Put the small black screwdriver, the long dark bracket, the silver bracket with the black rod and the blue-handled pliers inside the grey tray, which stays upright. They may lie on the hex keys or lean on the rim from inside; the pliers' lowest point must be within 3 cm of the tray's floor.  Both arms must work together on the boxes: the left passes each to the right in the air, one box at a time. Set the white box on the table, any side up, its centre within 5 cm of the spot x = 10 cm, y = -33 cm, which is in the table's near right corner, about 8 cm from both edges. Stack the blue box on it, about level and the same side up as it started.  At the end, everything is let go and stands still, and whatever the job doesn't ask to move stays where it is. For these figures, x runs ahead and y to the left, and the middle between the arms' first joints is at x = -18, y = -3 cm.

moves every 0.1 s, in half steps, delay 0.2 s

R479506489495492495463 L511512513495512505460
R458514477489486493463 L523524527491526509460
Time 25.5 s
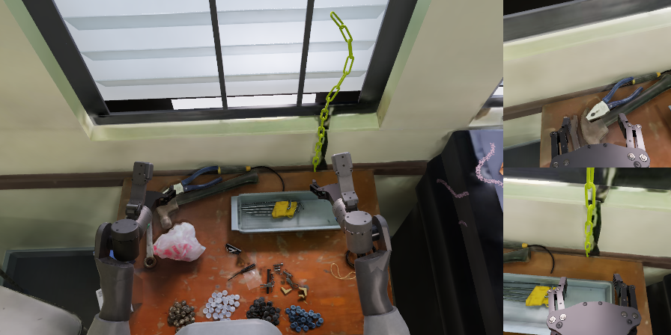C561 R549771393489559580598496517072e574759267 L432772388507559581599503489073e415760265

R443516471485480490475 L524528537490532513460
R441516471485478490493 L524530539490534515480
R441514471485478488500 L523532541488534515491
R441514469485480488500e581442550 L521532541488532517500
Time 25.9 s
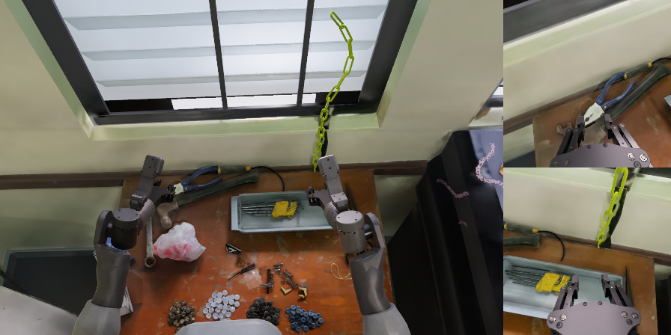C561 R539775387483567572595492530036e578756270 L439777394520565573594508468023e408753272

R449516470484480484500e574434559 L521530541490532517500
R449516472486478484500 L525530541490534515500e488430571
R447514474486478486500 L521530541488534515500e503430575
R445518471485478488500e521442561 L519528543488534517500
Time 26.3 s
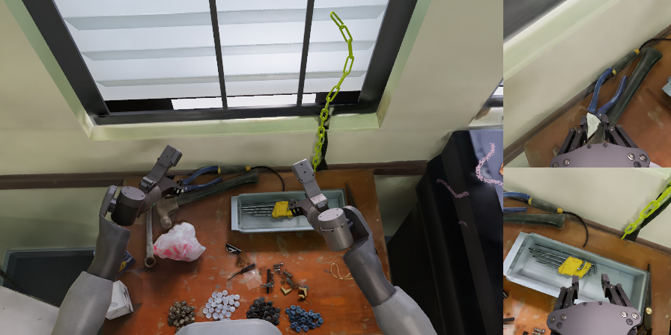C561 R527778380478576561589490544036e588746279 L445785402530573562582513445022e404741285

R448516476486478486500 L521528541490532515500
R448514476486480486500 L524526539490530513500
R445514475485480488500 L509516523495516509500
R445514473487478488500 L499502510
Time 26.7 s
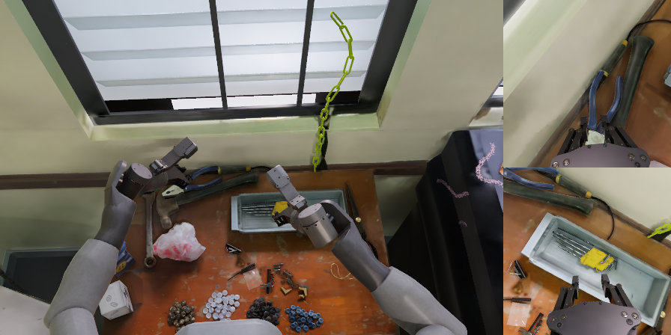C561 R515783373476585547581490558036e590736290 L450791409536580548565515426022e408731298

R445514473488478486500 L496500502
R443514473486478486500e468436563 L496500500
R445514475485480488500e460436562 L496500500
R446512478487480488500 L496500502
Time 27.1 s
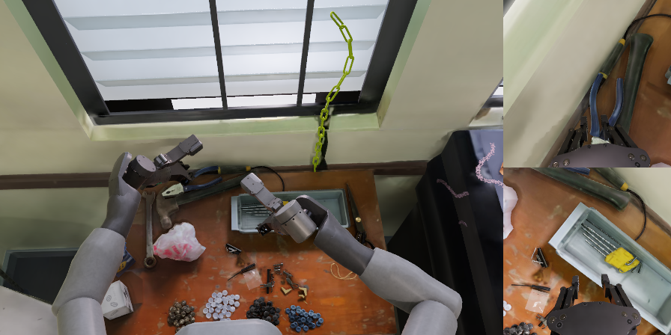C561 R503787366477592533570492571036e585726302 L451791410536581547564516424022e412727302

R445514475485478488500
R445516471485480488500e438440549
R471508489493488491500
R475506493495490491500
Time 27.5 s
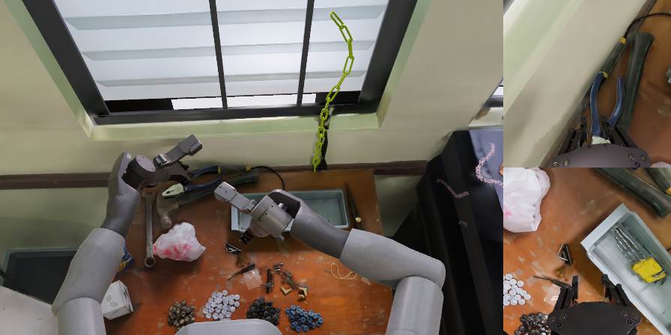C561 R492790360480596519559497581036e576717311 L450791410536581547564516425022e412727302

R471510489493488493500
R464508484493488495500e453464521
R481506492495492495500e466460518
R490508499498494496500
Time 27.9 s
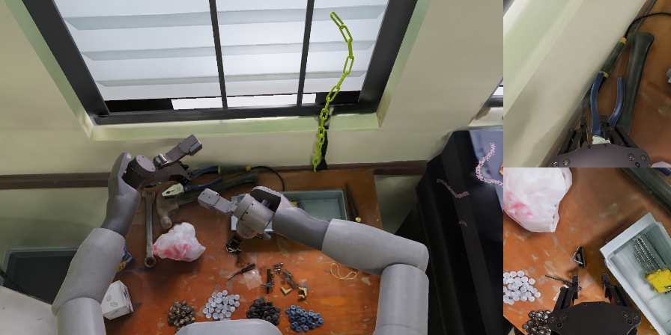C561 R486792357482598512552499585036e568710316 L450791410535581547564516425022e412727302

R494514501498496496500
R492516497
R492514497e479470510
R495516495498498498500e479462510
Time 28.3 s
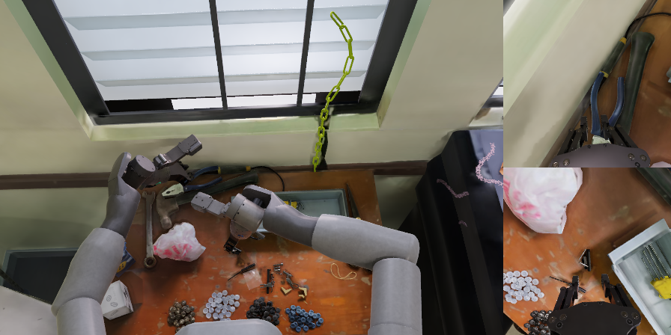C561 R484794356484598510550499587036e564706318 L450791410535581547564516425022e412727302

R500510504500496496500
R498510504
R498506500e485484504
R498504498e490482503
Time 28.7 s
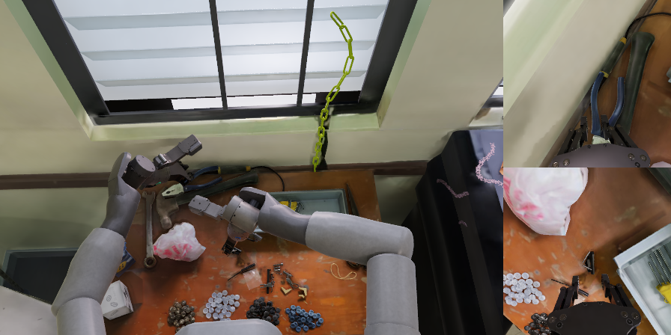C561 R482797355484598509548500587036e561702319 L450791410535581547564516425022e412727302

R502500504
hold
hold
hold
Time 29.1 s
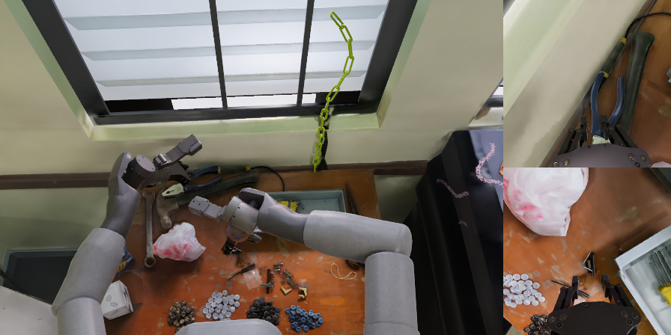C561 R482797355484598508548500587036e559701319 L450791410535581547564516425022e412727302

R496524502500496498500
R494550501
R494562497
R496558498
R496540498e476506499
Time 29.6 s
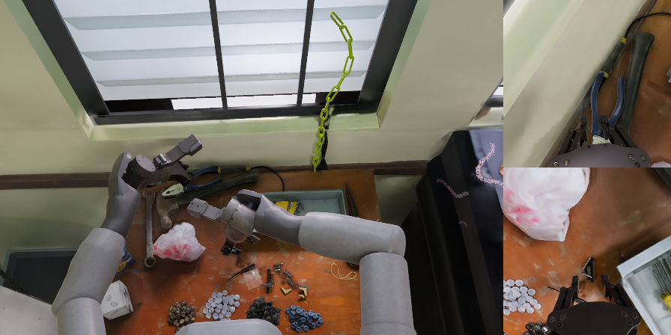C561 R481804356485598509547499588036e556703319 L450791410535581547564516425022e412727302

R496528498e480498502
R502512502500498498494
R502504502500498500494
R502500502500500500488
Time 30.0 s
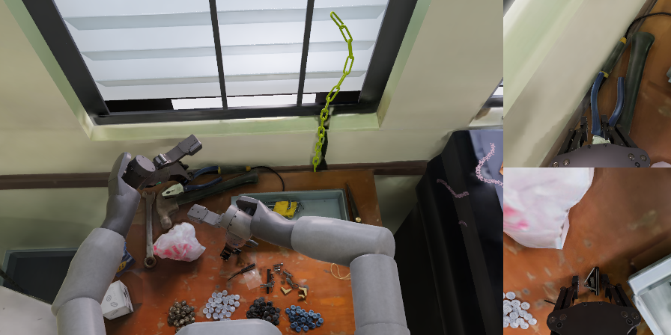C561 R480810356485599508547500588034e552705319 L450791410535581547564516425022e412727302

R502500502500500500488
R502500502500500500488
R502500500500500500488
R500500500500500500494
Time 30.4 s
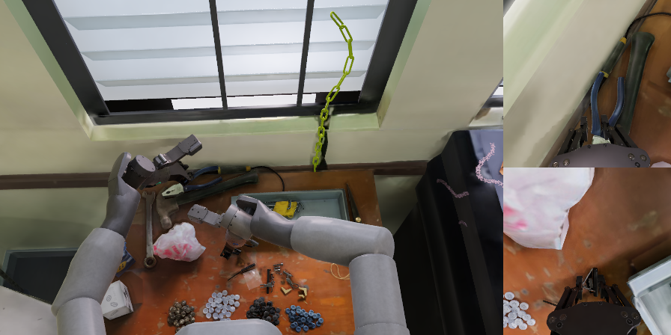C561 R480811356485599508546500589024e552705319 L450791410535581547564516425022e412727302

R500500500500500500494
R502482500500500500494
R506466499500500500504
R504452500
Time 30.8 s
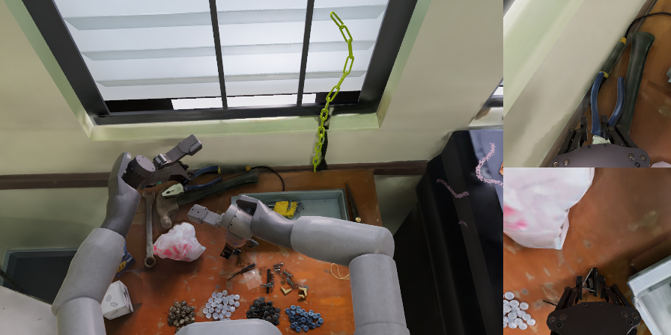C561 R481810356485599508546500589024e553704319 L450791410535581547564516425022e412727302

R500446500
R496448502
R496452504
R498472504e496470502
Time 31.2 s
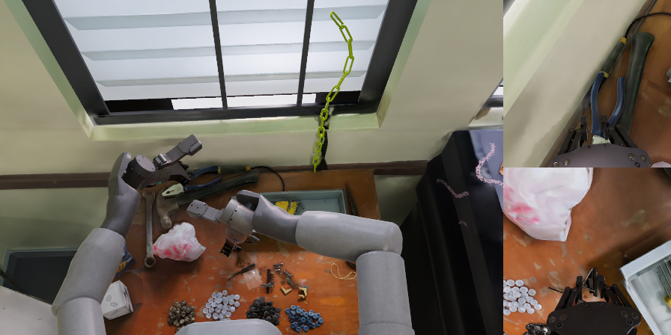C561 R481800355485599508546500589024e555699320 L450791410535581547564516425022e412727302

R498488502e494478501
hold
hold
hold
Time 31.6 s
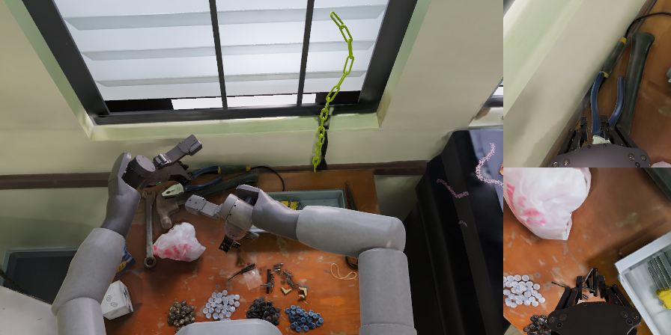C561 R481797356485599508546500589024e556695320 L450791410535581547564516425022e412727302

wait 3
R525496509500492500500
R548492518500486500500
R569490530502484498500
R571488529502482498500
R573490529500482498500
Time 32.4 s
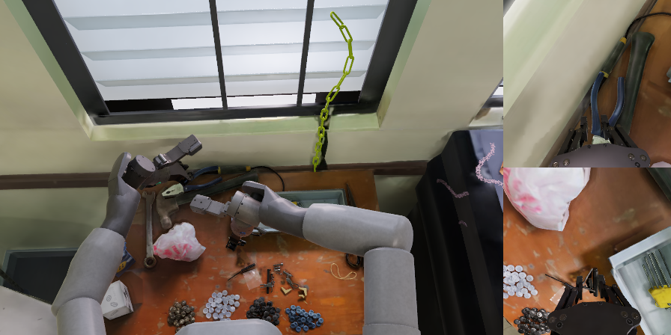C561 R488796358484598506538500593024e559691319 L450791410535581547564516425022e412727302

R573490529500482500500
R575494531500484500500
R577496531500486498500
R575498531502486498500
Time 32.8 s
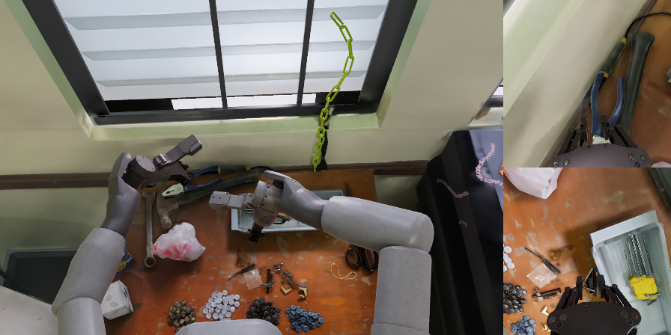C561 R501794363483598504524501597024e565686318 L450791410535581547564516425022e412727302

R573498531502486500500
R575498531500486500500e537510490
R575498531500486498500e539518491
R569502526500488500500
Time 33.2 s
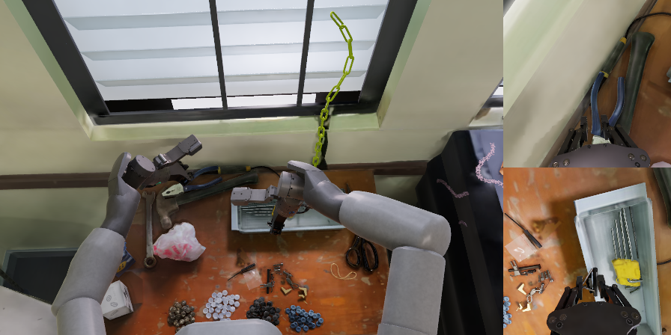C561 R516793369483599502512499599024e570684317 L450791410535581547564516425022e412727302

R567502526500488502500
R573502527500486500500
R577502529500486498500
R575504527498486498500e525530493
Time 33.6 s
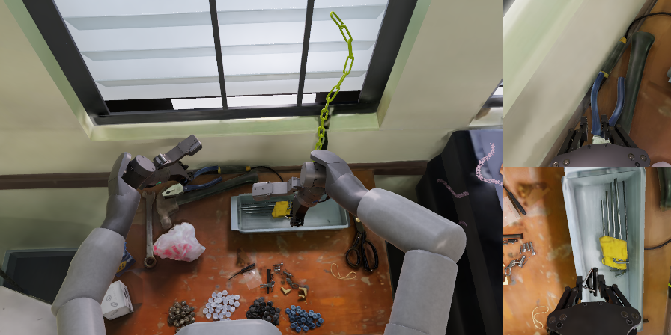C561 R529793374482598501500499600024e576686315 L450791410535581547564516425022e412727302

R575504527500488498500e525536493
R568506524500490504500
R569504526500486502500
R566522524500488498500
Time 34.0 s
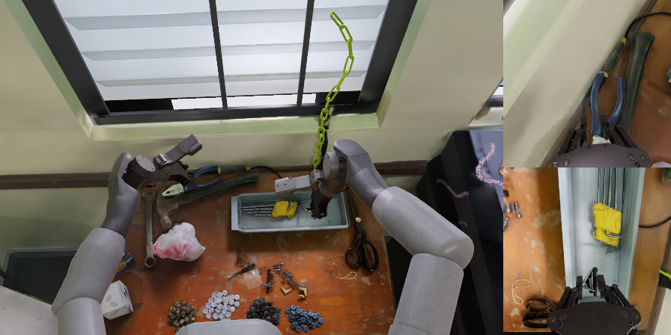C561 R543793379482598498489500599024e579690315 L450791410535581547564516425022e412727302

R552536518500492498500
R530534506
R516534502
R506534499
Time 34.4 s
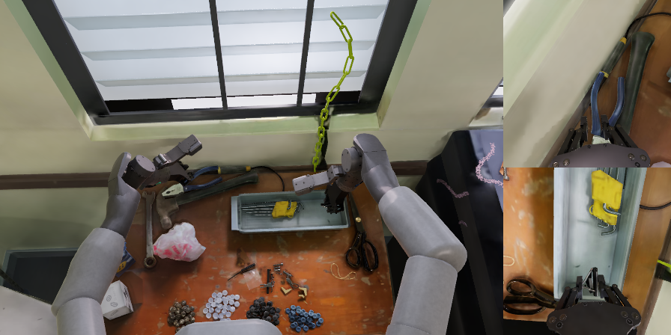C561 R552798383483598498482499598024e578696315 L450791410535581547564516425022e412727302

R502534496
R502528498
R502522498
R502516498
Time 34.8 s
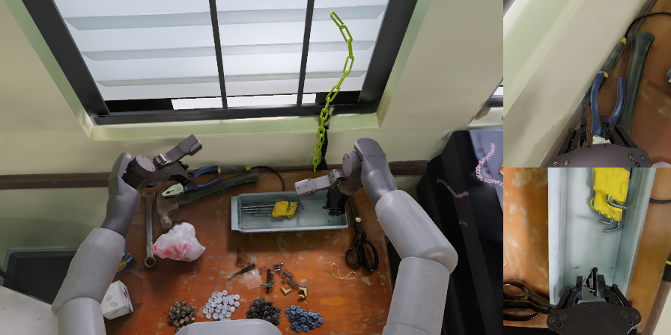C561 R553803383483599498482499598024e576700315 L450791410535581547564516425022e412727302

R502514498
R500516500
R500518500
R500516498
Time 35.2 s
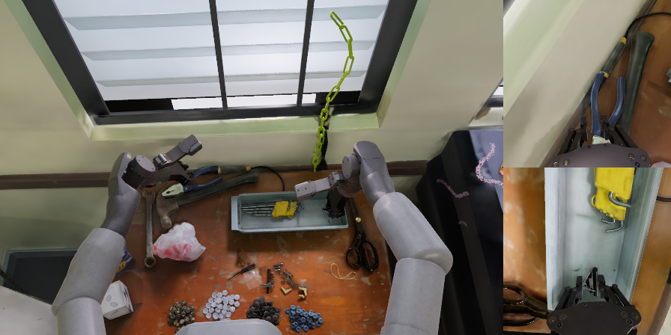C561 R553806383483599498482499598024e574702316 L450791410535581547564516425022e412727302

R500510498498500500514
R500504500498500500511
R500502500500500500508
Re508506497
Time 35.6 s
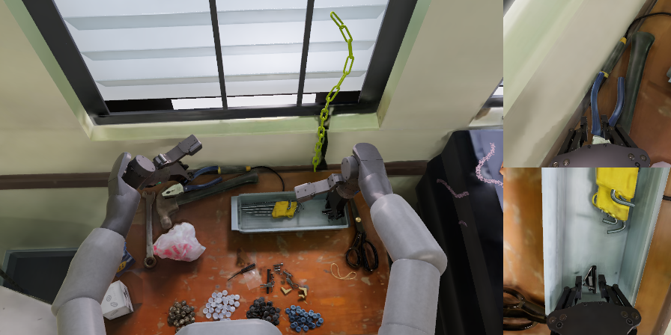C561 R553808383483599497482500598034e573704316 L450791410535581547564516425022e412727302

R502502498
hold
R502504496
R504504496
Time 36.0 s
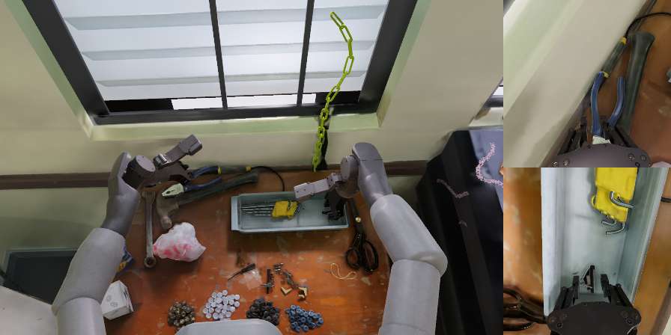C561 R553808383483599497481499598034e574704315 L450791410535581547564516425022e412727302

R504502498
R502502498
R502502498
R502502498
R502502498
hold
R502502498
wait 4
R500476500
R500450500
R494430499502498500494
R487426494502498500494
R466450480502494498488
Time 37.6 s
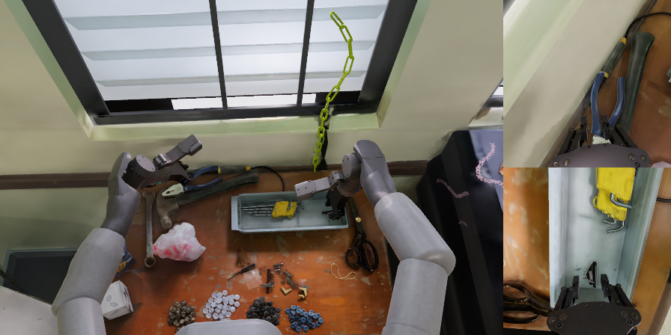C561 R553801382483599497482500598033e577699315 L450791410535581547564516425022e412727302

R449472470503490494488
R438490458501486494489
R438494460502486496494
R438498460502488496500
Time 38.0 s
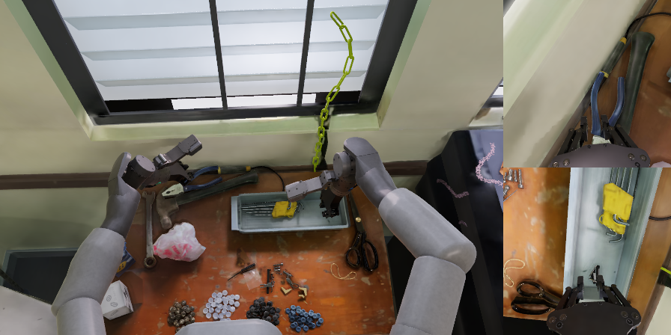C561 R544794377486599497477500597018e581691314 L450791410535581547564516425022e412727302

R438496458503488494500
R438496458503488494500
R436498458503488494500e489496505
R438498458503488494500e485500506
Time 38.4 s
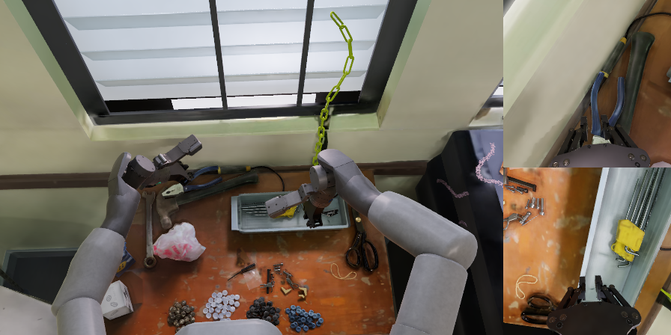C561 R533794368490599498470499595015e579688314 L450791410535581547564516425022e412727302

R433498456500488498500
R435500456500486496500
R436496460502488496500
R434496460502488496500
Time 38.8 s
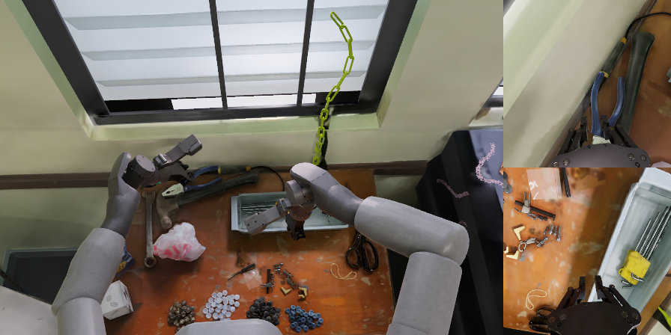C561 R521794360494600498463500593015e576687316 L450791410535581547564516425022e412727302

R438498462503488494500
R459498475500492496500
R466498478500492498500
R468496480502494498500
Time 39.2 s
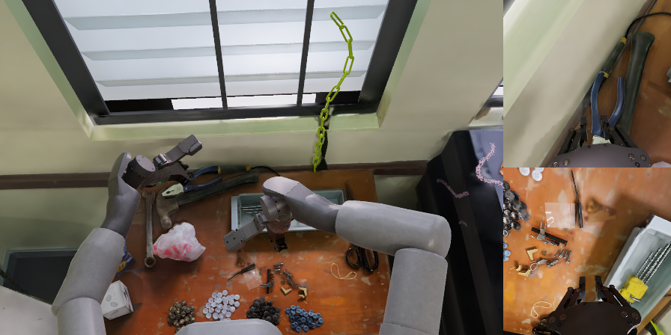C561 R510794353498600499456500590015e570686317 L450791410535581547564516425022e412727302

R462496477502492498500
R472498485
R479504489
R485510492500498500500
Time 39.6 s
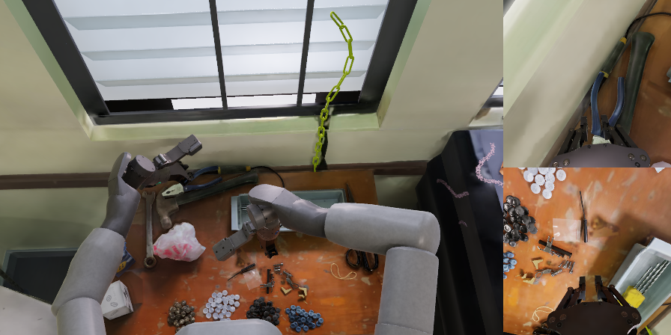C561 R505794349499600500453500588015e566686318 L450791410535581547564516425022e412727302

R489514491500496498500
R491514493
R491512495e496516502
R493512495
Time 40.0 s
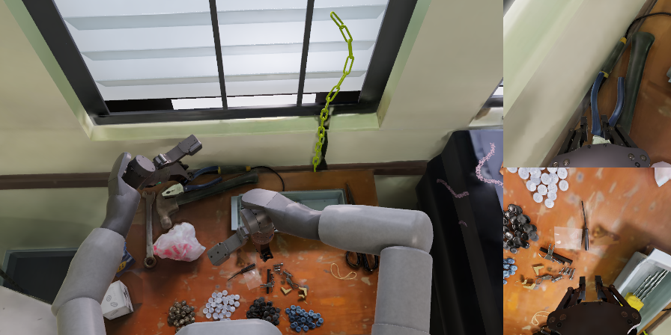C561 R502796348500600500452500588015e564687319 L450791410535581547564516425022e412727302

R491512493
R494508497
R496502500
hold
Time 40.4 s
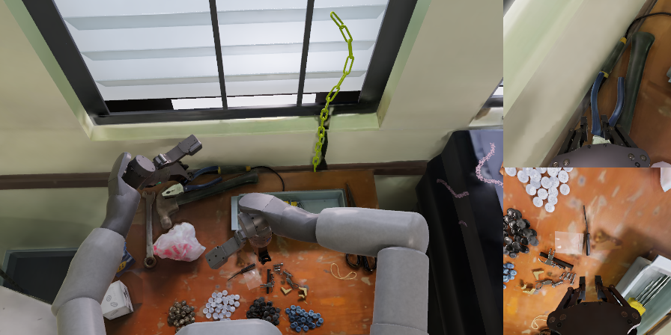C561 R501798347500600500452500588015e563690319 L450791410535581547564516425022e412727302

hold
R498524502500496500500
R498550500
R500560496500496500500
R501556494
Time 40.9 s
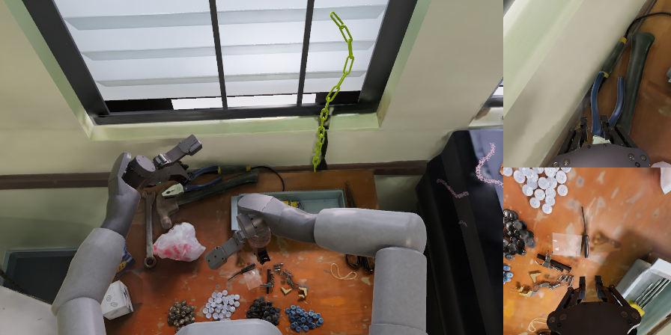C561 R501802348500600500450499587015e562692319 L450791410535581547564516425022e412727302

R500540496
R500528496
R500514500
R500508500
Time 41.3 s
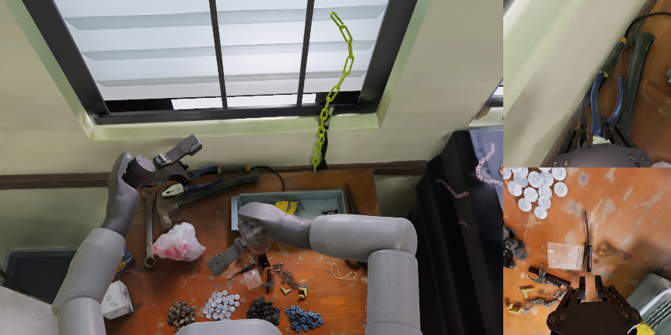C561 R501810347500600501450499586015e560697319 L450791410535581547564516425022e412727302

R496504498
R491504493
R489502493
R487502490
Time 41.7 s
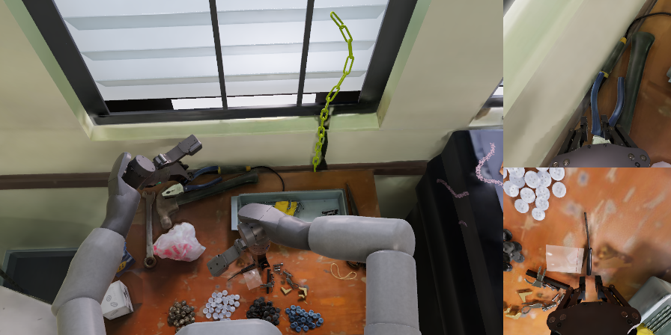C561 R500811347500600501450499586015e560698319 L450791410535581547564516425022e412727302

R487500490
R485500490
R491502493498500500494
R495502495500500500494e502514498
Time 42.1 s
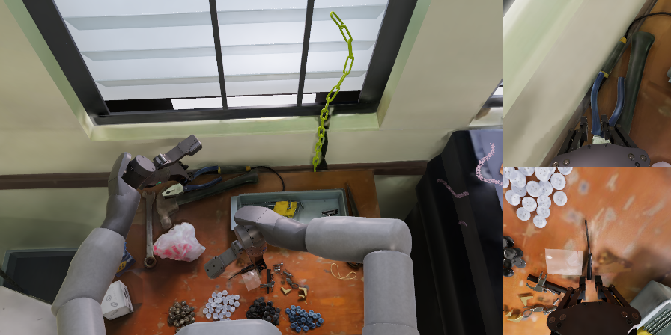C561 R498811345500600501450499586015e559699319 L450791410535581547564516425022e412727302

R498502500500500500487e504512498
R498502496498500500490
R500502498498500500494
R498500498500500500494
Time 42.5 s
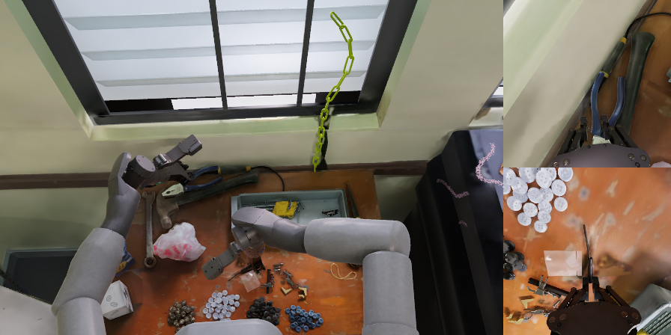C561 R498812345500600500450500586006e558700319 L450791410535581547564516425022e412727302

R498500498500500500494
R500484498
R500466498
R500452502
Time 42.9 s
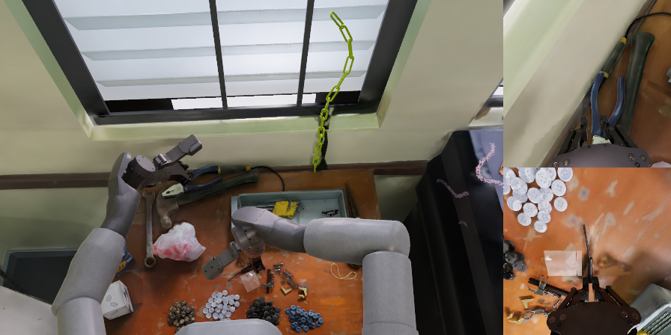C561 R498811345501600500450500586006e559699319 L450791410535581547564516425022e412727302

R498446504
R498448504
R498452504
R500472502
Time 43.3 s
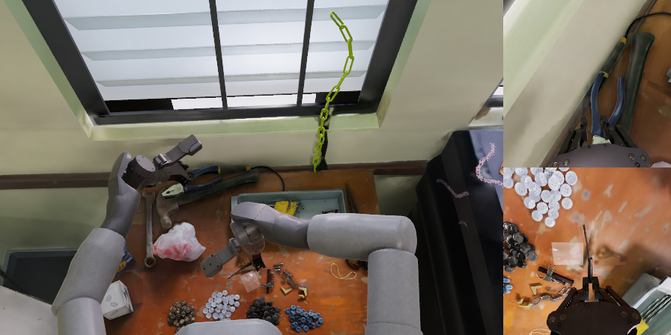C561 R498802345500600500450500586006e560694319 L450791410535581547564516425022e412727302

R500488502
hold
hold
R520490514500504500494
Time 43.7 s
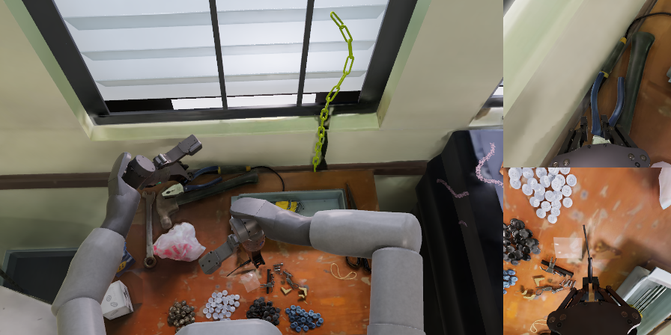C561 R497798345500600500450500586006e562691319 L450791410535581547564516425022e412727302

R539480529500508500494
R552476540500510500494
R556476541500512500494
R559480543502512500494
R559484545502512500494
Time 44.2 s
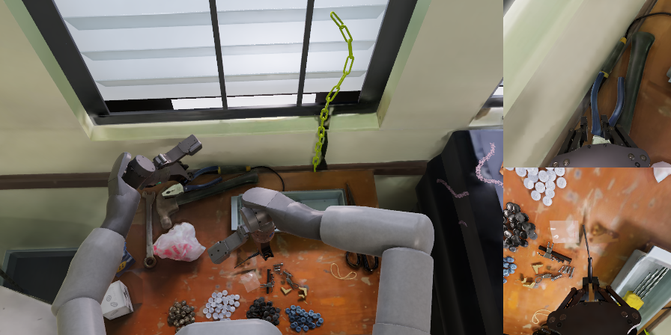C561 R506794351500600500455500589006e567689318 L450791410535581547564516425022e412727302

R561490545500512500494
R561494545500510500494
R561498545500510498494
R561498545500510498494
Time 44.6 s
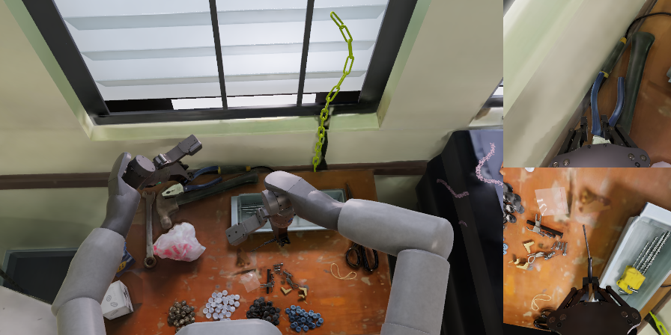C561 R518792359500600500462500592006e573687317 L450791410535581547564516425022e412727302

R561500545502510500494
R563502546502512500494
R564504542500512500494
R562504542500510498494
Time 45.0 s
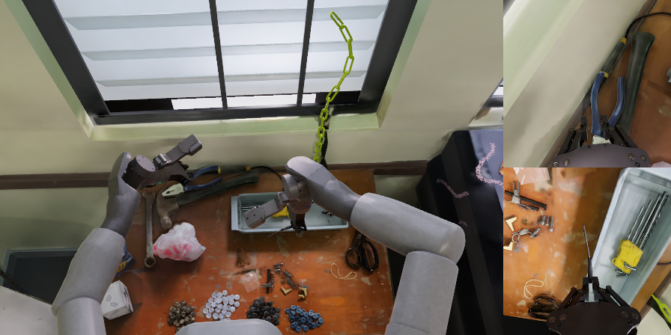C561 R529791368500600501469499595006e576687315 L450791410535581547564516425022e412727302

R564502542500510498494
R562502542500510500494
R564504542500510500494
R564506542498510500494
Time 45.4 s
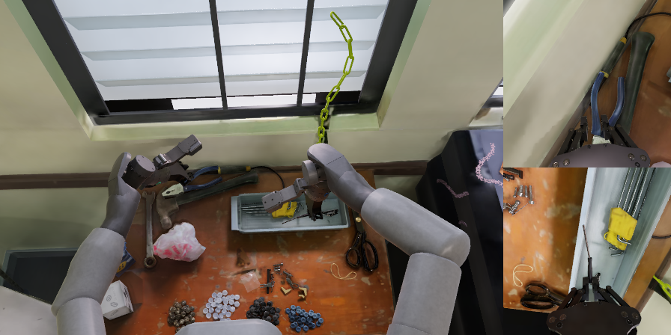C561 R541791377500600501475499597006e578689315 L450791410535581547564516425022e412727302

R554522537498510500494
R539534529500508498494
R523532513
R509532505
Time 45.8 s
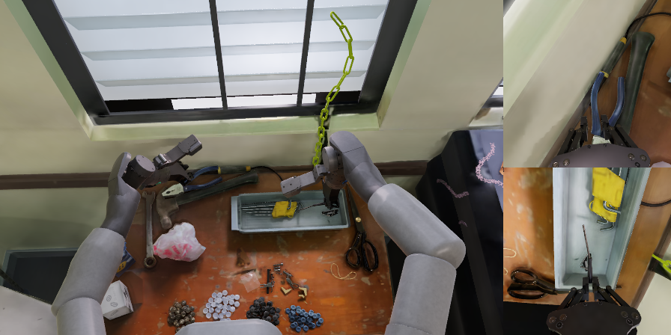C561 R552794384500600500481500598006e576693316 L450791410535581547564516425022e412727302

R504532500
R500532498
R500528498
R500524498
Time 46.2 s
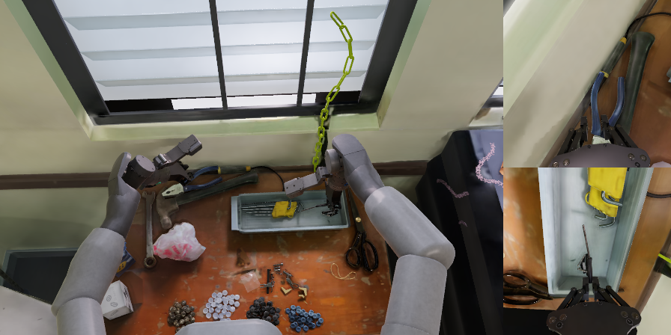C561 R553799385500600500482500598006e574698316 L450791410535581547564516425022e412727302

R500516498
R500514500
R500516500
R500518498
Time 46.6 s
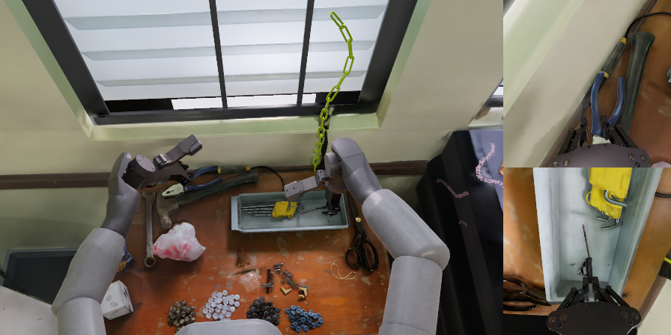C561 R553802385500600500482500598006e573700316 L450791410535581547564516425022e412727302

R500516498
R500510500500500500514
R498506500500500500513
R498504500500500500511
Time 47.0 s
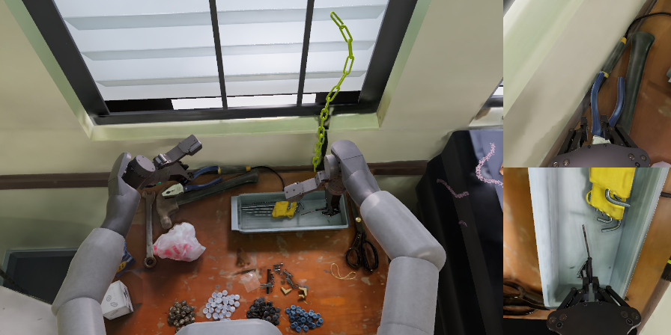C561 R553805385500600500482500598007e572702317 L450791410535581547564516425022e412727302

hold
hold
hold
hold
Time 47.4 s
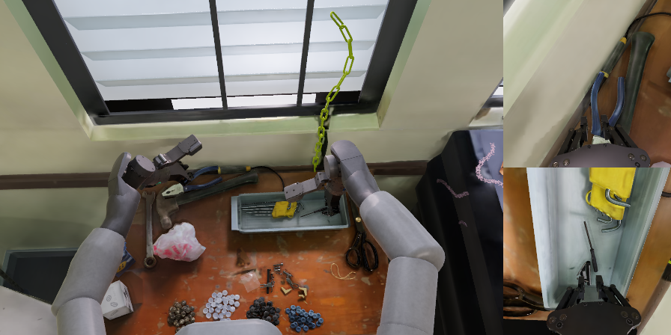C561 R553805385500600500482500598018e572702317 L450791410535581547564516425022e412727302

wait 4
R500474500
R500448500
R496432496502496500495
R489432489502490500495
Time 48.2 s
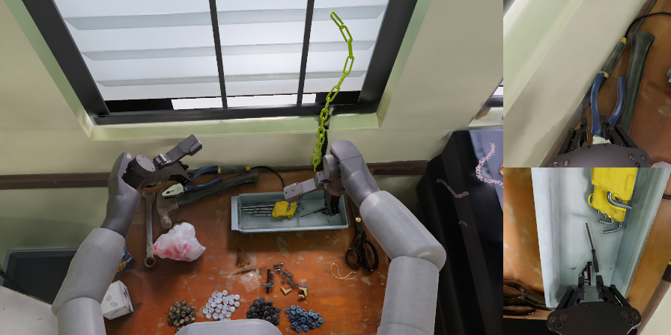C561 R553801385500600500482500598018e573699316 L450791410535581547564516425022e412727302

R473456469500476500500
R463480455500468500500
R456498444500464500500
R456502446500464500500
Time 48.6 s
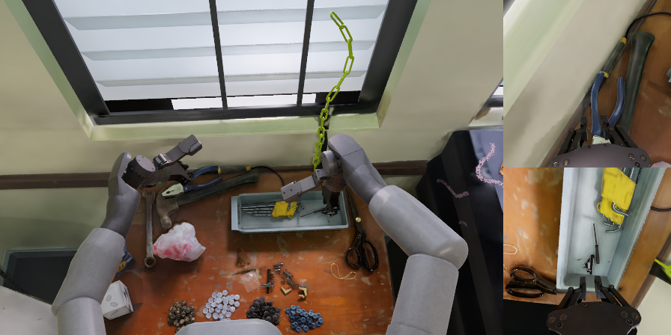C561 R548793379500600500468500595014e578691315 L450791410535581547564516425022e412727302

R454504444500464500500
R456504444500464500500
R456504444500462500500
R456504446500462500500
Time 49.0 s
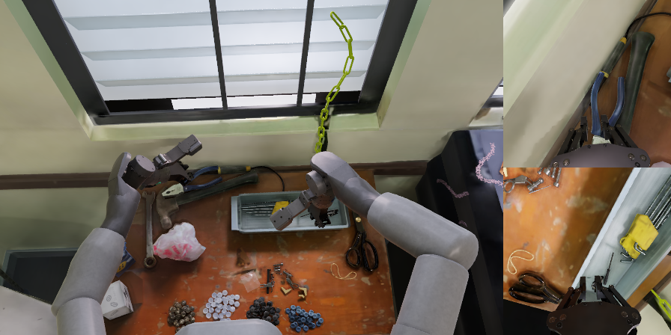C561 R539794368500600500445500584014e581687314 L450791410535581547564516425022e412727302

R456504444498464500500
R454504444500464500500
R454506446500464502500
R454506444500462500500
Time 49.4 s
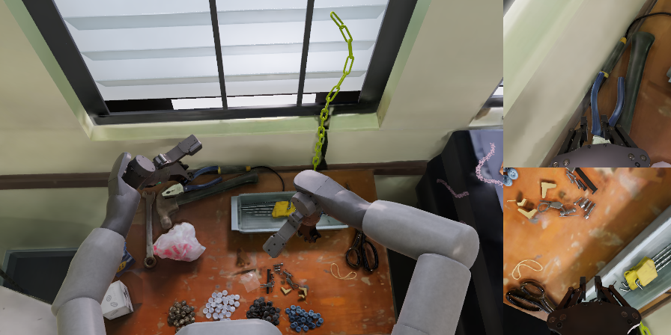C561 R530796357500600500426500567014e580685314 L450791410535581547564516425022e412727302

R456504444500462500500
R452504442500462500500e494508503
R456504444500464500500e491512505
R450506442498466502500
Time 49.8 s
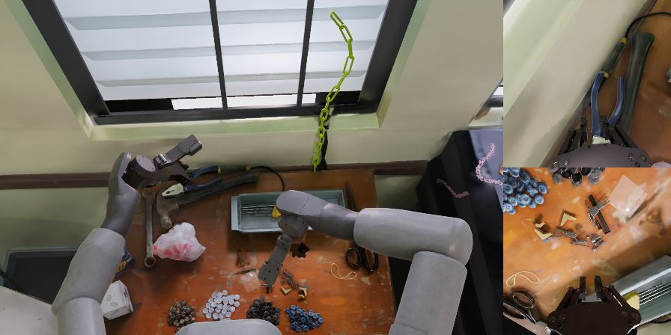C561 R522797347501600501410500545014e578684315 L450791410535581547564516425022e412727302

R470504464498478500500
R473504469500480500500
R473504469500478500500
R472504464498478500500
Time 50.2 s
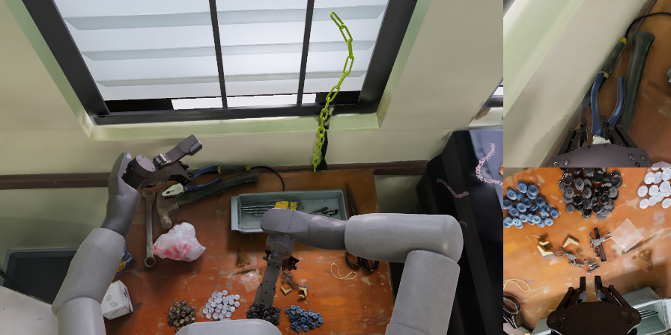C561 R515798339500600501404500528014e575685316 L450791410535581547564516425022e412727302

R482502478500486500500
R486502480500488500500
R488502482500490500500
R488502484500490500500e498508502
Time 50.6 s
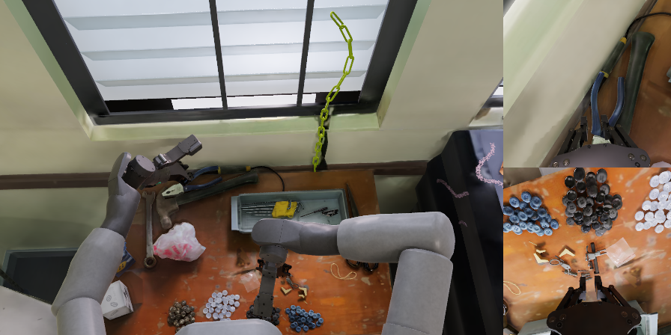C561 R510799333500600500401500517014e573685317 L450791410535581547564516425022e412727302

R489502487500490500500e500510500
R488502484500492502500
R489500487500492500500
R489500487500492500500
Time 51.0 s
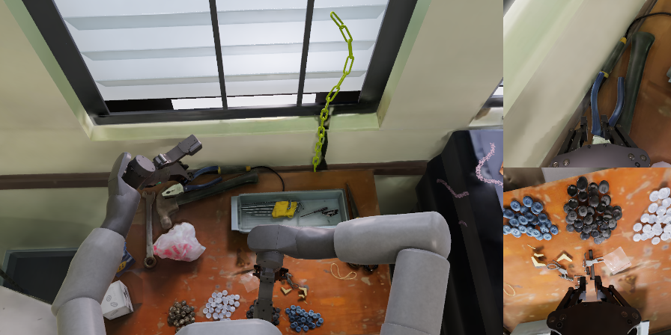C561 R509800331500600500401500510014e572686317 L450791410535581547564516425022e412727302

R491500491500494500500
R495498495
R496498498
hold
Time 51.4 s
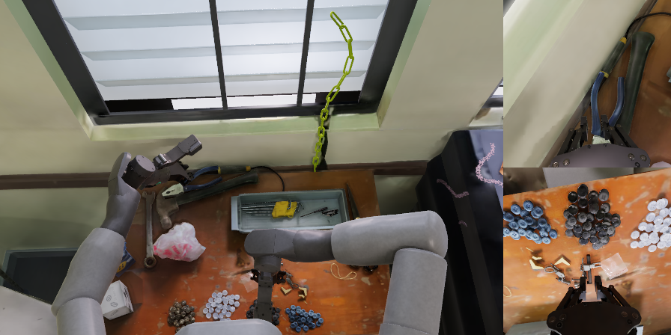C561 R507800329500600500400500507014e571687317 L450791410535581547564516425022e412727302

hold
R498518486500496500500
R497540471
R501552472
R502552482
R503538494
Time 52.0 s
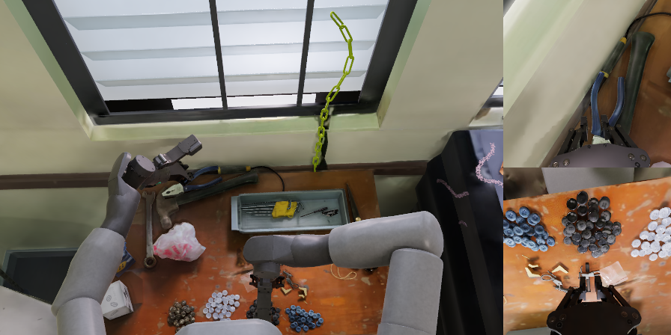C561 R507806325500600500400500505014e569690318 L450791410535581547564516425022e412727302

R502524498e504526498
R502512502e508520497
R500508500
R500506500500500502486
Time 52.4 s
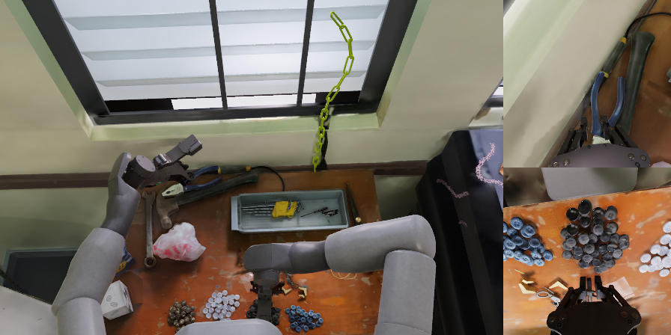C561 R507811325501600500400501505014e568694318 L450791410535581547564516425022e412727302

R502504500500498502486
R504502498500500500494
R504502498500500500494
R504502498500500500494
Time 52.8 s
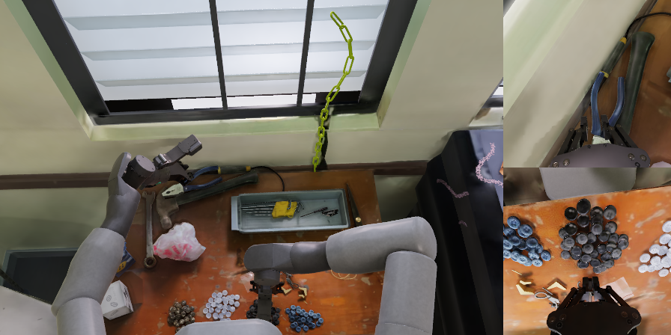C561 R506811325499600500400499504006e570695318 L450791410535581547564516425022e412727302

R504496498500500514494
R502490498501500528494
R508488501500502534494
R506488501502502536494
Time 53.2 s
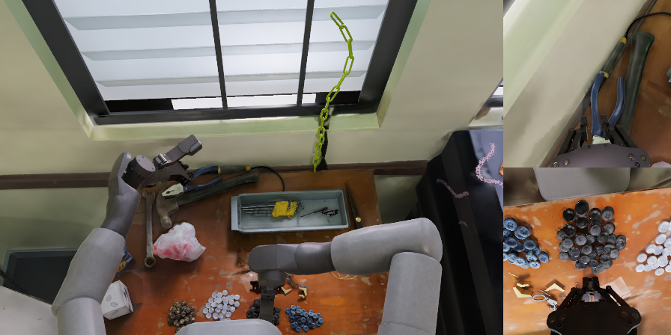C561 R506811325489599501401489504006e575695316 L450791410535581547564516425022e412727302

R508492501502502536494
R506494497502502538494e580520451
R508482497500502530494e568516454
R507470495499502522494
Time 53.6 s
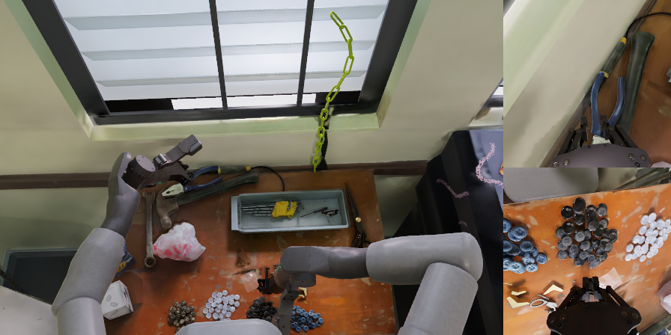C561 R506808325462592503408462503006e590695309 L450791410535581547564516425022e412727302

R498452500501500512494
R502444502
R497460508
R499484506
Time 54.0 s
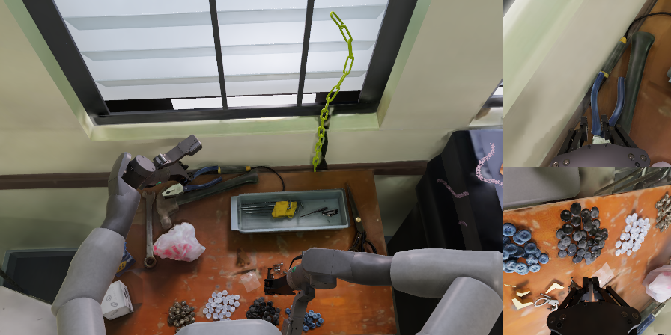C561 R507801324454589502412454504006e598695303 L450791410535581547564516425022e412727302

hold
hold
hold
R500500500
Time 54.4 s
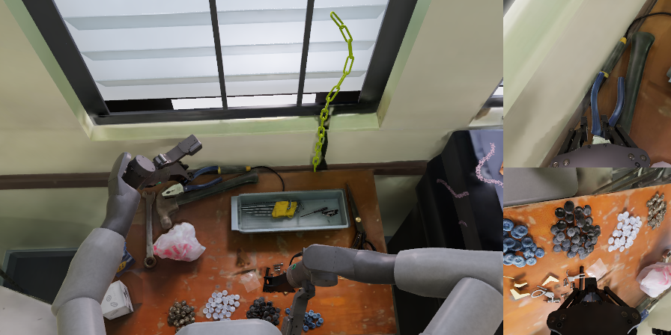C561 R506799324453588502412453504000e599694302 L450791410535581547564516425022e412727302

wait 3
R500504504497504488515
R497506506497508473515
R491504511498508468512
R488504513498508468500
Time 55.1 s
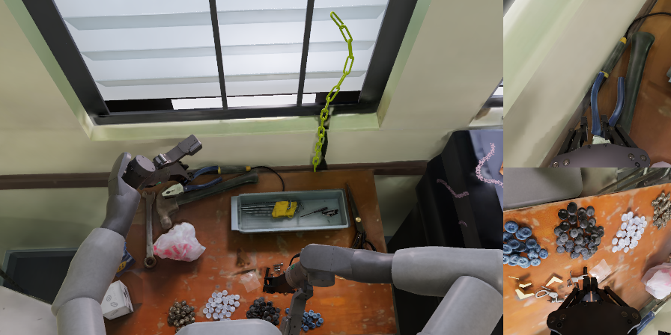C561 R507800324462593502408462508012e595693305 L450791410535581547564516425022e412727302

R488506515498508468500
R488506513498508466500
R490506513498508468500
R488504513498508470500
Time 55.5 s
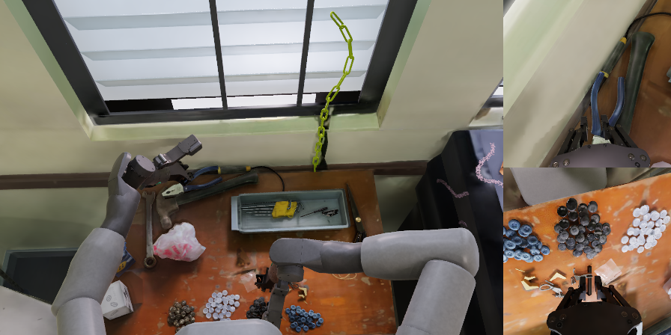C561 R506802326487599501402487515014e582692313 L450791410535581547564516425022e412727302

R493502509500504484500
R492502503
hold
hold
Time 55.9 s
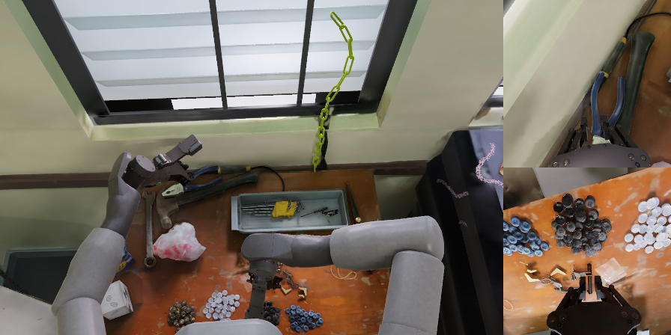C561 R505802327500600500402500518014e571693317 L450791410535581547564516425022e412727302

hold
R499518490
R498532482498500498500
R500528482
R499524494
R500524500
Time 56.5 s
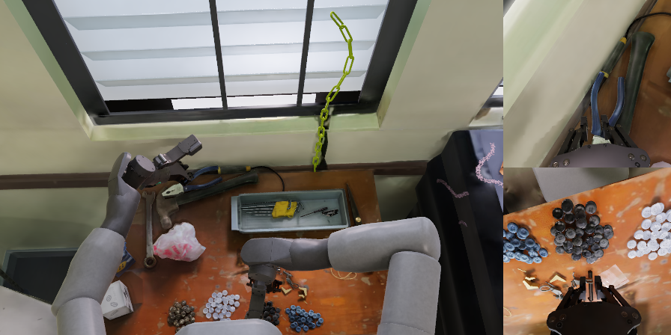C561 R505807325500600500402500518014e570695318 L450791410535581547564516425022e412727302

R500520498
R500516498
R500514500
R500512500
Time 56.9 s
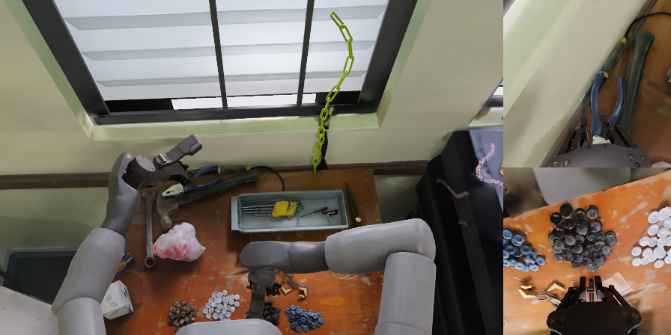C561 R505810325500600500402500518014e569697318 L450791410535581547564516425022e412727302

R500508500
R500504504
R501502508
R503502512
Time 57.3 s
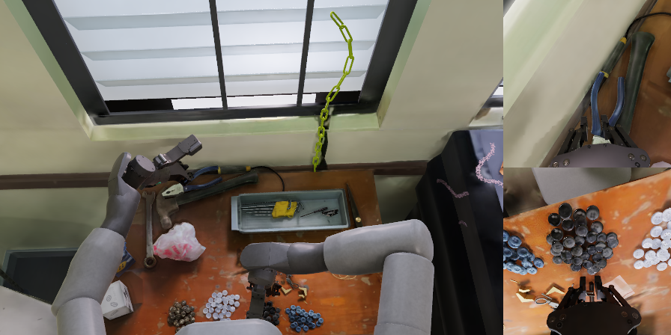C561 R505812325501600499402501518014e569698318 L450791410535581547564516425022e412727302

R502502514
R503504512502500500495
R503504508502500500495
R504504502500502500488
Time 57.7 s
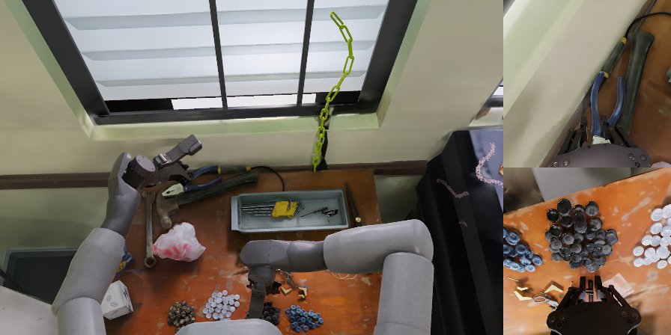C561 R505812327500600500402500518012e569698318 L450791410535581547564516425022e412727302

R502502500500502500490
R502500500500500500493
R502500500500500500494
R502500500500500500494
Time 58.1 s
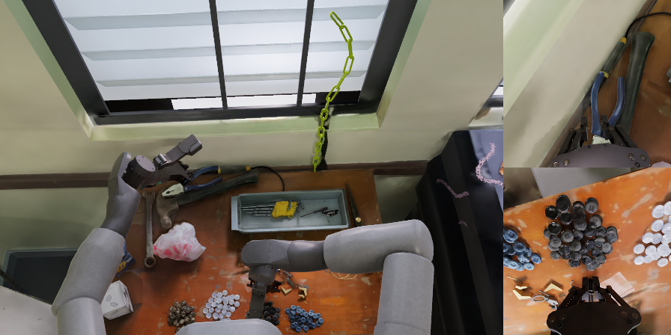C561 R505812327500600500402500518007e569698318 L450791410535581547564516425022e412727302

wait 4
R498494500
R494488497
R486484500
R479484504
R481470506
R489454507
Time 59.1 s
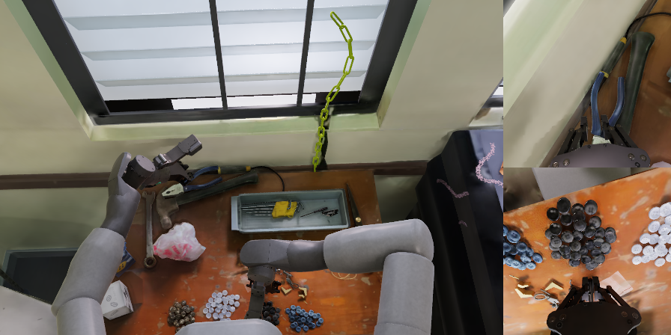C561 R503810326500600499402500518007e569696318 L450791410535581547564516425022e412727302

R491442507
R495440507
R495460507
R495484505
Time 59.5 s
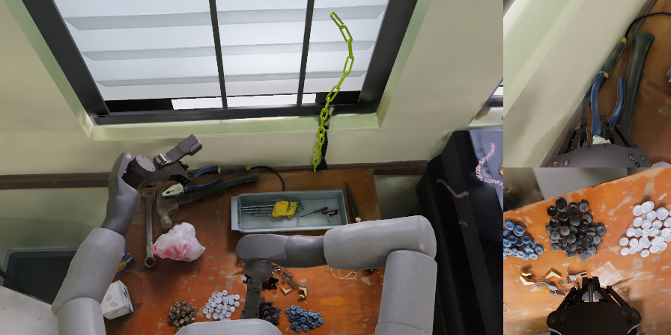C561 R502800327501600500402501518007e569693318 L450791410535581547564516425022e412727302

R498496500
hold
hold
hold
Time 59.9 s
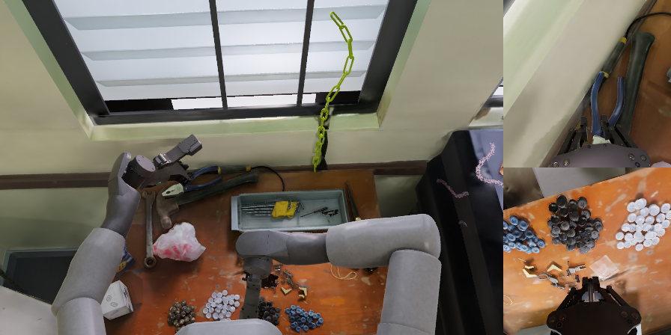C561 R502799327500600500402500518007e570691318 L450791410535581547564516425022e412727302

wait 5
R514492522500512500493
R527486541500522500493
R537482561500528500493
R539482563500528500493
R541484565502528500493
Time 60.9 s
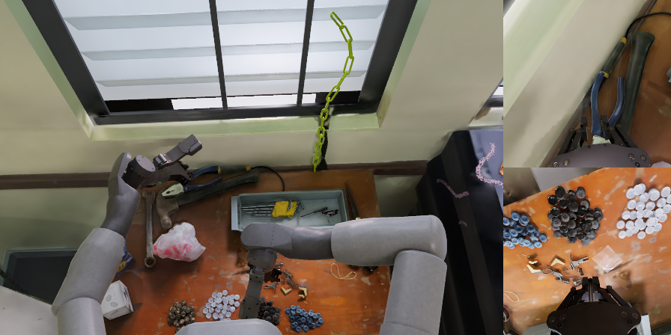C561 R506796333500600499404500530007e573690317 L450791410535581547564516425022e412727302

R541488563502528500493e513486495
R541492563500528498493e508486497
R545496566502526498493
R545500564502524500493
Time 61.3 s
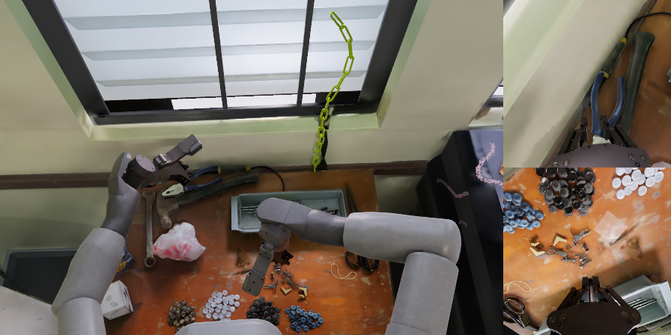C561 R514793345500600499412500548007e577689315 L450791410535581547564516425022e412727302

R545502562500524500493
R543504561500524498493
R543502561500524500493
R541502559500524500493
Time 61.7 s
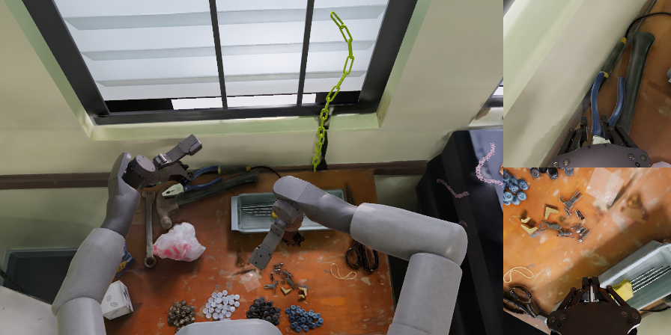C561 R523793358500600500421500562007e578689315 L450791410535581547564516425022e412727302

R543504561500526500493e485504504
R541504561500524500493e481504508
R545502564500524498493
R543502561500524498493
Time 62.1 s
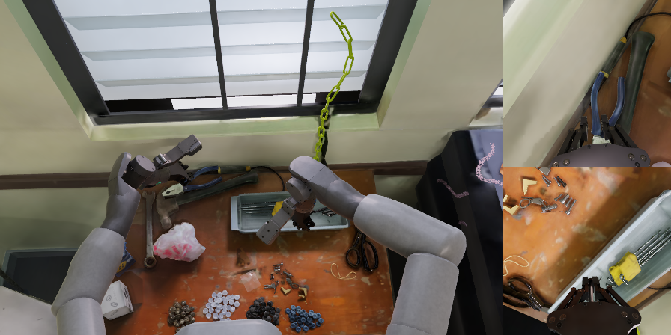C561 R531793370499600499433500574007e576691316 L450791410535581547564516425022e412727302

R543506559500524498493
R536520553500520500493
R527534541500516500493
R518532522500510500493
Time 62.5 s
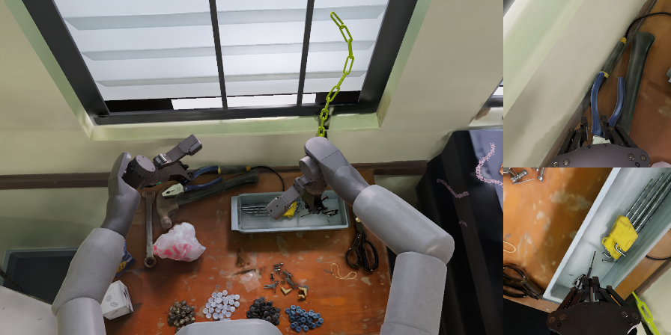C561 R539794382500600500446500584007e572694317 L450791410535581547564516425022e412727302

R507532507
R502534502
R498534498e477516503
R500528498e479512504
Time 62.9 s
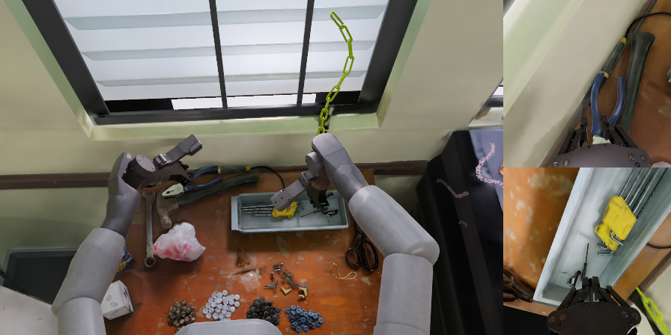C561 R541800385499600500450500586007e568699318 L450791410535581547564516425022e412727302

R506522501
R504516500
R500516498
R500518498
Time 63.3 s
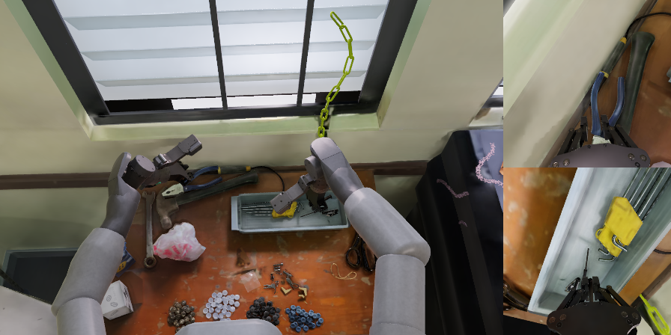C561 R541804385499600500450500586007e565702318 L450791410535581547564516425022e412727302

R500520498
R500518498
R500512498500500498514
R502506498500500498511
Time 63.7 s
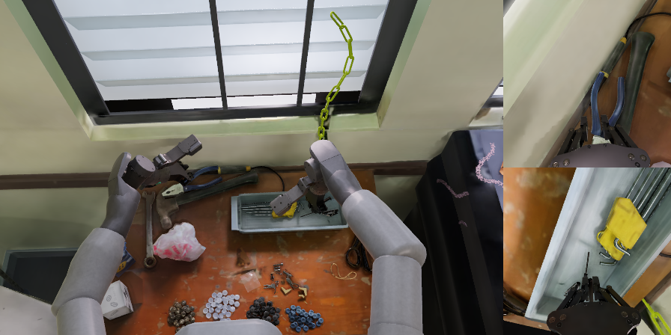C561 R541806385499600500450500586007e564703318 L450791410535581547564516425022e412727302

R502504498500500498509
hold
hold
hold
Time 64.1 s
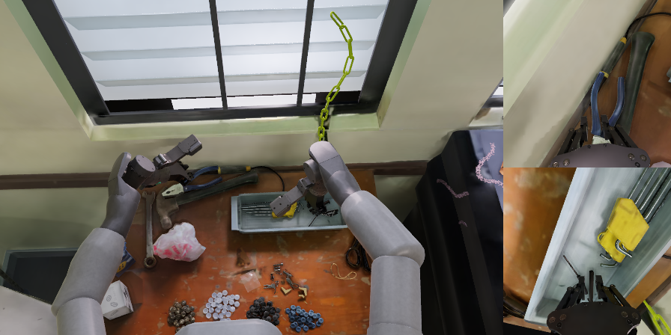C561 R541807385500600500450500586017e564704318 L450791410535581547564516425022e412727302

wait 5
R498478500
R498454500
R502434498500504504540
R503430494499506506540
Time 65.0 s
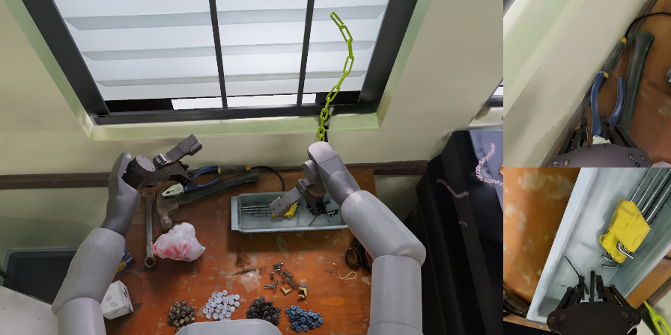C561 R541804384501600499449501586017e566701318 L450791410535581547564516425022e412727302

R505446472499512512540
R506462452496518516524
R513478439496522520512 L500524500498496498500
R509486439495522522500 L500546502496494496500
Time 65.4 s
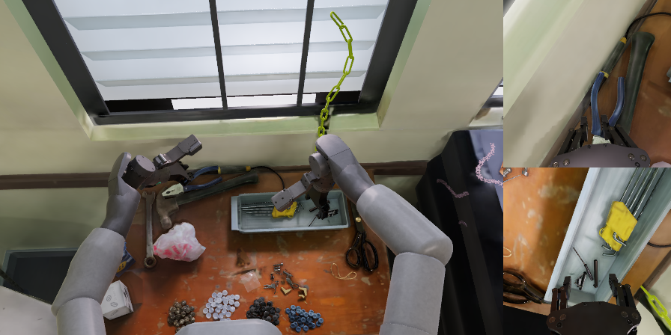C561 R542794378494600498457500590068e577693315 L450791410535581547564516425022e413728302

R512490435494524519500 L506552503495494495500
R508488436496524520500 L507542507496496498500
R508488436495524522500 L509528509
R509488437495524522500 L507520511
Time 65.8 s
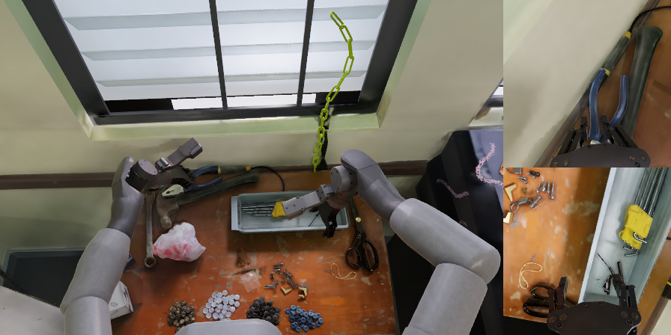C561 R544792366480598497473498596071e593690307 L451800411536581546566513426022e417728303

R511488437496522520500 L505516511
R509488437496522520500 L505512509
R509490441496522520500 L501508506
R509490443496522520500 L502506504
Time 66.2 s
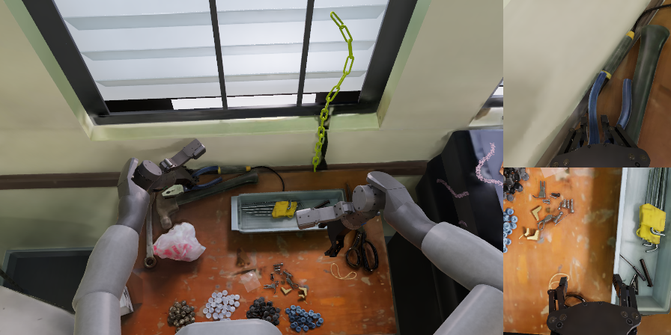C561 R546791353465594498490499599071e606690295 L452803413536581546567512426022e422728305

R506494464497514512500 L500504502500500502479
R501498488 L500502502500500500479
L500500502500500500487
L500500500500500500487
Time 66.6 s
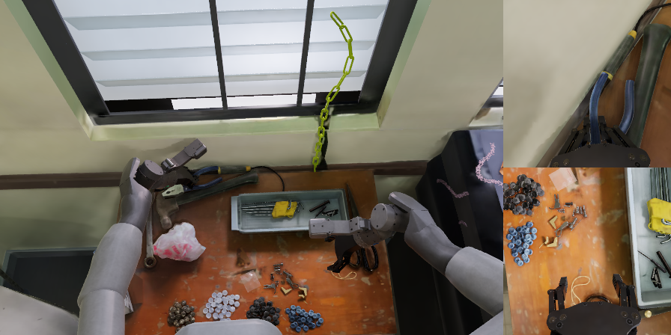C561 R547790345458591500500500600071e613691286 L452804414535581546567513427014e424727306

L500500498500500500487
L500480496
L497462494
L503452490
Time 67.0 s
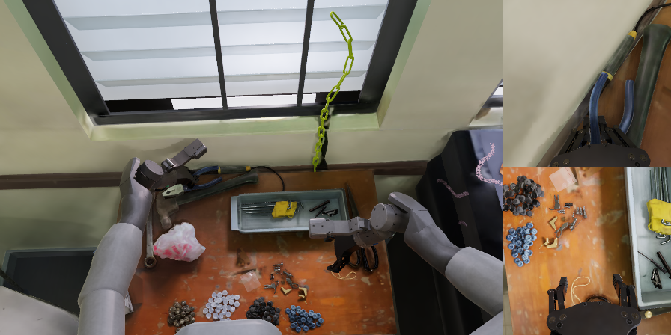C561 R547790345457590500500500600071e613691286 L452803413535582546567512427014e423727305

L512456487
L514464488
L509476493
L509482495
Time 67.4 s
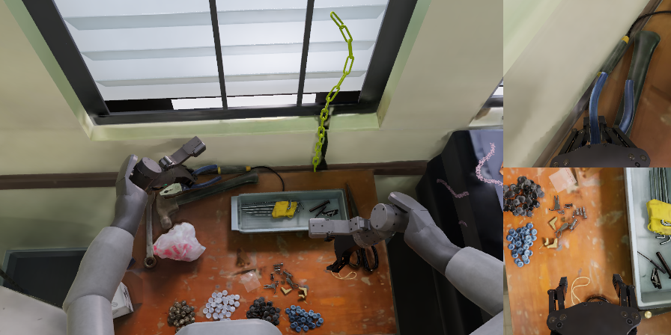C561 R547790345457590500500500600071e613691286 L453796410535582546567512427014e416728303

L509484493
L509482493
L507482495
L507484495
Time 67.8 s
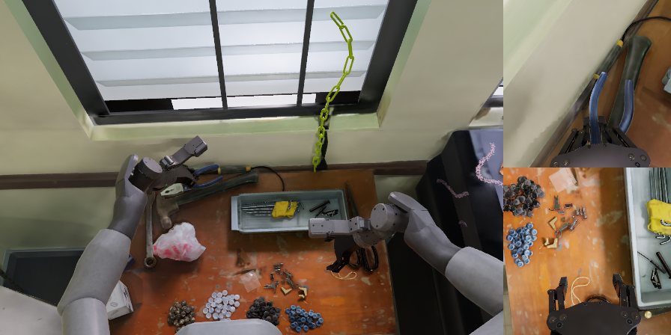C561 R547790345457590500500500600071e613691286 L454793409535582546567513427014e414729301

L507484495
L507486495
L504488498
L502492502
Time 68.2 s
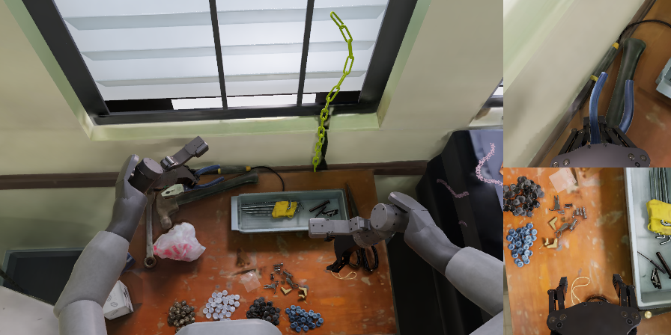C561 R547790345457590500500500600071e613691286 L455791407535582546567513426014e412729300

L500496502
L500496502
L500496502
L502496502
L502494502
L502496502
L502496502
L502496502
L502496502
L500496502
hold
L525496493502504500490
L548496486504508498490
L567496478504510496490
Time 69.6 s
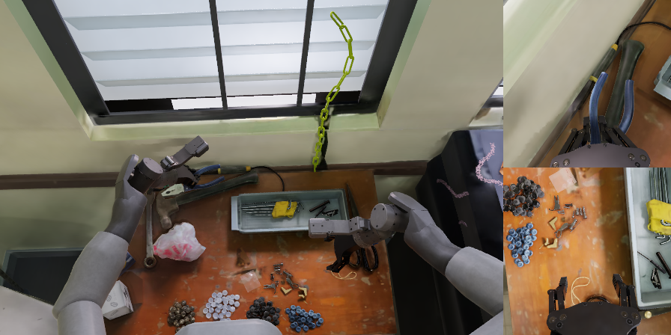C561 R547790345457590500500500600071e613691286 L456790407535581546566513426014e412730300

L570498474504510496490
L572496474504512496490
L572498472504512496490
L572498472504510498490
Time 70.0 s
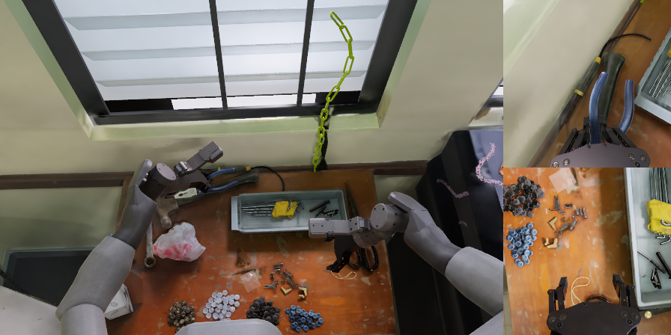C561 R547790345457590500500500600071e613691286 L469789403540579546561514422014e413733299

L572500472502510498490
L572500472504510496490
L570502474504508498490
L570504472502508498490
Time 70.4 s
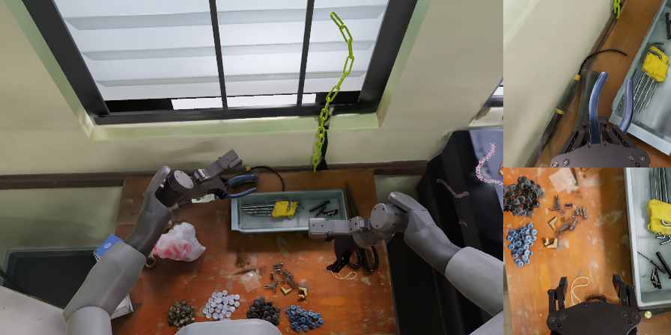C561 R547790345457590500500500600071e613691286 L483788398544577546557516419014e416736298

L572500472504510498490
L570502472504508498490
L570504472502508498490
L572504472502508498490
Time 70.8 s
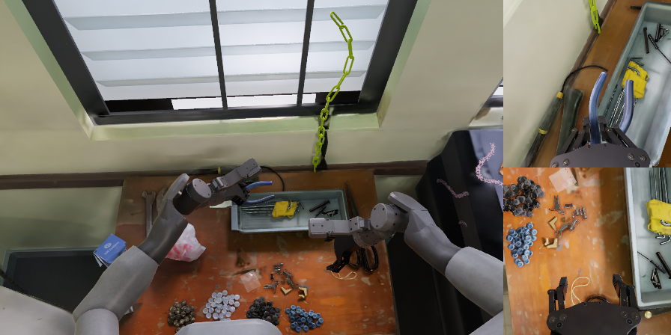C561 R547790345457590500500500600071e613691286 L496789393548575546553517417014e420739297

L570502474504508498490
L572502472504508498490
L572502472502508498490
L566512474502508498490
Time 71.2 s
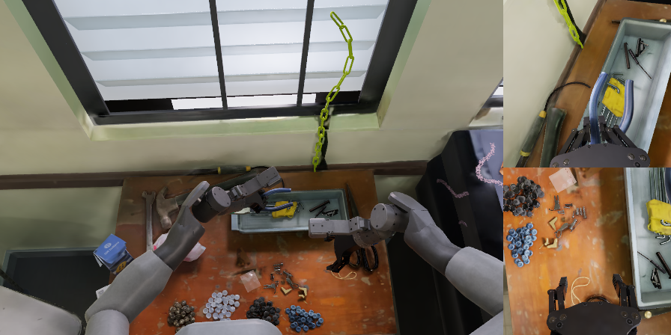C561 R547790345457590500500500600072e613691286 L509789388551574545549518415014e426741297

L555520478502506498490
L536520484
L521524490
L510528497
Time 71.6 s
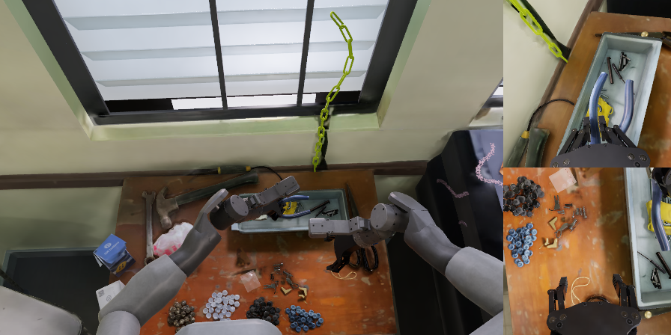C561 R547790345457590500500500600072e613691286 L520792384553573543546518413014e431743296

L504530496500502502490
L504524498
L506518499
L506514497
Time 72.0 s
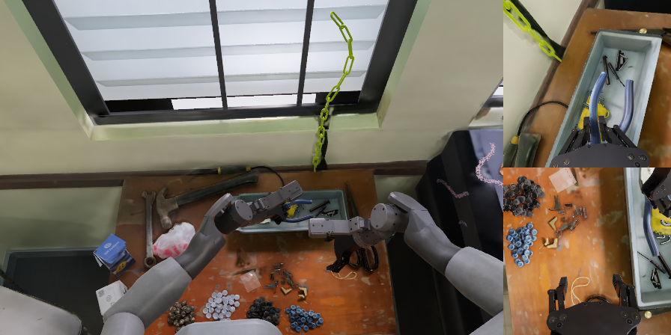C561 R547790345457590500500500600072e613691286 L521797384553573543545519413014e433744296

L504514496
L504514498
L502516498
L502512498e496494504
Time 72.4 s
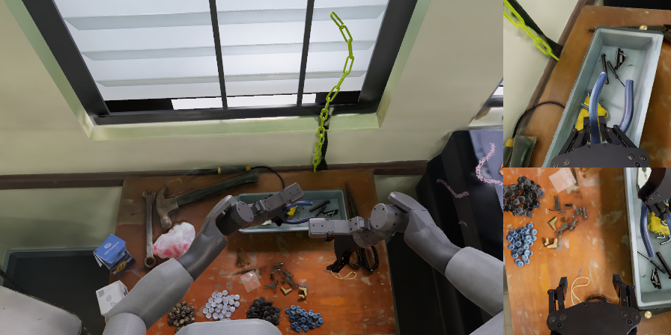C561 R547790345457590500500500600072e613691286 L522799384553573543545519413014e434745295

L502508498502500500514e495494505
L500502502502502500508
L500500502502500500506
hold
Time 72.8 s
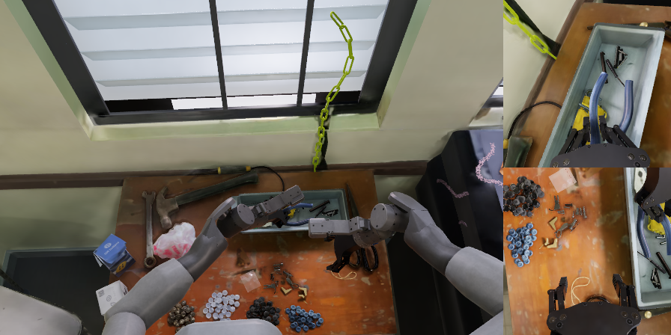C561 R547790345457590500500500600072e613691286 L522800384554572544545519413022e434744296

L498506498
L498506496
L498506496
L500504496
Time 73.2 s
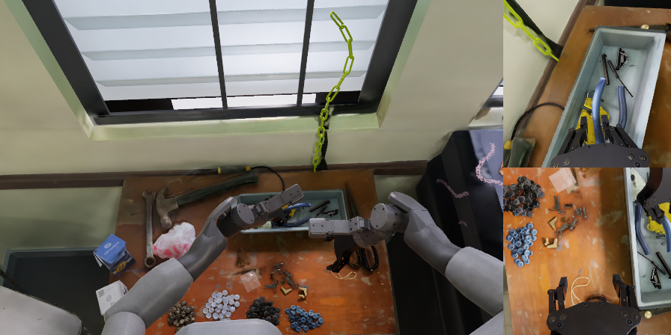C561 R547790345457590500500500600072e613691286 L522800384554572544545520413022e433744296

L498504498
L498504498
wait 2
L493478493
L487454488
L478440485
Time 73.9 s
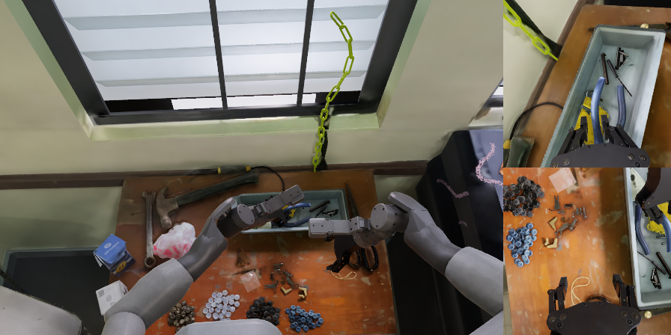C561 R547790345457590500500500600072e613691286 L521800383553572544545520413022e432744296

L470440484
L452456480
L445470475
L437482470
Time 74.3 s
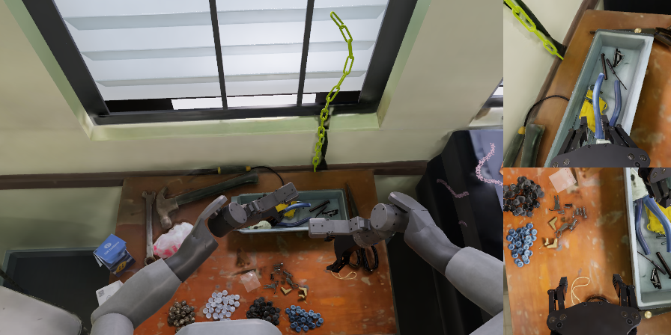C561 R547790345457590500500500600072e613691286 L515789380553572544545520413022e424744294

L439484471
L439484471
L437484472498502500500
L437486470498506502500
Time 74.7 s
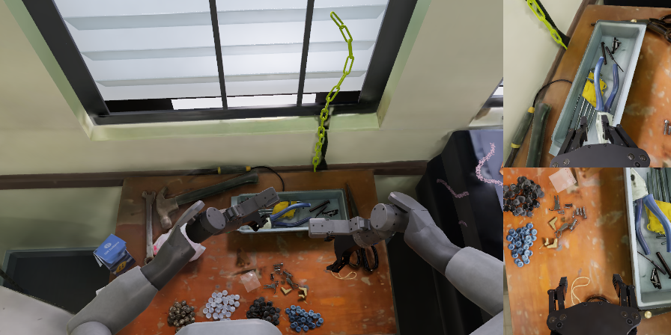C561 R547790345457590500500500600072e613691286 L502786374553572544545520413022e412743289

L437486472500508504500
L437488470501512506540
L437490470501516506540
L435494470501522510539
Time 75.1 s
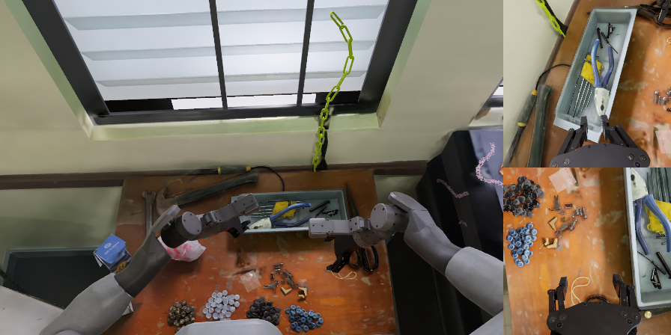C561 R547790345457590500500500600072e613691286 L490783368554574540539520410033e400739284

L435496472503524512520
L435496472502528514508
L435500470500530514500
L433498472502530514500
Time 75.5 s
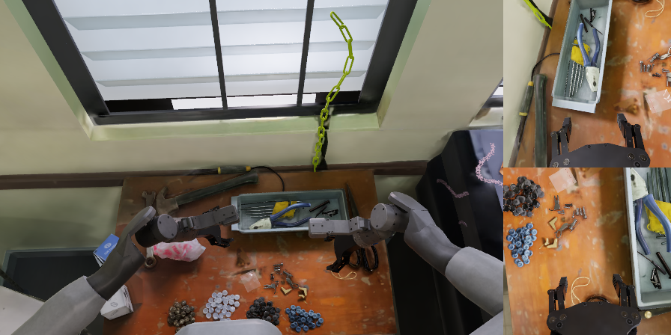C561 R547790345457590500500500600072e613691286 L478783361555578531521523405072e389731280

L431500472502530516500
L433500472502530516500
L435498472500530514500
L433500472500530514500
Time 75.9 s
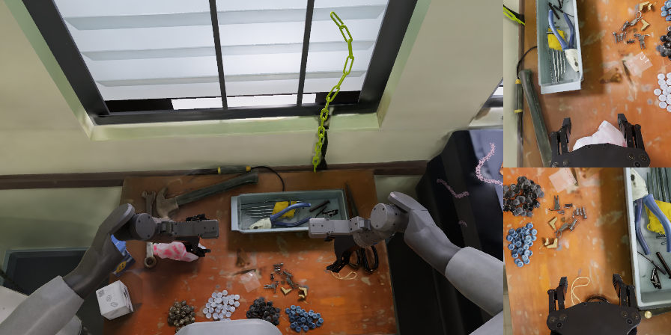C561 R547790345457590500500500600072e613691286 L465783354552583519496525403072e382723277

L433500474502528516500
L433500472502528516500
L433498472500530514500
L433498472500530514500e483462488
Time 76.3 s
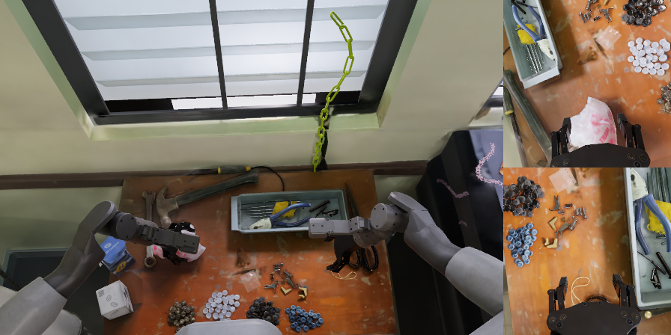C561 R547790345457590500500500600072e613691286 L452783348546588509473524407072e378717274

L433500472500530514500e483460488
L433498470500530516500
L433498472502530516500
L435498472502530514500
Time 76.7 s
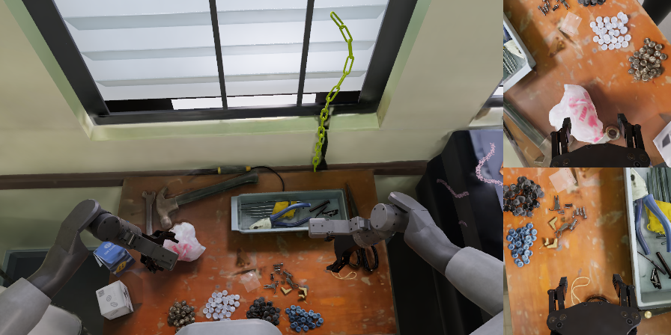C561 R547790345457590500500500600072e613691286 L439783341538592499450520416072e375711271

L435500470500530514500
L435500470500530514500e488470484
L433498470500530514500e488466484
L431498472502530516500
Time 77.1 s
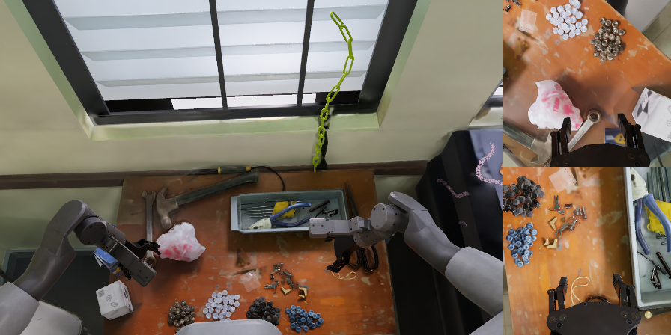C561 R547790345457590500500500600072e613691286 L426783335528596492430515430072e373707268

L435498472502530516500
L462498481501518510500
L465498486501514508500
L464498484501518508500
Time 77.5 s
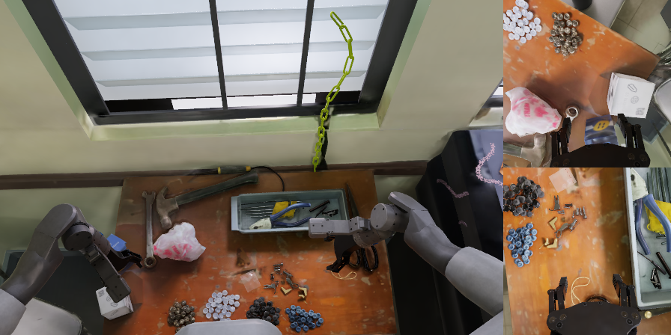C561 R547790345457590500500500600072e613691286 L415783330517598489418508444072e371702265

L460498483501518508500
L475498489499512506500
L479498491499508506500
L481498494502510504500
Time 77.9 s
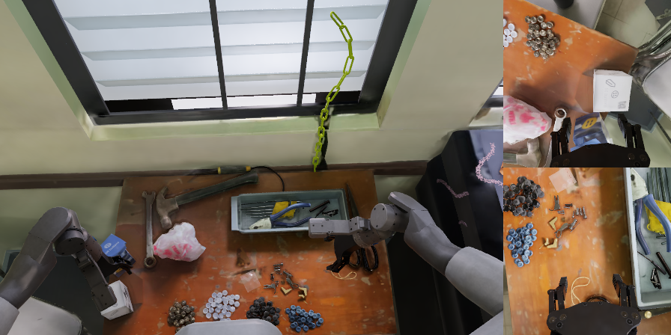C561 R547790345457590500500500600072e613691286 L408783326511599487412504453072e370699262

L481498494502508504500
L485498492500506504500
L485498494500508504500
L485498494502508504500
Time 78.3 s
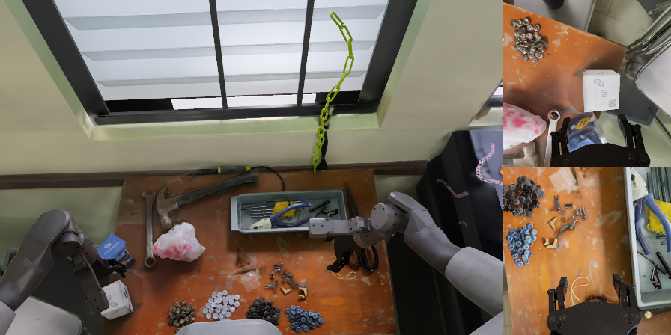C561 R547790345457590500500500600072e613691286 L405783325508599487409502458072e370698261

L485500494502506504500
L491500495e500482498
L494500499e500482502
L496496504
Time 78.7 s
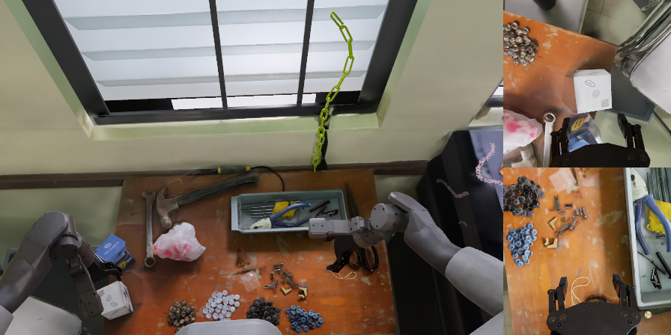C561 R547790345457590500500500600072e613691286 L403783323505599487407500462072e369697260

L500496504
hold
hold
hold
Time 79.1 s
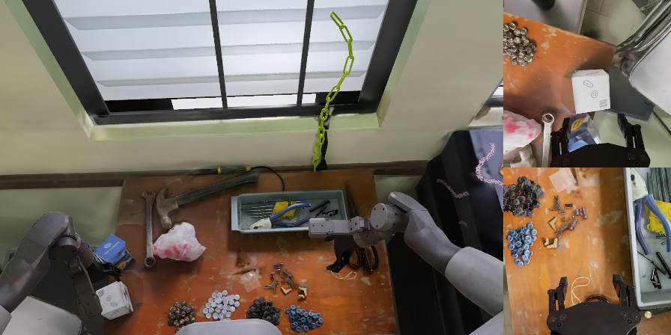C561 R547790345457590500500500600072e613691286 L402783324505599487407500462072e369695261

L500522498
L500546496
L501558490
L501558490
L501550490
L501542490
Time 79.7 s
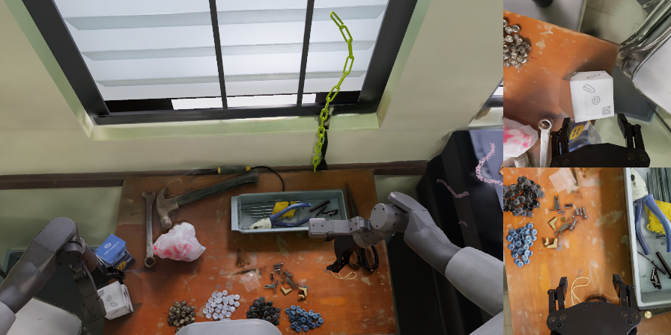C561 R547790345457590500500500600072e613691286 L403792323505599488407500463072e370697262

L501528494
L500520496
L500510498500500500494
L498506498500500500494e501492506
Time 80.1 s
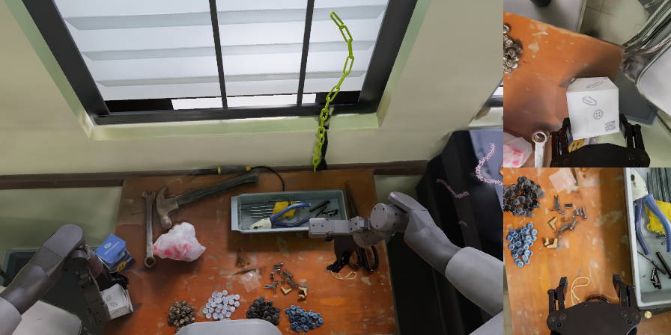C561 R547790345457590500500500600072e613691286 L403798322505599487407500463072e370698263

L498502500500500500488e501490506
L498498502500500500488
L500500502500500500488
L500500502500500500488
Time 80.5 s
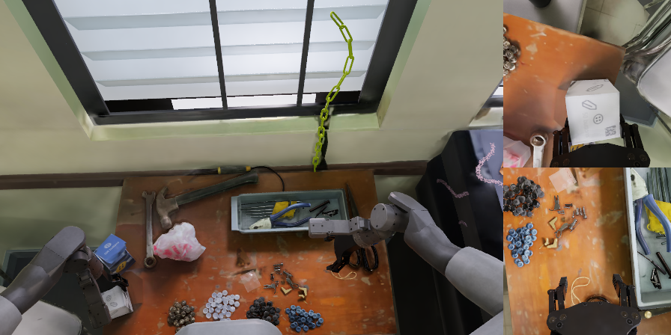C561 R547790345457590500500500600072e613691286 L403799322505599487407500463062e370697264

L502500502500500500488
L502500500500500500494
L500500500500500500494
L500474500500500500494
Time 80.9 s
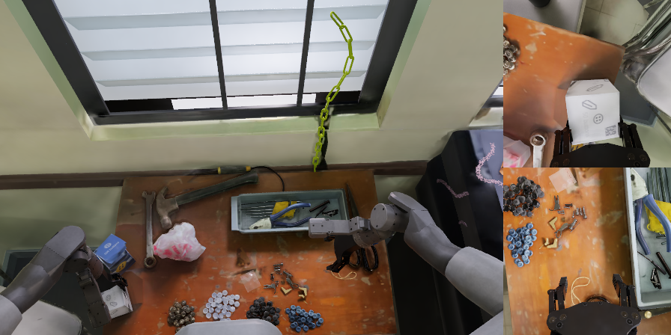C561 R547790345457590500500500600072e613691286 L403799322505599487407499463061e370697264

L500448500500500500504
L501430506
L501426506
L499430506
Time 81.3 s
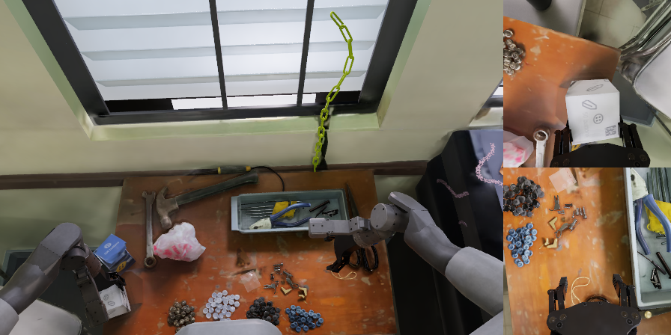C561 R547790345457590500500500600072e613691286 L403791321504599486407499463061e370695262

L499434506
L499460506
L501484506
hold
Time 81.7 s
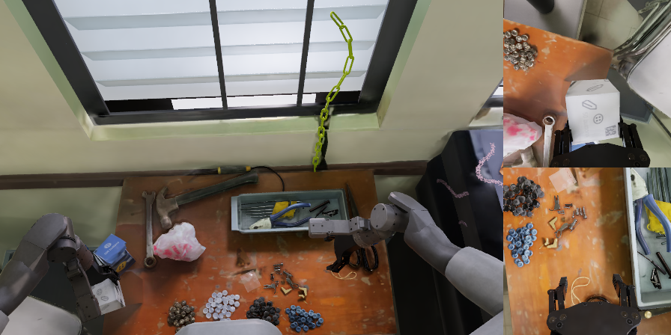C561 R547790345457590500500500600072e613691286 L403780322505599487407499463061e369693259

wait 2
R481488490499500510500 L522486503498492496500
R462478481500500518500 L546476503495486491500
R450472476501500524500 L560474507493484491500
R447470474501498526500 L562478507493480491500
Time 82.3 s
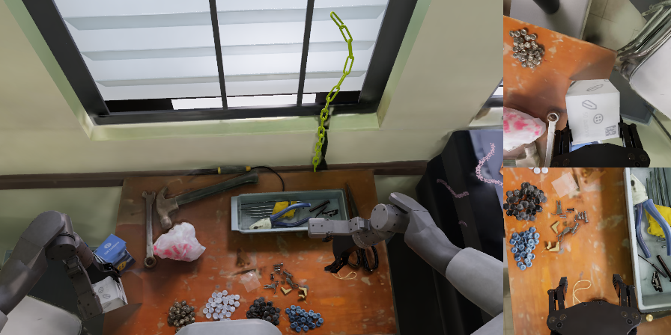C561 R543788344452588500500500600072e614691285 L407777322509599485409502458061e369692260

R449470472499498528500 L564486508493478489500
R449470472499500528500 L568494506491478487500
R449472474501502526500 L570500506491476487500e514478534
R447470472501500526500 L570506508491476487500e516476534
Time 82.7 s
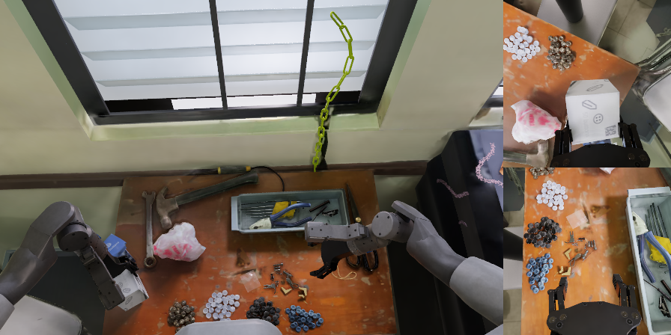C561 R532781339436576499499500600072e616693282 L421774323520596482417506444061e371688266

R447470472499500526500 L564506508491476489500
R447470472499500526500 L566506508491476489500
R449472474499500526500 L568510506491476487500
R453474474499500524500 L570510506489476487500
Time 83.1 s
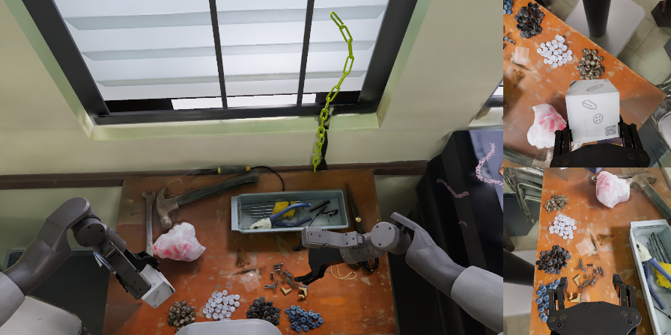C561 R521775333422563500500500600072e617694280 L435774324532593481430510429061e374686272

R474486485500500514500 L568510504489474487500
R493496493e503512494 L568508506491474487500
L570508504491476487500e513500526
L572508504489476487500e515502528
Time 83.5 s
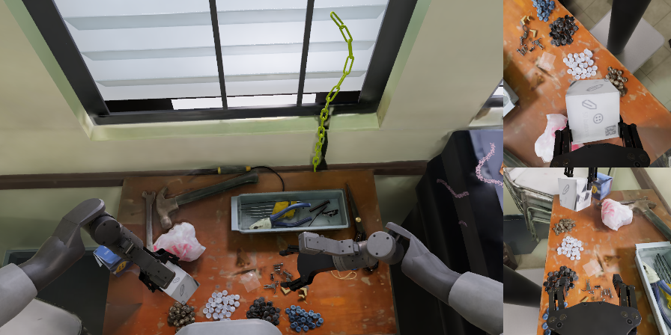C561 R515772330416554500499500600072e617696279 L449776326545588482446511417061e376687277

L568510504489476489500
L568510504491476487500
L570508502491476487500
L570510502489476487500
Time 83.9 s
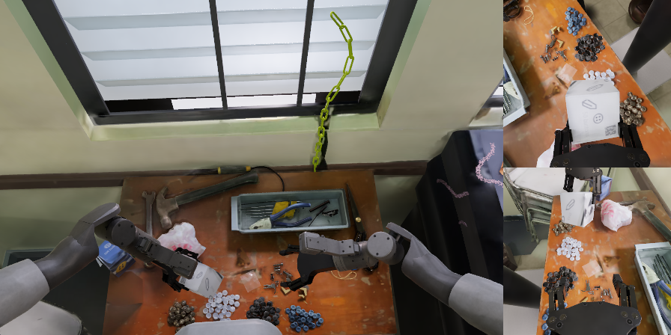C561 R515772330416554500500500600072e617697278 L464777328556582486463510408061e379688282

L572508502489478487500
L570510502491478487500
L542506499495486491500e505524507
L534506498495488493500e504524504
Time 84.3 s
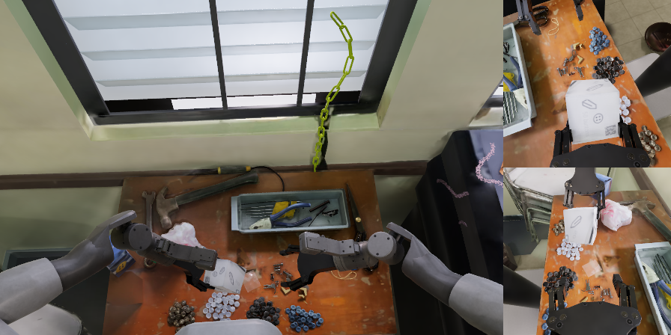C561 R515772330416554500500500600072e617697278 L478778329566575492481506402061e381692285

L540504505495486491500
L542504501495486491500
L528504499496492496500
L522504499496494496500
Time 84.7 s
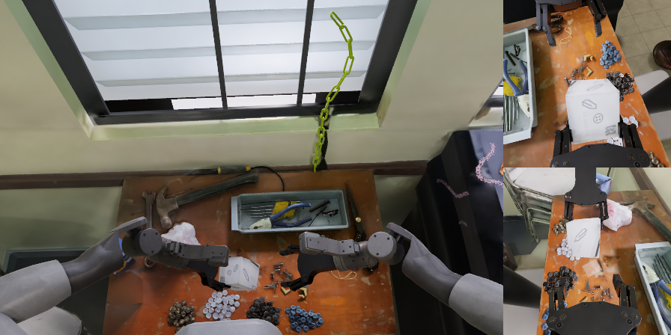C561 R515772330416554500500500600072e617697278 L485779330570571496491504400061e382695287

L522504501496492496500
L520504500496492496500
L518502500498494496500
L516502500498496498500
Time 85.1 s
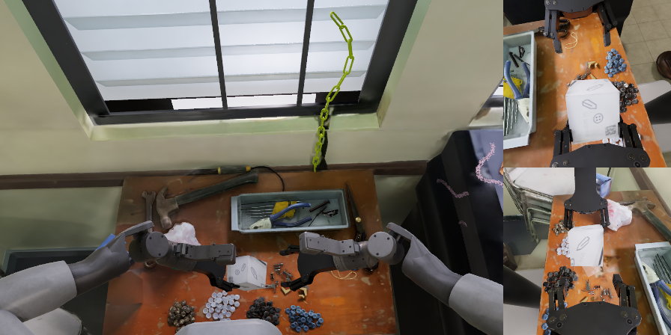C561 R515772330416554500500500600072e617697278 L489780330572569498496501400061e383697289

L516502500498496498500
L518502500498494496500
L512502499
L506502497
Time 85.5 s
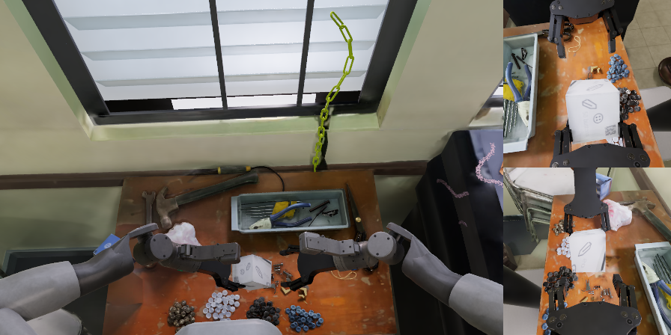C561 R515772330416554500500500600072e617697278 L492780330574567500500501400061e384698289

hold
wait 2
R478512499502502498500
R462524500504506498500
R464520494
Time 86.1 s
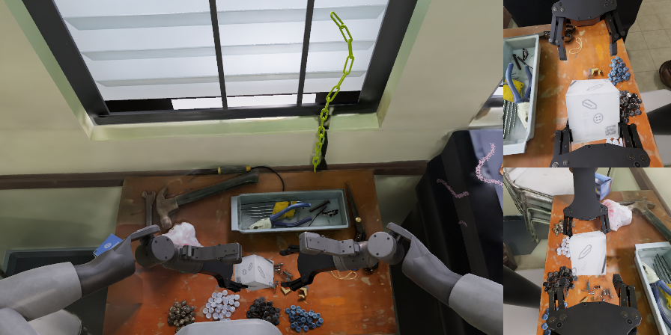C561 R514773331416555502501499600072e617697279 L493780330574567500500500400061e384699290

R473520493500502500500
R474518497
R474518495
R480514498
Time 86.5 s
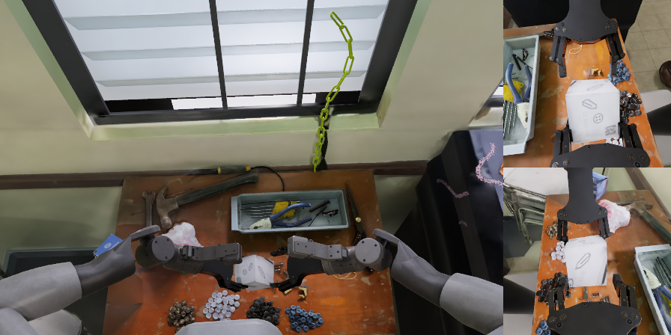C561 R508776331416554504503497600072e615699282 L493780330574567500500500400061e384699290

R486512500
R490510501
R490510501
R490510501
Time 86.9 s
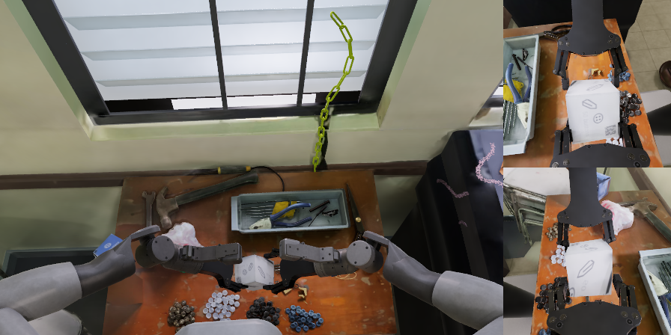C561 R504778330416554504503497600072e613700285 L493780330574567500500500400061e384699290

R488510501
R490510501
R496506500500500500494
R500504500500500500494
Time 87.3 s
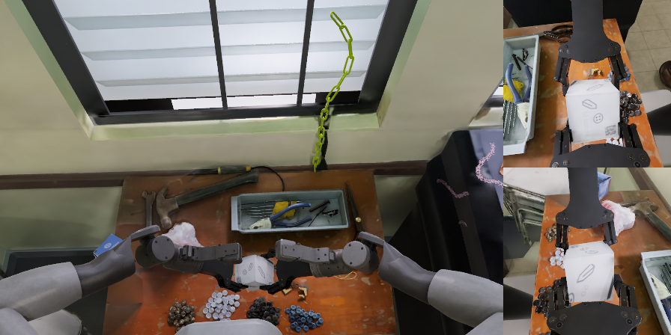C561 R502779330416554504503497600072e612701286 L493780330574567500500500400061e384699290

R500502502500500500488
R500502502500500500488
R500502500500500500488
R500502500500500500488
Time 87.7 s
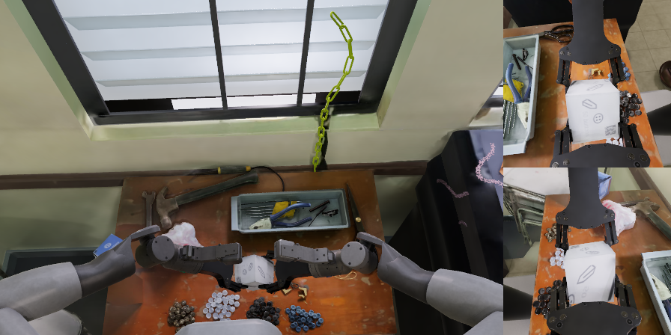C561 R502780331416554504503497600062e612701287 L493780330574567500500500400061e384699290

R500502500500500500488
R500502500500500500494
R500502500500500500494
R500502500500500500494
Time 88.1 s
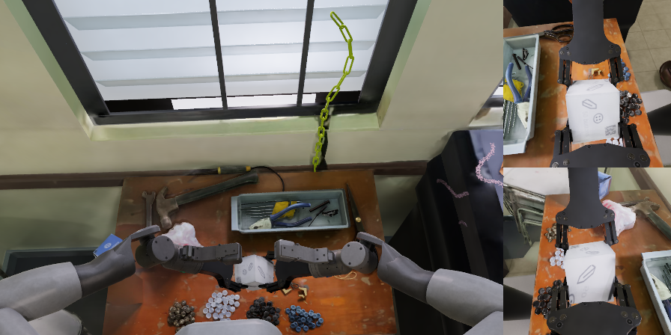C561 R502780330416554504503497600060e612701287 L493780330574567500500500400061e384699290

R500502500500500500504
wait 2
L500498500500500500514
L500498500500500500513
L500500500500500500509
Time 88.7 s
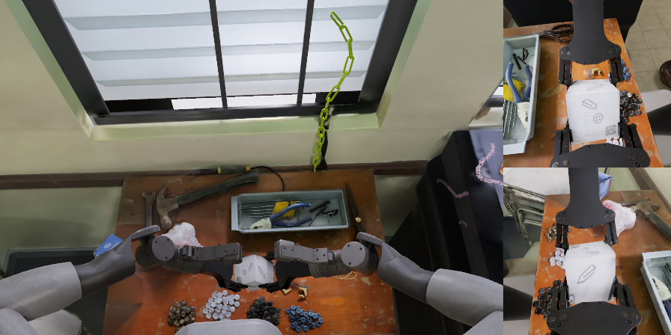C561 R502780330416554504503497600060e612701287 L493780330574567500500500400063e384699290

hold
hold
hold
hold
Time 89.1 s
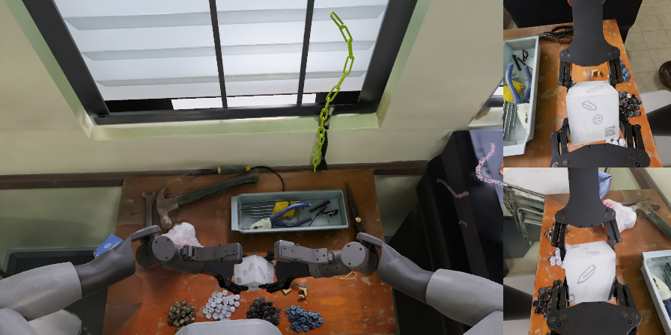C561 R502780330416554504503497600060e612701287 L494780330574567500500500400072e383698288

L480484502
L462466502
R524500499 L447456504500496500500
R549502498 L443456503
R567506498501502494500 L441472505498482502494
R571508494501504488500 L441488509496468504494
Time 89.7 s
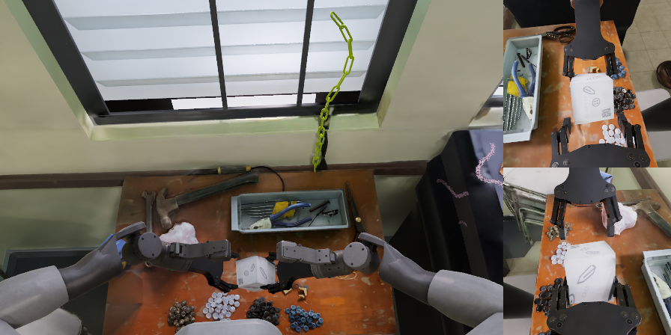C561 R506780330416554503502498600060e614700284 L485772329575567500501499400072e379696282

R570508490500504480500 L447500504494464503488
R568510486497502475500 L451506504496462504488
R566506486499502474500 L451508502494462501488
R566508488499502472500 L452510500494462501488
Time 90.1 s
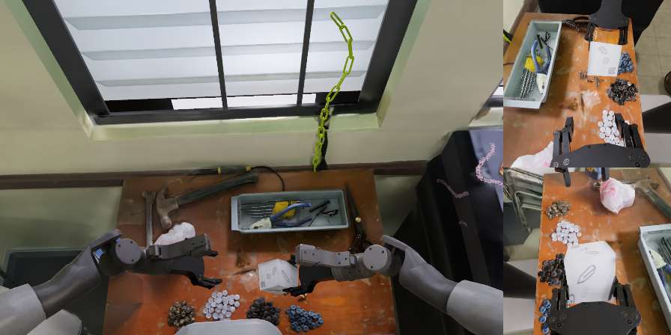C561 R521783328424565504504498600060e618697276 L474771332571569516525497403059e373695270

R564506485499502472500 L451512502494462503488
R564506485499502472500 L454512499492462503488
R566508486499502474500 L452510500494462503488
R564508485499502474500 L452510500494462503488
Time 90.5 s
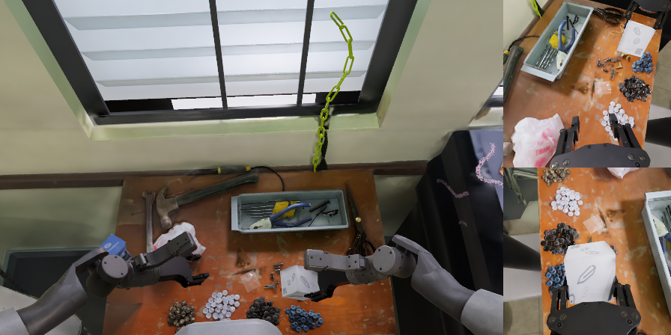C561 R535786325440580504505498600060e621694269 L464773333563571532551493414043e369695260

R566508486497504471500 L452512500494462501488
R564508483497504471500 L452512500494462501488
R564508485499502474500 L452512500492462503491
R564508483499502474500 L452510500492464503495
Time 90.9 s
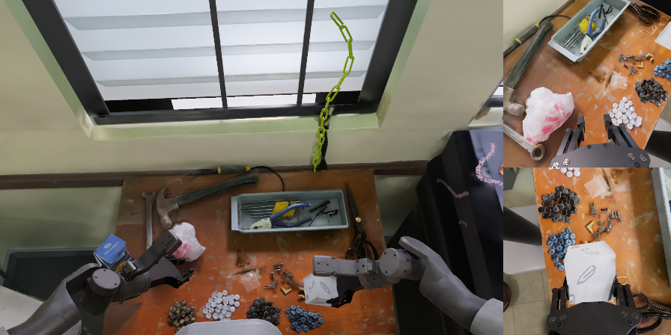C561 R549788322458591504507499600060e623693263 L454775334551573545573491432026e368696252

R564508483499502472500 L452510500494464503500
R564508483497502471500 L452510500496462504500
R560516485497502475500 L454510501494462501500
R556524486499502478500 L454512501494462501500
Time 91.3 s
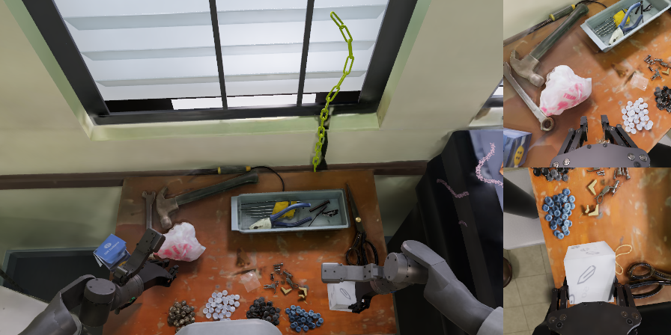C561 R563790318478597503507498600060e623692260 L444777335536576554589490455022e367696248

R534538488498502486500 L451512502494462503500
R509548491 L454512499492462503500
R503540494 L454510501494464503500
R501526494e499512506 L456510501494464503500
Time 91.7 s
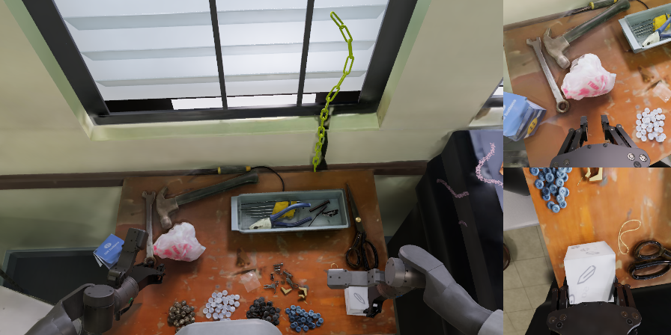C561 R570797317488599503509498600060e623693260 L434779335519579558598489482022e367696247

R500512496500500500514e500510498 L454510501494462503500
R501508494500500500513 L453510503494464503500
R502504496500500500509 L453510505494464501500
L451508504496462504500
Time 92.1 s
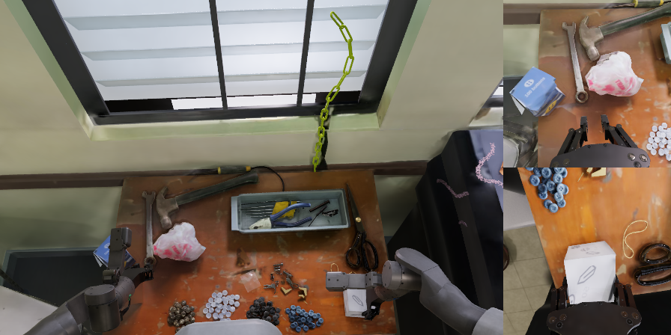C561 R570800317488599503508498600070e623694262 L425781335502582557599491509022e367696250

L451508504496462504500
L453510503494464503500e504514519
R502484498 L451510504494462503500e504516521
R504466498 L454512501494462501500
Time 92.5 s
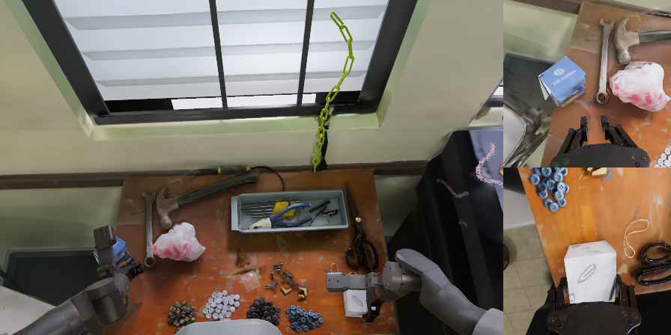C561 R570800317488599503508498600071e623694261 L415782336485584552593494536022e368697254

R502472502 L472506501496478502500
R502474504 L473504503496482502500
R504470502 L471506503496478502500
R504468504 L471504505498478504500
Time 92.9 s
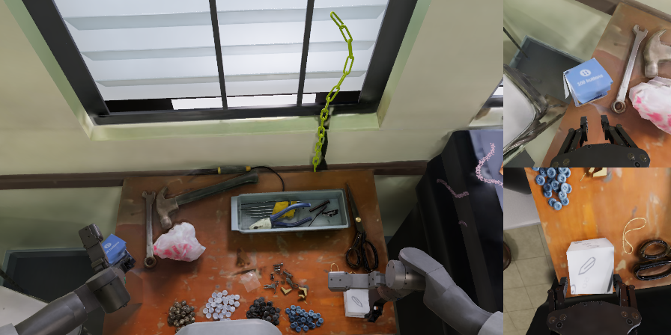C561 R571795316488599502508499600071e624693258 L408784336475586545584496554022e369699257

R502478504 L482504502498486502500
R502482502 L484504500498488500500
R502482502 L482502500498488502500
R502482502 L484502500498488502500
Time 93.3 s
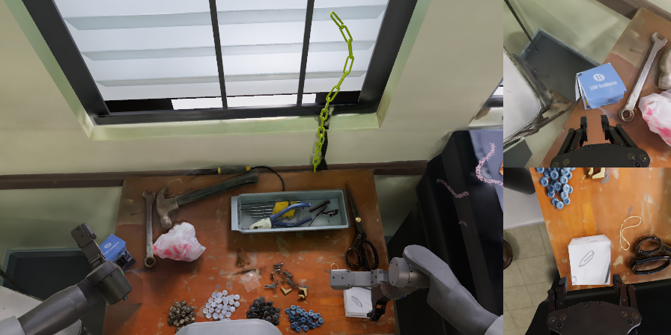C561 R571791316488599502508499600071e624693256 L404785337469586540577498564022e369699260

R502484504 L484504502498488502500
R502484502 L482504502498488502500
R502484502 L486502500498490500500
R500490502 L492502499
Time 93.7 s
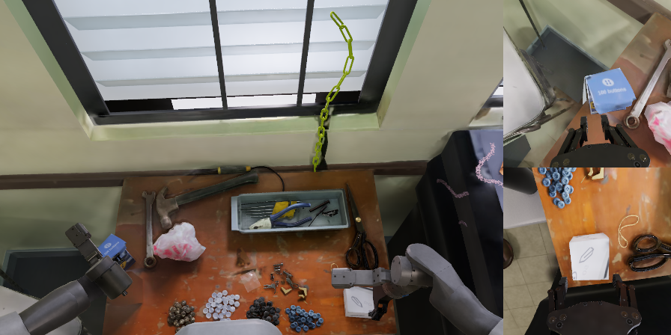C561 R572788316488599503508498600071e624692255 L401785337465586536571499570022e370699261

R500496504
hold
hold
L491518507500498502500
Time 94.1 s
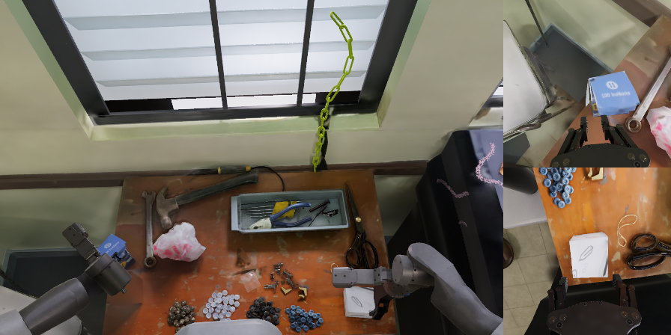C561 R572787316488599503508498600071e624692254 L400785337465587535570499572022e370700262

L482536516
L480546518500498500500
L478546516
L482538512
L485532510
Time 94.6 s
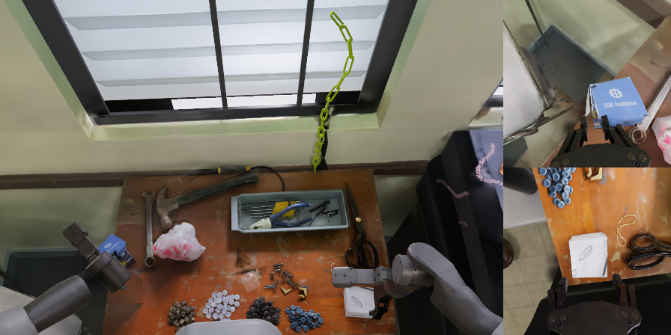C561 R572786316488599503508498600071e624692254 L397793341464587535569499573022e371701264

L489522507
L491516505
L498510504498500502479
L500504500498500502478
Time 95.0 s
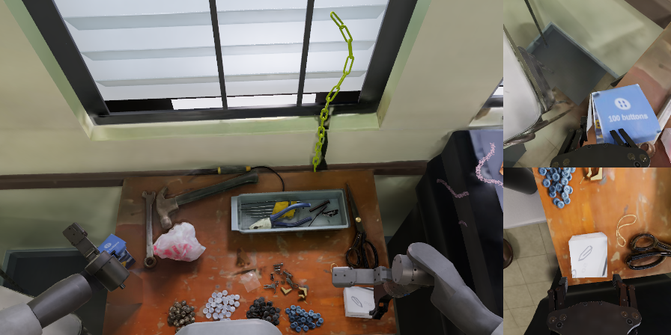C561 R572786316488599503508498600071e624692254 L394798342464587535568499573022e371703266

L500502498500500500489
hold
hold
hold
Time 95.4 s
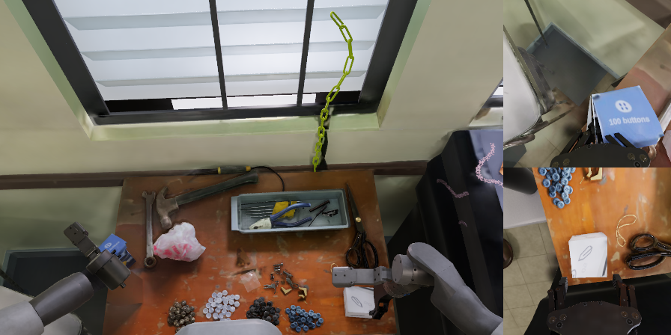C561 R572786316488599503508498600071e624692254 L394798343464587535568499573002e372703267

L498476498
L498450498
L501428506
L503422508
L501424508
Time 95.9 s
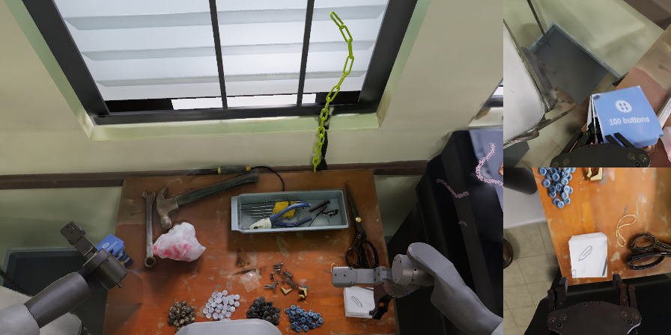C561 R572786316488599503508498600071e624692254 L394791342464587533568501573002e371701264

L499428506
L501456506
L501482506
hold
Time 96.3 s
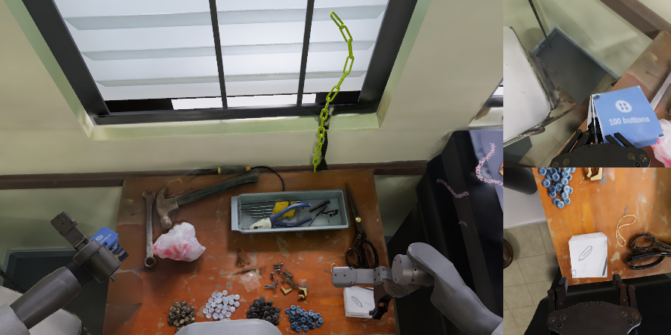C561 R572786316488599503508498600071e624692254 L394779342464587534568500573002e370698261

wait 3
R476490501499498506494 L524486501500514500499
R451480504500498514494 L548476500500526500499
R437474507500496518488 L562474501502534500499
R435474508500496518488 L566474502502538500499
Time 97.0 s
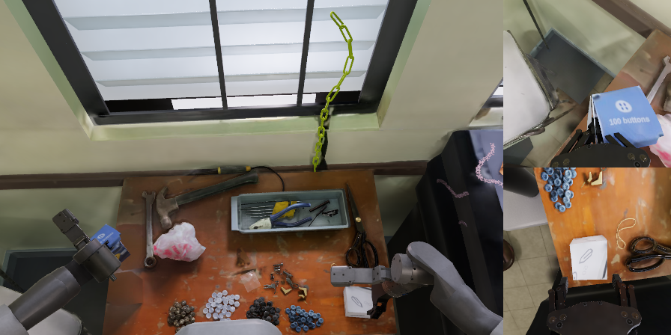C561 R567785316483599503508499600067e624692255 L399776342467587537575500567002e369698261

R431472508502496518488 L566480500500538500499
R431472506502496520488 L564484502502538500499
R431472506502496520488 L564492502502540500499
R433474508502496518488 L564496500500540500499
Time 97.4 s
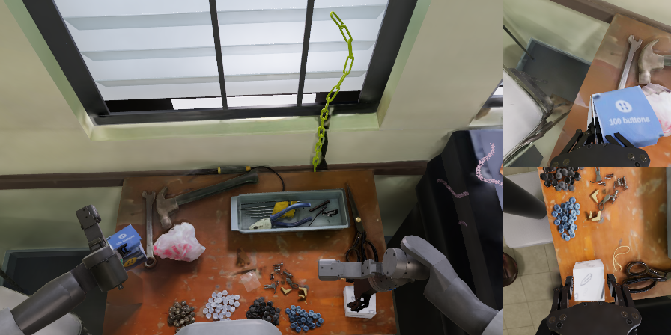C561 R553779318470595502506500600051e623692259 L412773342478587544590500544002e369697261

R433472506502496518488 L563500499500540500499
R433472506500496520488 L561500499500540498499
R433472506500494520488 L561500497500538500499
R433474506502496518488 L561500499502538500499
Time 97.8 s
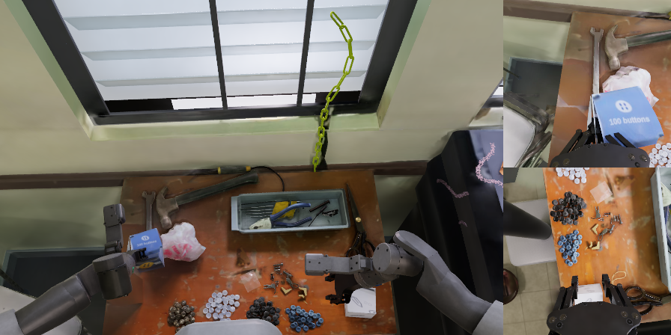C561 R539773319457590502504500600034e623692263 L425772342492587549599500516002e370697262

R433474506502496518490 L564500500500540500499
R433474502500496520495 L561502497500538500499
R433476504500496520500 L561500499500538500499
R435476504500496518500 L559502497500538500499
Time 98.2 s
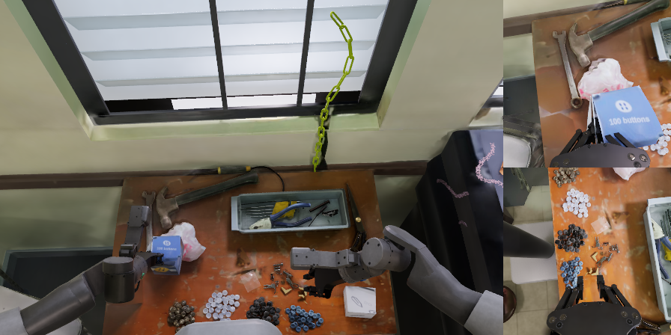C561 R526767321444583501502500600020e621693269 L437772341506587550599500489002e370697264

R437476505500496518500e489520529 L561500499500540500499
R439478505500498518500e489522527 L559502499500538500499
R464490500499498510500 L558500501500538500499e511514525
R488500497 L561502499500538500499e513516528
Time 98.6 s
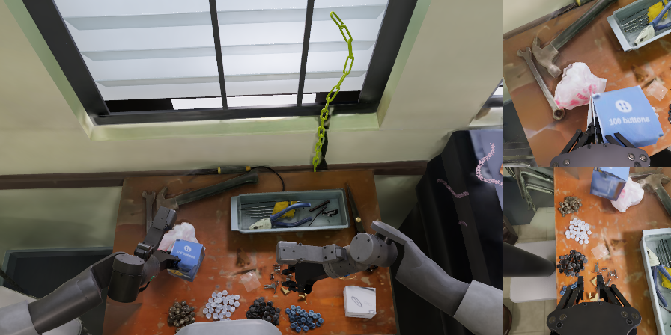C561 R513762322434575501500499600020e619694274 L450772341519587546592500461002e372698269

L561502499500538498499
L561502497500538500499
L559502499500538500499
L561500499500538500499
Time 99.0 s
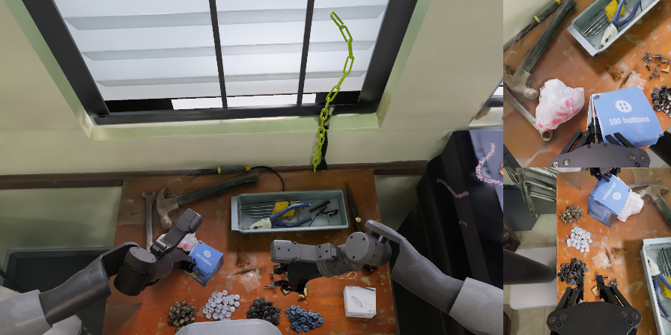C561 R511762322433574500499500600020e619696275 L462773340531587539578500437002e375699275

L558500501500538500499
L560500501500538500499
L559502499500538500499
L559502499500538500499
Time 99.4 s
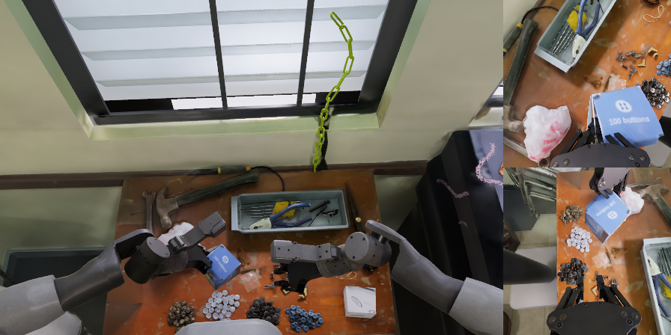C561 R511762322433574500499500600020e619696275 L474773339541587528557500418002e380699283

L559502499500538500499
L558500501500538500499
L534500502500522500499
L528500503500518502499
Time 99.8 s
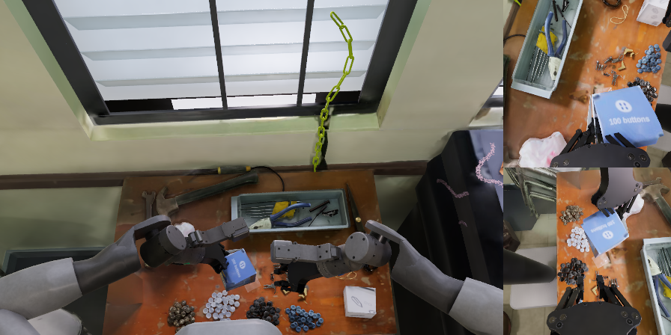C561 R511762322433574500499500600020e619696275 L486773338548586516532500405002e386697292

L532502500500522502499
L536500500500522500499
L520502500500514500499
L516502502502512500499
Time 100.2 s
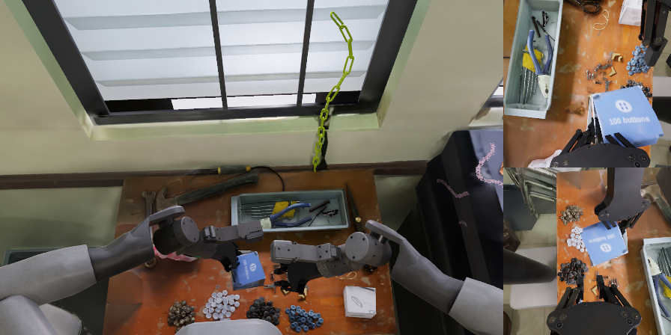C561 R511762322433574500499500600020e619696275 L493773338549587508518499402002e392695297

L516500502500512500499
L518500500500510500499
L516500502502510500499
L514502500500510500499
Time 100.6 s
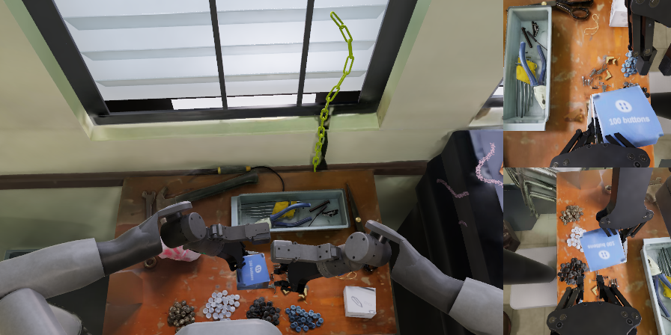C561 R511762322433574500499500600020e619696275 L496773338550587505511500401002e395694300

L514502502500510500499
L512500501500508500499
L506500501
hold
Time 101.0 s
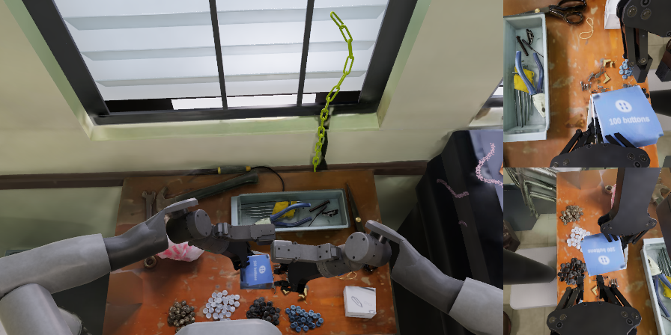C561 R511762322433574500499500600020e619696275 L499773338550586501504500400002e397693302

hold
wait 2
R484516500
R470530500498502500500
R472526495
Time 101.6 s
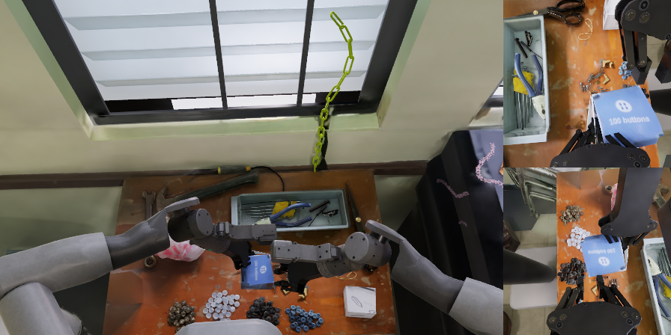C561 R510763323433574500499499600020e618696277 L499773338550587501503500400002e398693302

R478524495
R480522498
R482522496
R486518496
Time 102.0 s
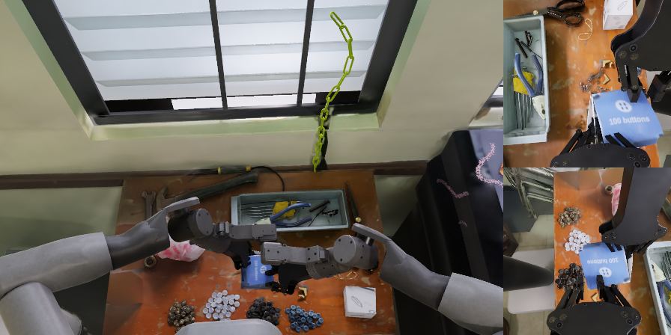C561 R505768322433574500500500600020e616698281 L499773338550587501503500400002e398693302

R488514499
R492510499
R494510499
R492512497
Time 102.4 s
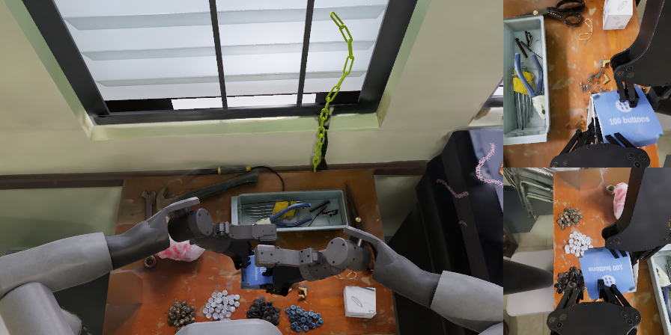C561 R502770322433574500500500600020e614700284 L499773338550587501503500400002e398693302

R490512497
R492510497
R498506500500500500480
R500502500500500500480
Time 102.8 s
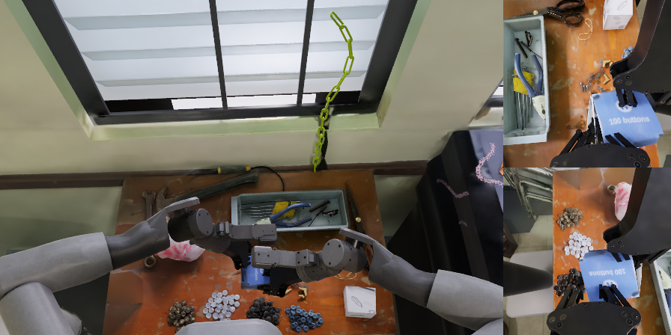C561 R501772322433574500500500600020e613701285 L499773338550587501503500400002e398693302

R500500500500500500489
hold
hold
hold
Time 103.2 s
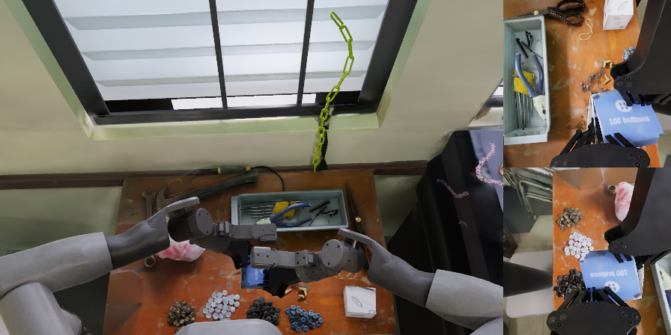C561 R501773322433574500500500600002e613701285 L499773338550586501503500400002e398693302

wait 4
L500500500500500500515
L500500500500500500515
L500500500500500500512
hold
hold
hold
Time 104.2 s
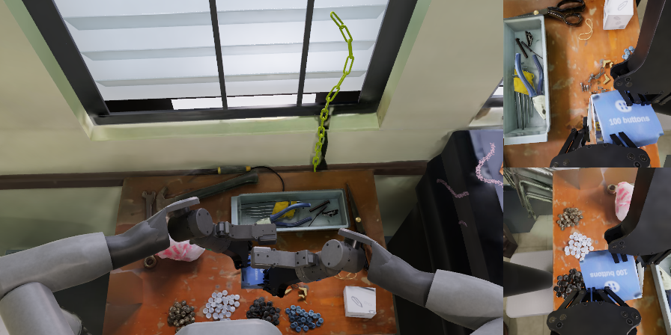C561 R501773322433574500500500600002e613701285 L499773338550587501503500400015e398692302

hold
L488478501
L474456499
L465440504
L466434502
R525502495 L467436504
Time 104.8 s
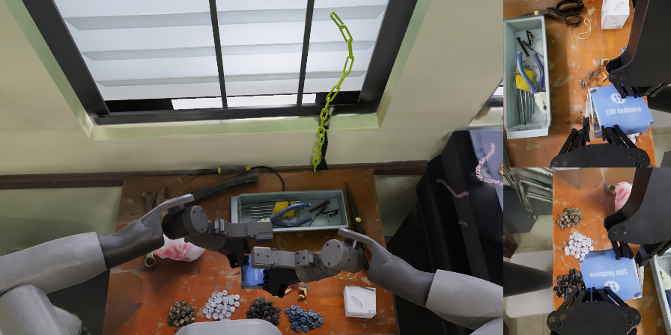C561 R501773322433574500500500600002e614701284 L495767337550587501503499400015e395689300

R548502490500502500499 L467440504
R564502487 L481464504
R564500485502504500499 L494486503e493504495
R568502486 Le498510500
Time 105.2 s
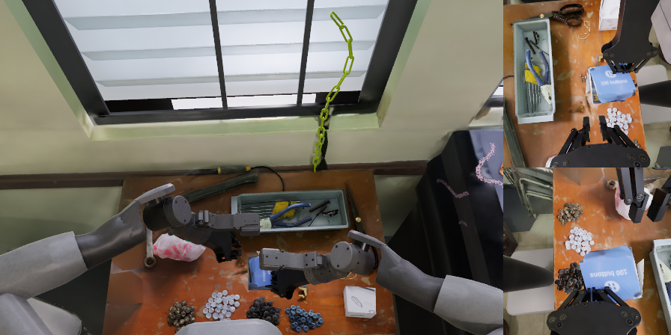C561 R508773320433574500500500600002e617699278 L489756338550587501503500400015e391685295

R566502484
R566502484502504500499
R566502484
R569504482
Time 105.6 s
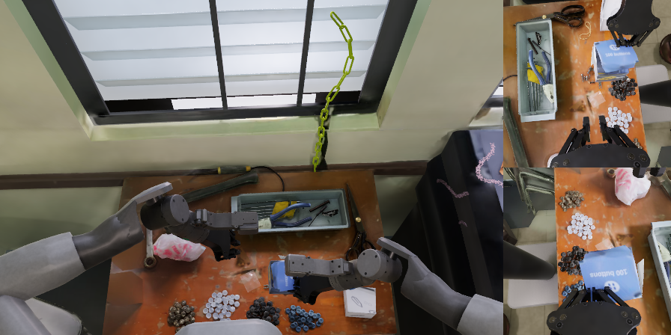C561 R522773318433574503503498600002e622696266 L489756338550587501503500400015e390685295

R568504484500504498499
R570504486
R568504484500504500499
R568504486
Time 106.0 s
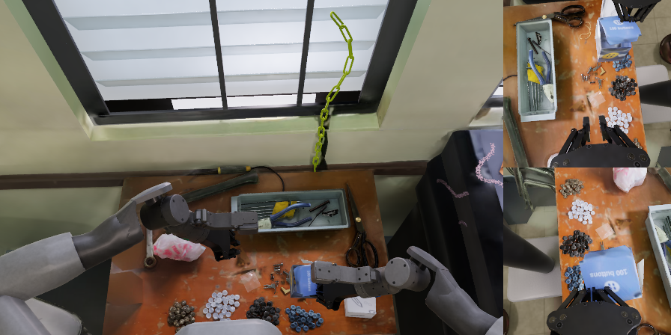C561 R535773315433574505504497600002e624692253 L489756338550587501503500400015e390685295

R570504486500504500499
R570504486502504498499
R572506486
R570504484500504500499
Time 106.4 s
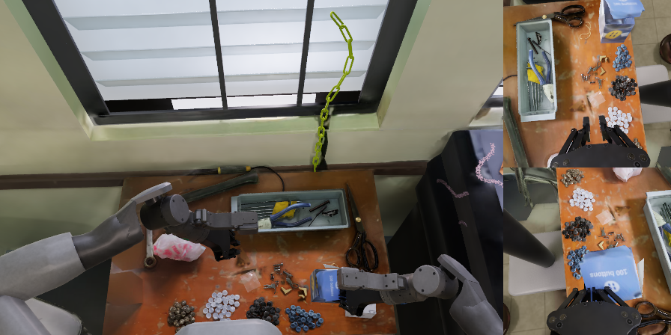C561 R548773312433574507506496600002e624690243 L489756338550587501503500400015e390685295

R570504486
R544506489e496480483
R537506492500504498499e497480490
R540504489
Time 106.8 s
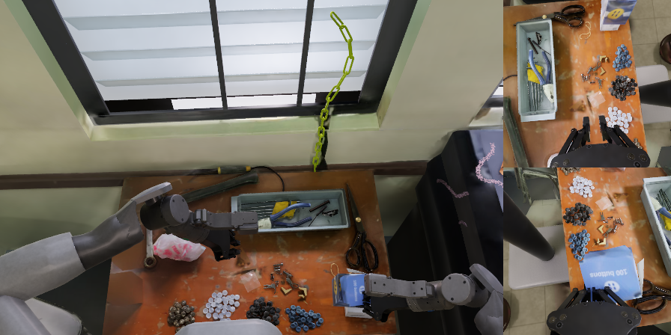C561 R560774310433574508507495600002e623687236 L489756338550587501503500400015e390685295

R544504489
R527504495
R515514496
R509520495
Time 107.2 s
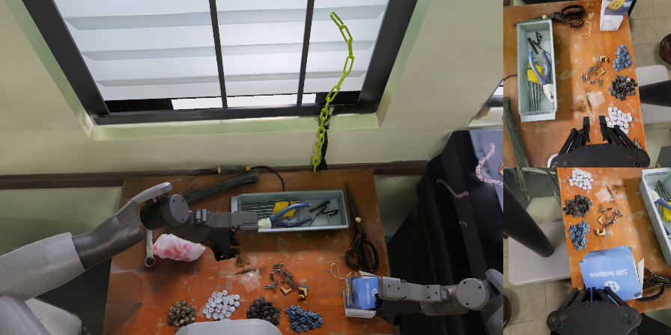C561 R567774309434574509508495600002e623685235 L489756338550587501503500400015e390685295

R504520496500502500499
R502518496
R505518495
R502512496
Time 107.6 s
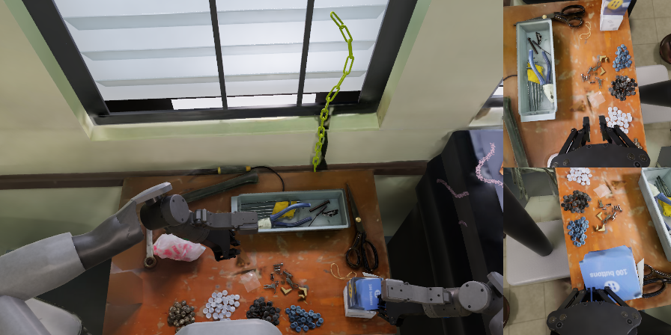C561 R568777308434574511510494599002e623685235 L489756338550587501503500400015e390685295

R502512498
R500514498
R500514496
R500508496
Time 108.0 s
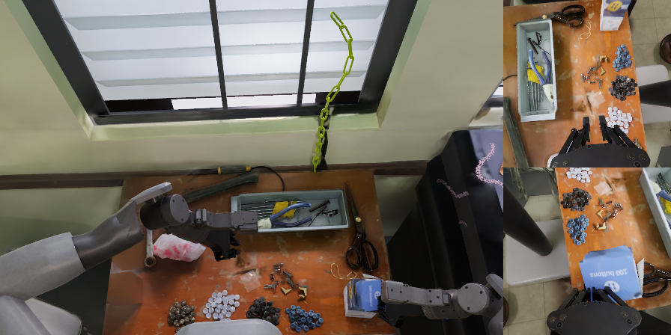C561 R568780308434574511510494599002e623685236 L489756338550587501503500400015e390685295

hold
hold
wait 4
R500500500500500500517
R500500500500500500517
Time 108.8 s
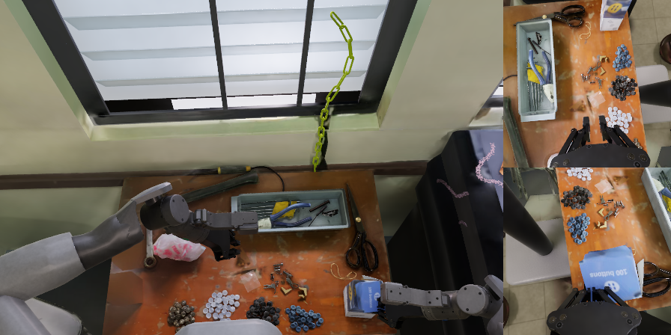C561 R568781308434574510509495599002e623685237 L489756338550587501503500400015e390685295

R500500500500500500514
hold
hold
hold
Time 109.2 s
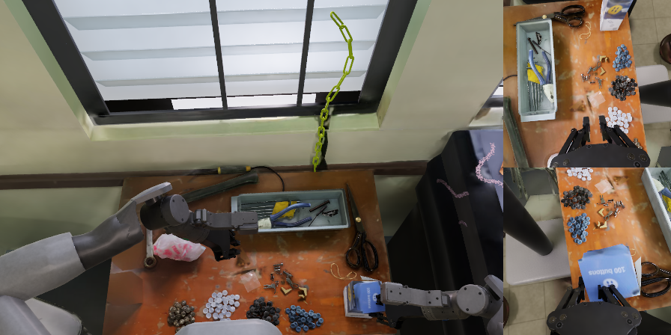C561 R568781308434574510509495599018e623685236 L489756338550587501503500400015e390685295

hold
R504476500
R508452499
R512434503
R512430503
R512432503
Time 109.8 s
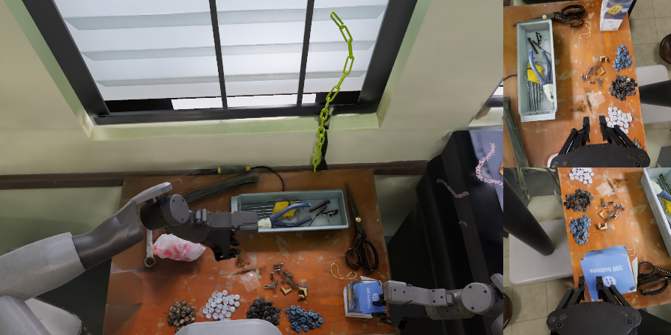C561 R570773307434574509509496600018e622684233 L489756338550587501503500400015e390685295

R512436503
R505462505
R502484504e498490500
R498496502e500492504
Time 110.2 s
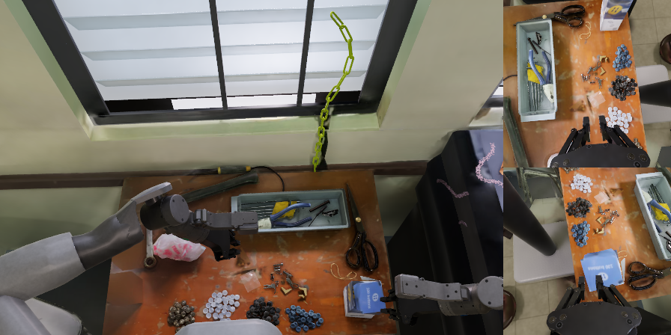C561 R572762307434574510509495599018e621682228 L489756338550587501503500400015e390685295

hold
hold
hold
hold
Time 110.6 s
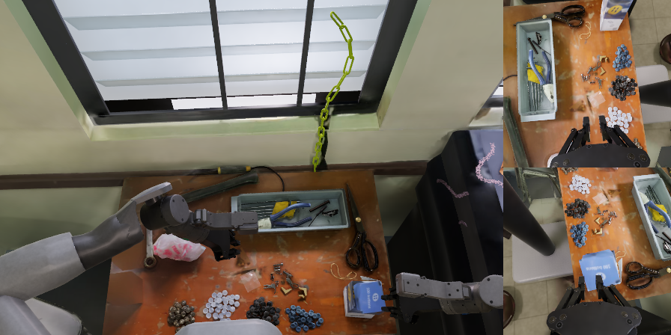C561 R572762307434574510509495599018e621682228 L489756338550587501503500400015e390685295

hold
hold
hold
hold
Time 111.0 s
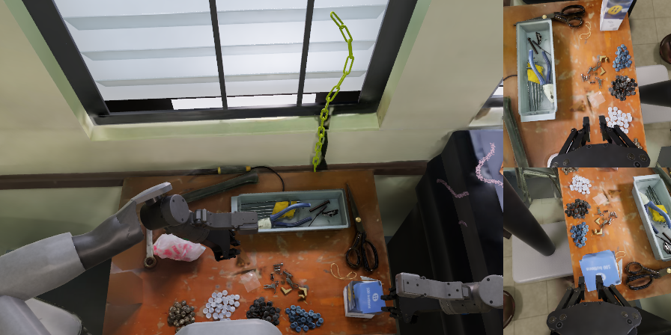C561 R571762307434574510509495599018e621682228 L489756338550587501503500400015e390685295

hold
hold
hold
hold
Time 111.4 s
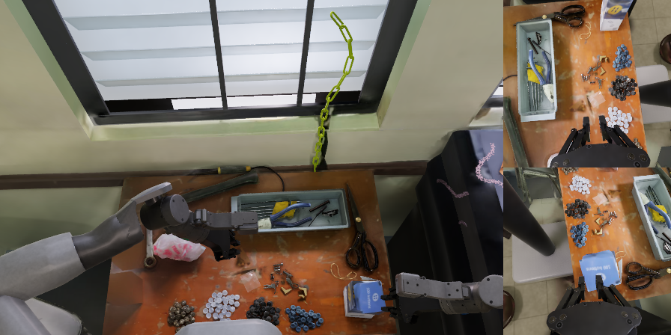C561 R571762307434574510509495599018e621682228 L489756338550587501503500400015e390685295

hold
hold
hold
hold
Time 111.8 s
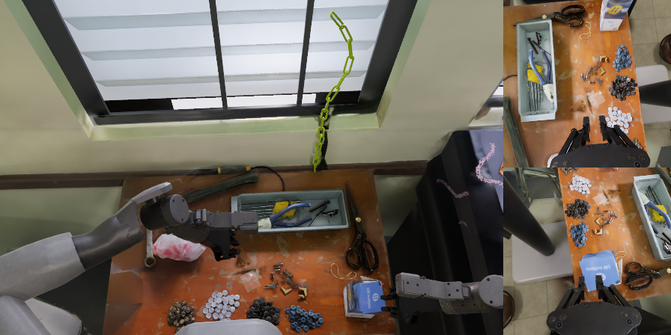C561 R571762307434574510509495599018e621682228 L489756338550587501503500400015e390685295

done
